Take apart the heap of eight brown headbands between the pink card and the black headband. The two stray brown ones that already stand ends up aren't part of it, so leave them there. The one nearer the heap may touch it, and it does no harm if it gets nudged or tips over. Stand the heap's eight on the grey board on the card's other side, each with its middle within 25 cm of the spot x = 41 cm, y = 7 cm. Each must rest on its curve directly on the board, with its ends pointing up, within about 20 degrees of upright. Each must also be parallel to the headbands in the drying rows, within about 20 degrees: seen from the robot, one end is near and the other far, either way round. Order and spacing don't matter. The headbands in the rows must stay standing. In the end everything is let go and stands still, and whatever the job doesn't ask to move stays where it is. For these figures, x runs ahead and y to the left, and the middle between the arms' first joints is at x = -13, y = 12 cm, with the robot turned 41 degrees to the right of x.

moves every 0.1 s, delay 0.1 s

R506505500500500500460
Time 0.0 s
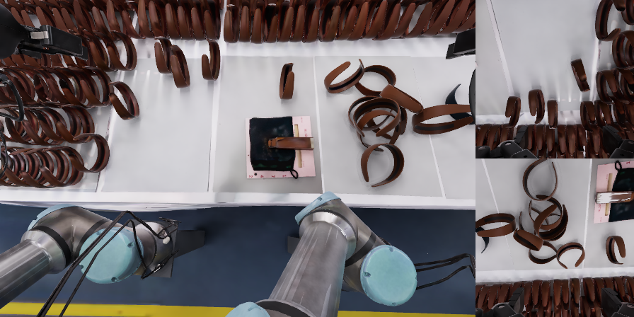C572 R593584321507587549401502510088 L412590334503588547400500507088

R511511499500500500460
R524523499501500501460
R534534498501500502490
R549548497503501505460
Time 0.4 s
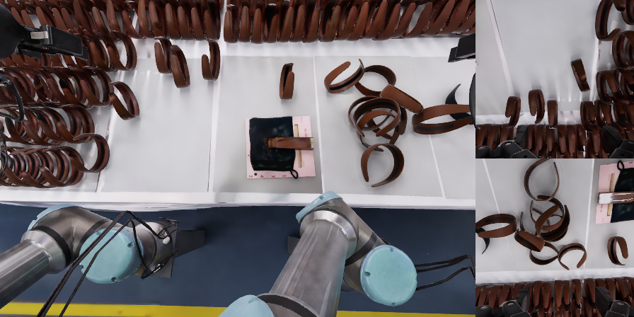C572 R597588321506587550401502510061 L412590334503588547400500507088

R561559497504502508475
R571569496505502511489
R578576496506503513489
R582580495507503514500
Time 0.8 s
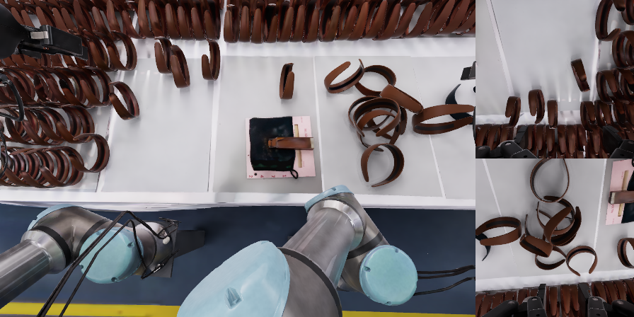C572 R609600321502586552401496511038 L412590334503588547400500507088

R583582495507503514500
R584583495507503515500
R584584495507503515500
R584584495507503515500
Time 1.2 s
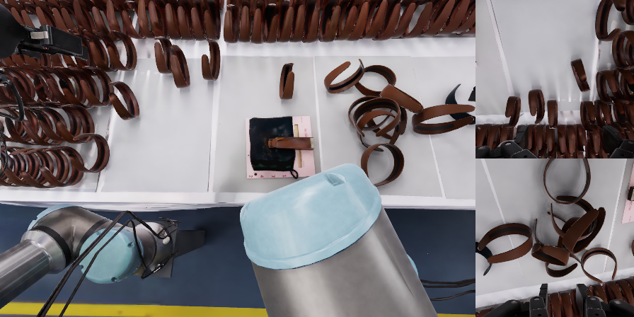C572 R629619320494582556402484513036 L412590334503588547400500507088

R584585495507503515500
R583586496507502515500
R582586496506502515500
R579585499505502513500
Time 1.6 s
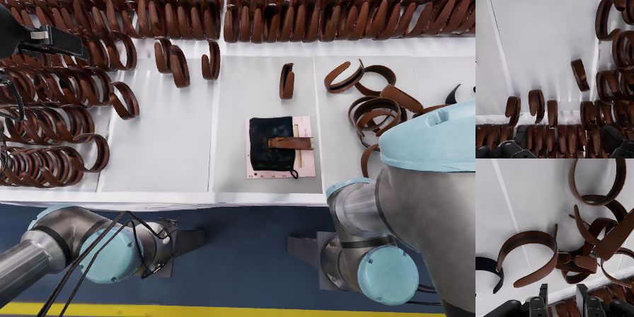C572 R652642319484577562406469514036 L412590334503588547400500507088

R576584501504502511500
R561577507503501507500
R548570512502501505500
R529555515
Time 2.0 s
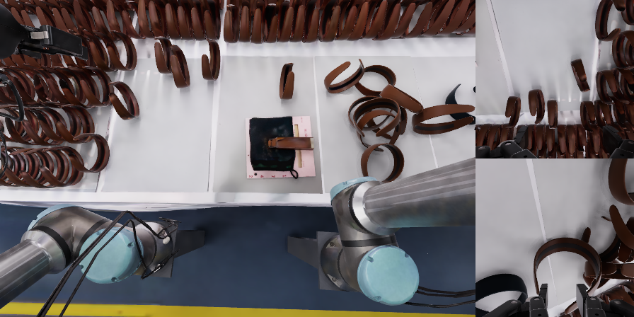C572 R669661320478573564409461514036 L412590334503588547400500507088

R516542516
R507527513
R503516509
R501508505
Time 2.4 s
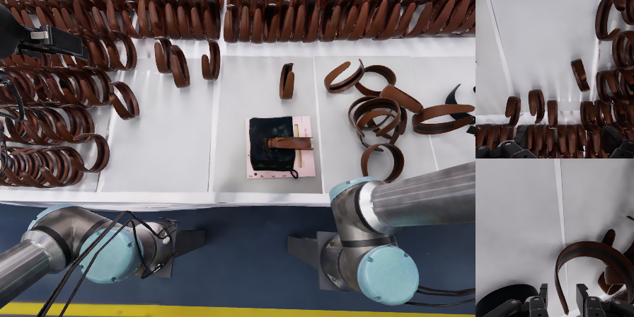C572 R673670322477573565410460514036 L412590334503588547400500507088

R500504503
R500502501
hold
hold
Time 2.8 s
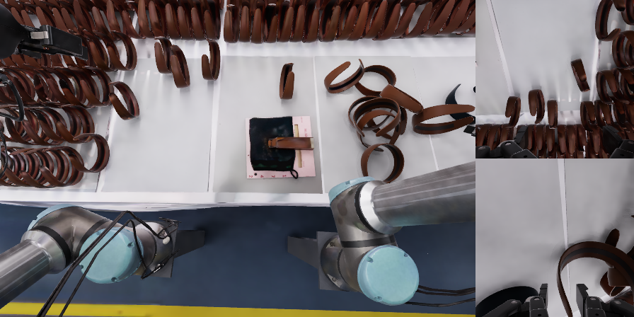C572 R673672324477573565410460514036 L412590334503588547400500507088

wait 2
R498507505
R496515510500500499500
R493524518500501498500
R490532525
R490532526
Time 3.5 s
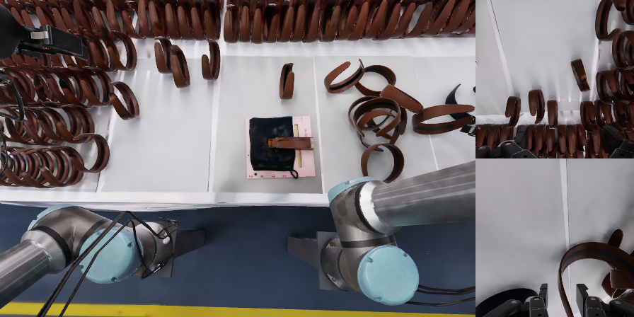C572 R672675326478573565409460514036 L412590334503588547400500507088

R490531526
R492525521
R493520517
R495514511500500500464
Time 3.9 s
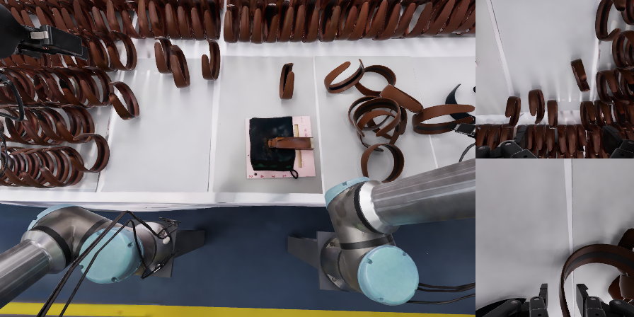C572 R670681332479573565409461514036 L412590334503588547400500507088

R496509507500500500464
R498506504500500500464
R498503502
R499501501500500500475
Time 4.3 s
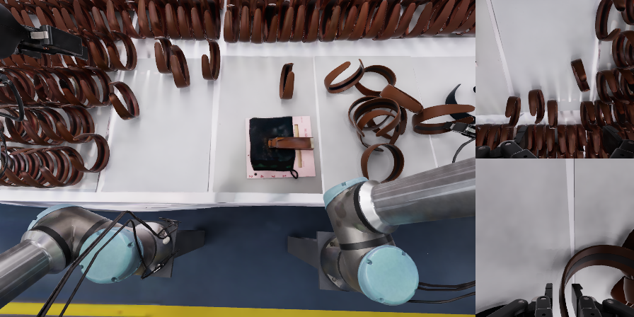C572 R669684334479573565409461514010 L412590334503588547400500507088

R499499501500500500491
R499493501500500500493
R499486501500500500493
R500473500500500500493
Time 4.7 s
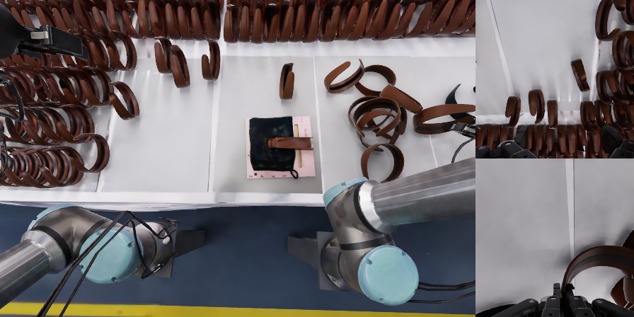C572 R669684334479573565409461515008 L412590334503588547400500507088

R501460500
R501446500
R501436500
R501436500
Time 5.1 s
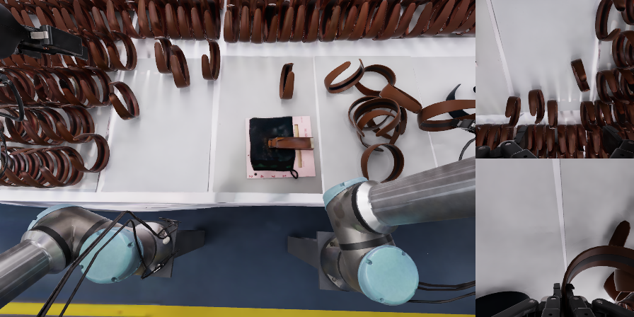C572 R669675334479573565409461515008 L412590334503588547400500507088

R501439500
R501454500
R501469500
R501481500
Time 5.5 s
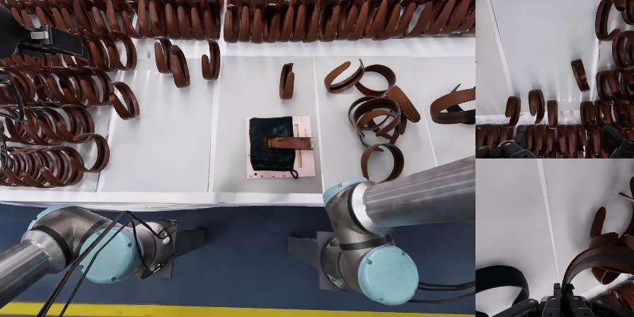C572 R669662334479573565409461515007 L412590334503588547400500507088

R501489500
R501493500
R501495500
R501496500
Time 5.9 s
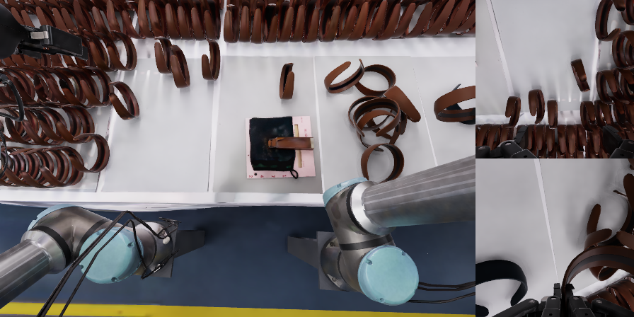C572 R669660334479573565409461515007 L412590334503588547400500507088

R501497500
hold
hold
hold
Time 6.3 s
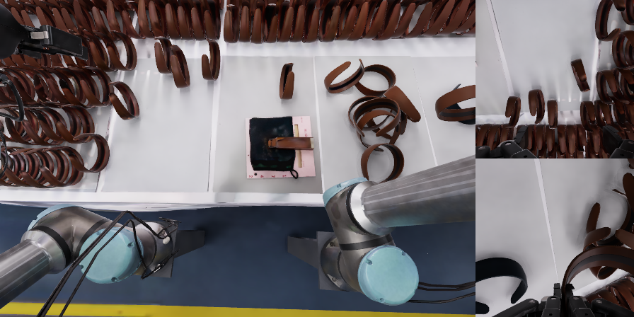C572 R669659334479573565409461514007 L412590334503588547400500507088

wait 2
R493498500
R486494500
R471485499
R457477499500499500493
R439467498500496498493
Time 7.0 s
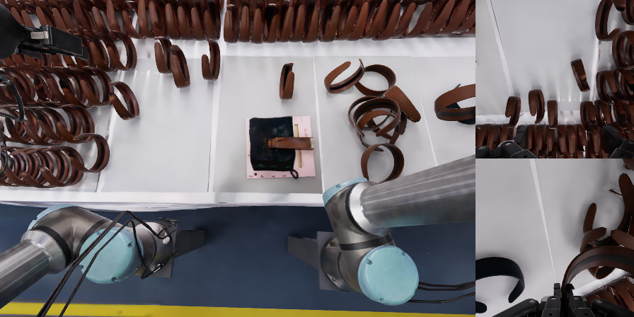C572 R665657334479573565409461514007 L412590334503588547400500507088

R425459497500493497493
R412453497500489495493
R403450496501486493493
R397450496501483491493
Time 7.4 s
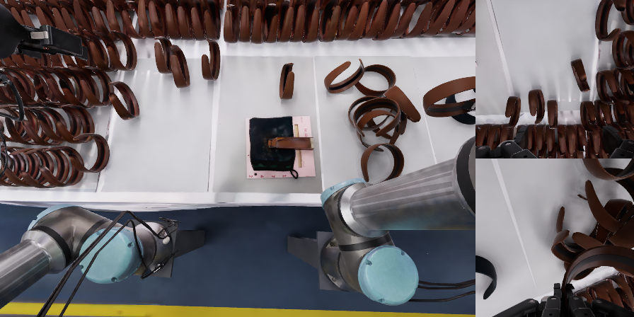C572 R647646333478574564407464509007 L412590334503588547400500507088

R393451495502480490493
R390456495502478490493
R388459495503477489493
R386465494503476489493
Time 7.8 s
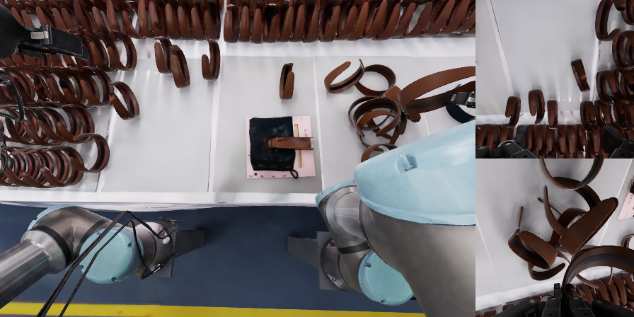C572 R622634333473575561404472492007 L412590334503588547400500507088

R384469494504476489493
R383475494504476490493
R382480494505476490494
R382484494505476490493
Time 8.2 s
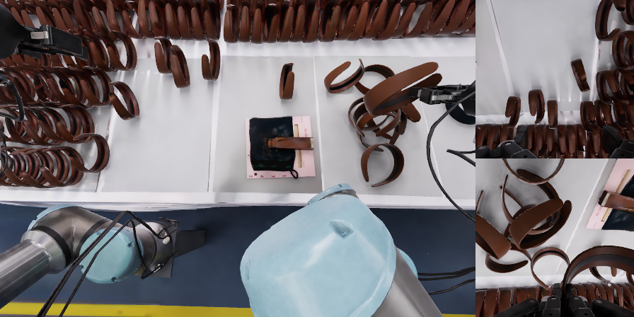C572 R594626332469575558406482472007 L412590334503588547400500507088

R381487493505476490493
R381491493505476491493
R381493493506476491493
R381496493506476491493
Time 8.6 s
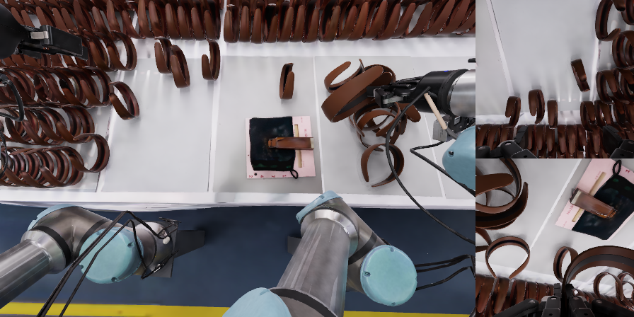C572 R569623331464576555411490456007 L412590334503588547400500507088

R380497493507476491494
R380499493507476492493
R380501493508476492493
R380504493508476493494
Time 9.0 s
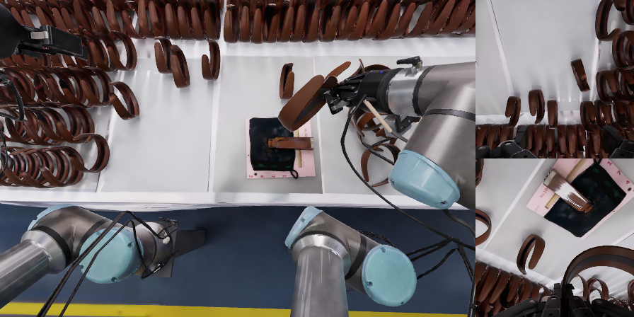C572 R537622330459576551423501436007 L412590334503588547400500507088

R380507494508476493493
R380509494508476493493
R379511493508476493494
R380513494509476493493
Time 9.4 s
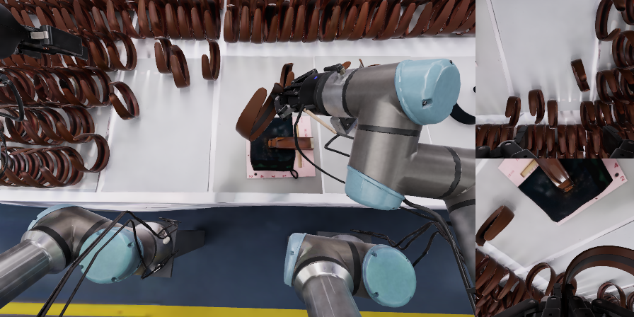C572 R513623329454575548436509424007 L412590334503588547400500507088

R380516494510476493493
R380520494510476494493
R381524494510476494493
R382529494511476494494
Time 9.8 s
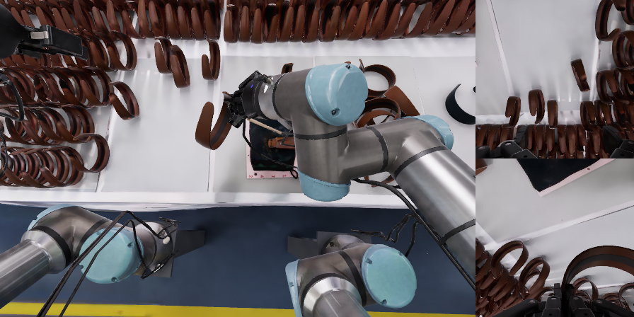C572 R481627328449574543455520413007 L412590334503588547400500507088

R383533493511477494493
R385540493511477495493
R387545493511477495493
R390550494511479496493
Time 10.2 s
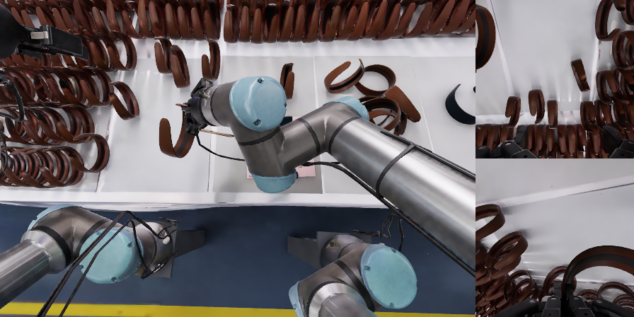C572 R453634327444573540474530408007 L412590334503588547400500507088

R392553494510481496493
R397554495508485497493
R402553495507488497493
R410551496504492498493
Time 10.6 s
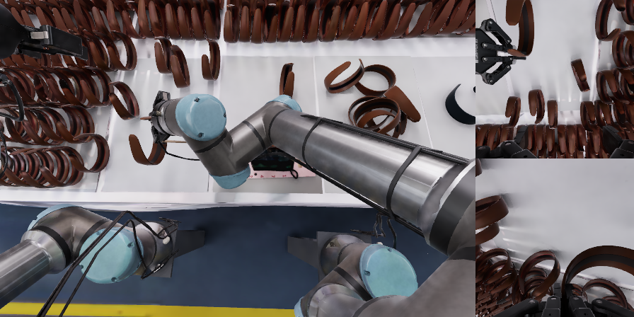C572 R428646326440571537489538408007 L412590334503588547400500507088

R417549496503494498493
R427547497502497499493
R435545498
R447544499
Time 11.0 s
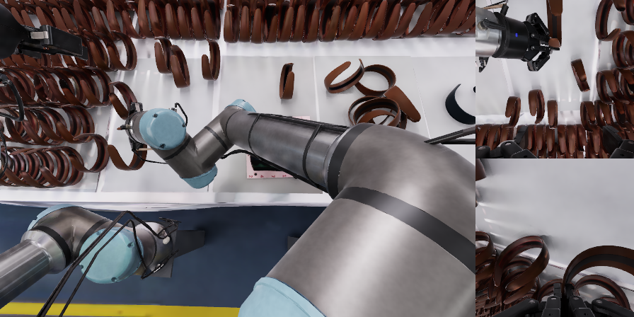C572 R408656326439571536493541409007 L412590334503588547400500507088

R457543500
R470540500
R479538499
R487532499
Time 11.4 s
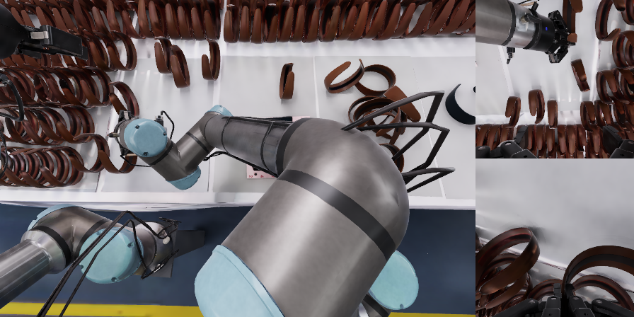C572 R399665326439571536494541409007 L412590334503588547400500507088

R492526499
R496519499
R498513499
R499509499
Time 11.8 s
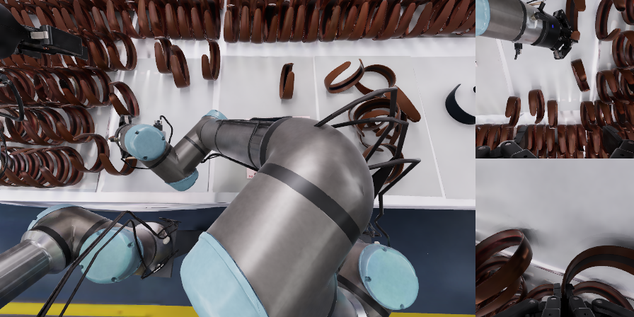C572 R397670326439571536494541409007 L412590334503588547400500507088

R499506499
R500505499
R500504499
R500503500
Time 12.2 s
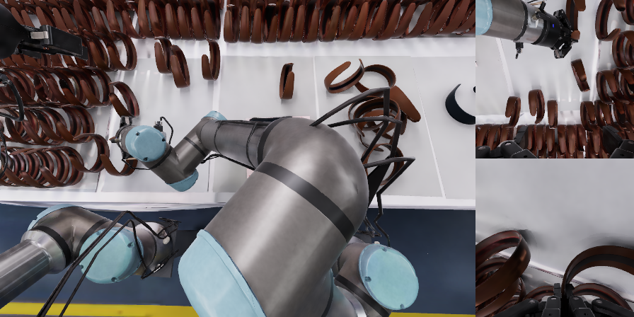C572 R397672326439571536494541409007 L412590334503588547400500507088

hold
hold
hold
hold
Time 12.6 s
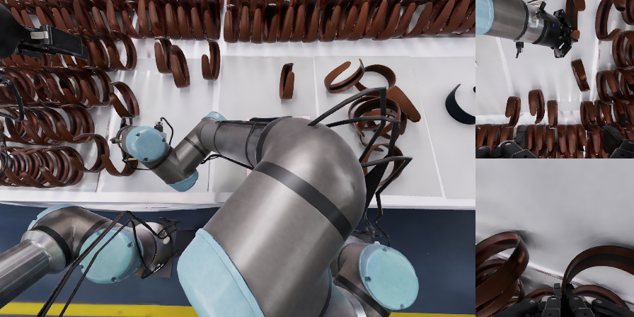C572 R397672326440571536494541409007 L412590334503588547400500507088

hold
R500500500500500500522
R500501499500501500523
R504497497500501500523
R508493495500501500522
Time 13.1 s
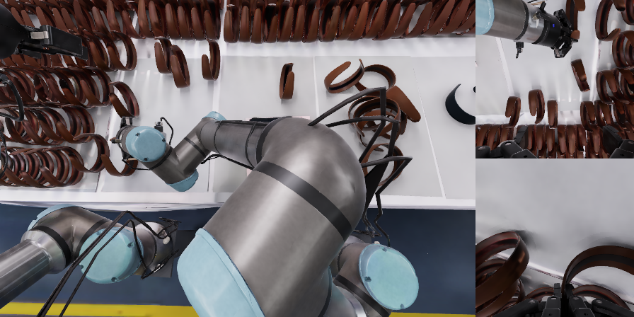C572 R397672326440571536493541409015 L412590334503588547400500507088

R516484491500500500514
R524473488
R538467491
R551464495499500500500
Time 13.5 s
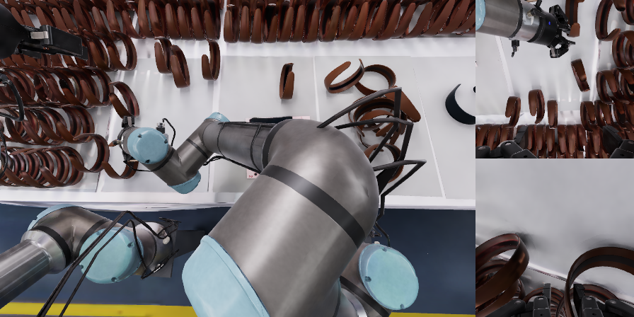C572 R401669324440571536493541409029 L412590334503588547400500507088

R569465504498502502500
R582467513496504503500
R594471522493508505500
R601475528490511506500
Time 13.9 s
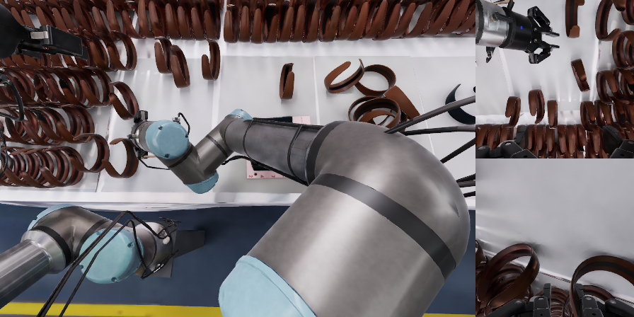C572 R418661325440571536491538408029 L412590334503588547400500507088

R606479532487515508507
R609481533485517509507
R610484531483519511507
R612485530482520511507
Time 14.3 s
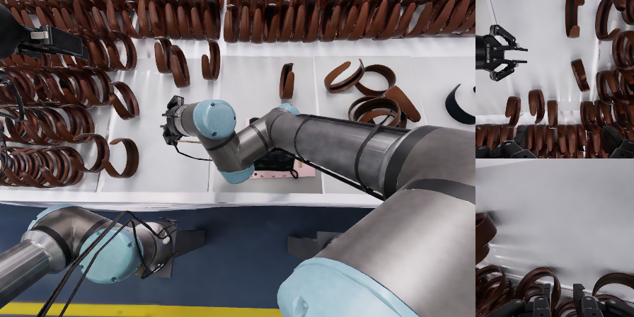C572 R443657334440571535477527406034 L412590334503588547400500507088

R612487527482521512500
R613489525481521512500
R614490522481521512500
R614492520481521512500
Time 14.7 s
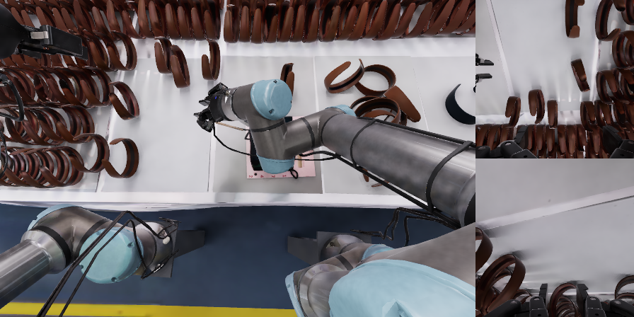C572 R467654340439571535462512408037 L412590334503588547400500507088

R615493518481521512500
R615493517481521511500
R615494515481521511500
R615494514481521511500
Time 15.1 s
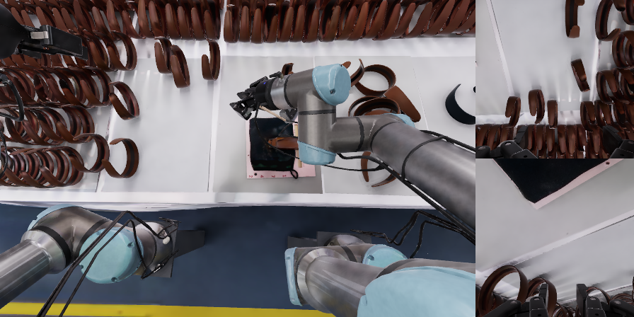C572 R498653345438571534444491418037 L412590334503588547400500507088

R615495513481521511500
R615496512481521512500
R615495512482521512500
R615495511482521511500
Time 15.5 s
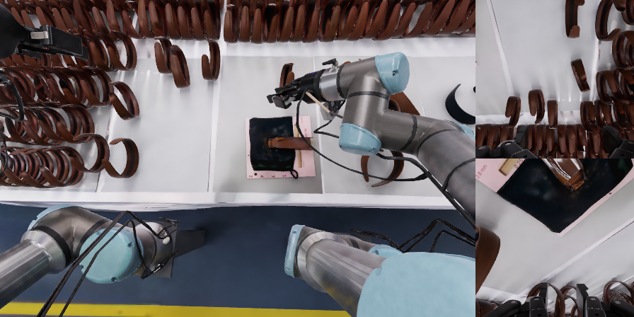C572 R526652349438571533433472432037 L412590334503588547400500507088

R616495510482520511500
R616495509481520511500
R616496507481520511500
R616497505481521511500
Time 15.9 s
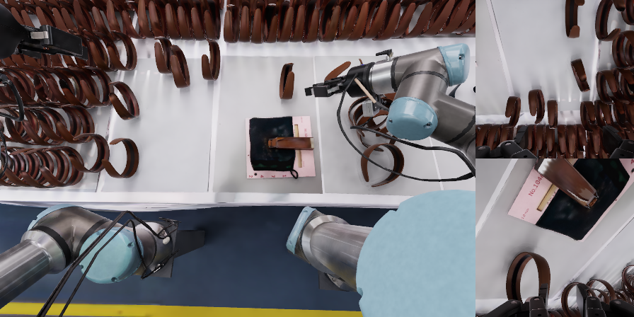C572 R550651351437570533426459447037 L412590334503588547400500507088

R617498503480521511500
R617498501480521511500
R617499499480520511500
R617499496481520510500
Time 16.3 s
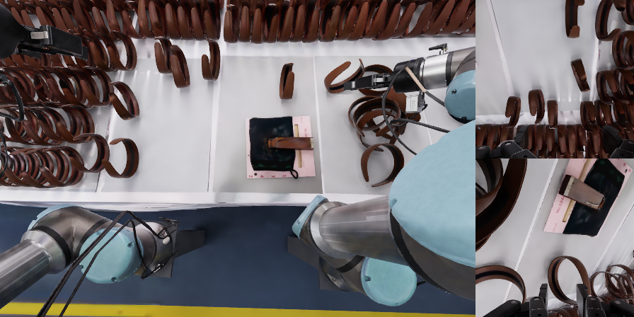C572 R581651353436570532423443471037 L412590334503588547400500507088

R617500492483518509500
R617500489484516508500
R613502487488513507500
R609504486491510505500
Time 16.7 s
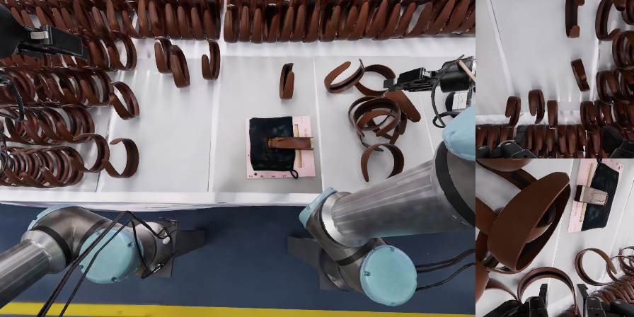C572 R609651351436570531425435491037 L412590334503588547400500507088

R588512490494506503500
R567519495496503502500
R539522500
R518522503
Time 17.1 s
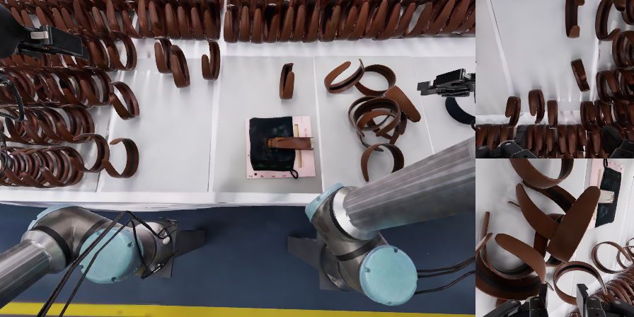C572 R628653349435570531426433498037 L412590334503588547400500507088

R506516503
R501511503
R499506502
R498504501
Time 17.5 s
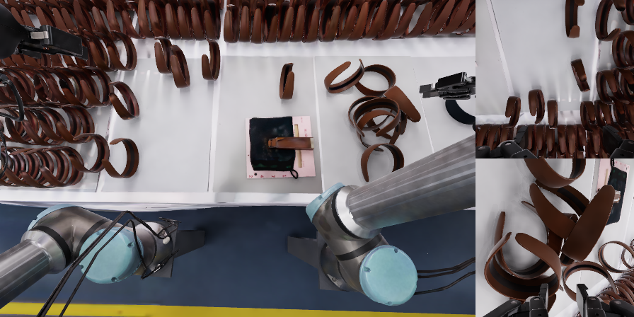C572 R632657350435570531426432498037 L412590334503588547400500507088

R498502500
hold
hold
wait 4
R494507504
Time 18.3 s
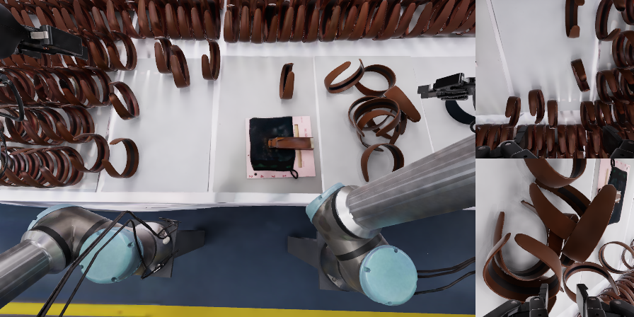C572 R631658350435569531427432498037 L412590334503588547400500507088

R488514508499500501500
R479523512
R473530515498501502500
R472530514
R472529513
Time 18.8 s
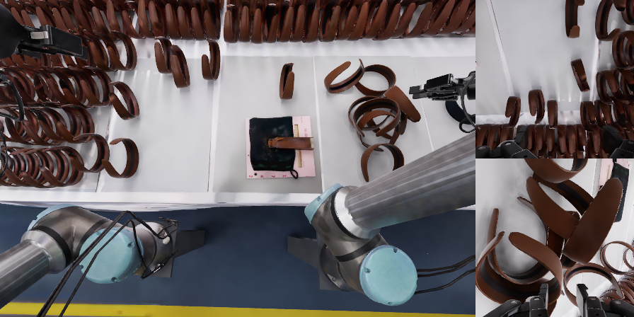C572 R626663353434569530427431499037 L412590334503588547400500507088

R477524510
R482519508
R488513505500500500464
R493508504500500500464
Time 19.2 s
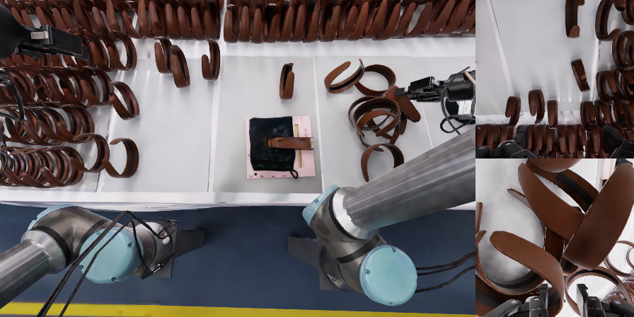C572 R621668355434569530428431500037 L412590334503588547400500507088

R496505502500500500464
R498502501
R499500501500500500476
R500499500500500500491
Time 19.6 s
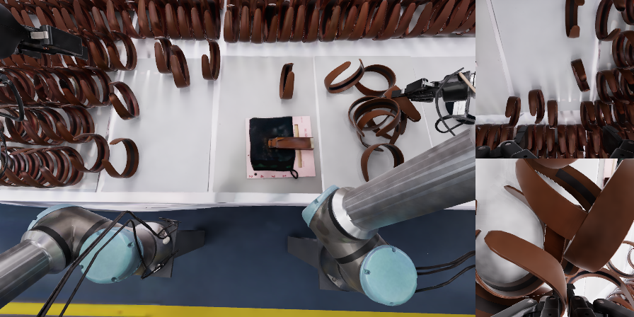C572 R620670356434569530428431500009 L412590334503588547400500507088

R500492500500500500492
R500486500500500500492
R500472500
R501459501
R501446501
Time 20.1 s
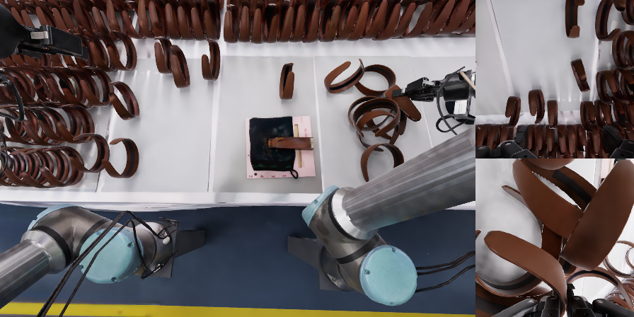C572 R619666356434569530428430500009 L412590334503588547400500507088

R501436501
R501436500
R501439500
R501454500
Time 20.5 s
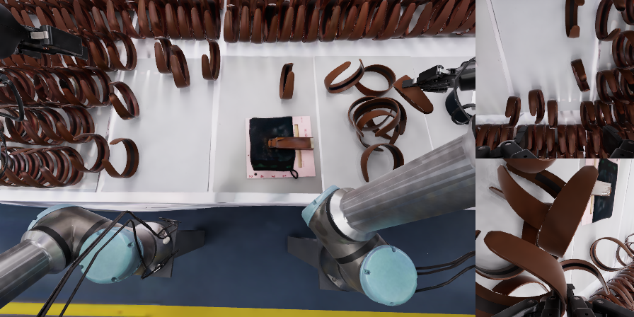C572 R619654356434569530428430500009 L412590334503588547400500507088

R501469500
R501481500
R501489500
R501493500
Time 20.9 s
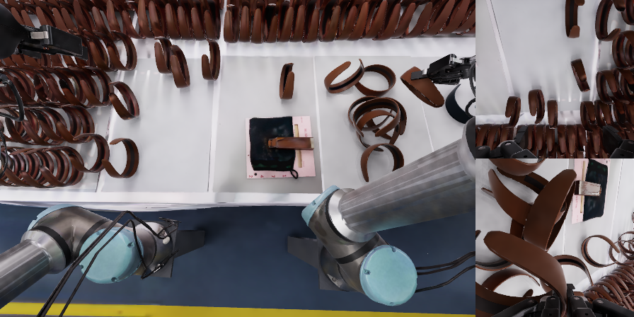C572 R619646356434569530428430500009 L412590334503588547400500507088

R501495500
R501496500
R501497500
hold
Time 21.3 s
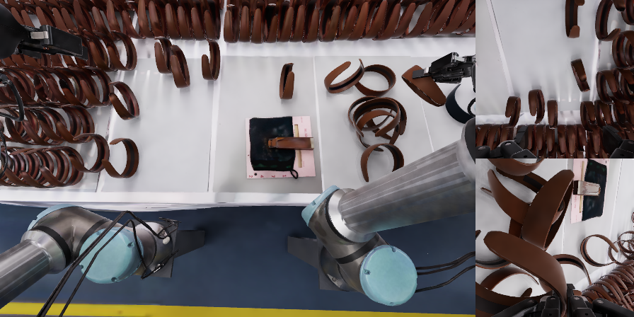C572 R619645356434569530428431500009 L412590334503588547400500507088

hold
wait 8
R499494500
R499486500
R487476499
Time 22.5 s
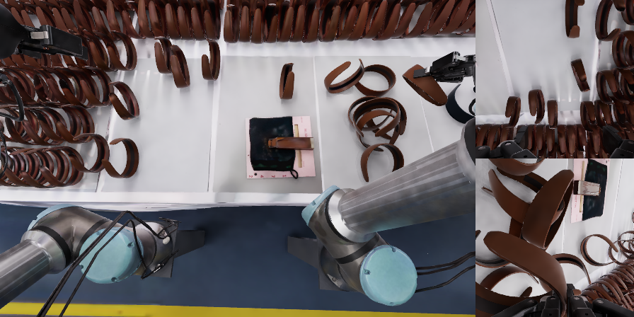C572 R620644356434569530428431500009 L412590334503588547400500507088

R475466499
R450467497498501501492
R428470496496503502492
R408478494491506504492
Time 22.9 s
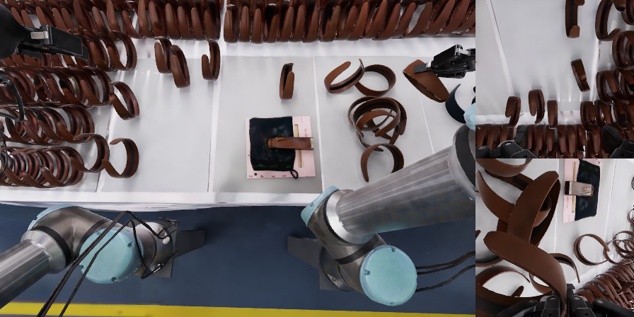C572 R612637355434569530428431501009 L412590334503588547400500507088

R396484493487509506492
R389489492482512508492
R385492491479514509492
R383494490477516509492
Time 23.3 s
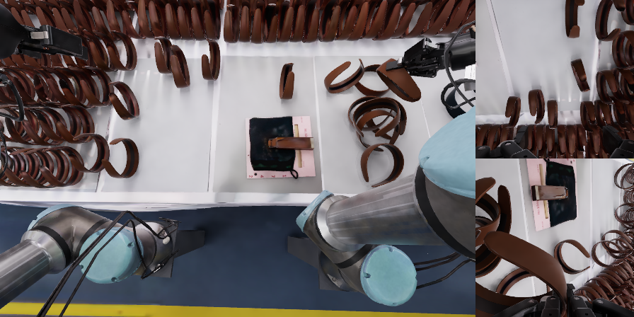C572 R591634354433569527432428512009 L412590334503588547400500507088

R382495490475517509492
R382497490475517509492
R382498490474517509492
R381499490474517509492
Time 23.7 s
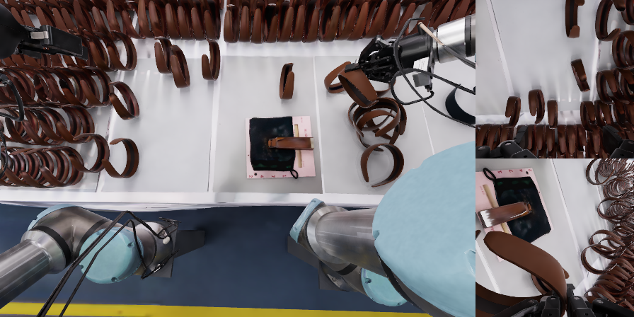C572 R559633352431569522442429539009 L412590334503588547400500507088

R381499489474517508492
R381500488474517508492
R382501487474517508492
R382503486474517507492
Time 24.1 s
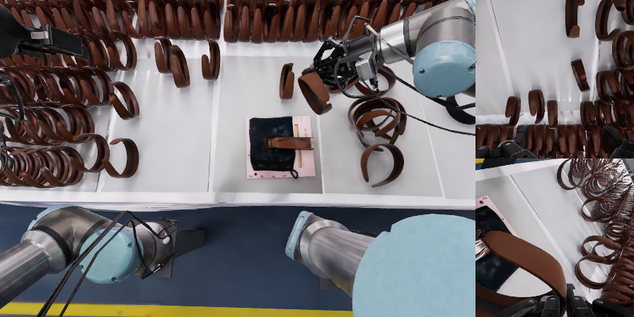C572 R531633350429568517454436561009 L412590334503588547400500507088

R382505485473517507492
R382509483473517507492
R382512482473517507492
R383515480473517506492
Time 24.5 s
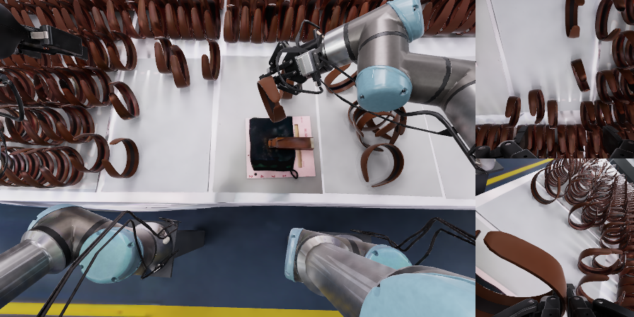C572 R503634347427567513467449580009 L412590334503588547400500507088

R384518478472517506492
R385523475472516506492
R387527473472516505492
R391534469472516505492
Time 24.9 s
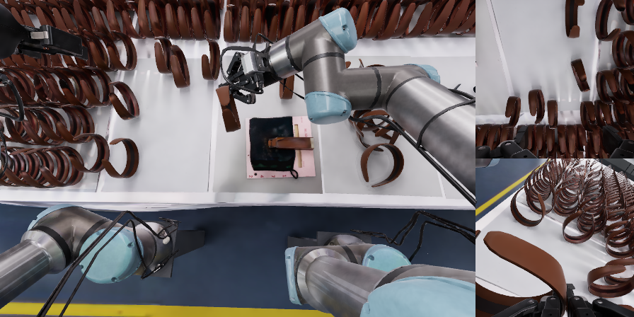C572 R475639342425566508482468593009 L412590334503588547400500507088

R394540465472516504492
R399546462473515504492
R403551460474515503492
R408552461478512503492
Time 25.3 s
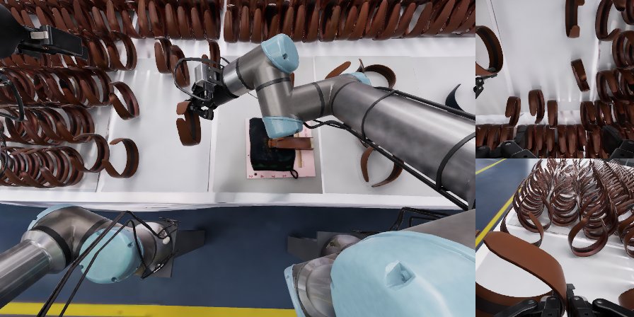C572 R450649334424564503495490599009 L412590334503588547400500507088

R413553463482510502492
R420551468487507501492
R425549473491505501492
R433546481495503501492
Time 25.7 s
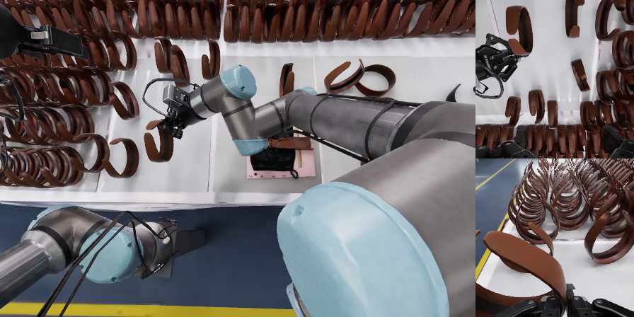C572 R430661326423564500503504600009 L412590334503588547400500507088

R439543488497502500492
R450541493
R458540497
R470537499
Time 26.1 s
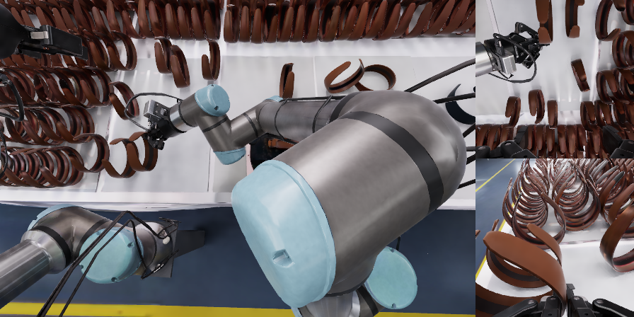C572 R416671324423563500505506600009 L412590334503588547400500507088

R479535499
R487528500
R492523500
R495516500
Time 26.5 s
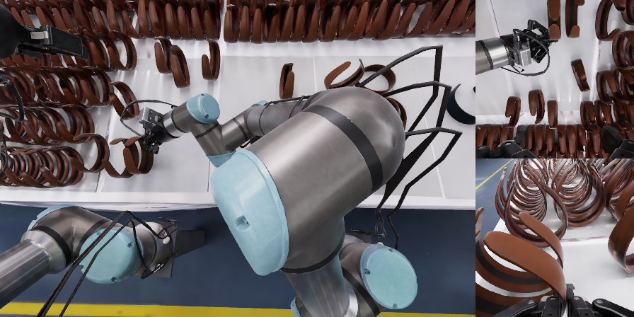C572 R412678324423563500505506600008 L412590334503588547400500507088

R497510500
R498506499
R499504499
R499502499
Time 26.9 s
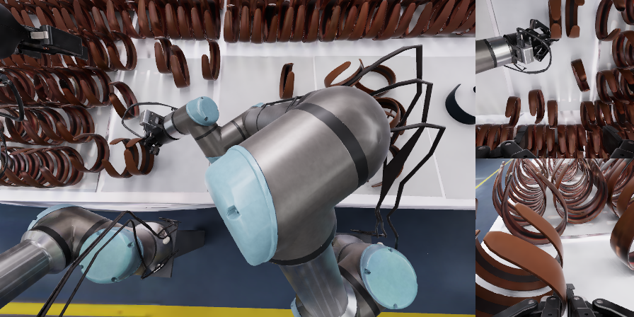C572 R411681324423563500505506600008 L412590334503588547400500507088

hold
hold
hold
hold
R500500500500500500521
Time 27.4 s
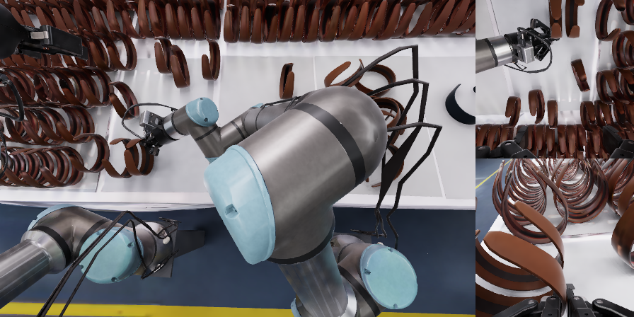C572 R411681323423564500505507600008 L412590334503588547400500507088

R500502500500500500521
R505498500500500500521
R509494500500500500521
R519486501500500500514
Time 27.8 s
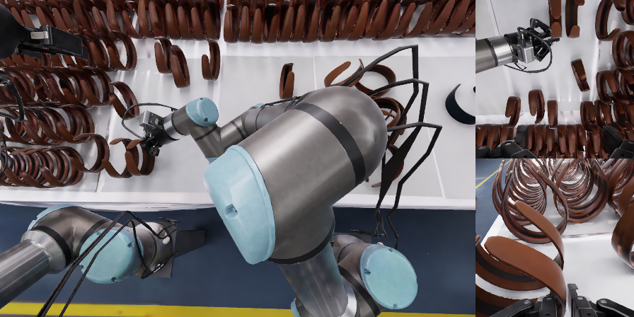C572 R411681323423564499505507600029 L412590334503588547400500507088

R528477502
R540466508
R549460514
R561455525500500497500
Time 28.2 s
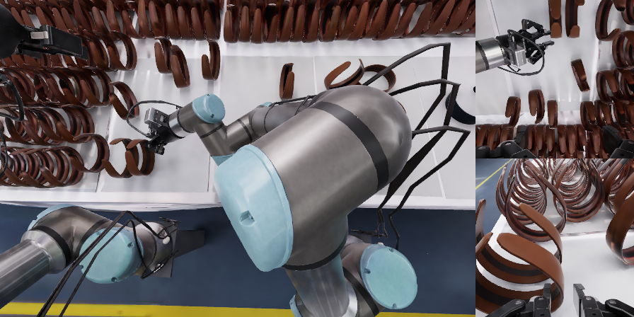C572 R418676324423564499505507600029 L412590334503588547400500507088

R569451534500500495500
R577449543499501489500
R582447549498501485500
R586448554497501481500
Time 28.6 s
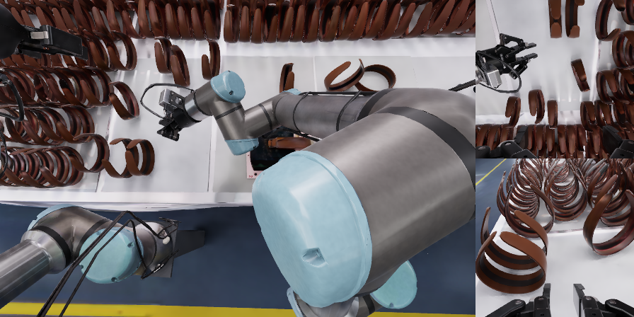C572 R435665333427568499506507600029 L412590334503588547400500507088

R589448557497501478500
R592453557497501476500
R596456556497501474500
R599462554496501473500
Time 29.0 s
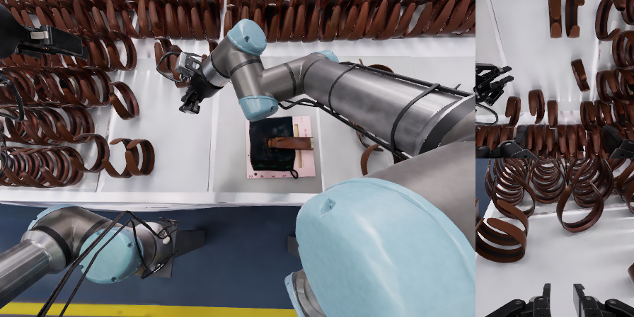C572 R453656345439579498508509599029 L412590334503588547400500507088

R602466553496501473500
R604472552496501473500
R606476551497501473500
R607481550497501473500
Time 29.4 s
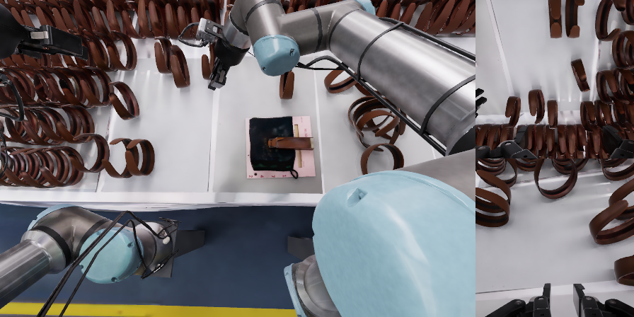C572 R480647360461592496511510599029 L412590334503588547400500507088

R608486549497501473500
R609491547496502473500
R610494546497502473500
R611497545497502473500
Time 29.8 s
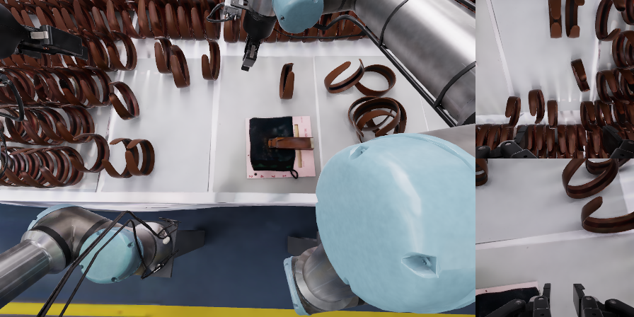C572 R506644372482598493515509598029 L412590334503588547400500507088

R611499544497502473500
R612502543497502473500
R612504542497502473500
R612508541497502472500
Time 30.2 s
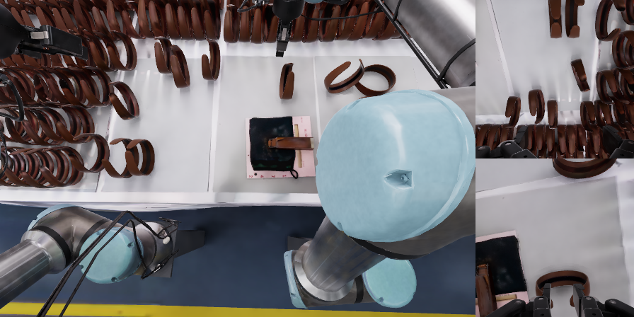C572 R532644383505600491518508598029 L412590334503588547400500507088

R613510539497502472500
R613515536498501472500
R613519534498501473500
R612526530498501473500
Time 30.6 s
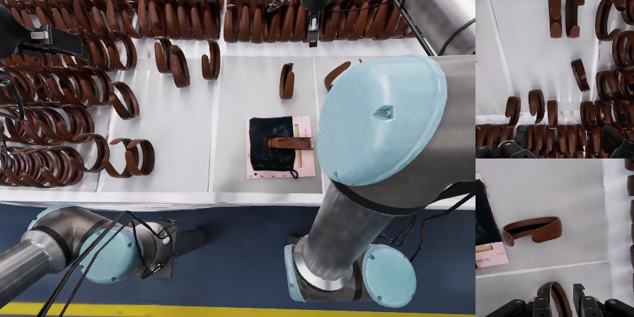C572 R559647392527596489521505598029 L412590334503588547400500507088

R611532526498502473500
R609540521498502475500
R607546516499501477500
R601551511499501482500
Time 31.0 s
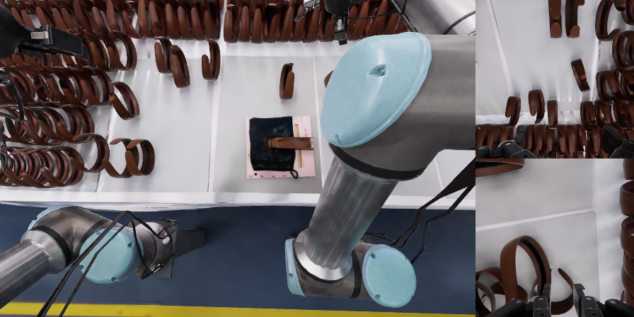C572 R585655398547587487523502597029 L412590334503588547400500507088

R596554507499501487500
R582553503499501492500
R569551500499500495500
R551543498
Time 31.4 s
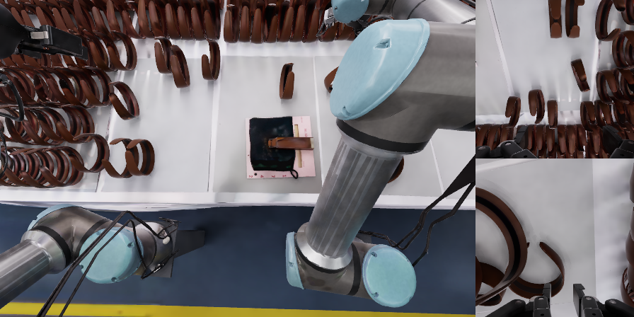C572 R607667400556582487524500597029 L412590334503588547400500507088

R537535496
R523524497
R514515497
R507509498
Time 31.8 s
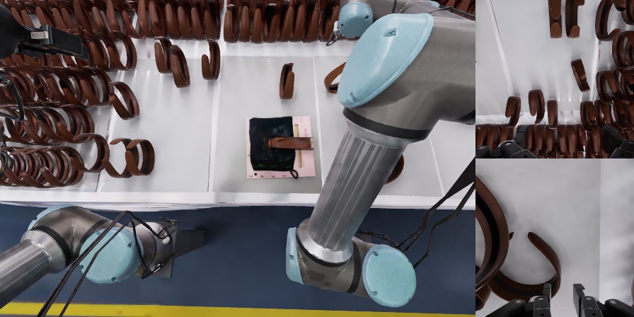C572 R615674400557581487523500597029 L412590334503588547400500507088

R504505498
R502503499
R502503499
R501502499
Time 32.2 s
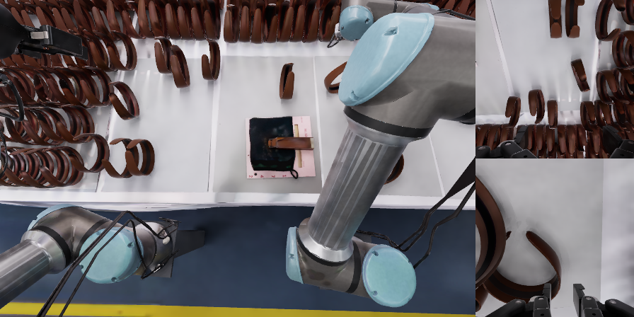C572 R616675399557581487523500597029 L412590334503588547400500507088

hold
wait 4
R506507498501501500500
R513514496
R520524494
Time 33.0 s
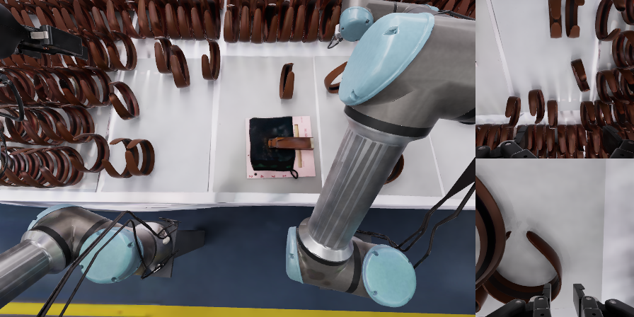C572 R617677399557581486524500597029 L412590334503588547400500507088

R525532493502501501500
R525533493
R523532494
R519526496
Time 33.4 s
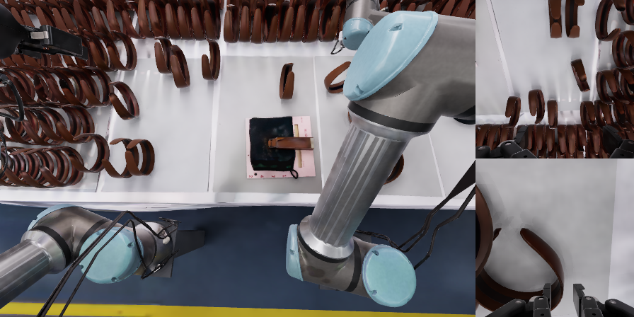C572 R623684397557581487525498597029 L412590334503588547400500507088

R514521497
R510514498500500500471
R506509499500500500471
R503505499500500500471
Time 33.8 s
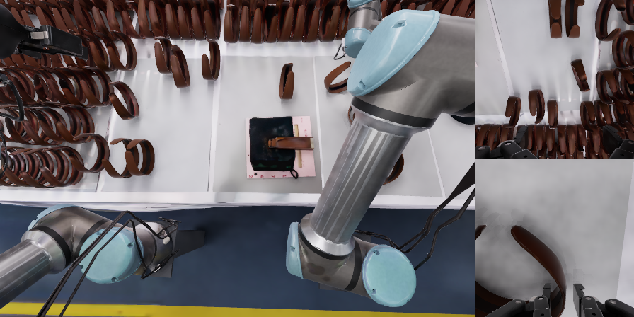C572 R626688397556582487525498597029 L412590334503588547400500507088

R502503500
R501500500500500500483
R501499499500500500493
R502492498500500500494
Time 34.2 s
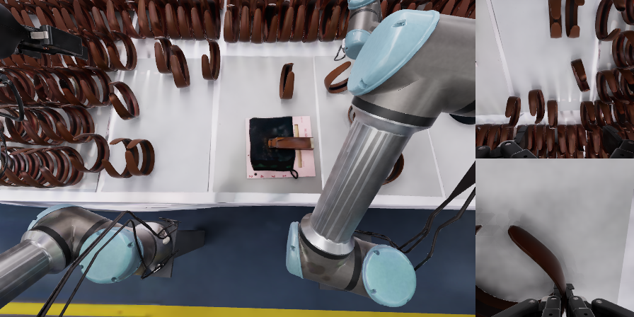C572 R626689396556582487525498597007 L412590334503588547400500507088

R502486497500500500494
R504473494
R505460492
R507445491
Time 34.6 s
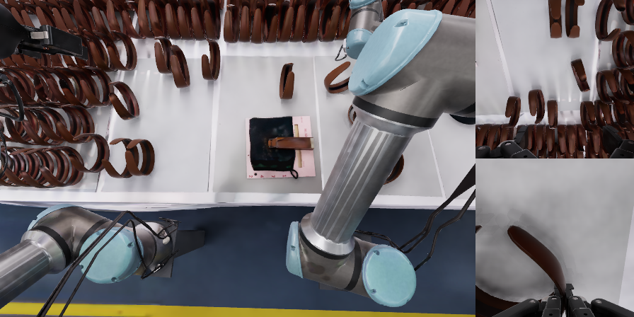C572 R627687395556582487525499597006 L412590334503588547400500507088

R509436489
R509436489
R508439489
R506454492
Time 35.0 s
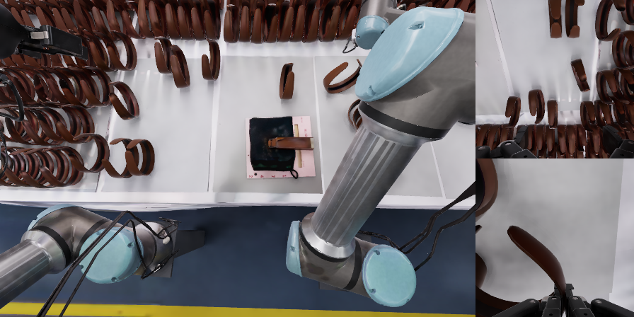C572 R629673393556582487525499597006 L412590334503588547400500507088

R503468495
R502479498
R501487500
R500490501
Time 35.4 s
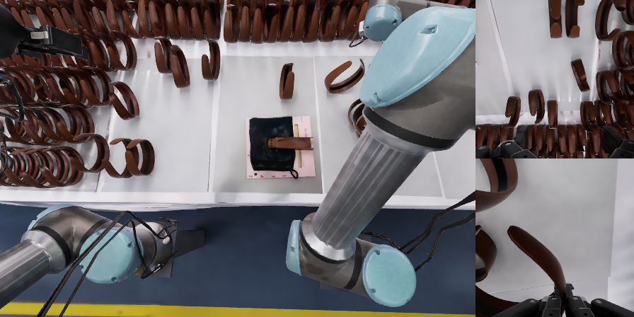C572 R630667391556582487525499597006 L412590334503588547400500507088

R500492501
R500493501
R500495501
R500498501
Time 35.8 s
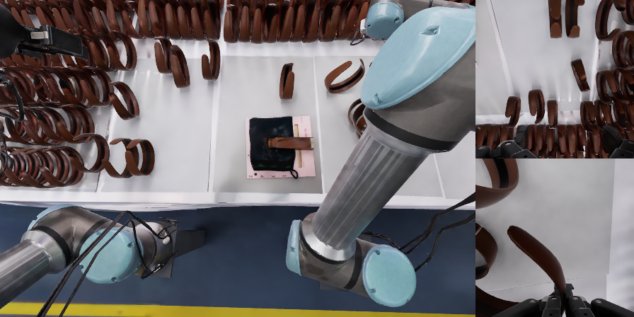C572 R630665391556582487525498597006 L412590334503588547400500507088

hold
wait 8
R500494499
R500486499
R496468498
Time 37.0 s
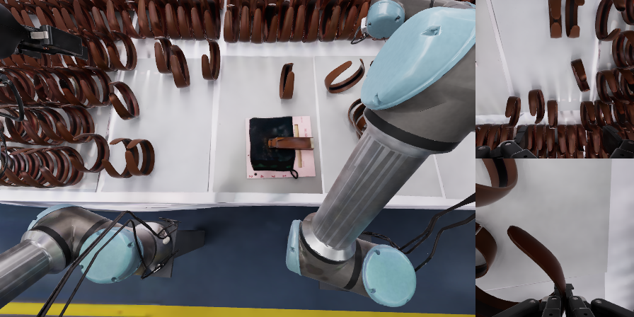C572 R630665391556582487525498597006 L412590334503588547400500507088

R493451497
R470443489501500503495
R449441482501500506495
R425451473501499512495
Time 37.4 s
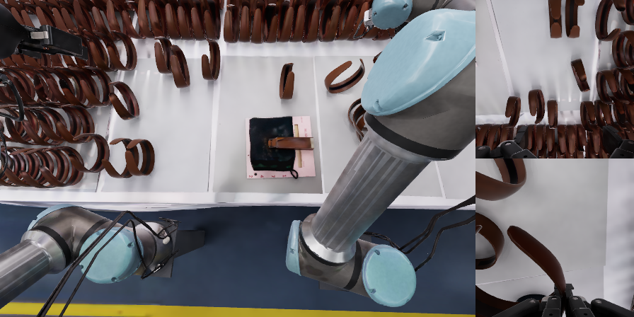C572 R627655390555582487525499597006 L412590334503588547400500507088

R408461466501499517495
R396472461501498522495
R390480458502498526495
R387486457502497528495
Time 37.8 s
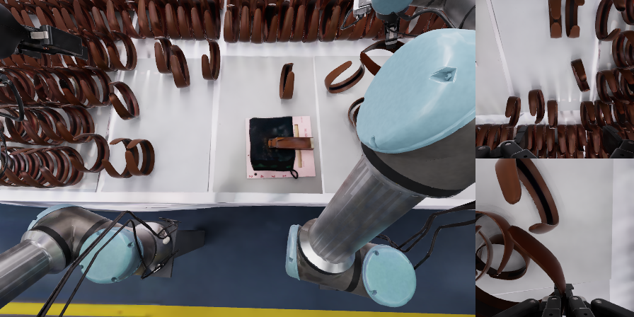C572 R608647384545589488524501597006 L412590334503588547400500507088

R385489456502497530495
R385492456503497530495
R384493456503497531495
R384494456503497531495
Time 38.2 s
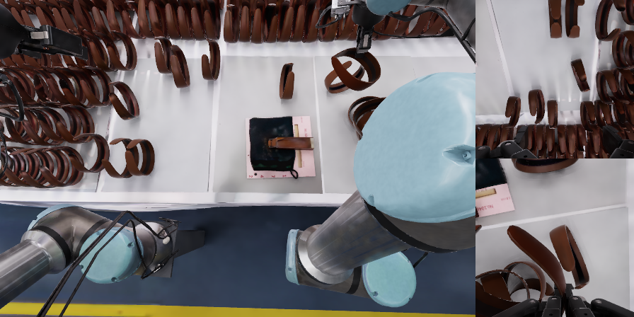C572 R577645373520598491520505598006 L412590334503588547400500507088

R384495456503497531495
R384496457503497531495
R384497457504497530495
R384498457504497530495
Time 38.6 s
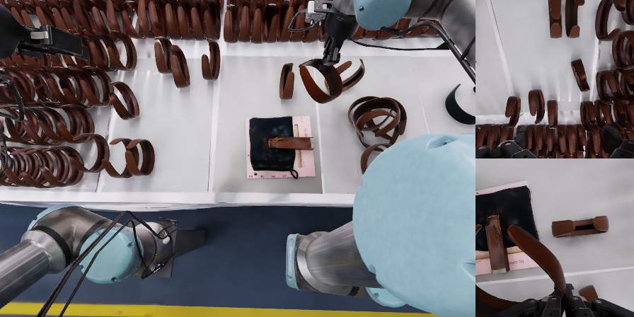C572 R549644362494600493516508598006 L412590334503588547400500507088

R385499457505497530495
R385501456505497531495
R385502456505496531495
R385503456505496531495
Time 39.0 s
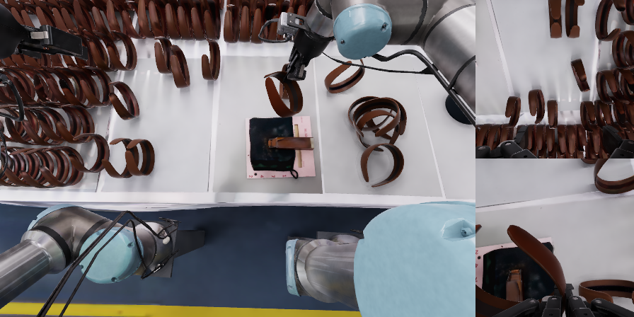C572 R521645353469595497512507599006 L412590334503588547400500507088

R386504456505497531495
R386507456505497530495
R387509456506497530495
R388514456506497530495
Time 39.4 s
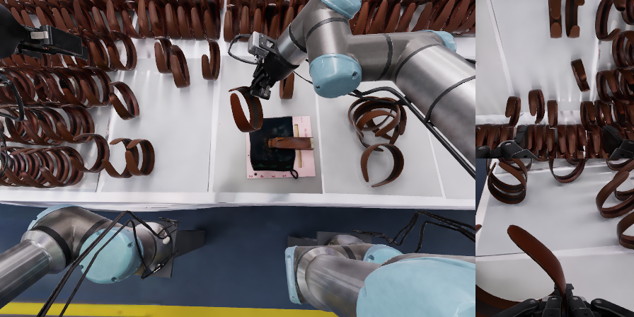C572 R494647343446584500508505600006 L412590334503588547400500507088

R389518456506497530495
R394525458505497529495
R399528459505498527495
R405532462504498523495
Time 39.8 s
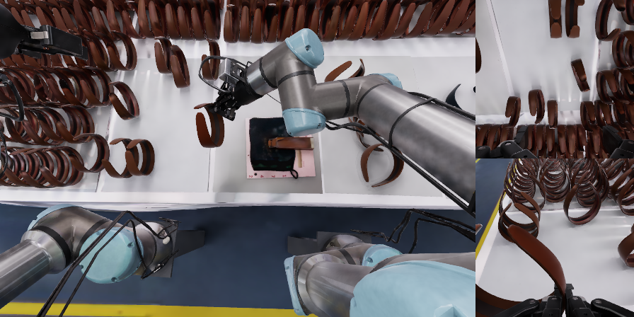C572 R467652334427569503505501600006 L412590334503588547400500507088

R410534464503498519495
R416535468502499514495
R420537472501499510495
R429538480501499506495
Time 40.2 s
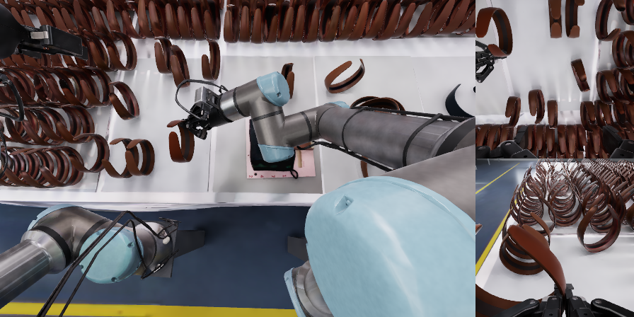C572 R446660326418557504504499600006 L412590334503588547400500507088

R435538487501500503495
R447538493
R456538496
R468536498
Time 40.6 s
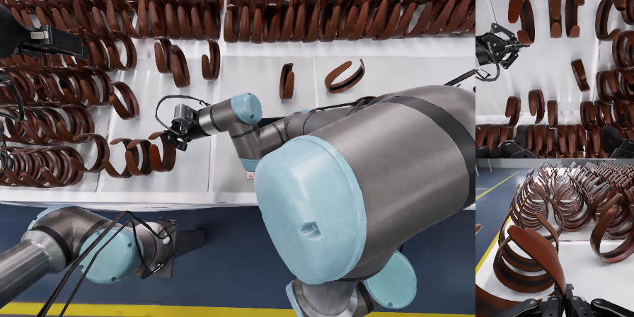C572 R431669324417555504504499600006 L412590334503588547400500507088

R478534499
R486528500
R492522500
R495514500
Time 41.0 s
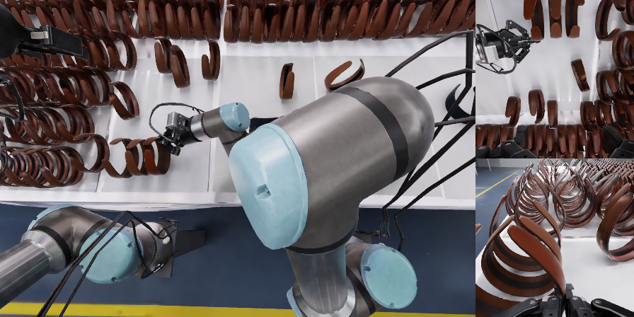C572 R426677323417555504504499600006 L412590334503588547400500507088

R497508500
R499504500
R499502500
hold
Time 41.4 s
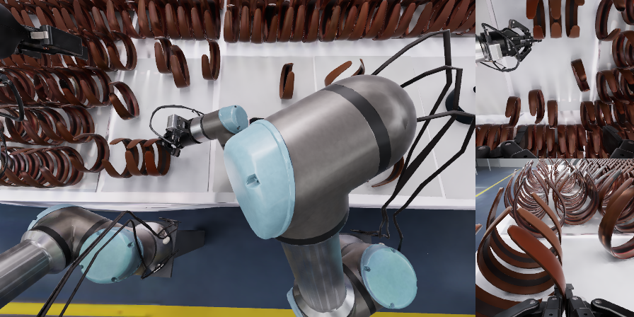C572 R426679323417555504504499600006 L412590334503588547400500507088

hold
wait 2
R500500500500500500523
R501501499500500500523
R506497499500500500523
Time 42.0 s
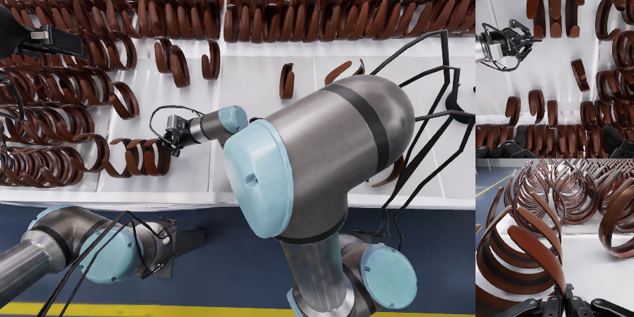C572 R426679323417555504504499600006 L412590334503588547400500507088

R511494498500500500523
R522488498500500500515
R531480499
R546475499
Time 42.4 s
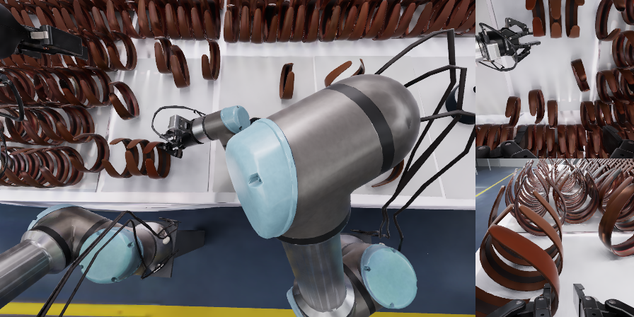C572 R429678323417555504504499600029 L412590334503588547400500507088

R558473500501499499500
R571473500502498493500
R581474501503497487500
R587476501505494479500
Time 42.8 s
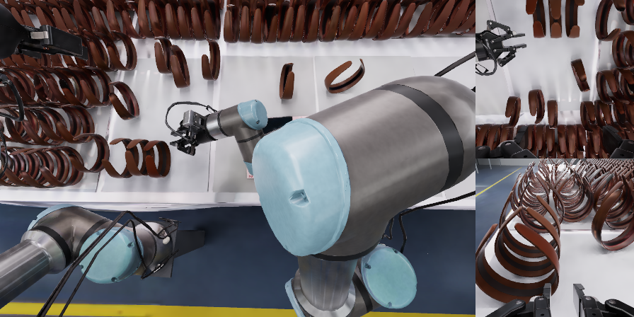C572 R443672323418558504503498600029 L412590334503588547400500507088

R591478500506492472500
R597480499507489466494
R602480499507487461494
R607479499507484457494
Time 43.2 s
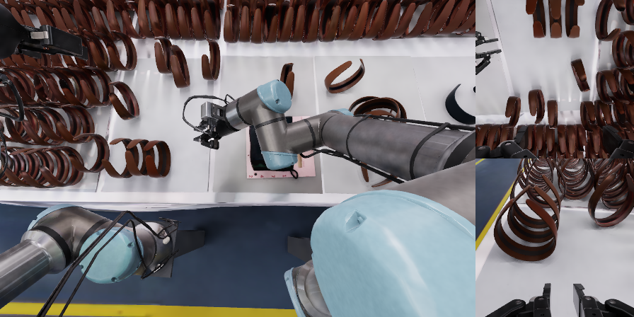C572 R465668324435576502495493600029 L412590334503588547400500507088

R610478500506483455490
R612477500504481454500
R613476500503481454500
R613476500501480454500
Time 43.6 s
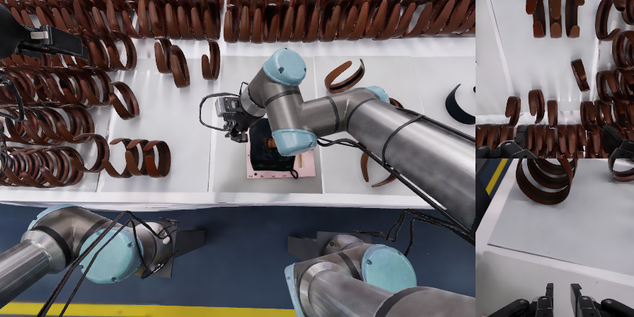C572 R491664325467594499479493597021 L412590334503588547400500507088

R613476501499480454500
R613476502497480454505
R613475502495480454505
R613475503493480454505
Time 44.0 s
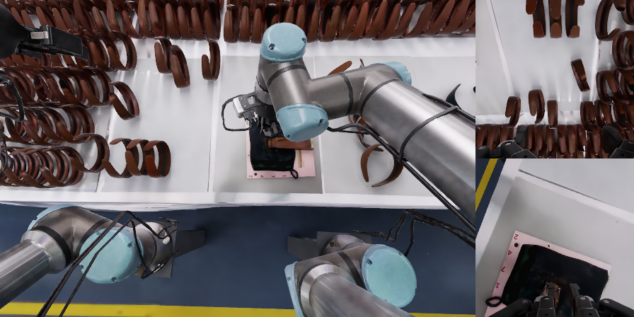C572 R518659325506600496462506592019 L412590334503588547400500507088

R613475503492480455505
R612476503490481455500
R612478503488481455500
R612479503486483456500
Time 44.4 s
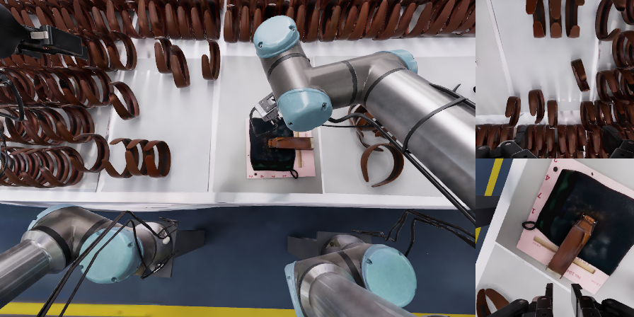C572 R545654325543590493454528584024 L412590334503588547400500507088

R613480503485484457500
R610483502486488464500
R607485502488491471500
R594493500492494481500
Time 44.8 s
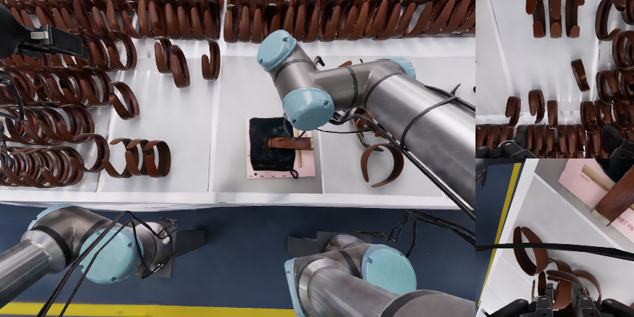C572 R572650327571570491458552574024 L412590334503588547400500507088

R582501498495496488500
R562507497497498493500
R546510496499499497500
R529508496
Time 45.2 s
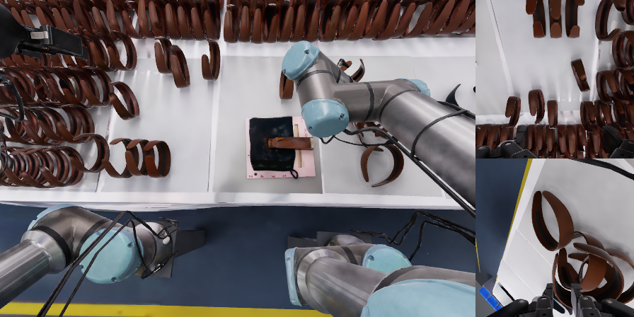C572 R590650327578562491461559571024 L412590334503588547400500507088

R517506497
R509504498
R505502498
R502501499
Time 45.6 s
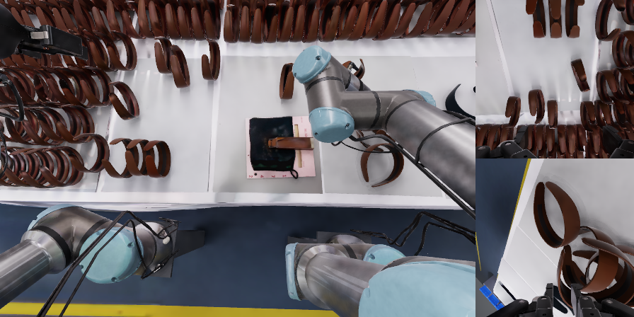C572 R594651326578562491461559571024 L412590334503588547400500507088

hold
hold
hold
hold
R507505500
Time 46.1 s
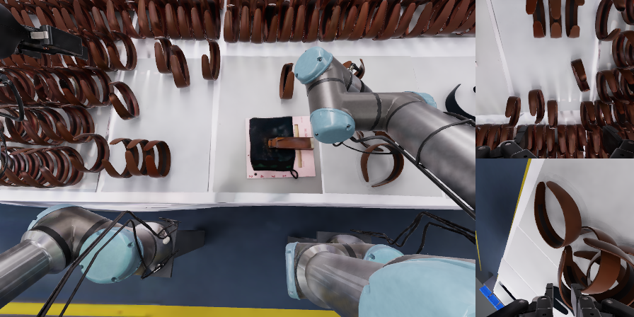C572 R595652326578562491461559571024 L412590334503588547400500507088

R516511500499500500500
R527518499
R534525497
R535526497
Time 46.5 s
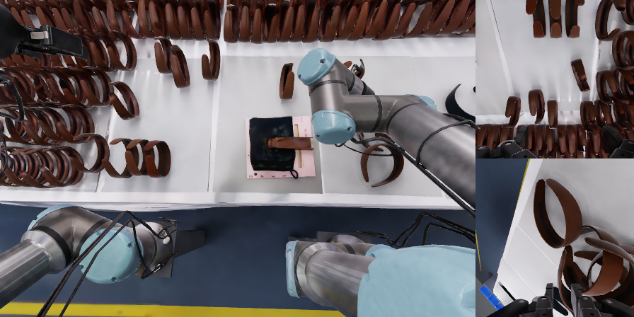C572 R599654326578562491461560570024 L412590334503588547400500507088

R533525497
R526520497
R520516497
R514510498499499500476
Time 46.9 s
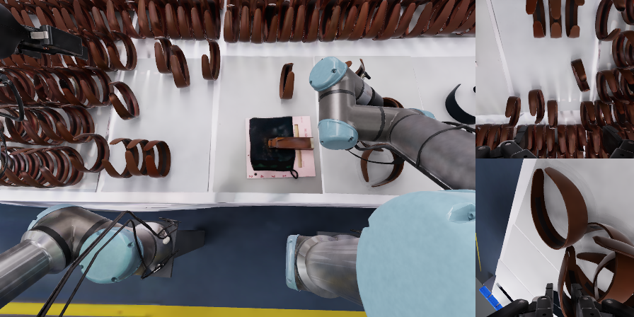C572 R606660325578562490461560570024 L412590334503588547400500507088

R509507498499499500476
R505504499499499500476
R503502499
R502500499500500500488
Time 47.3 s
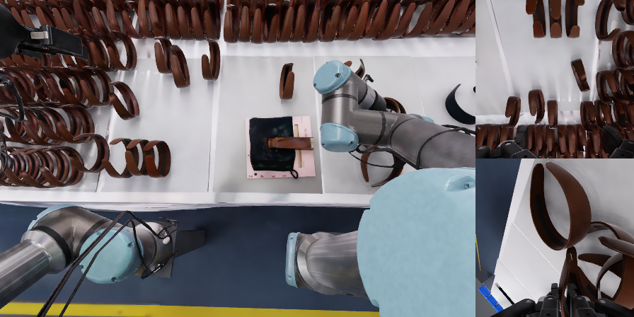C572 R608661325578562490461560569007 L412590334503588547400500507088

R501499499500500500494
R501493500500500500494
R501486500500500500495
R500473500
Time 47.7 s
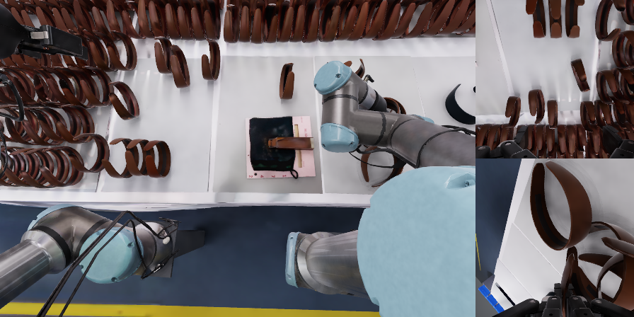C572 R608661324578562490461561569006 L412590334503588547400500507088

R500460501
R500447501
R500437500
R500437500
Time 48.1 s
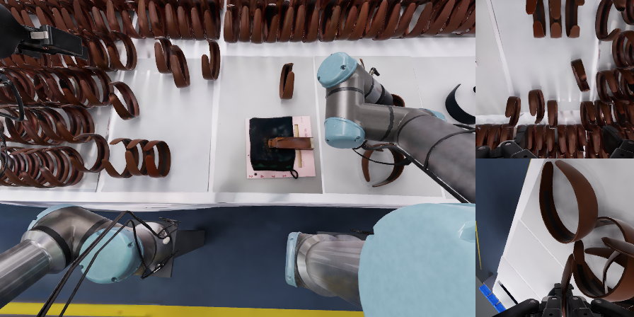C572 R608652325578562490461561569006 L412590334503588547400500507088

R500440500
R500455500
R500470500
R500482500
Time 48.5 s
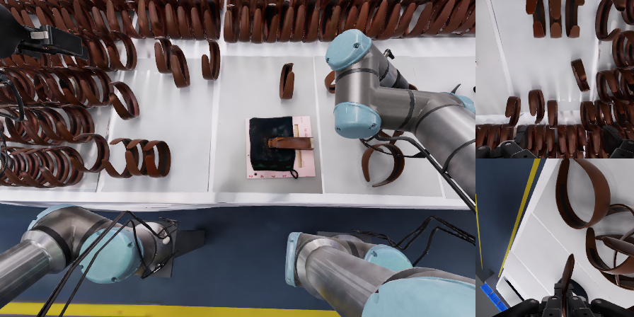C572 R608639325578562490461561569006 L412590334503588547400500507088

R500490500
R500494500
R500495500
R500497500
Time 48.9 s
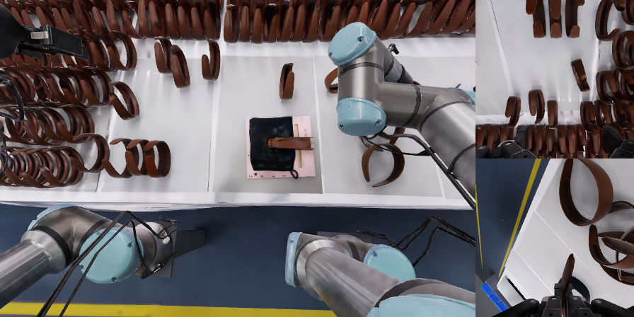C572 R608637325578562490461561569006 L412590334503588547400500507088

R500498500
hold
hold
hold
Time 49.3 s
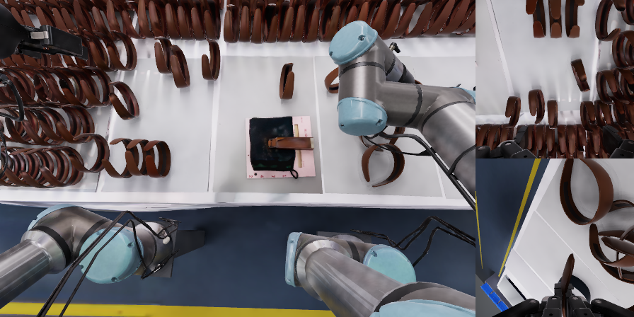C572 R608636325578562491461560570006 L412590334503588547400500507088

hold
R492500501
R484499501500500501495
R466497502501501503495
R451496503502502505495
R429494505505506513495
R412492505507510519495
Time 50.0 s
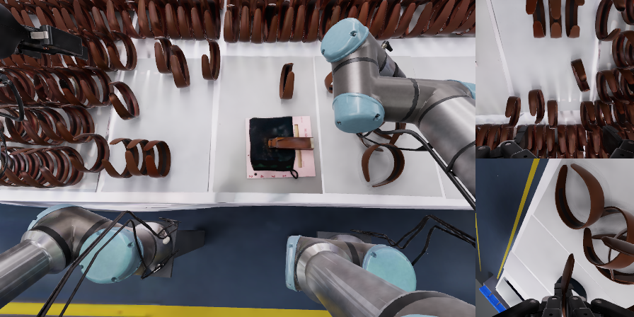C572 R601636325577563490460559570006 L412590334503588547400500507088

R397492506510515528495
R387492505511519534495
R380493505511523538495
R377493505510525541495
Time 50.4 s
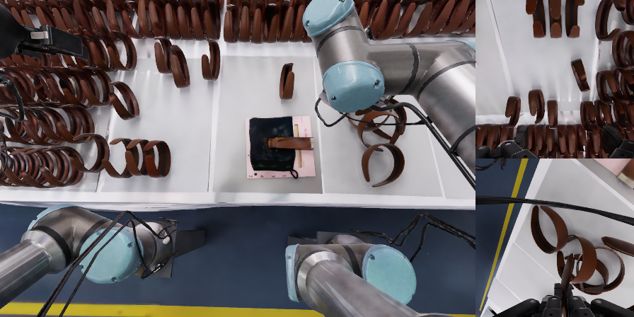C572 R579635327561579489457544579006 L412590334503588547400500507088

R375495505507527542495
R374497506505528543495
R374498507502529543495
R374498507500529543495
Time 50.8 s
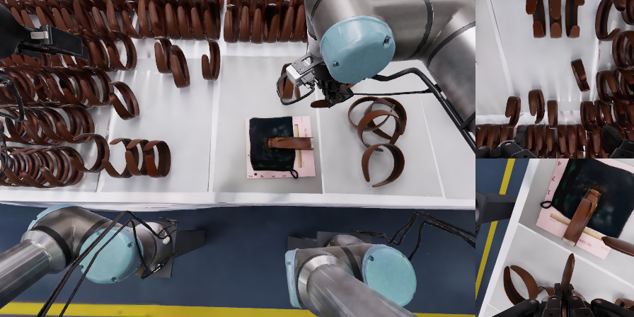C572 R545633329523596486466521592006 L412590334503588547400500507088

R374499507497529542495
R374499507495529542495
R374501508492529542495
R375503508489529542495
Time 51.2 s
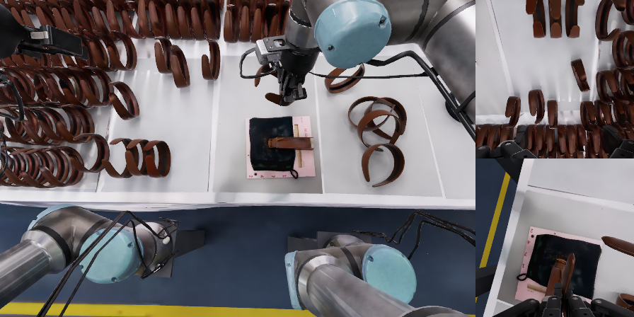C572 R515633331484597484483514598006 L412590334503588547400500507088

R375506508486528542495
R376510507484527542495
R377515507481525542495
R379519506480523542495
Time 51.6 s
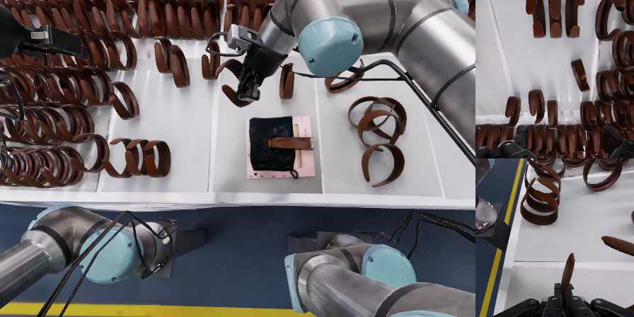C572 R485635333447583483501521598006 L412590334503588547400500507088

R383526506478521541495
R387532505477519540495
R397535503479515534495
R406536501482511528495
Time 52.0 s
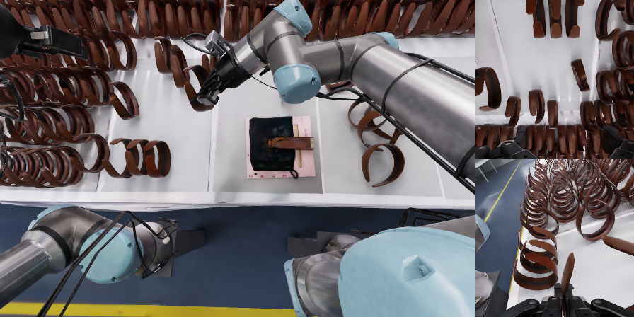C572 R457641336420557483508538592006 L412590334503588547400500507088

R415537499486507520495
R421538499490504514495
R429540498493502509495
R435541499496501505495
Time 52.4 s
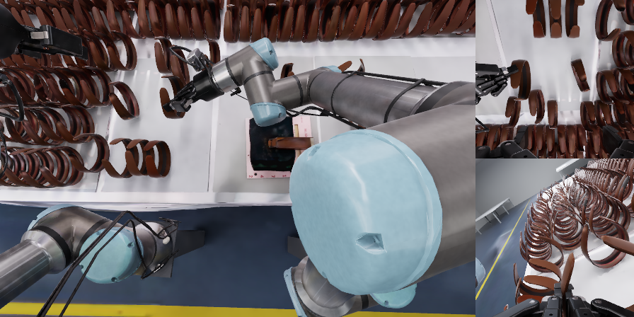C572 R436649337410541483506549587006 L412590334503588547400500507088

R446542499497500503495
R456542499
R468540499
R478538499
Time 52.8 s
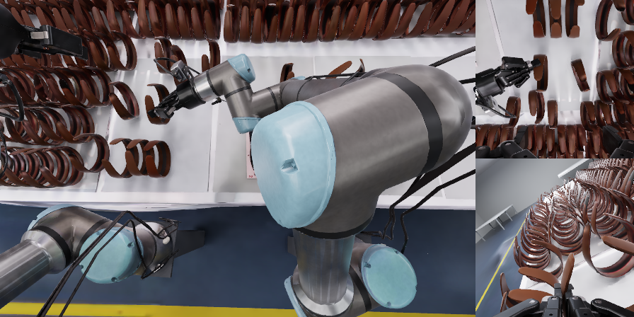C572 R424658337409538483505551586006 L412590334503588547400500507088

R486532499
R492526499
R495519499
R497513499
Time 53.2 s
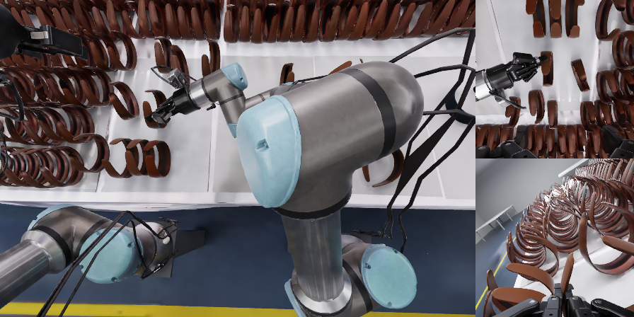C572 R421665337409538482505551586006 L412590334503588547400500507088

R499509499
R499506499
R500505499
R500504499
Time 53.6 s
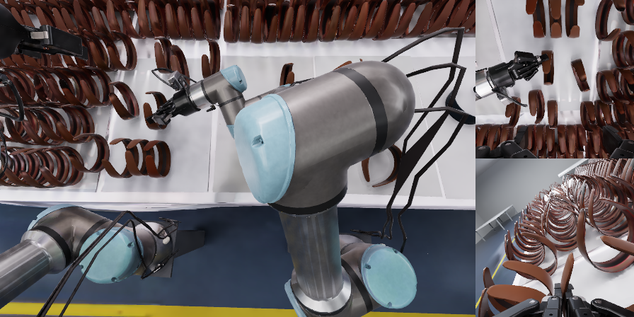C572 R420666337409538482505551586006 L412590334503588547400500507088

R500503500
hold
hold
hold
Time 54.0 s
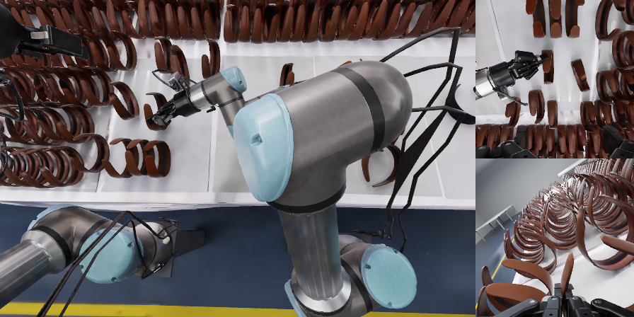C572 R420667337409538482505551586006 L412590334503588547400500507088

hold
hold
R500499500500500500524
R500500500500500500524
R506498501500500500524
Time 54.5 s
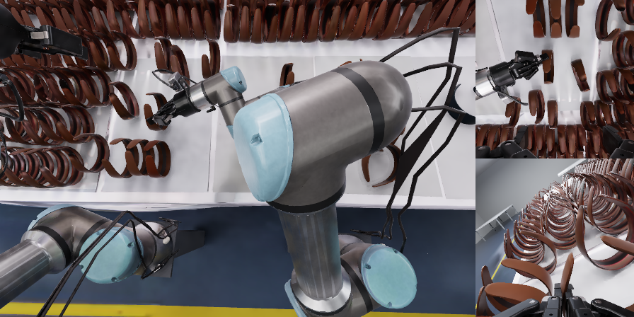C572 R420667337409538482505551586006 L412590334503588547400500507088

R512495503500500500524
R524490505500500500515
R534484507
R548477509
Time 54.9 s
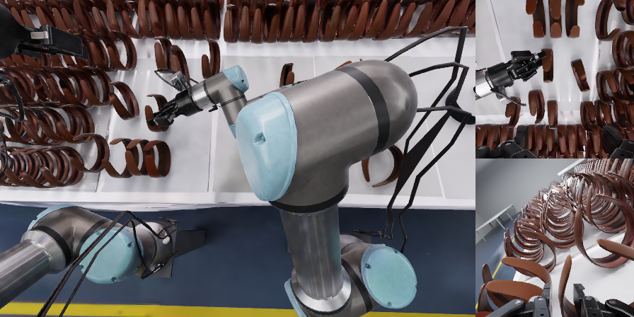C572 R424666338410539482505552585030 L412590334503588547400500507088

R559472511
R573467512501500499500
R583463513502500498500
R593460512505499495500
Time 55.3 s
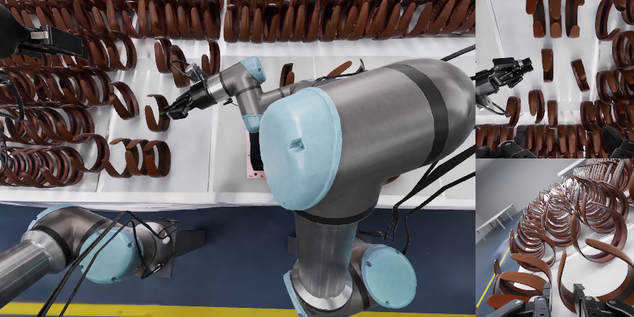C572 R439660341410539482505551586030 L412590334503588547400500507088

R601458512508498491500
R607460510511497487500
R611462509513496485500
R614467508514495483500
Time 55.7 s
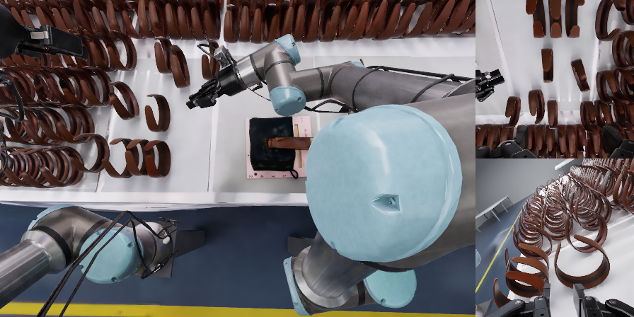C572 R463651344414548484508545589030 L412590334503588547400500507088

R615471509514494482500
R617477510514494481500
R618482510514493480500
R619487511514493480500
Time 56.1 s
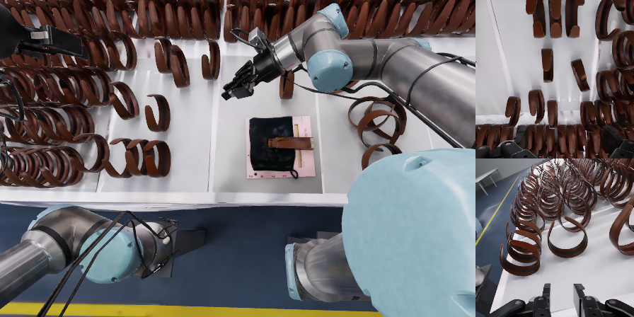C572 R490645347423562486510533594030 L412590334503588547400500507088

R619490511514492480500
R620493511513492480500
R620496511513492480500
R620498512513491479500
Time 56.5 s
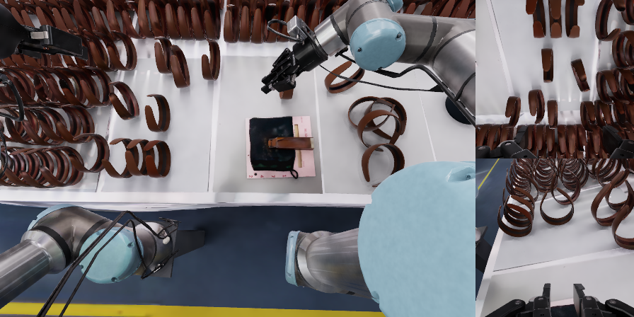C572 R519643350435575489508520598030 L412590334503588547400500507088

R620500512512491479500
R620503512512491479500
R620506512511491479500
R620510512511490479500
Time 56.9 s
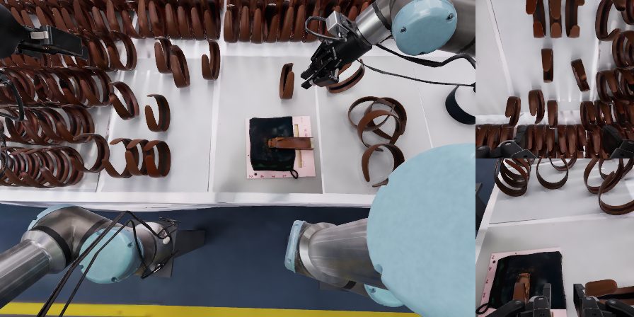C572 R547644353450586493503510599030 L412590334503588547400500507088

R620514512511490479500
R619521512510490480500
R618527512509491480500
R612534512507492484500
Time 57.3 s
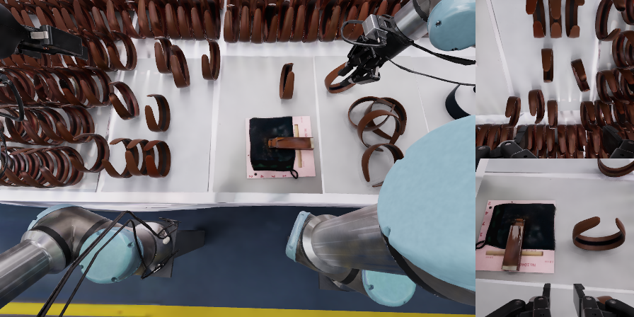C572 R576648356466594498496501600030 L412590334503588547400500507088

R606539512505494487500
R583545509503496491500
R563549507502498495500
R538545504501499497500
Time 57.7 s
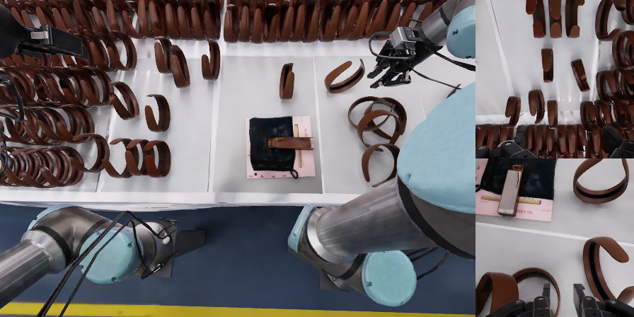C572 R599657359476597501491497600030 L412590334503588547400500507088

R520540502
R509528500
R503518500
R501510499
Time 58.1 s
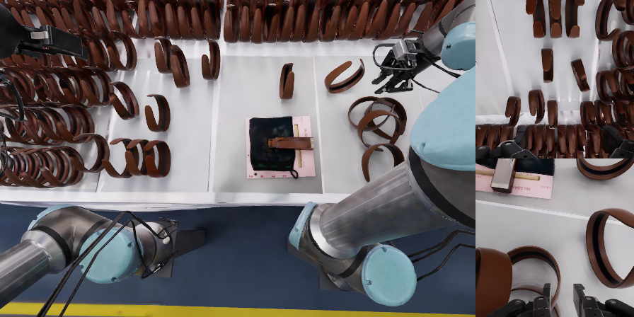C572 R604666359477597501490497599030 L412590334503588547400500507088

R501506499
R500504499
R500502499
R500502500
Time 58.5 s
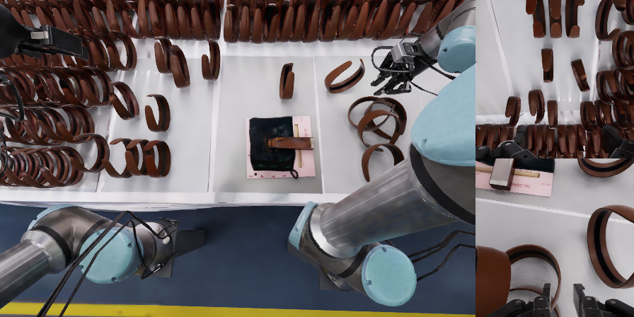C572 R604667359477597501490497599030 L412590334503588547400500507088

hold
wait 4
R498509499
R496519499
R494532499
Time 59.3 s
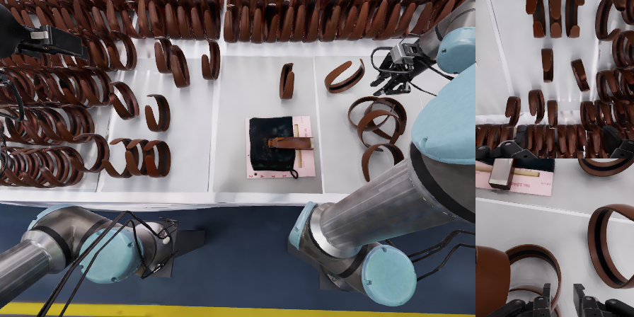C572 R604668359477597501490497599030 L412590334503588547400500507088

R491541499
R490543499
R490541500
R492533500
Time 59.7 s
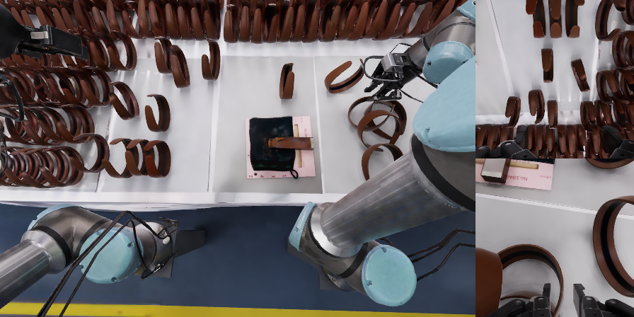C572 R602678359477597501490497599030 L412590334503588547400500507088

R493526500
R495517500500500499471
R496511500500500499471
R497506500500499500471
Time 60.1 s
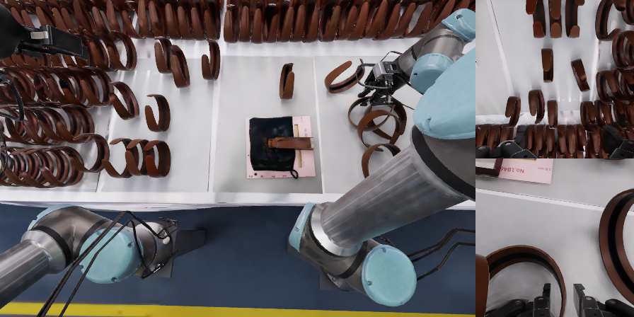C572 R601683359477597501490497599030 L412590334503588547400500507088

R498503500
R499501501500499500482
R500500502501500500492
R502496507501500500492
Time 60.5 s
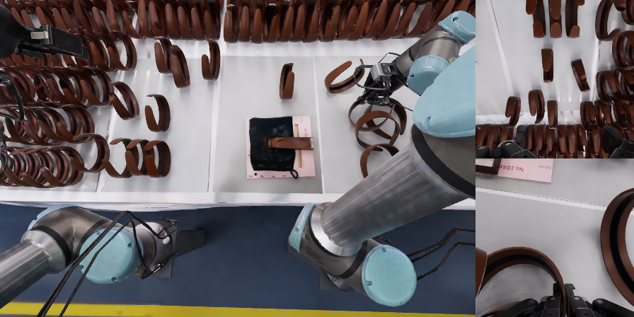C572 R601684359477597501490497599008 L412590334503588547400500507088

R505492512501500500492
R509485521
R513479530
R517472540
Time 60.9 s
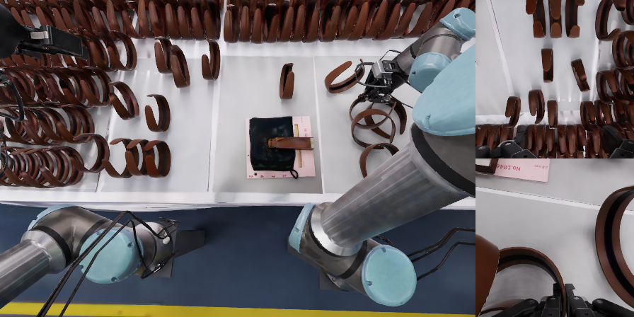C572 R602682362477597501490496599008 L412590334503588547400500507088

R520466547
R519466547
R518468545
R513476533
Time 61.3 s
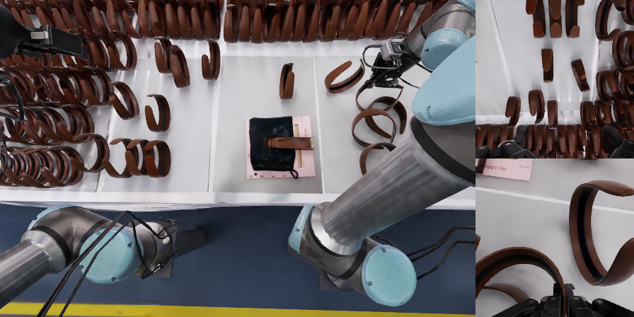C572 R606676372477597501490496599008 L412590334503588547400500507088

R509484522
R505491512
R503495506
R501497502
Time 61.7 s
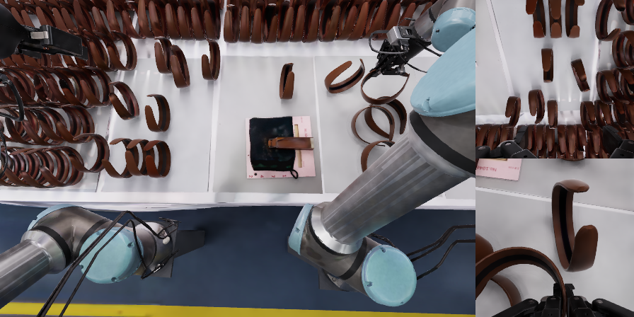C572 R609671378477597501490496599008 L412590334503588547400500507088

hold
hold
R499501498
R499502498
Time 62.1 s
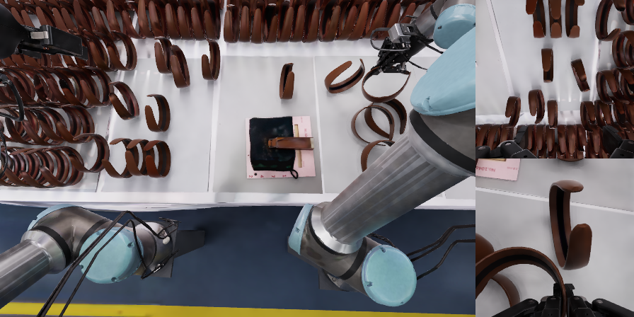C572 R609671379477597501490496599008 L412590334503588547400500507088

R499502498
hold
hold
hold
R501498500
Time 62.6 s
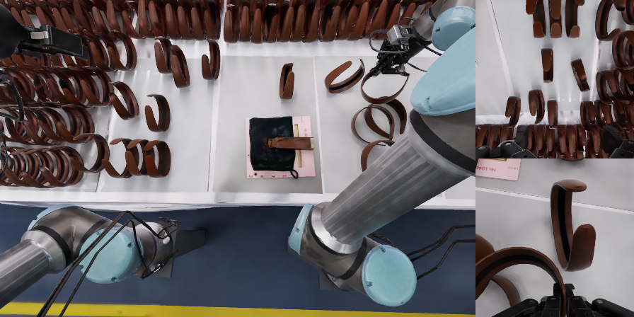C572 R609672378477597501490496599008 L412590334503588547400500507088

R501497501
R501498501
hold
hold
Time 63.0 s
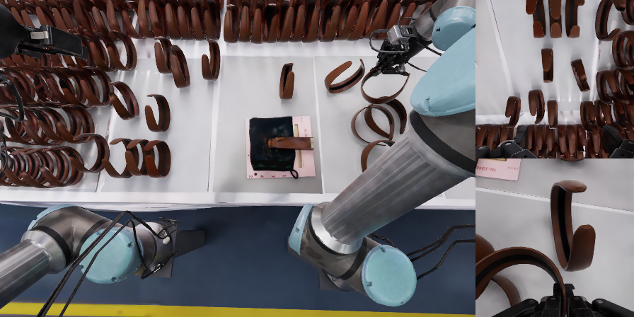C572 R609671378477597501490496599008 L412590334503588547400500507088

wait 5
R499493499
R499485499
R499468499
R500452500
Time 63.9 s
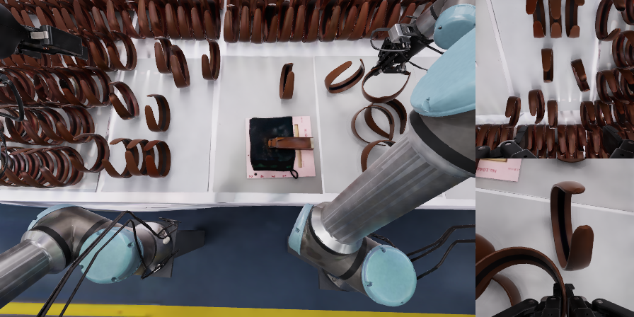C572 R609669378477597501490496599008 L412590334503588547400500507088

R498431500501494501493
R496415499502489502493
R484406495505478505493
R472401492507470507493
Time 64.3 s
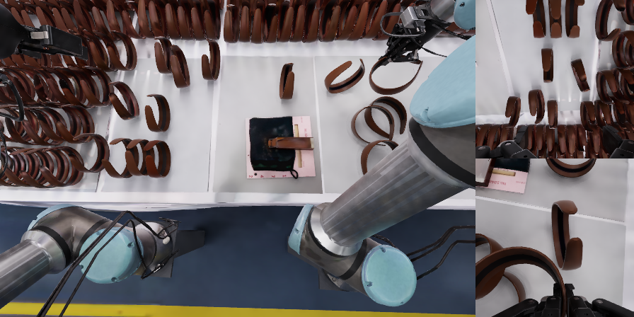C572 R608652378476597501484495599008 L412590334503588547400500507088

R453411486510462509493
R437423481512457510493
R423440477514455510493
R414454474516454511493
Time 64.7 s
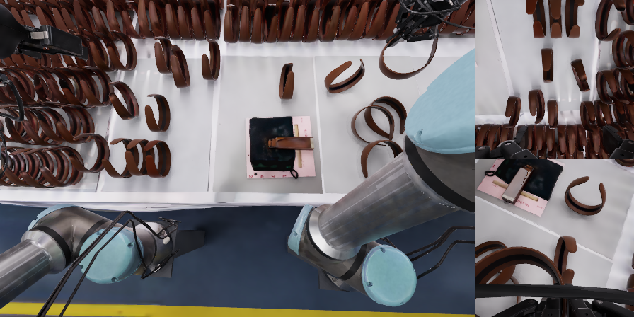C572 R597632375469595500455485588008 L412590334503588547400500507088

R408466473517454511493
R404476471518453512493
R402484470519454512493
R400489470520454512493
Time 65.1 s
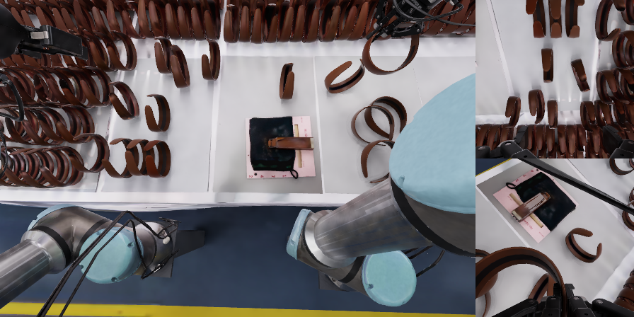C572 R575624369460592499428469562008 L412590334503588547400500507088

R400493469521455512493
R399496469522455512493
R400499470524456512493
R400501470525456512493
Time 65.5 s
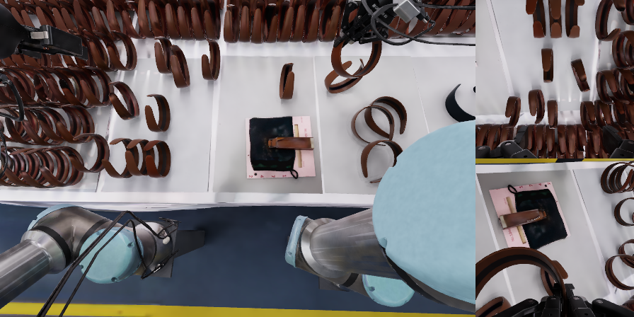C572 R554622363452588499416455529008 L412590334503588547400500507088

R400504470526457512493
R400506469526457512493
R400509469527458513493
R401512469528459513493
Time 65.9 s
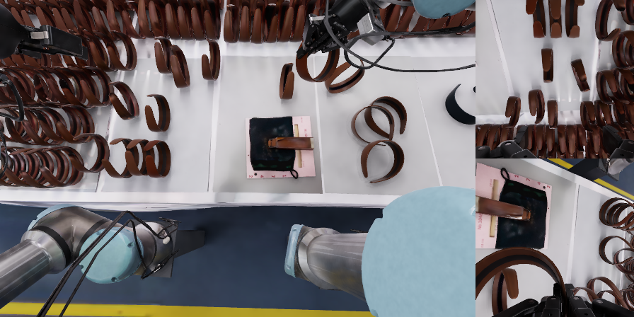C572 R530623356445583498418445488008 L412590334503588547400500507088

R401516469529460513493
R402520469530460513493
R404526470531461513493
R405531470532462513493
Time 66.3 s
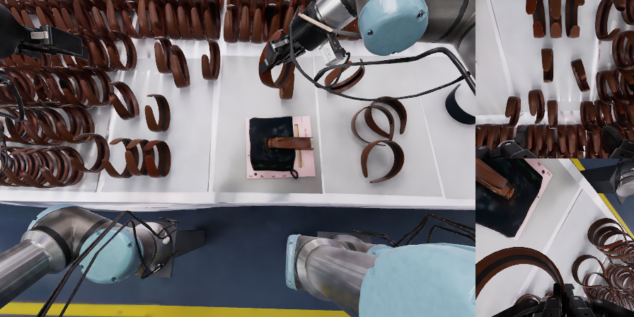C572 R504627349436577497437445444008 L412590334503588547400500507088

R409539471533463514493
R412548472533463514493
R417558473534465514493
R420565474534466513493
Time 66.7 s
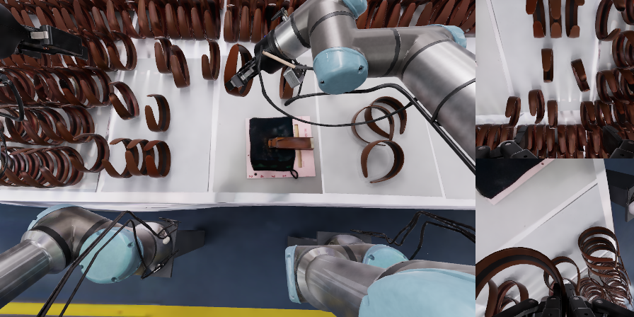C572 R482636343429570496465460415008 L412590334503588547400500507088

R424569476530471511493
R426570477526476510493
R430567480519482507493
R433564482513488505493
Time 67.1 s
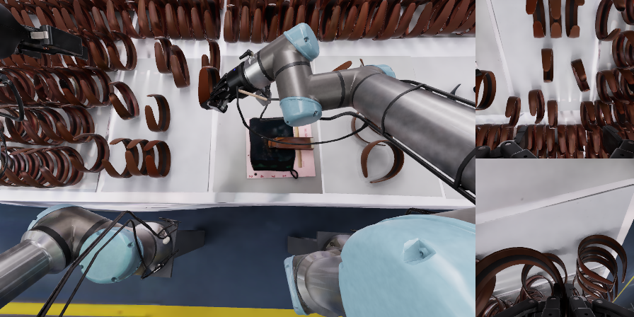C572 R464652338423564496489481402008 L412590334503588547400500507088

R438557487507493503493
R443552491503496502493
R452547494
R459543497
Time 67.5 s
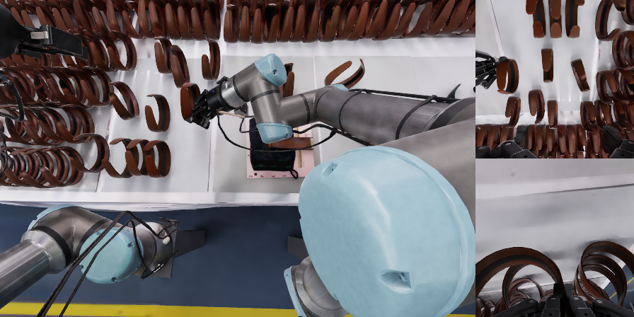C572 R450665335422563495495487401008 L412590334503588547400500507088

R470539498
R479536498
R487530499
R492524499
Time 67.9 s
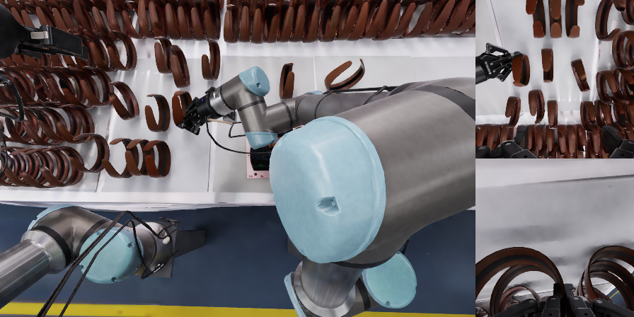C572 R443674335422562495496487401008 L412590334503588547400500507088

R496517499
R498511499
R499507499
R499505499
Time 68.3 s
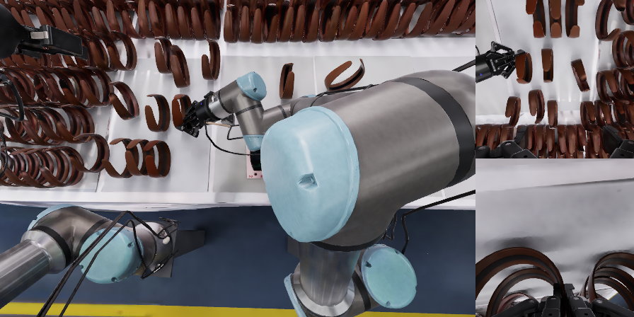C572 R442677335422562495496487401008 L412590334503588547400500507088

R499504499
R499503499
R499502499
hold
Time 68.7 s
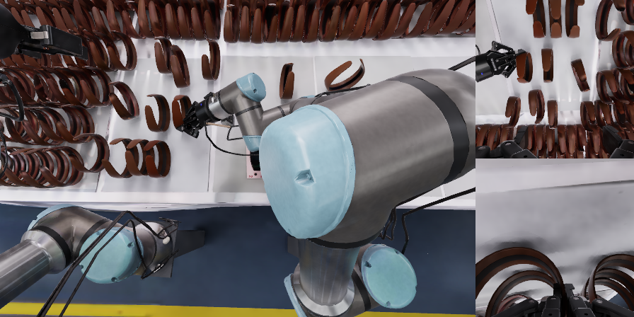C572 R442678335422562495496487401008 L412590334503588547400500507088

hold
hold
hold
R501498501500500500522
R501497501500500500522
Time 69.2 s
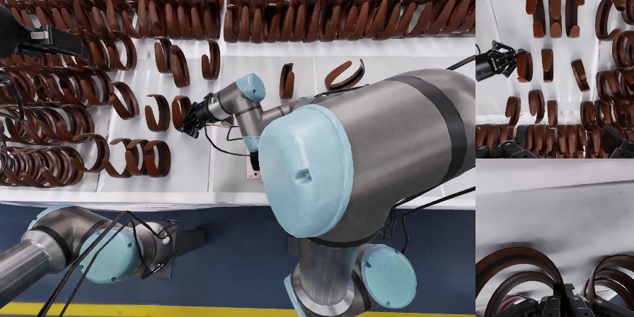C572 R442678335422562495496487401008 L412590334503588547400500507088

R506493501500500500522
R511489502500500500522
R522482502500500500514
R532476502
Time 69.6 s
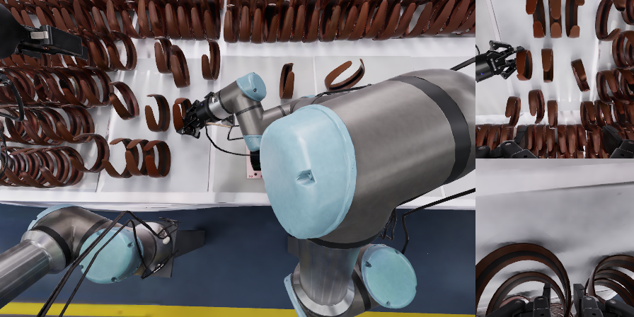C572 R443678335422563494496486401030 L412590334503588547400500507088

R548474501
R561474500501501500500
R578476498502504497500
R591479496502506495500
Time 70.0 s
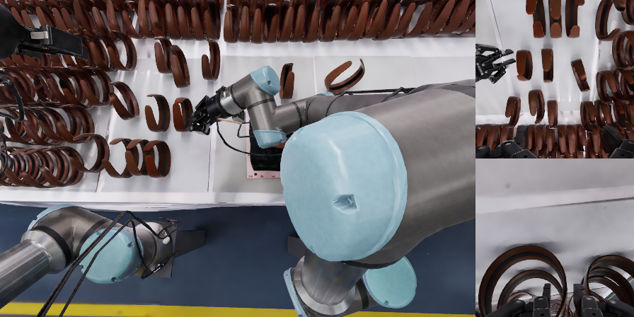C572 R455672335422563495496486401030 L412590334503588547400500507088

R603482495504511492500
R610485494505514489500
R615488493506518487500
R617490493506520486500
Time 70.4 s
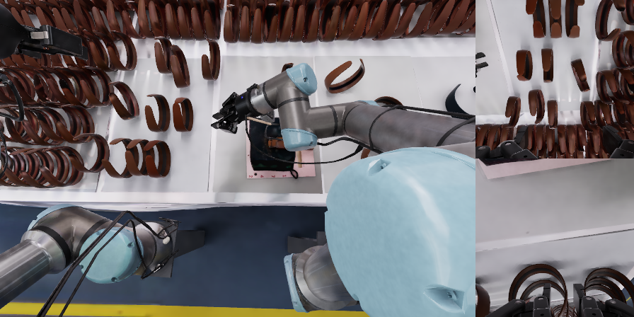C572 R480668335427568504486490402030 L412590334503588547400500507088

R619491492507521486500
R619492492508522486500
R620493492509522487500
R619494492509522488500
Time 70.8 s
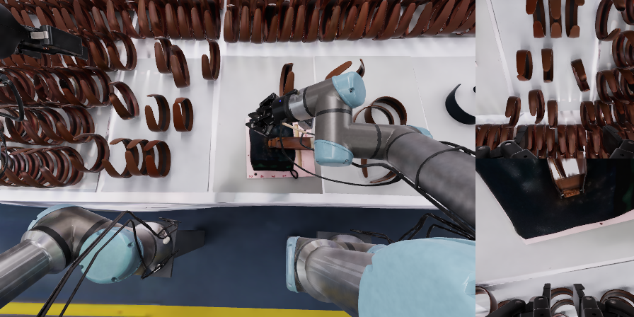C572 R508665334437575520468499405030 L412590334503588547400500507088

R619494492510522489500
R619494491510523490500
R619495491511523491500
R619495491512523491500
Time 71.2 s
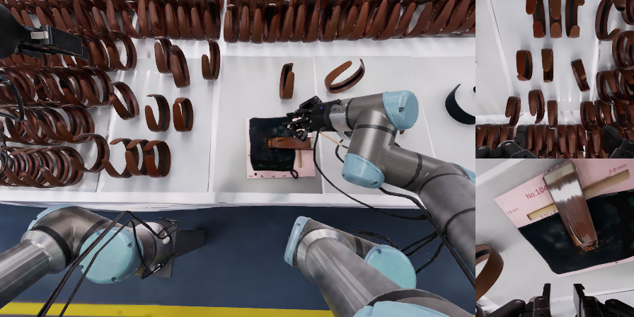C572 R537664332450578537451510413030 L412590334503588547400500507088

R619495492512523492500
R619495492513522493500
R619495493514522494500
R619495493515522495500
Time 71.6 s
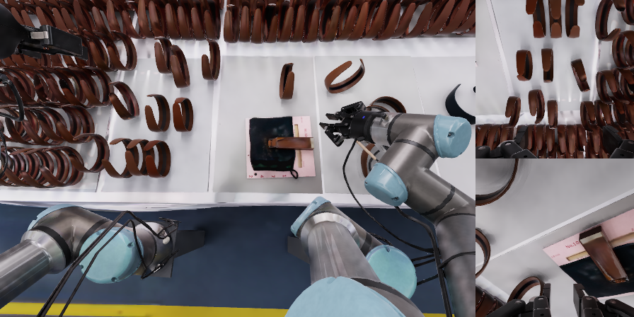C572 R566663331463576554437522426030 L412590334503588547400500507088

R620496494515521495500
R620496495515520496500
R617498496512516497500
R613501498509512498500
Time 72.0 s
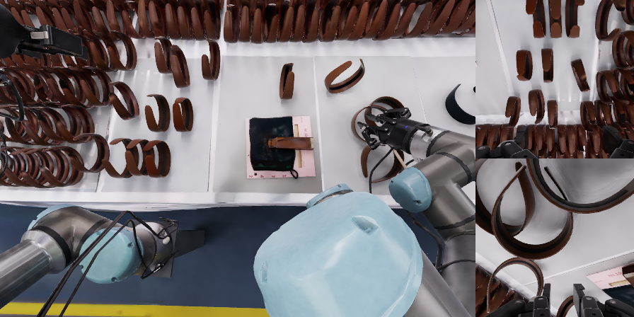C572 R591662330475571566427531439030 L412590334503588547400500507088

R593507505506508499500
R573513512504505499500
R547515515502503500500
R527515515
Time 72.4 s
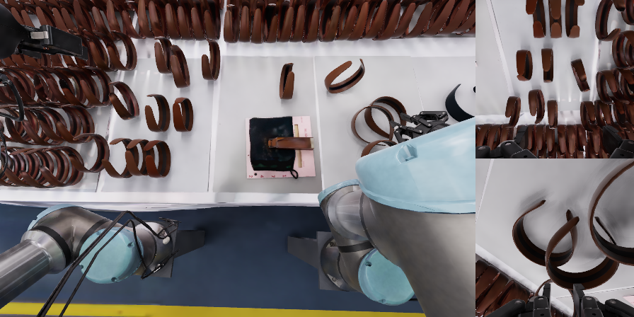C572 R616663331481566572423536447030 L412590334503588547400500507088

R513511511
R506507508
R502504504
R501502502
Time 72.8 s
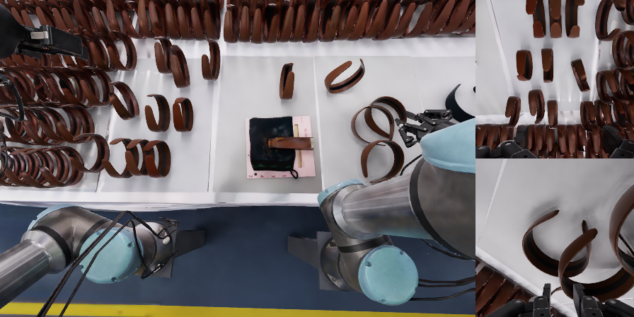C572 R619666334482566573422536448030 L412590334503588547400500507088

hold
hold
hold
hold
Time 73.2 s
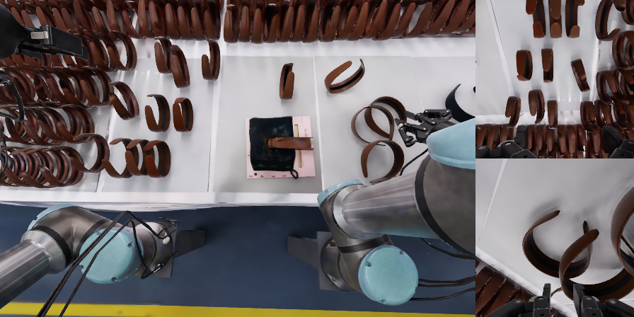C572 R619666334482566573422536448030 L412590334503588547400500507088

hold
R498504504
R497509509
R494517516
R492523522500500499500
R491526525
R491527527
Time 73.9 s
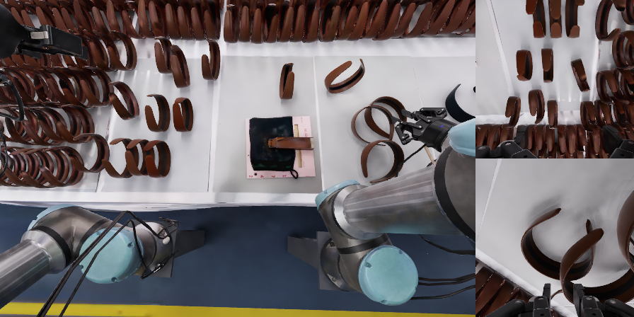C572 R618670338482566573423536448030 L412590334503588547400500507088

R492525525
R493523523
R495518518
R496514514
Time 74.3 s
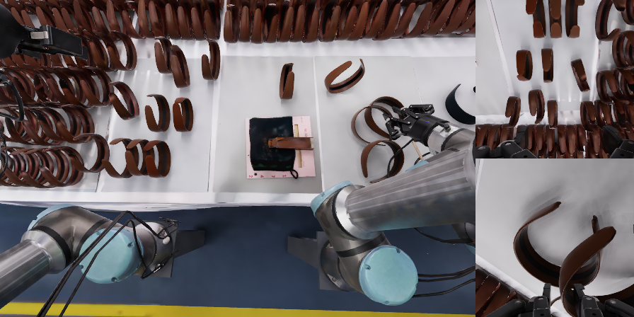C572 R616676344482566573423537448030 L412590334503588547400500507088

R497509509500500500471
R498506506500500500471
R499504503500500500471
R500502502
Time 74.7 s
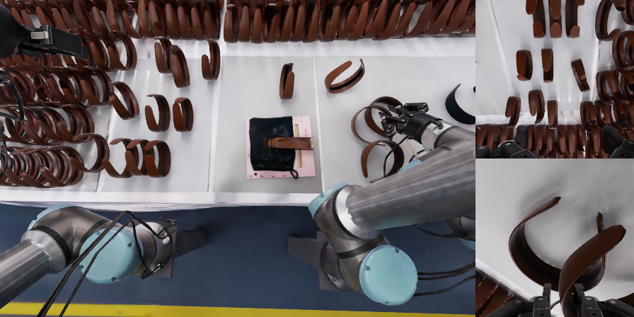C572 R616678346482566573423537448018 L412590334503588547400500507088

R501501502500500500482
R501500502500500500492
R503496507500500500493
R505492511500500500493
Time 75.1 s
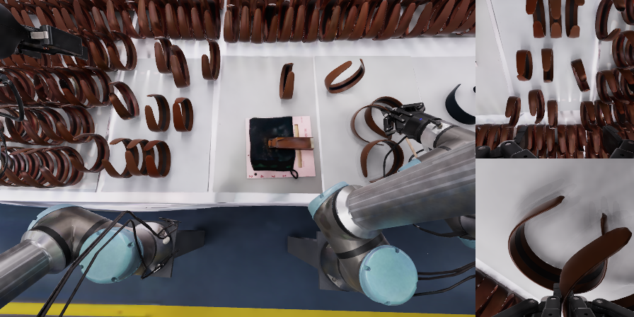C572 R616678347482566573423537448008 L412590334503588547400500507088

R509486521
R512480529
R516472539
R520467546
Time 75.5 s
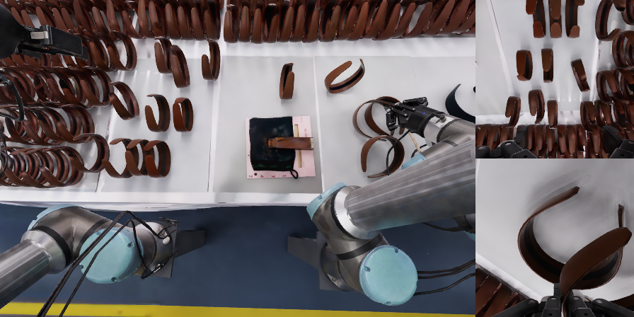C572 R618675352482566573423536448007 L412590334503588547400500507088

R520466546
R519467544
R513476532
R508484521
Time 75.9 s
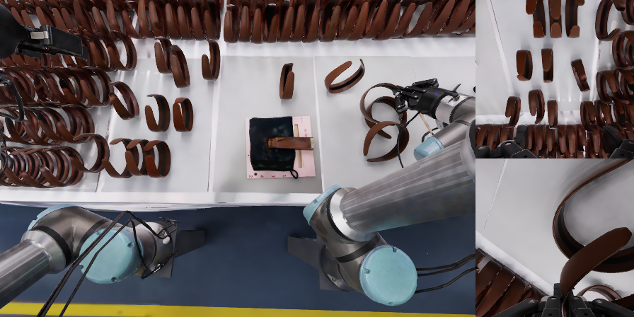C572 R622668362482566573423537448007 L412590334503588547400500507088

R505492512
R502496506
R501498503
hold
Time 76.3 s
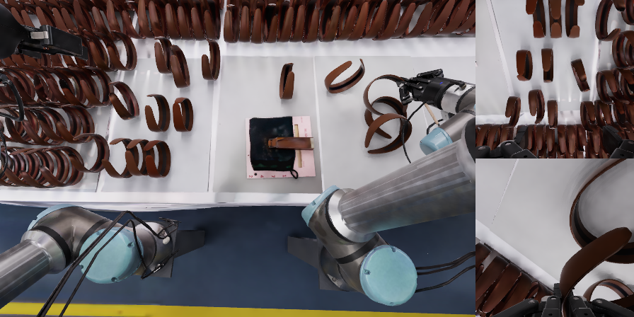C572 R624665366482566573423537448007 L412590334503588547400500507088

hold
hold
hold
hold
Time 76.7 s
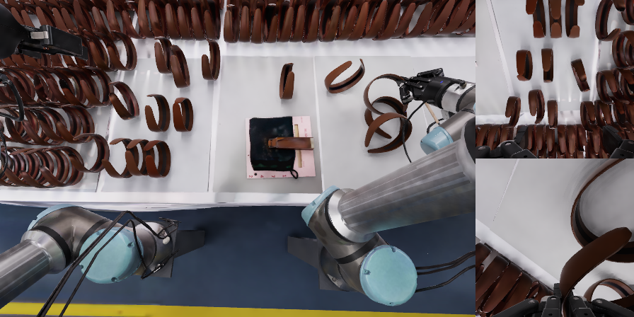C572 R624665366482566573423537448007 L412590334503588547400500507088

R500503501500500504493
R500505502500500508493
R500510505501500516493
R500515508501500522493
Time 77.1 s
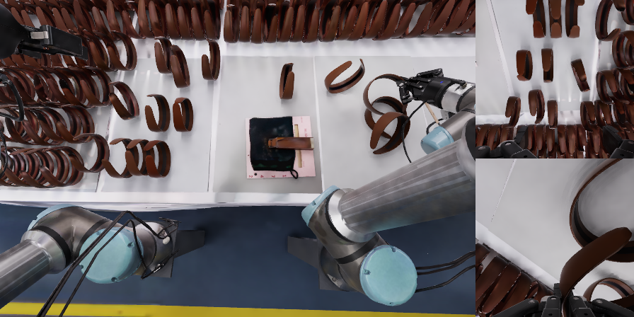C572 R624666366480565573421533448007 L412590334503588547400500507088

R500517511502501526493
R500519514502502528493
R503516516503505525493
R506513519503508521493
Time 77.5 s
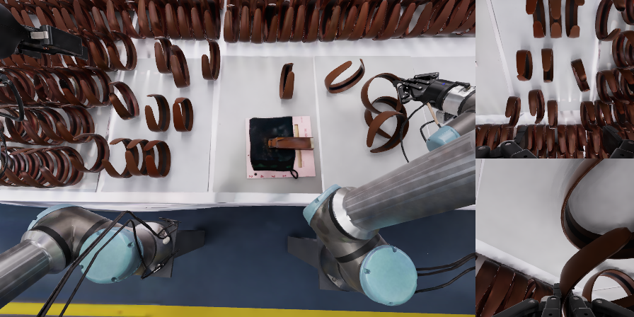C572 R624669369468560574416519449007 L412590334503588547400500507088

R512507522502511515493
R517502524502513509493
R522493526500514502493
R524485527499514496493
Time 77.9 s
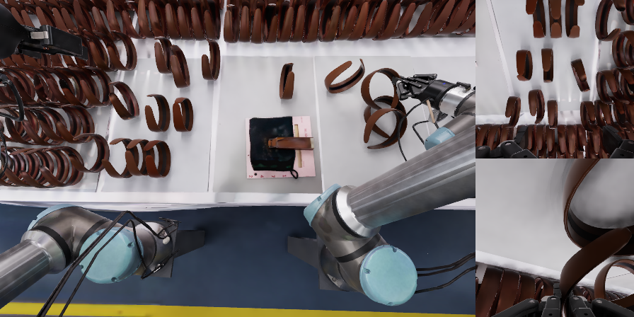C572 R627671374468553578410507458007 L412590334503588547400500507088

R523473522498510489493
R520462518497507484493
R512451509496502480493
R506442502495498478493
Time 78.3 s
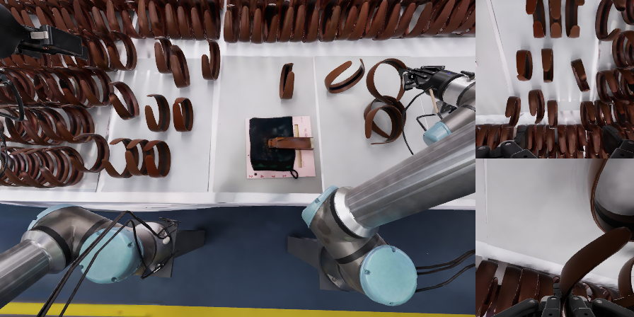C572 R632665379479558579408515465007 L412590334503588547400500507088

R500446496496495479493
R496451493496493482493
R496465493498494487493
R497477495499496491493
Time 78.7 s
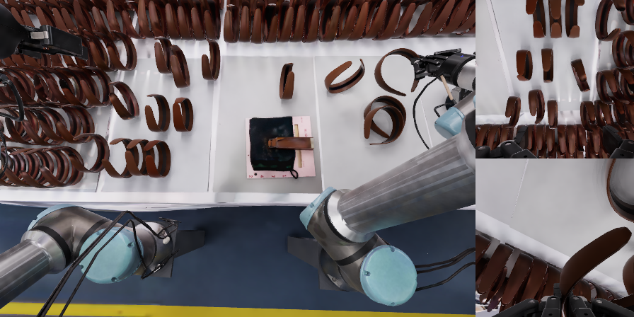C572 R632653379486564576413528460007 L412590334503588547400500507088

R498486497499498495493
R499492498500499497493
R499495499
R500496500
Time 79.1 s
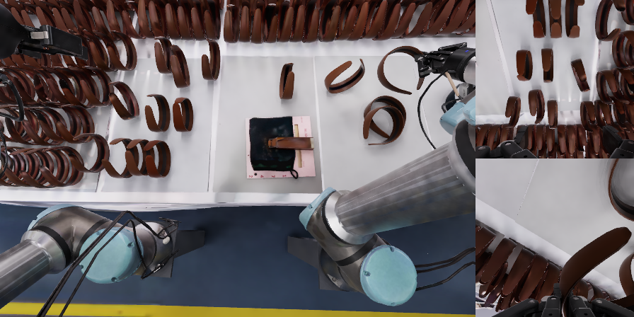C572 R632651378487565575414531458007 L412590334503588547400500507088

R500497500
hold
hold
hold
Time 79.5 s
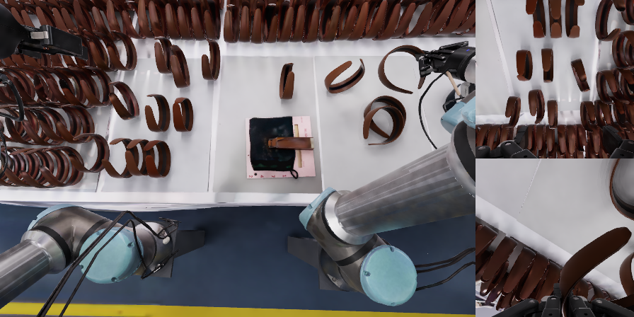C572 R632650378487565575415532458007 L412590334503588547400500507088

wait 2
R493499497
R486498493
R470495486499501503493
R457493480498502505493
R438490470494505511493
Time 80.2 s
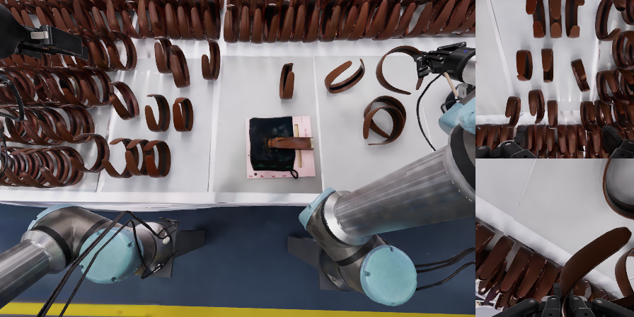C572 R627649376487565575414531459007 L412590334503588547400500507088

R423488463491508517493
R411487457487512526493
R404487454483515532493
R400489452480518536493
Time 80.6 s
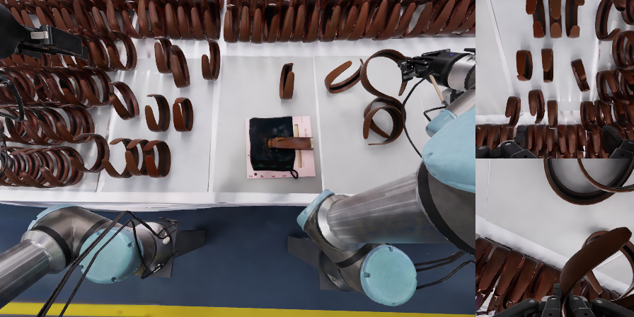C572 R609646367481568571408513463007 L412590334503588547400500507088

R399491451477520538493
R398493450475522539493
R398495449474522538493
R398496449473523538493
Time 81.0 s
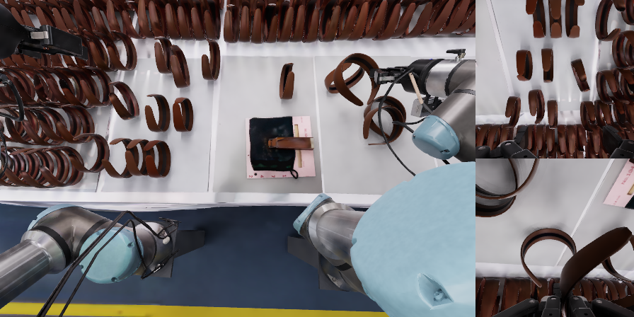C572 R584643356470572562405477480007 L412590334503588547400500507088

R398497449471523537493
R398498449470523536493
R398499449469523535493
R398500449468523533493
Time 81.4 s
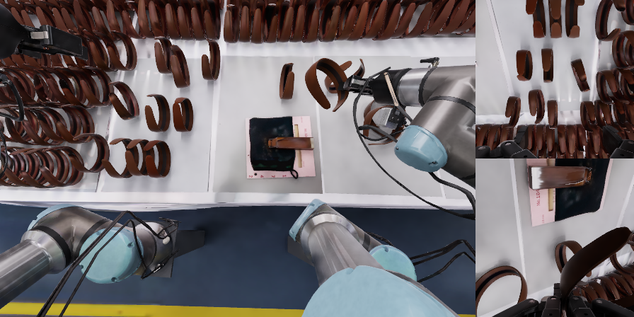C572 R560642344458575551415447507007 L412590334503588547400500507088

R398500449467523532493
R399502450465523531493
R399503450464523530493
R399505450463523529493
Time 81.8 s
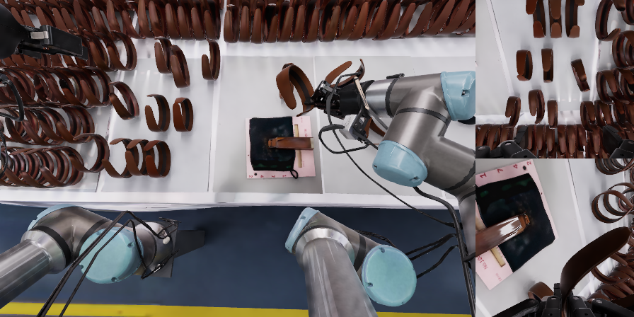C572 R535642332446574540436433538007 L412590334503588547400500507088

R399506449462523528493
R400509450462522527493
R402510450461522525493
R404514452461520524493
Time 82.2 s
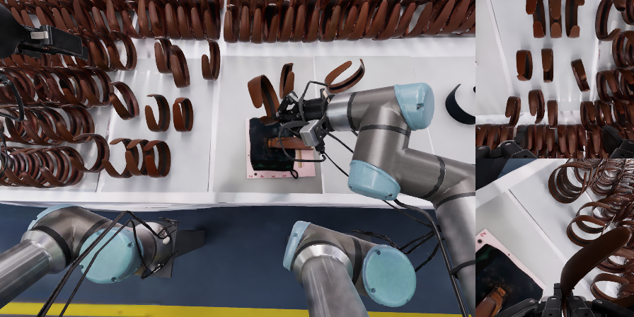C572 R511644321435571529462437568007 L412590334503588547400500507088

R406518452460519522493
R409522454460518521493
R411525455460518520493
R413530456462516518493
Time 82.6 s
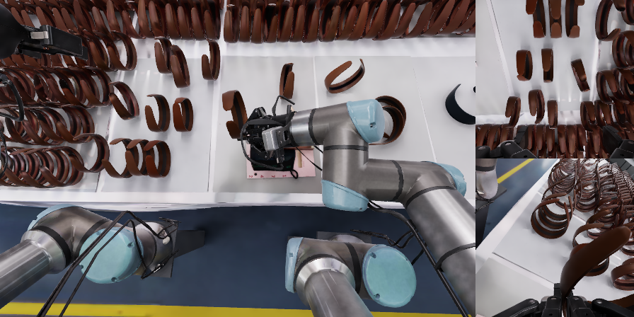C572 R488648310426565518485458590007 L412590334503588547400500507088

R415533457463515516493
R418535460469512513493
R422536462474510511493
R426537467481507508494
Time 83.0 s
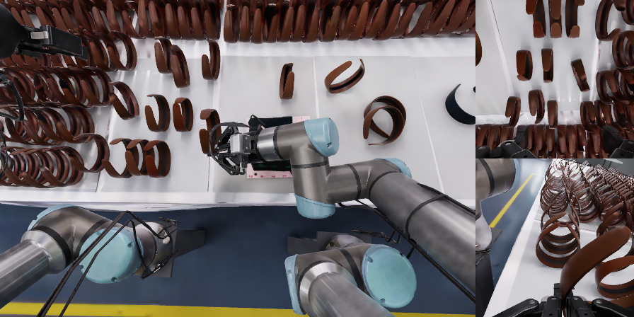C572 R468655301420559510500484599007 L412590334503588547400500507088

R429538471486505505494
R434539480491503503494
R439540487495501502494
R449540492497501501494
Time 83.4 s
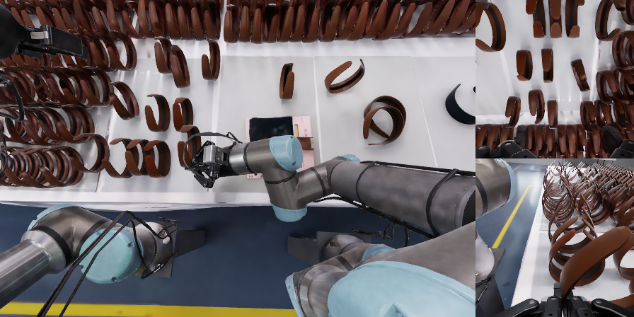C572 R451664295418556507505495600007 L412590334503588547400500507088

R457541496
R469539498
R479536499
R487530500
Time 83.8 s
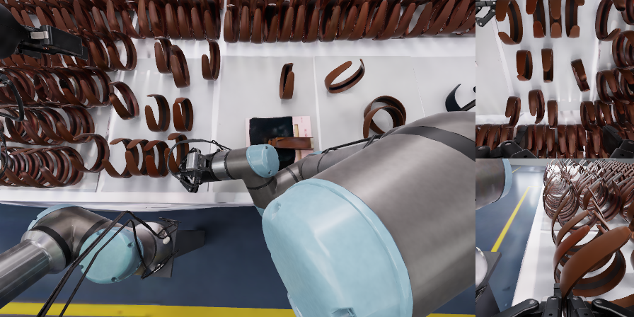C572 R442673294417556506505496600007 L412590334503588547400500507088

R492524500
R496517500
R498511500
R499507500
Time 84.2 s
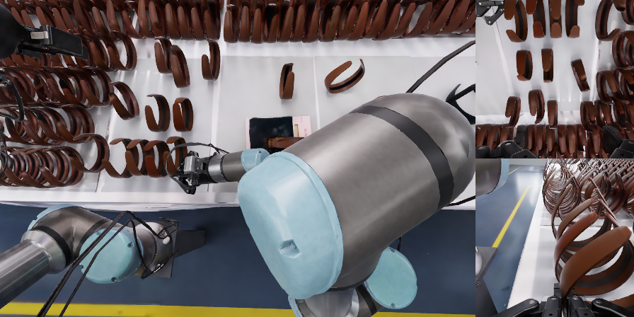C572 R440678294417556506505496600007 L412590334503588547400500507088

R500505500
R500504500
R500503500
hold
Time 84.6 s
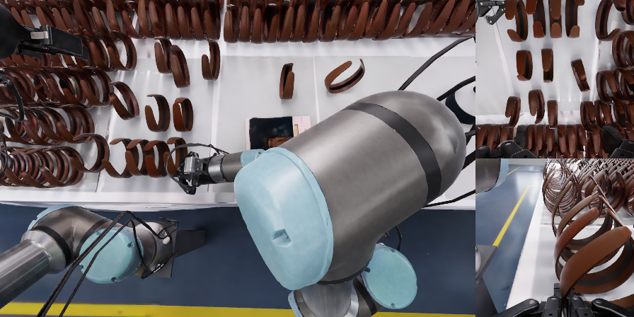C572 R440679294417556506505496600007 L412590334503588547400500507088

hold
hold
hold
hold
R500500500500500500523
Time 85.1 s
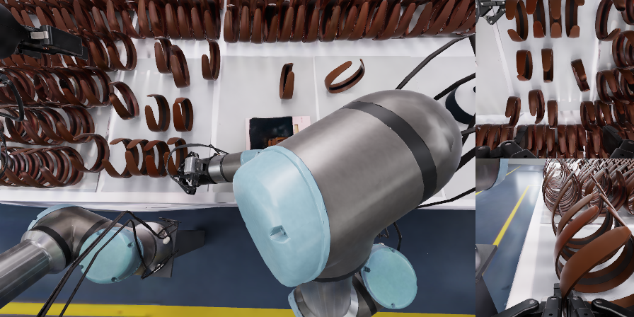C572 R440679294417556506505497600007 L412590334503588547400500507088

R500500500500501500523
R505497500500501500523
R510493499500501500523
R521486499500500500514
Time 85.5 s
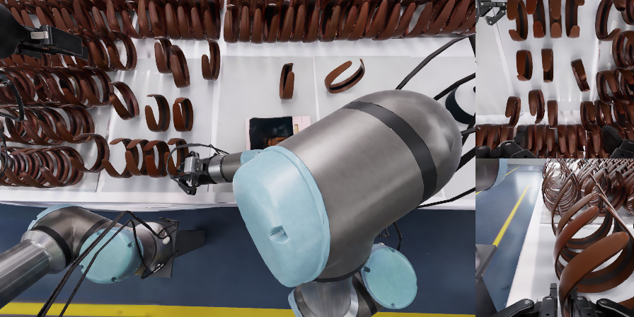C572 R440679294418556506506497600030 L412590334503588547400500507088

R530478499
R543471504
R553466509501500499500
R562463518504500496500
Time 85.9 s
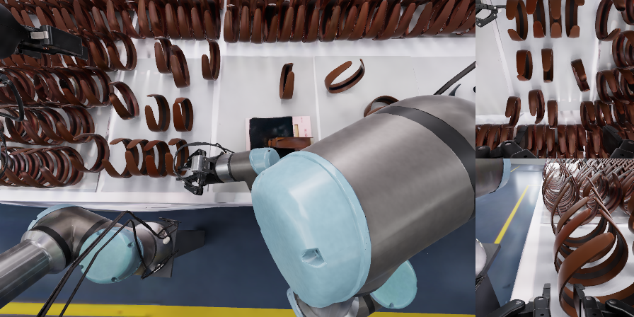C572 R447675294418556506506497600030 L412590334503588547400500507088

R567462526506500492500
R574461535511500485500
R579461542514500479500
R588463546518500473507
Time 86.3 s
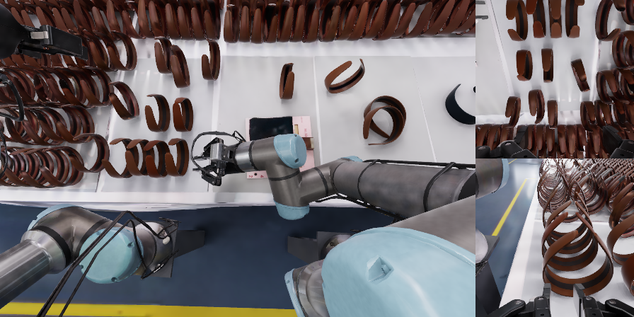C572 R464665302423563510505490599029 L412590334503588547400500507088

R594465548520499469507
R601469547521498466507
R606473545522498465507
R610478542521497464500
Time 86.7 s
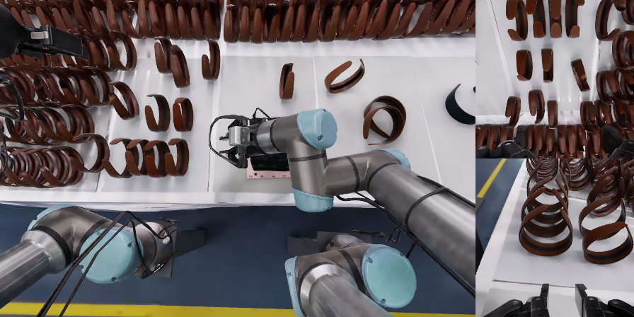C572 R487657314441578522500473596037 L412590334503588547400500507088

R613482540521497463500
R615487537520497462500
R616490535520497462500
R617494532519497461500
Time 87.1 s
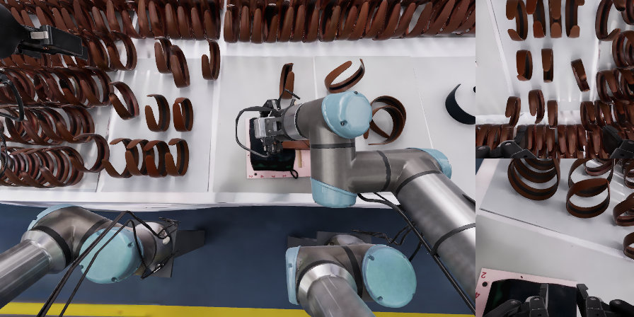C572 R514654324466587535487458590037 L412590334503588547400500507088

R618496530518497461500
R619499526517497460500
R619500523517497460500
R620503518516497460500
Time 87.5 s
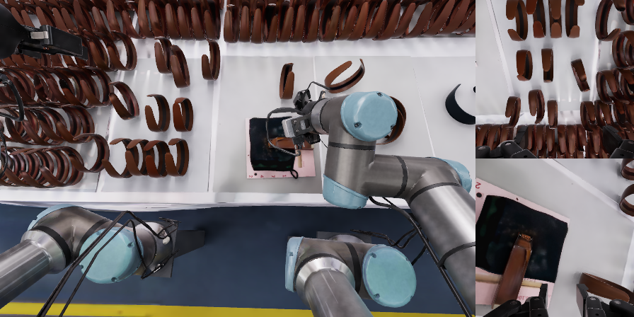C572 R538653330490588547472452583037 L412590334503588547400500507088

R620505514515497460500
R619510506513498461500
R618514499512499462500
R613519494510499469500
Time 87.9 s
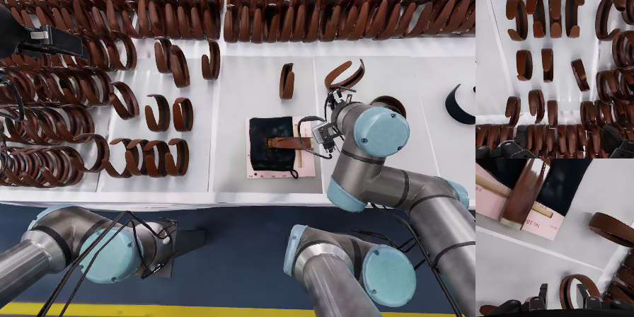C572 R567654335517579559454454576037 L412590334503588547400500507088

R608524492507500475500
R589528498504500484500
R571531506502500490500
R549528510501500495500
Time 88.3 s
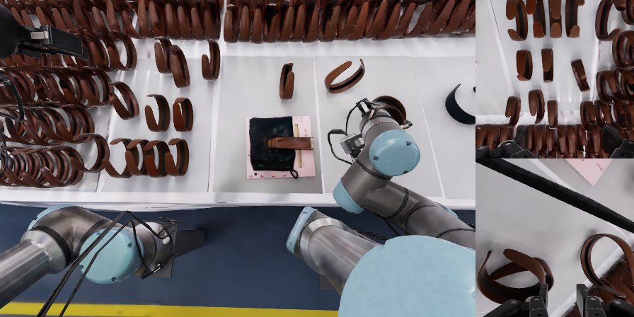C572 R595661334534569564444460573037 L412590334503588547400500507088

R532525513
R518518510
R510511507
R505506504
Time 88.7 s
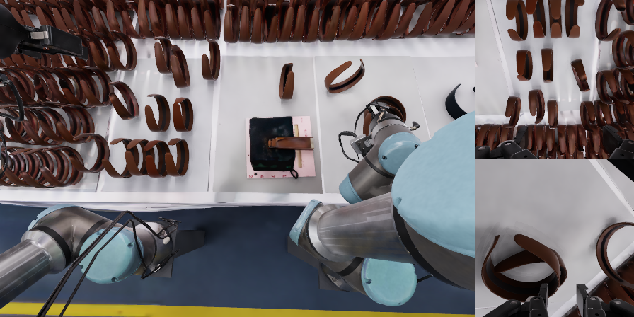C572 R602666337535568564443461573037 L412590334503588547400500507088

R503503502
R502501501
hold
hold
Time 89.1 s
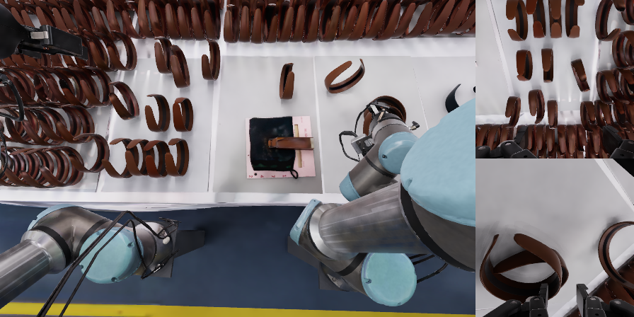C572 R603667337535568564443461573037 L412590334503588547400500507088

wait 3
R503507506
R508513513500500499500
R512522521
R516529527500500498500
R516530528
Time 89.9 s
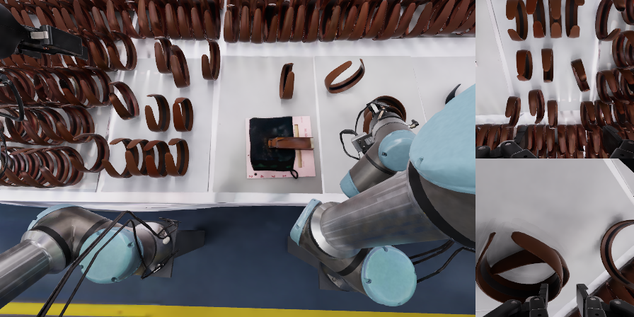C572 R605670341536568564443461573037 L412590334503588547400500507088

R515529527
R512524521
R509519517
R506513511500501500464
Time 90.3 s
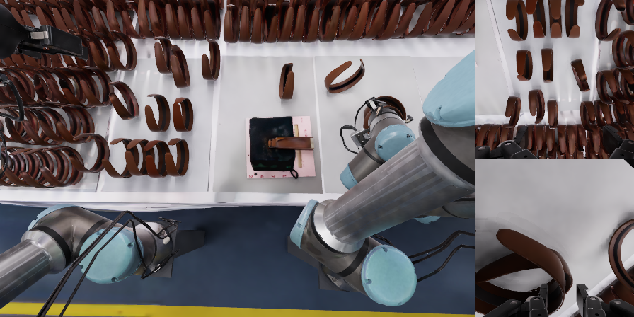C572 R609677347536567564443462572037 L412590334503588547400500507088

R503508507500501500464
R502505504500500500464
R501502502
R500500501500500500476
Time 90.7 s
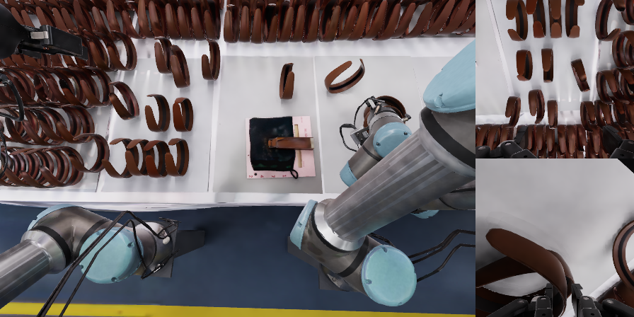C572 R610679349537567564443462573010 L412590334503588547400500507088

R500499500500500500491
R501492498500500500492
R502486497500500500492
R504473494
R505462492
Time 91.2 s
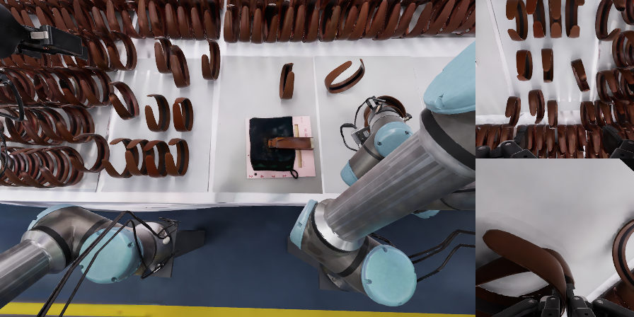C572 R610677348537568564443462573009 L412590334503588547400500507088

R507449489
R508440487
R508440487
R508443488
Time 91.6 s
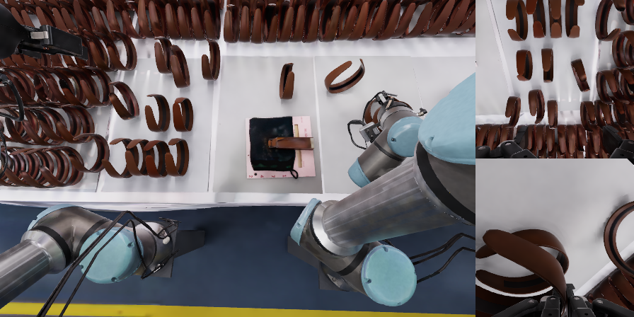C572 R612665346537568564443462573008 L412590334503588547400500507088

R505458491
R504472494
R502483496
R501491498
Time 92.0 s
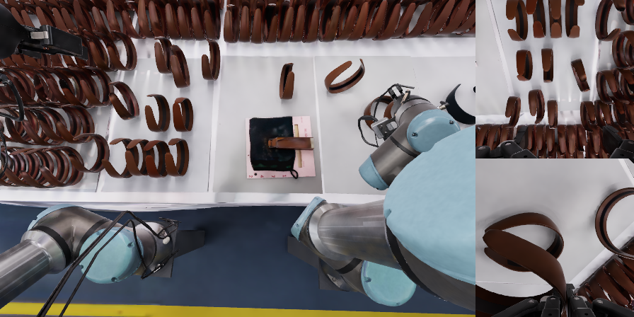C572 R614656344537568564443462573008 L412590334503588547400500507088

R500495499
R500496500
R500497500
hold
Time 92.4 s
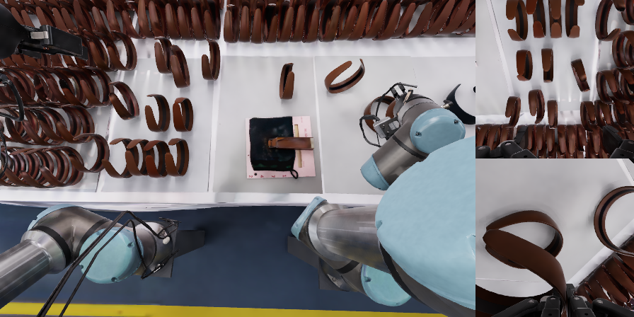C572 R614655344537567564443462573008 L412590334503588547400500507088

hold
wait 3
R493499501
R486496502
R471491504499500503492
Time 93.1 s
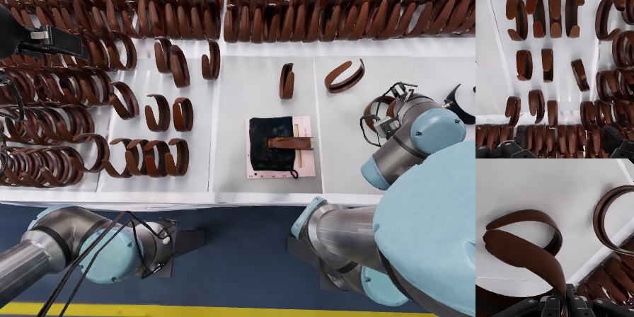C572 R613654344537567564443462573008 L412590334503588547400500507088

R457486505498501505492
R440481507495501511492
R426477509493502517492
R412476510490503525492
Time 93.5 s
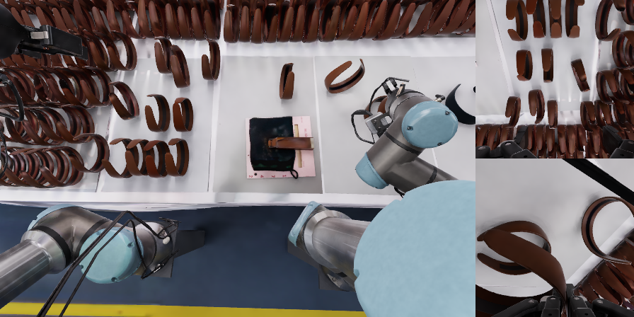C572 R604651345534570563445461574008 L412590334503588547400500507088

R402476511487504530492
R394479511484505535492
R389482511483505537492
R385486510481506538492
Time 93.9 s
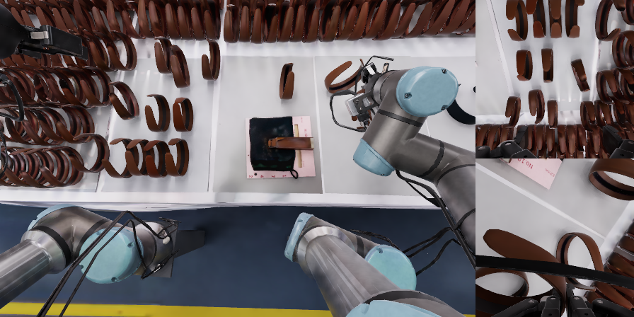C572 R582646349518582555457456579008 L412590334503588547400500507088

R384489510480506538492
R383493510479506538492
R383498511477507538492
R382502511476507538492
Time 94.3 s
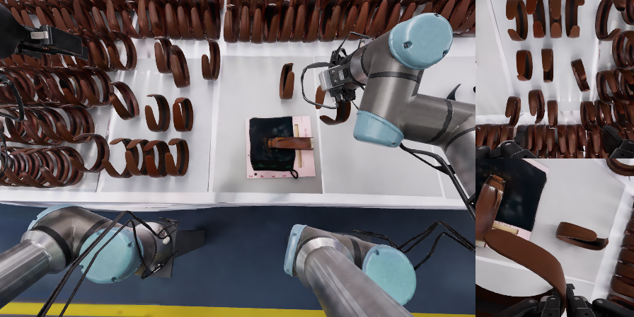C572 R551643352488591540477459588008 L412590334503588547400500507088

R383505511475507537492
R383510512475507537492
R384514512474506536492
R385521512473506536492
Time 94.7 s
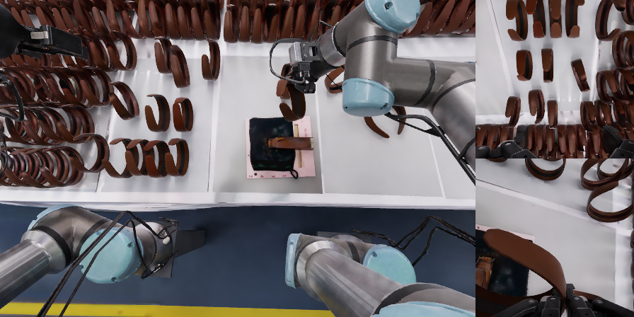C572 R523644355462589523493472596008 L412590334503588547400500507088

R387527512472506535492
R392537511472505534492
R397544510472505532492
R405548509475504528492
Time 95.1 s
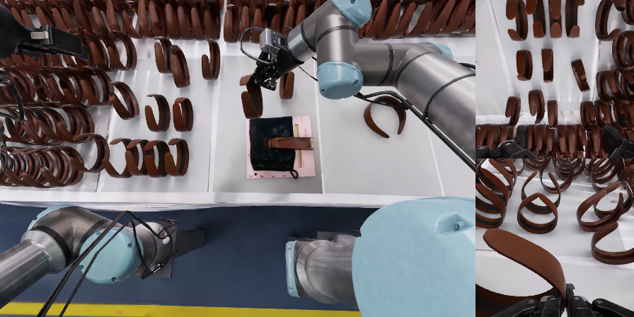C572 R497651359437578507503494600008 L412590334503588547400500507088

R411551508479503523492
R419550507484502517492
R426548506489501511492
R434546504493500507492
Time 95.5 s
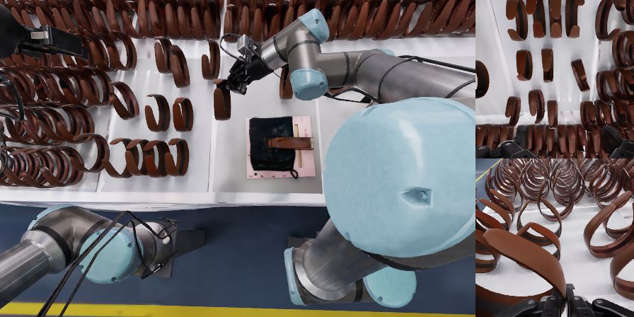C572 R476662361424565497505510599008 L412590334503588547400500507088

R441544502496500504492
R452542501498500502492
R461541500
R472537499
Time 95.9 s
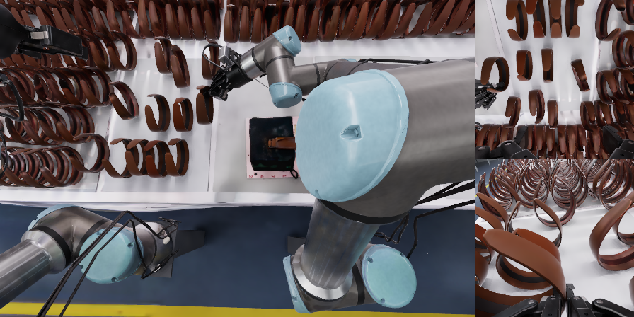C572 R464671362422563495505513599008 L412590334503588547400500507088

R481535499
R488529499
R493524499
R496517499
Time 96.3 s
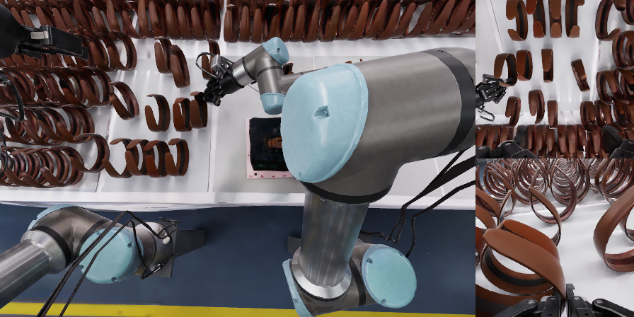C572 R458679362422562495505513599008 L412590334503588547400500507088

R498511499
R499507499
R499505499
R500504499
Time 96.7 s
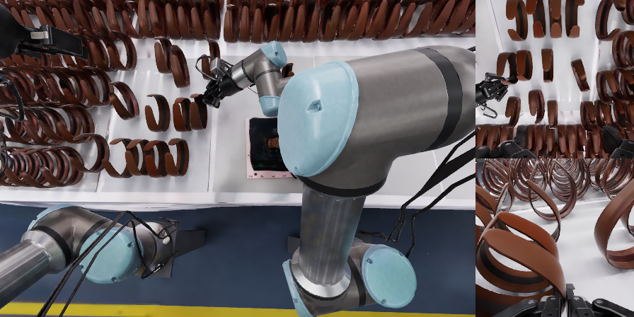C572 R458681362422562495505513599008 L412590334503588547400500507088

R500504499
R500503499
R500502499
hold
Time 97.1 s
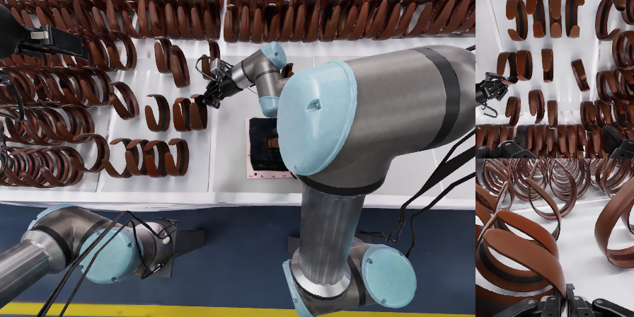C572 R458682362422563495505514599008 L412590334503588547400500507088

hold
hold
hold
R500500500500500500521
R500500500500500500521
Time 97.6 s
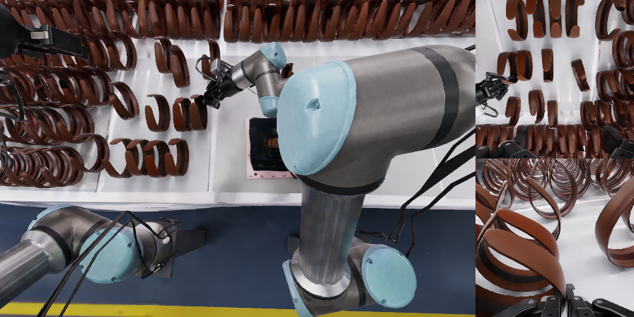C572 R458682362422563495505514599008 L412590334503588547400500507088

R505496500500500500521
R510492501500500500521
R520483502500500500514
R529473503
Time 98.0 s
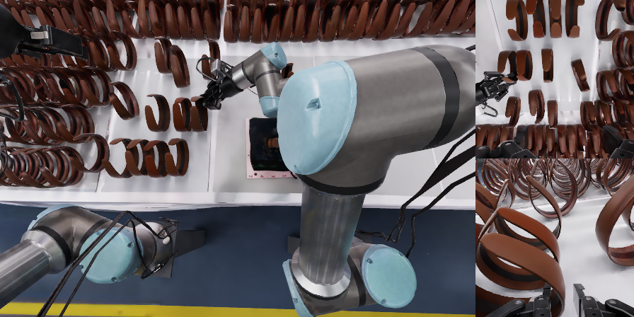C572 R459682362422563494504514599029 L412590334503588547400500507088

R534457504
R537444503
R544432500504499500500
R550425497507498499500
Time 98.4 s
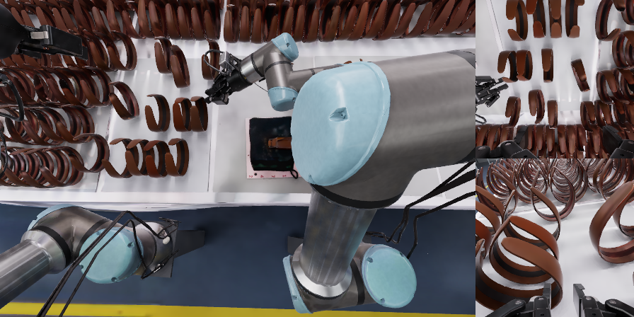C572 R466674362422563494504514599029 L412590334503588547400500507088

R569435491516494495500
R585447487524491492500
R598463483532487489507
R606475481538484486507
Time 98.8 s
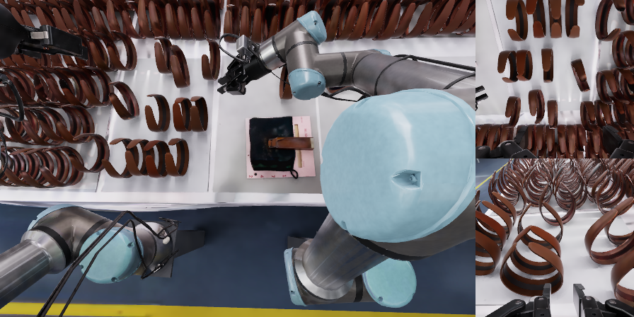C572 R484657361425566499499500600029 L412590334503588547400500507088

R610484480541481484507
R611489480543480482507
R612493480543479480500
R612495480543478478500
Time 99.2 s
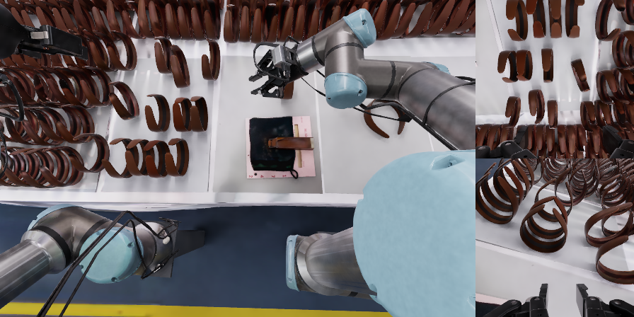C572 R510654356433574513482468593036 L412590334503588547400500507088

R612496480542478476500
R611497480541477475500
R611499480539477473500
R611500480538477472500
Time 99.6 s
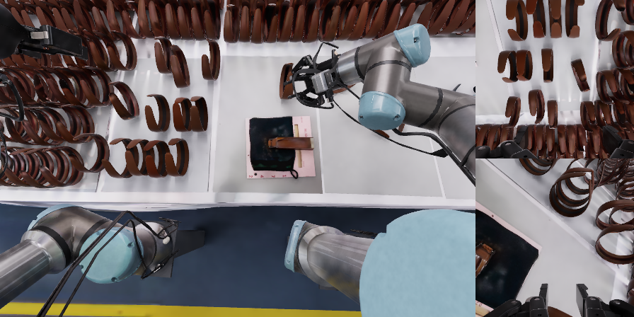C572 R537653351444578528458444572036 L412590334503588547400500507088

R612501480537477471500
R612502480536477469500
R611504480535477468500
R611505480534477467500
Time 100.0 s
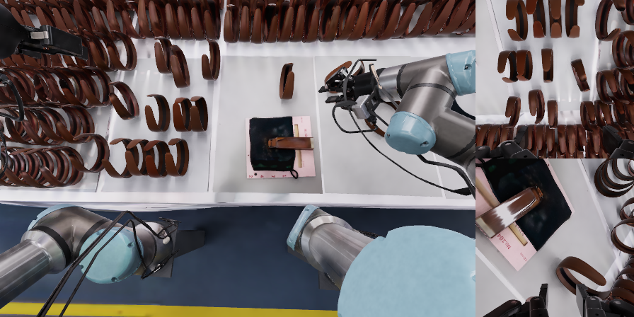C572 R564654347457579543432440543036 L412590334503588547400500507088

R610508480533477465500
R610509480532478464500
R610513480530478463500
R610516480529479462500
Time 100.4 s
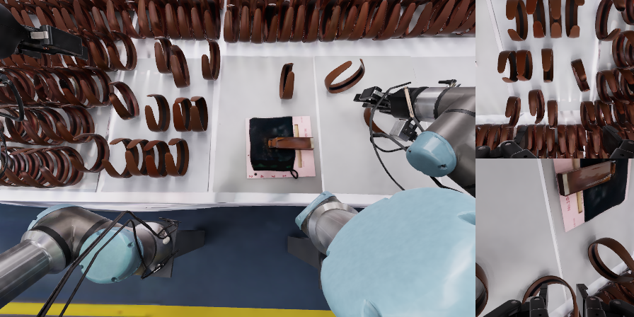C572 R591656342469576558412455513036 L412590334503588547400500507088

R610524480527480462500
R610532480525482462500
R606539482521485468500
R602544485516489474500
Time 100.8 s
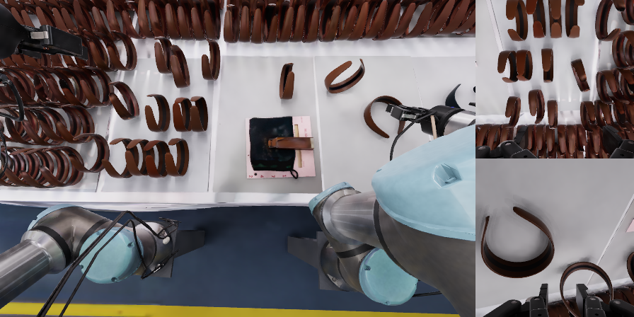C572 R617662338481569570402484490036 L412590334503588547400500507088

R582546496511493482500
R564547507506496489500
R541539513503498494500
R523531517502499497500
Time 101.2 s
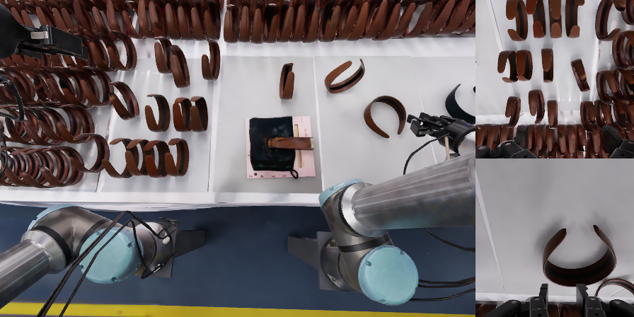C572 R636673337487565575401499484036 L412590334503588547400500507088

R512520514
R505512510
R503506506
R501503503
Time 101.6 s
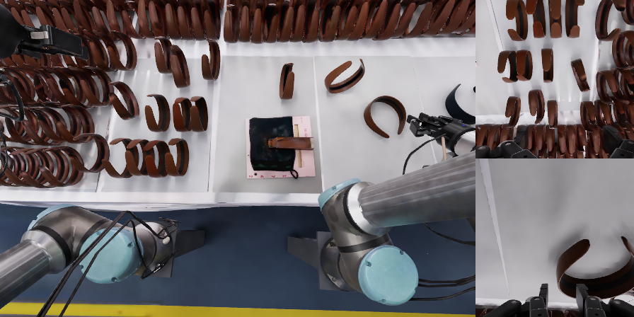C572 R638678340487565575401500483036 L412590334503588547400500507088

R501501502
hold
hold
hold
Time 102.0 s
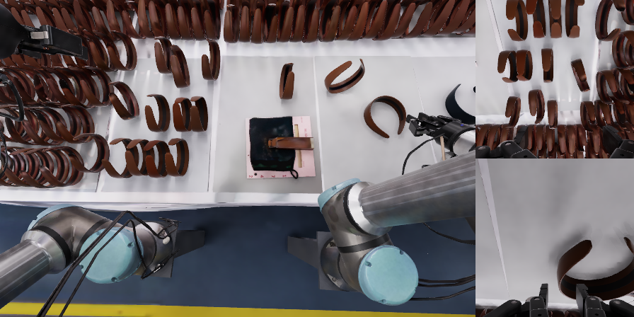C572 R638678341487565575401500483036 L412590334503588547400500507088

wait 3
R499505507
R498511514
R497519524499501500500
R495526530
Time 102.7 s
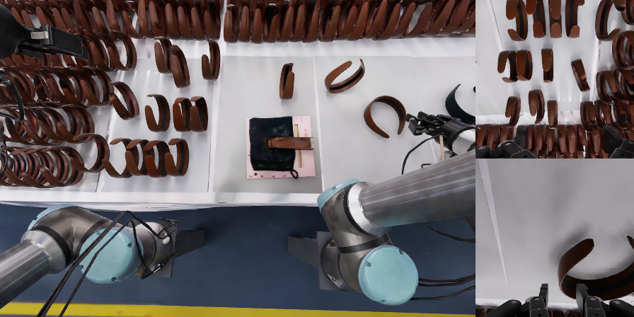C572 R638680343487565575401500483036 L412590334503588547400500507088

R495527531
R495527530
R496522525
R496518519
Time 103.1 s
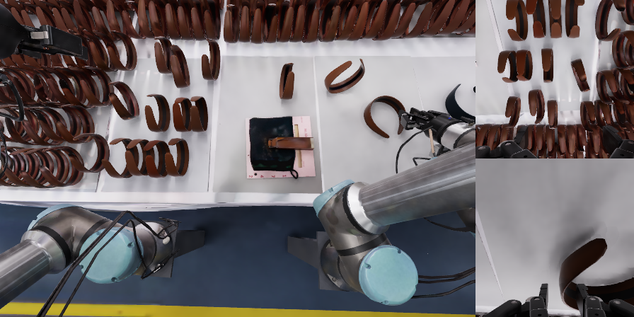C572 R637686350488565575401500484036 L412590334503588547400500507088

R497512513500501500464
R498508508500501500464
R499505504500501500464
R500503502
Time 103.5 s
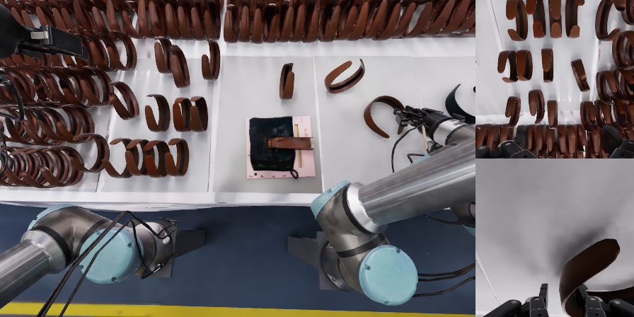C572 R637689353488565575401500484025 L412590334503588547400500507088

R500501501500500500476
R500499500500500500492
R500492500500500500493
R500486500500500500493
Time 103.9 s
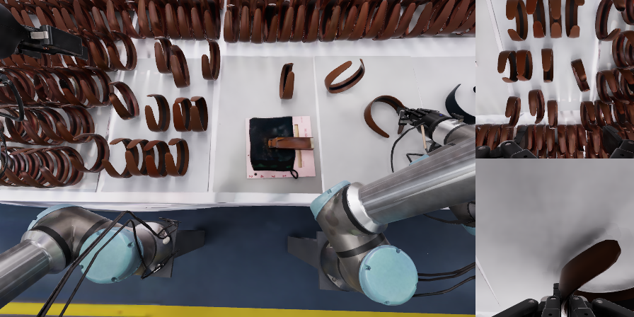C572 R637689353488565575401500485008 L412590334503588547400500507088

R500473500500500500493
R500460500
R500447500
R500437500
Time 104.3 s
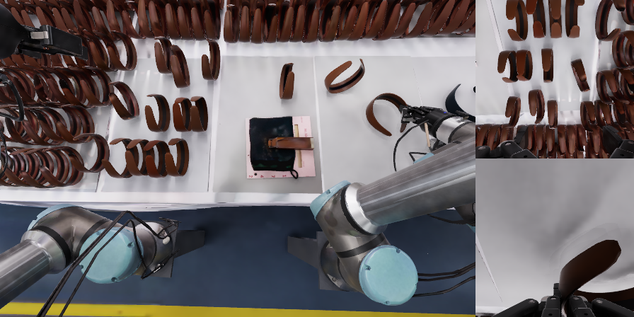C572 R637684353488565575401500485008 L412590334503588547400500507088

R500437500
R500440500
R500456499
R500470499
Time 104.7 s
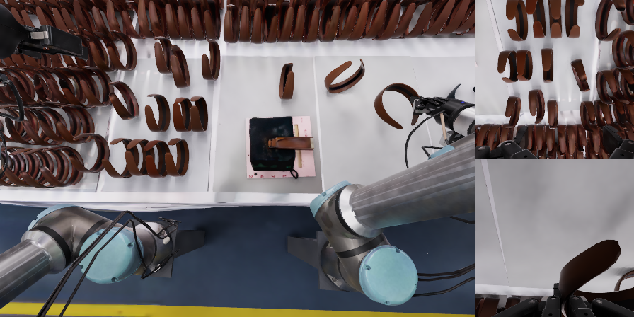C572 R637669354488565575401500485008 L412590334503588547400500507088

R500482499
R500490499
R500494500
R500496500
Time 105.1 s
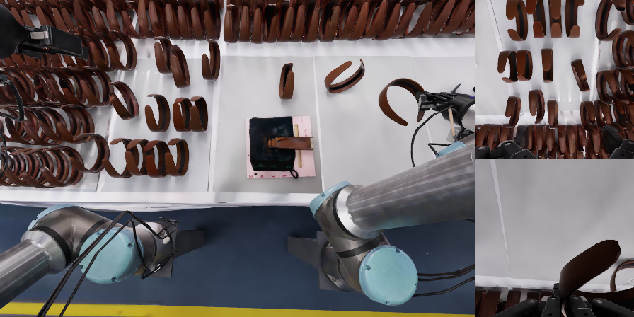C572 R637665353488565575401499485008 L412590334503588547400500507088

R501497500
hold
hold
hold
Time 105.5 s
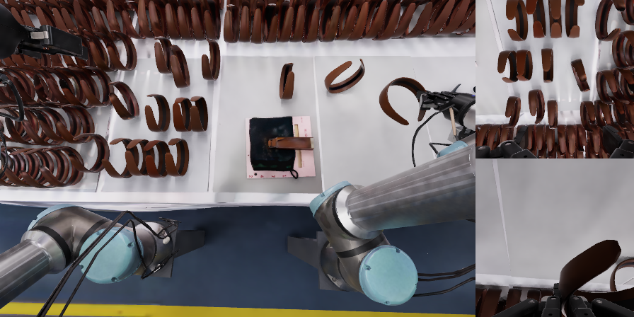C572 R637664353488565575401500485008 L412590334503588547400500507088

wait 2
R492501497
R485501495499500501493
R469500489498501503493
R455500484497502505493
R435499477493505511493
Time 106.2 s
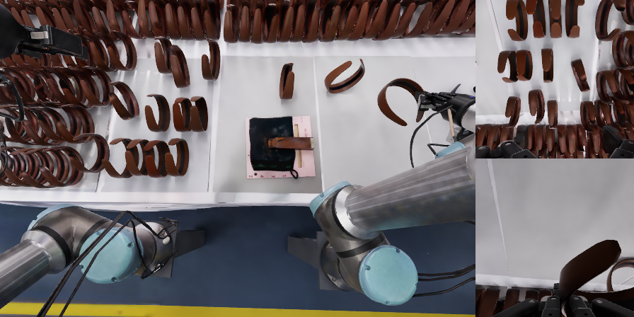C572 R633664352488565575401499485007 L412590334503588547400500507088

R419499471490508517493
R406499466484512524493
R398500462480516530493
R393500460476519533493
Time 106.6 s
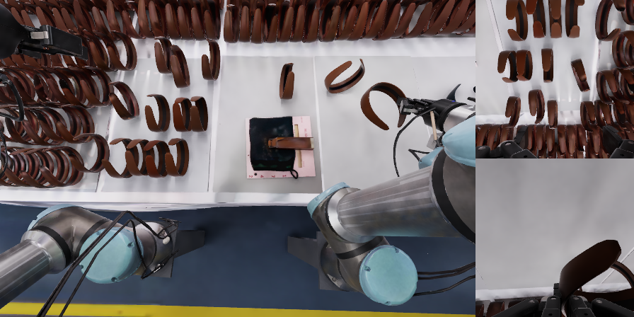C572 R613663345483570569402483493007 L412590334503588547400500507088

R391500458474521535493
R390500458472522535493
R389500457471523535493
R389500457470524534493
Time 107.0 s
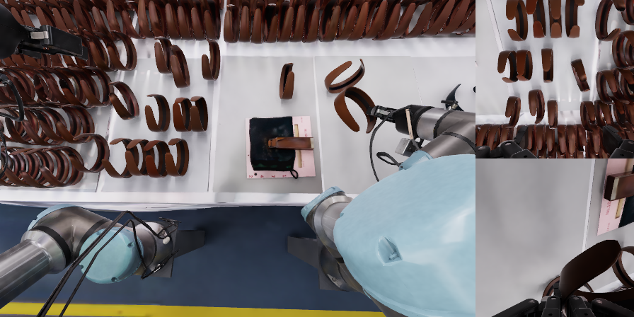C572 R588663336472577557412456516007 L412590334503588547400500507088

R389500457468524533493
R389499457467524531493
R390499456466524530493
R390499456465525528493
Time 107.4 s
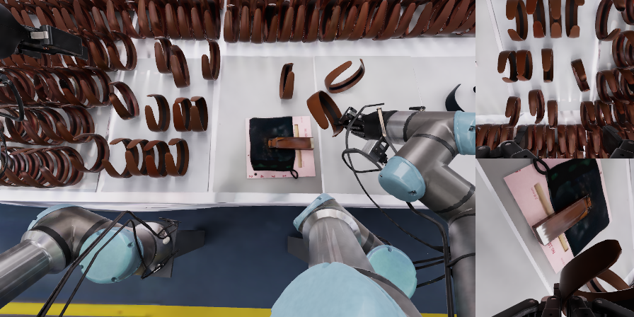C572 R561662326460581544432442546007 L412590334503588547400500507088

R391499457464525526493
R393499457464525524493
R394500458463524523493
R396499459463523521493
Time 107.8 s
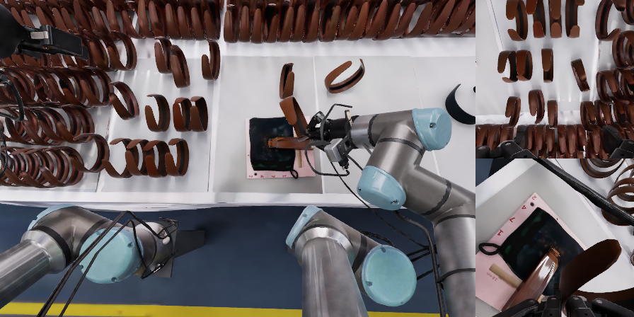C572 R535662317450582529457448574007 L412590334503588547400500507088

R397499460463523520493
R399500461462522519493
R399500462462522518493
R400501462462521516493
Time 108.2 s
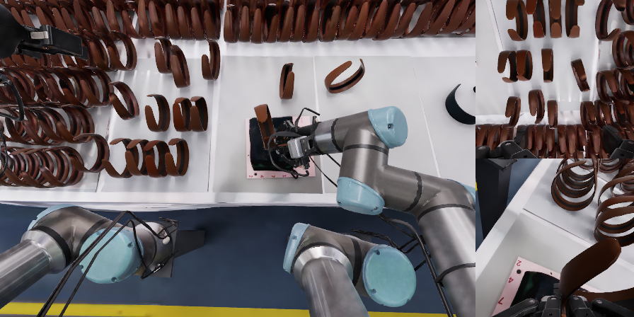C572 R510661308440579515481468593007 L412590334503588547400500507088

R401502463462520515493
R403503464466517512493
R404505465471514510493
R409507469478510507493
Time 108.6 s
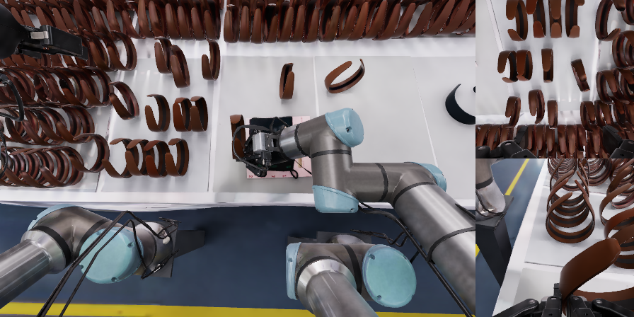C572 R487661300432573503499495600007 L412590334503588547400500507088

R414510472484507504493
R424517479490504502493
R433524485494502501493
R446530491497501501493
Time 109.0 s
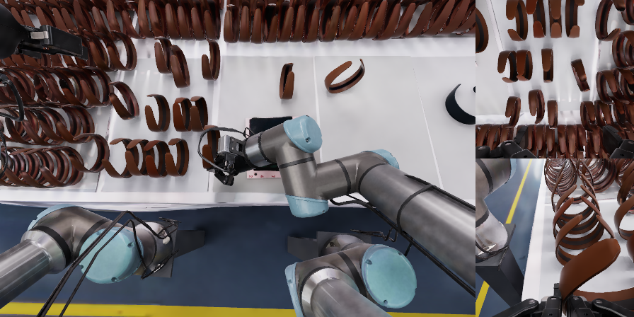C572 R467664294430571498504508600007 L412590334503588547400500507088

R456535494
R469535496
R479534497
R487528498
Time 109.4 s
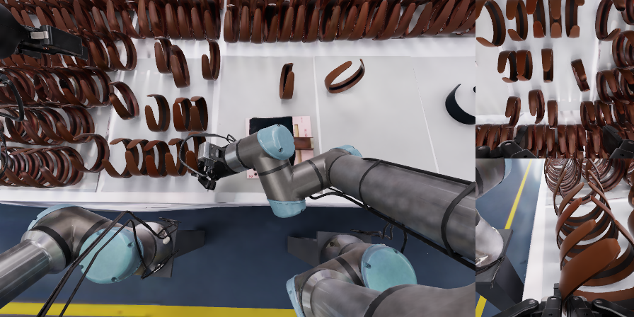C572 R458670293429571497505508600007 L412590334503588547400500507088

R493523499
R496516499
R498511499
R499507499
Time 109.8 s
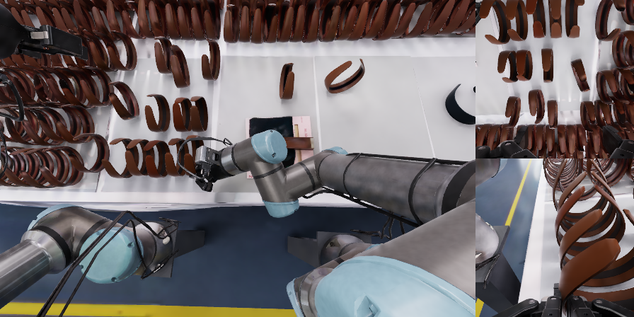C572 R455676293429570497505508600007 L412590334503588547400500507088

R499505499
R500503499
R500503499
R500502499
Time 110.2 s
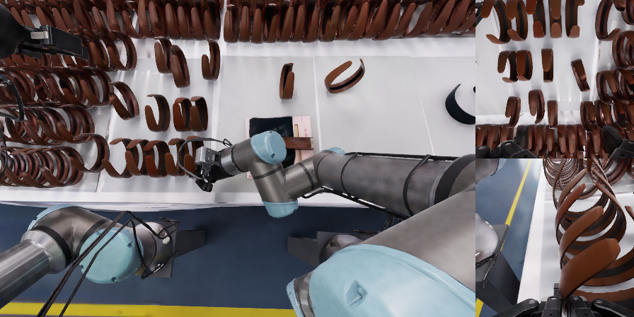C572 R455677293429570497505509600007 L412590334503588547400500507088

hold
hold
hold
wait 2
R500500500500500500522
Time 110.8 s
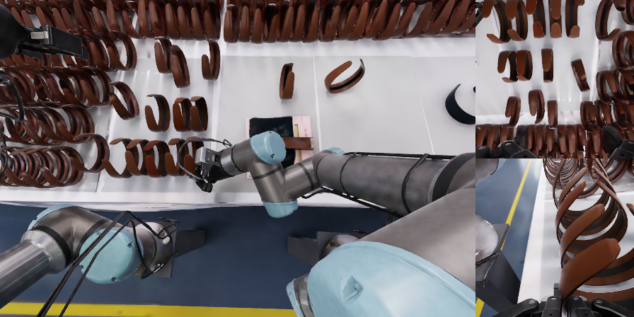C572 R455677293429571497505509599007 L412590334503588547400500507088

R500500500500500500522
R504496500500500500522
R508492501500500500522
R516484501500500500514
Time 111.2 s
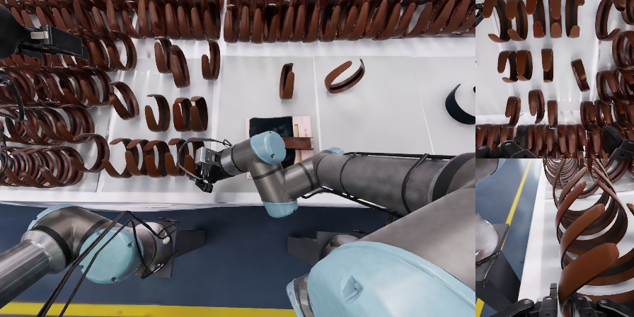C572 R456677293429571497505509599029 L412590334503588547400500507088

R522476501
R529466501
R534459501
R534448501
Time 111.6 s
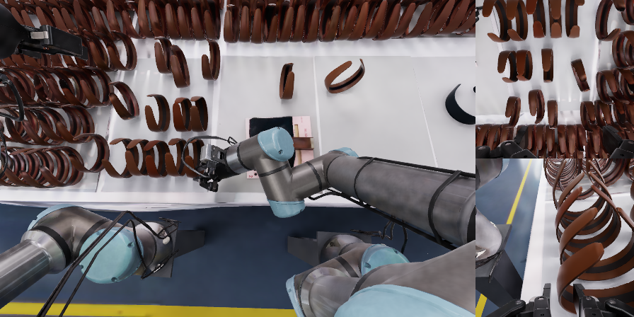C572 R461671293429571497505509599029 L412590334503588547400500507088

R533440501
R529439501
R524440501
R518451501
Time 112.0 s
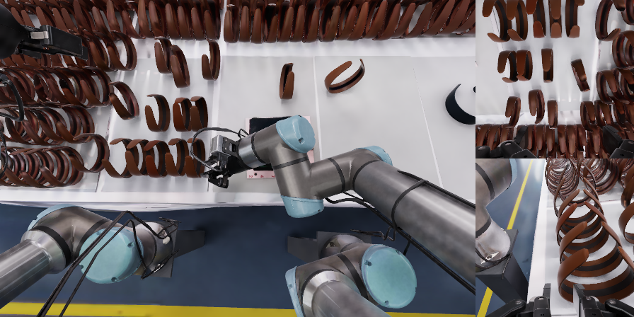C572 R469658293429571496505510599029 L412590334503588547400500507088

R513461500
R508474500
R505483500
R503490500
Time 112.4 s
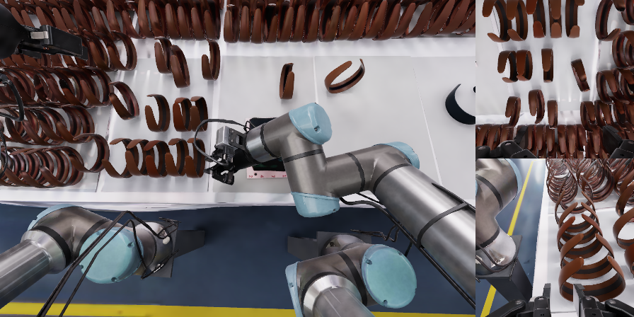C572 R471650293429571496505510599029 L412590334503588547400500507088

R501494501
R501496501
R500497501
R500498501
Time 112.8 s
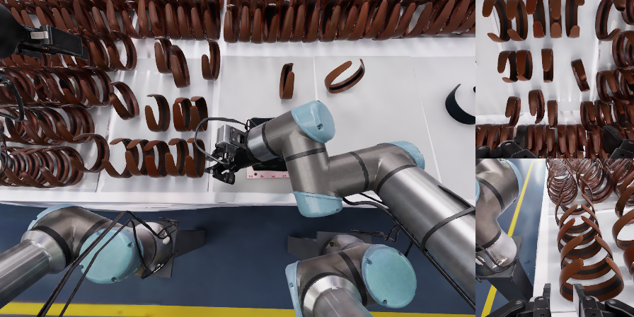C572 R472648293429571497505509599029 L412590334503588547400500507088

hold
hold
hold
hold
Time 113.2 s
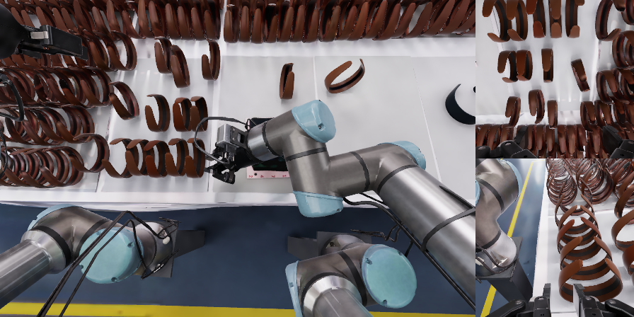C572 R472648294429571497505509599029 L412590334503588547400500507088

hold
hold
hold
hold
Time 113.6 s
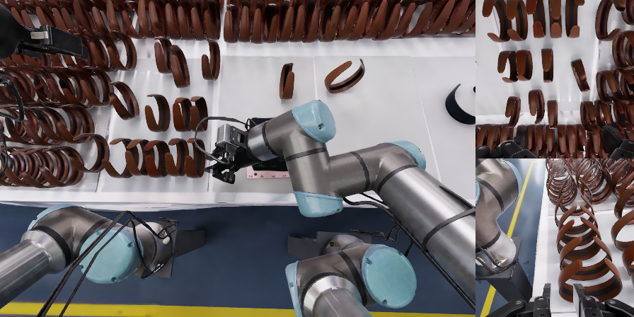C572 R472648294429571497505509600029 L412590334503588547400500507088

hold
hold
hold
hold
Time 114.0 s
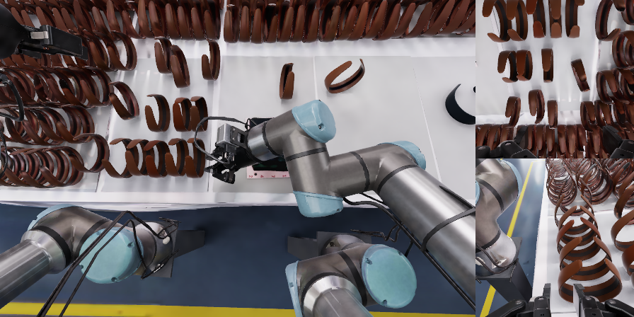C572 R472648294429571497505509600029 L412590334503588547400500507088

hold
hold
hold
hold
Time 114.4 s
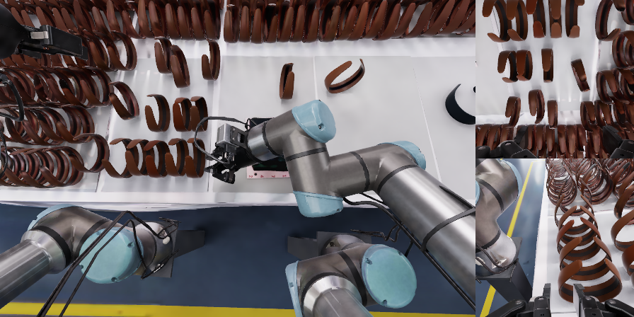C572 R472648294429571497505509600029 L412590334503588547400500507088

done
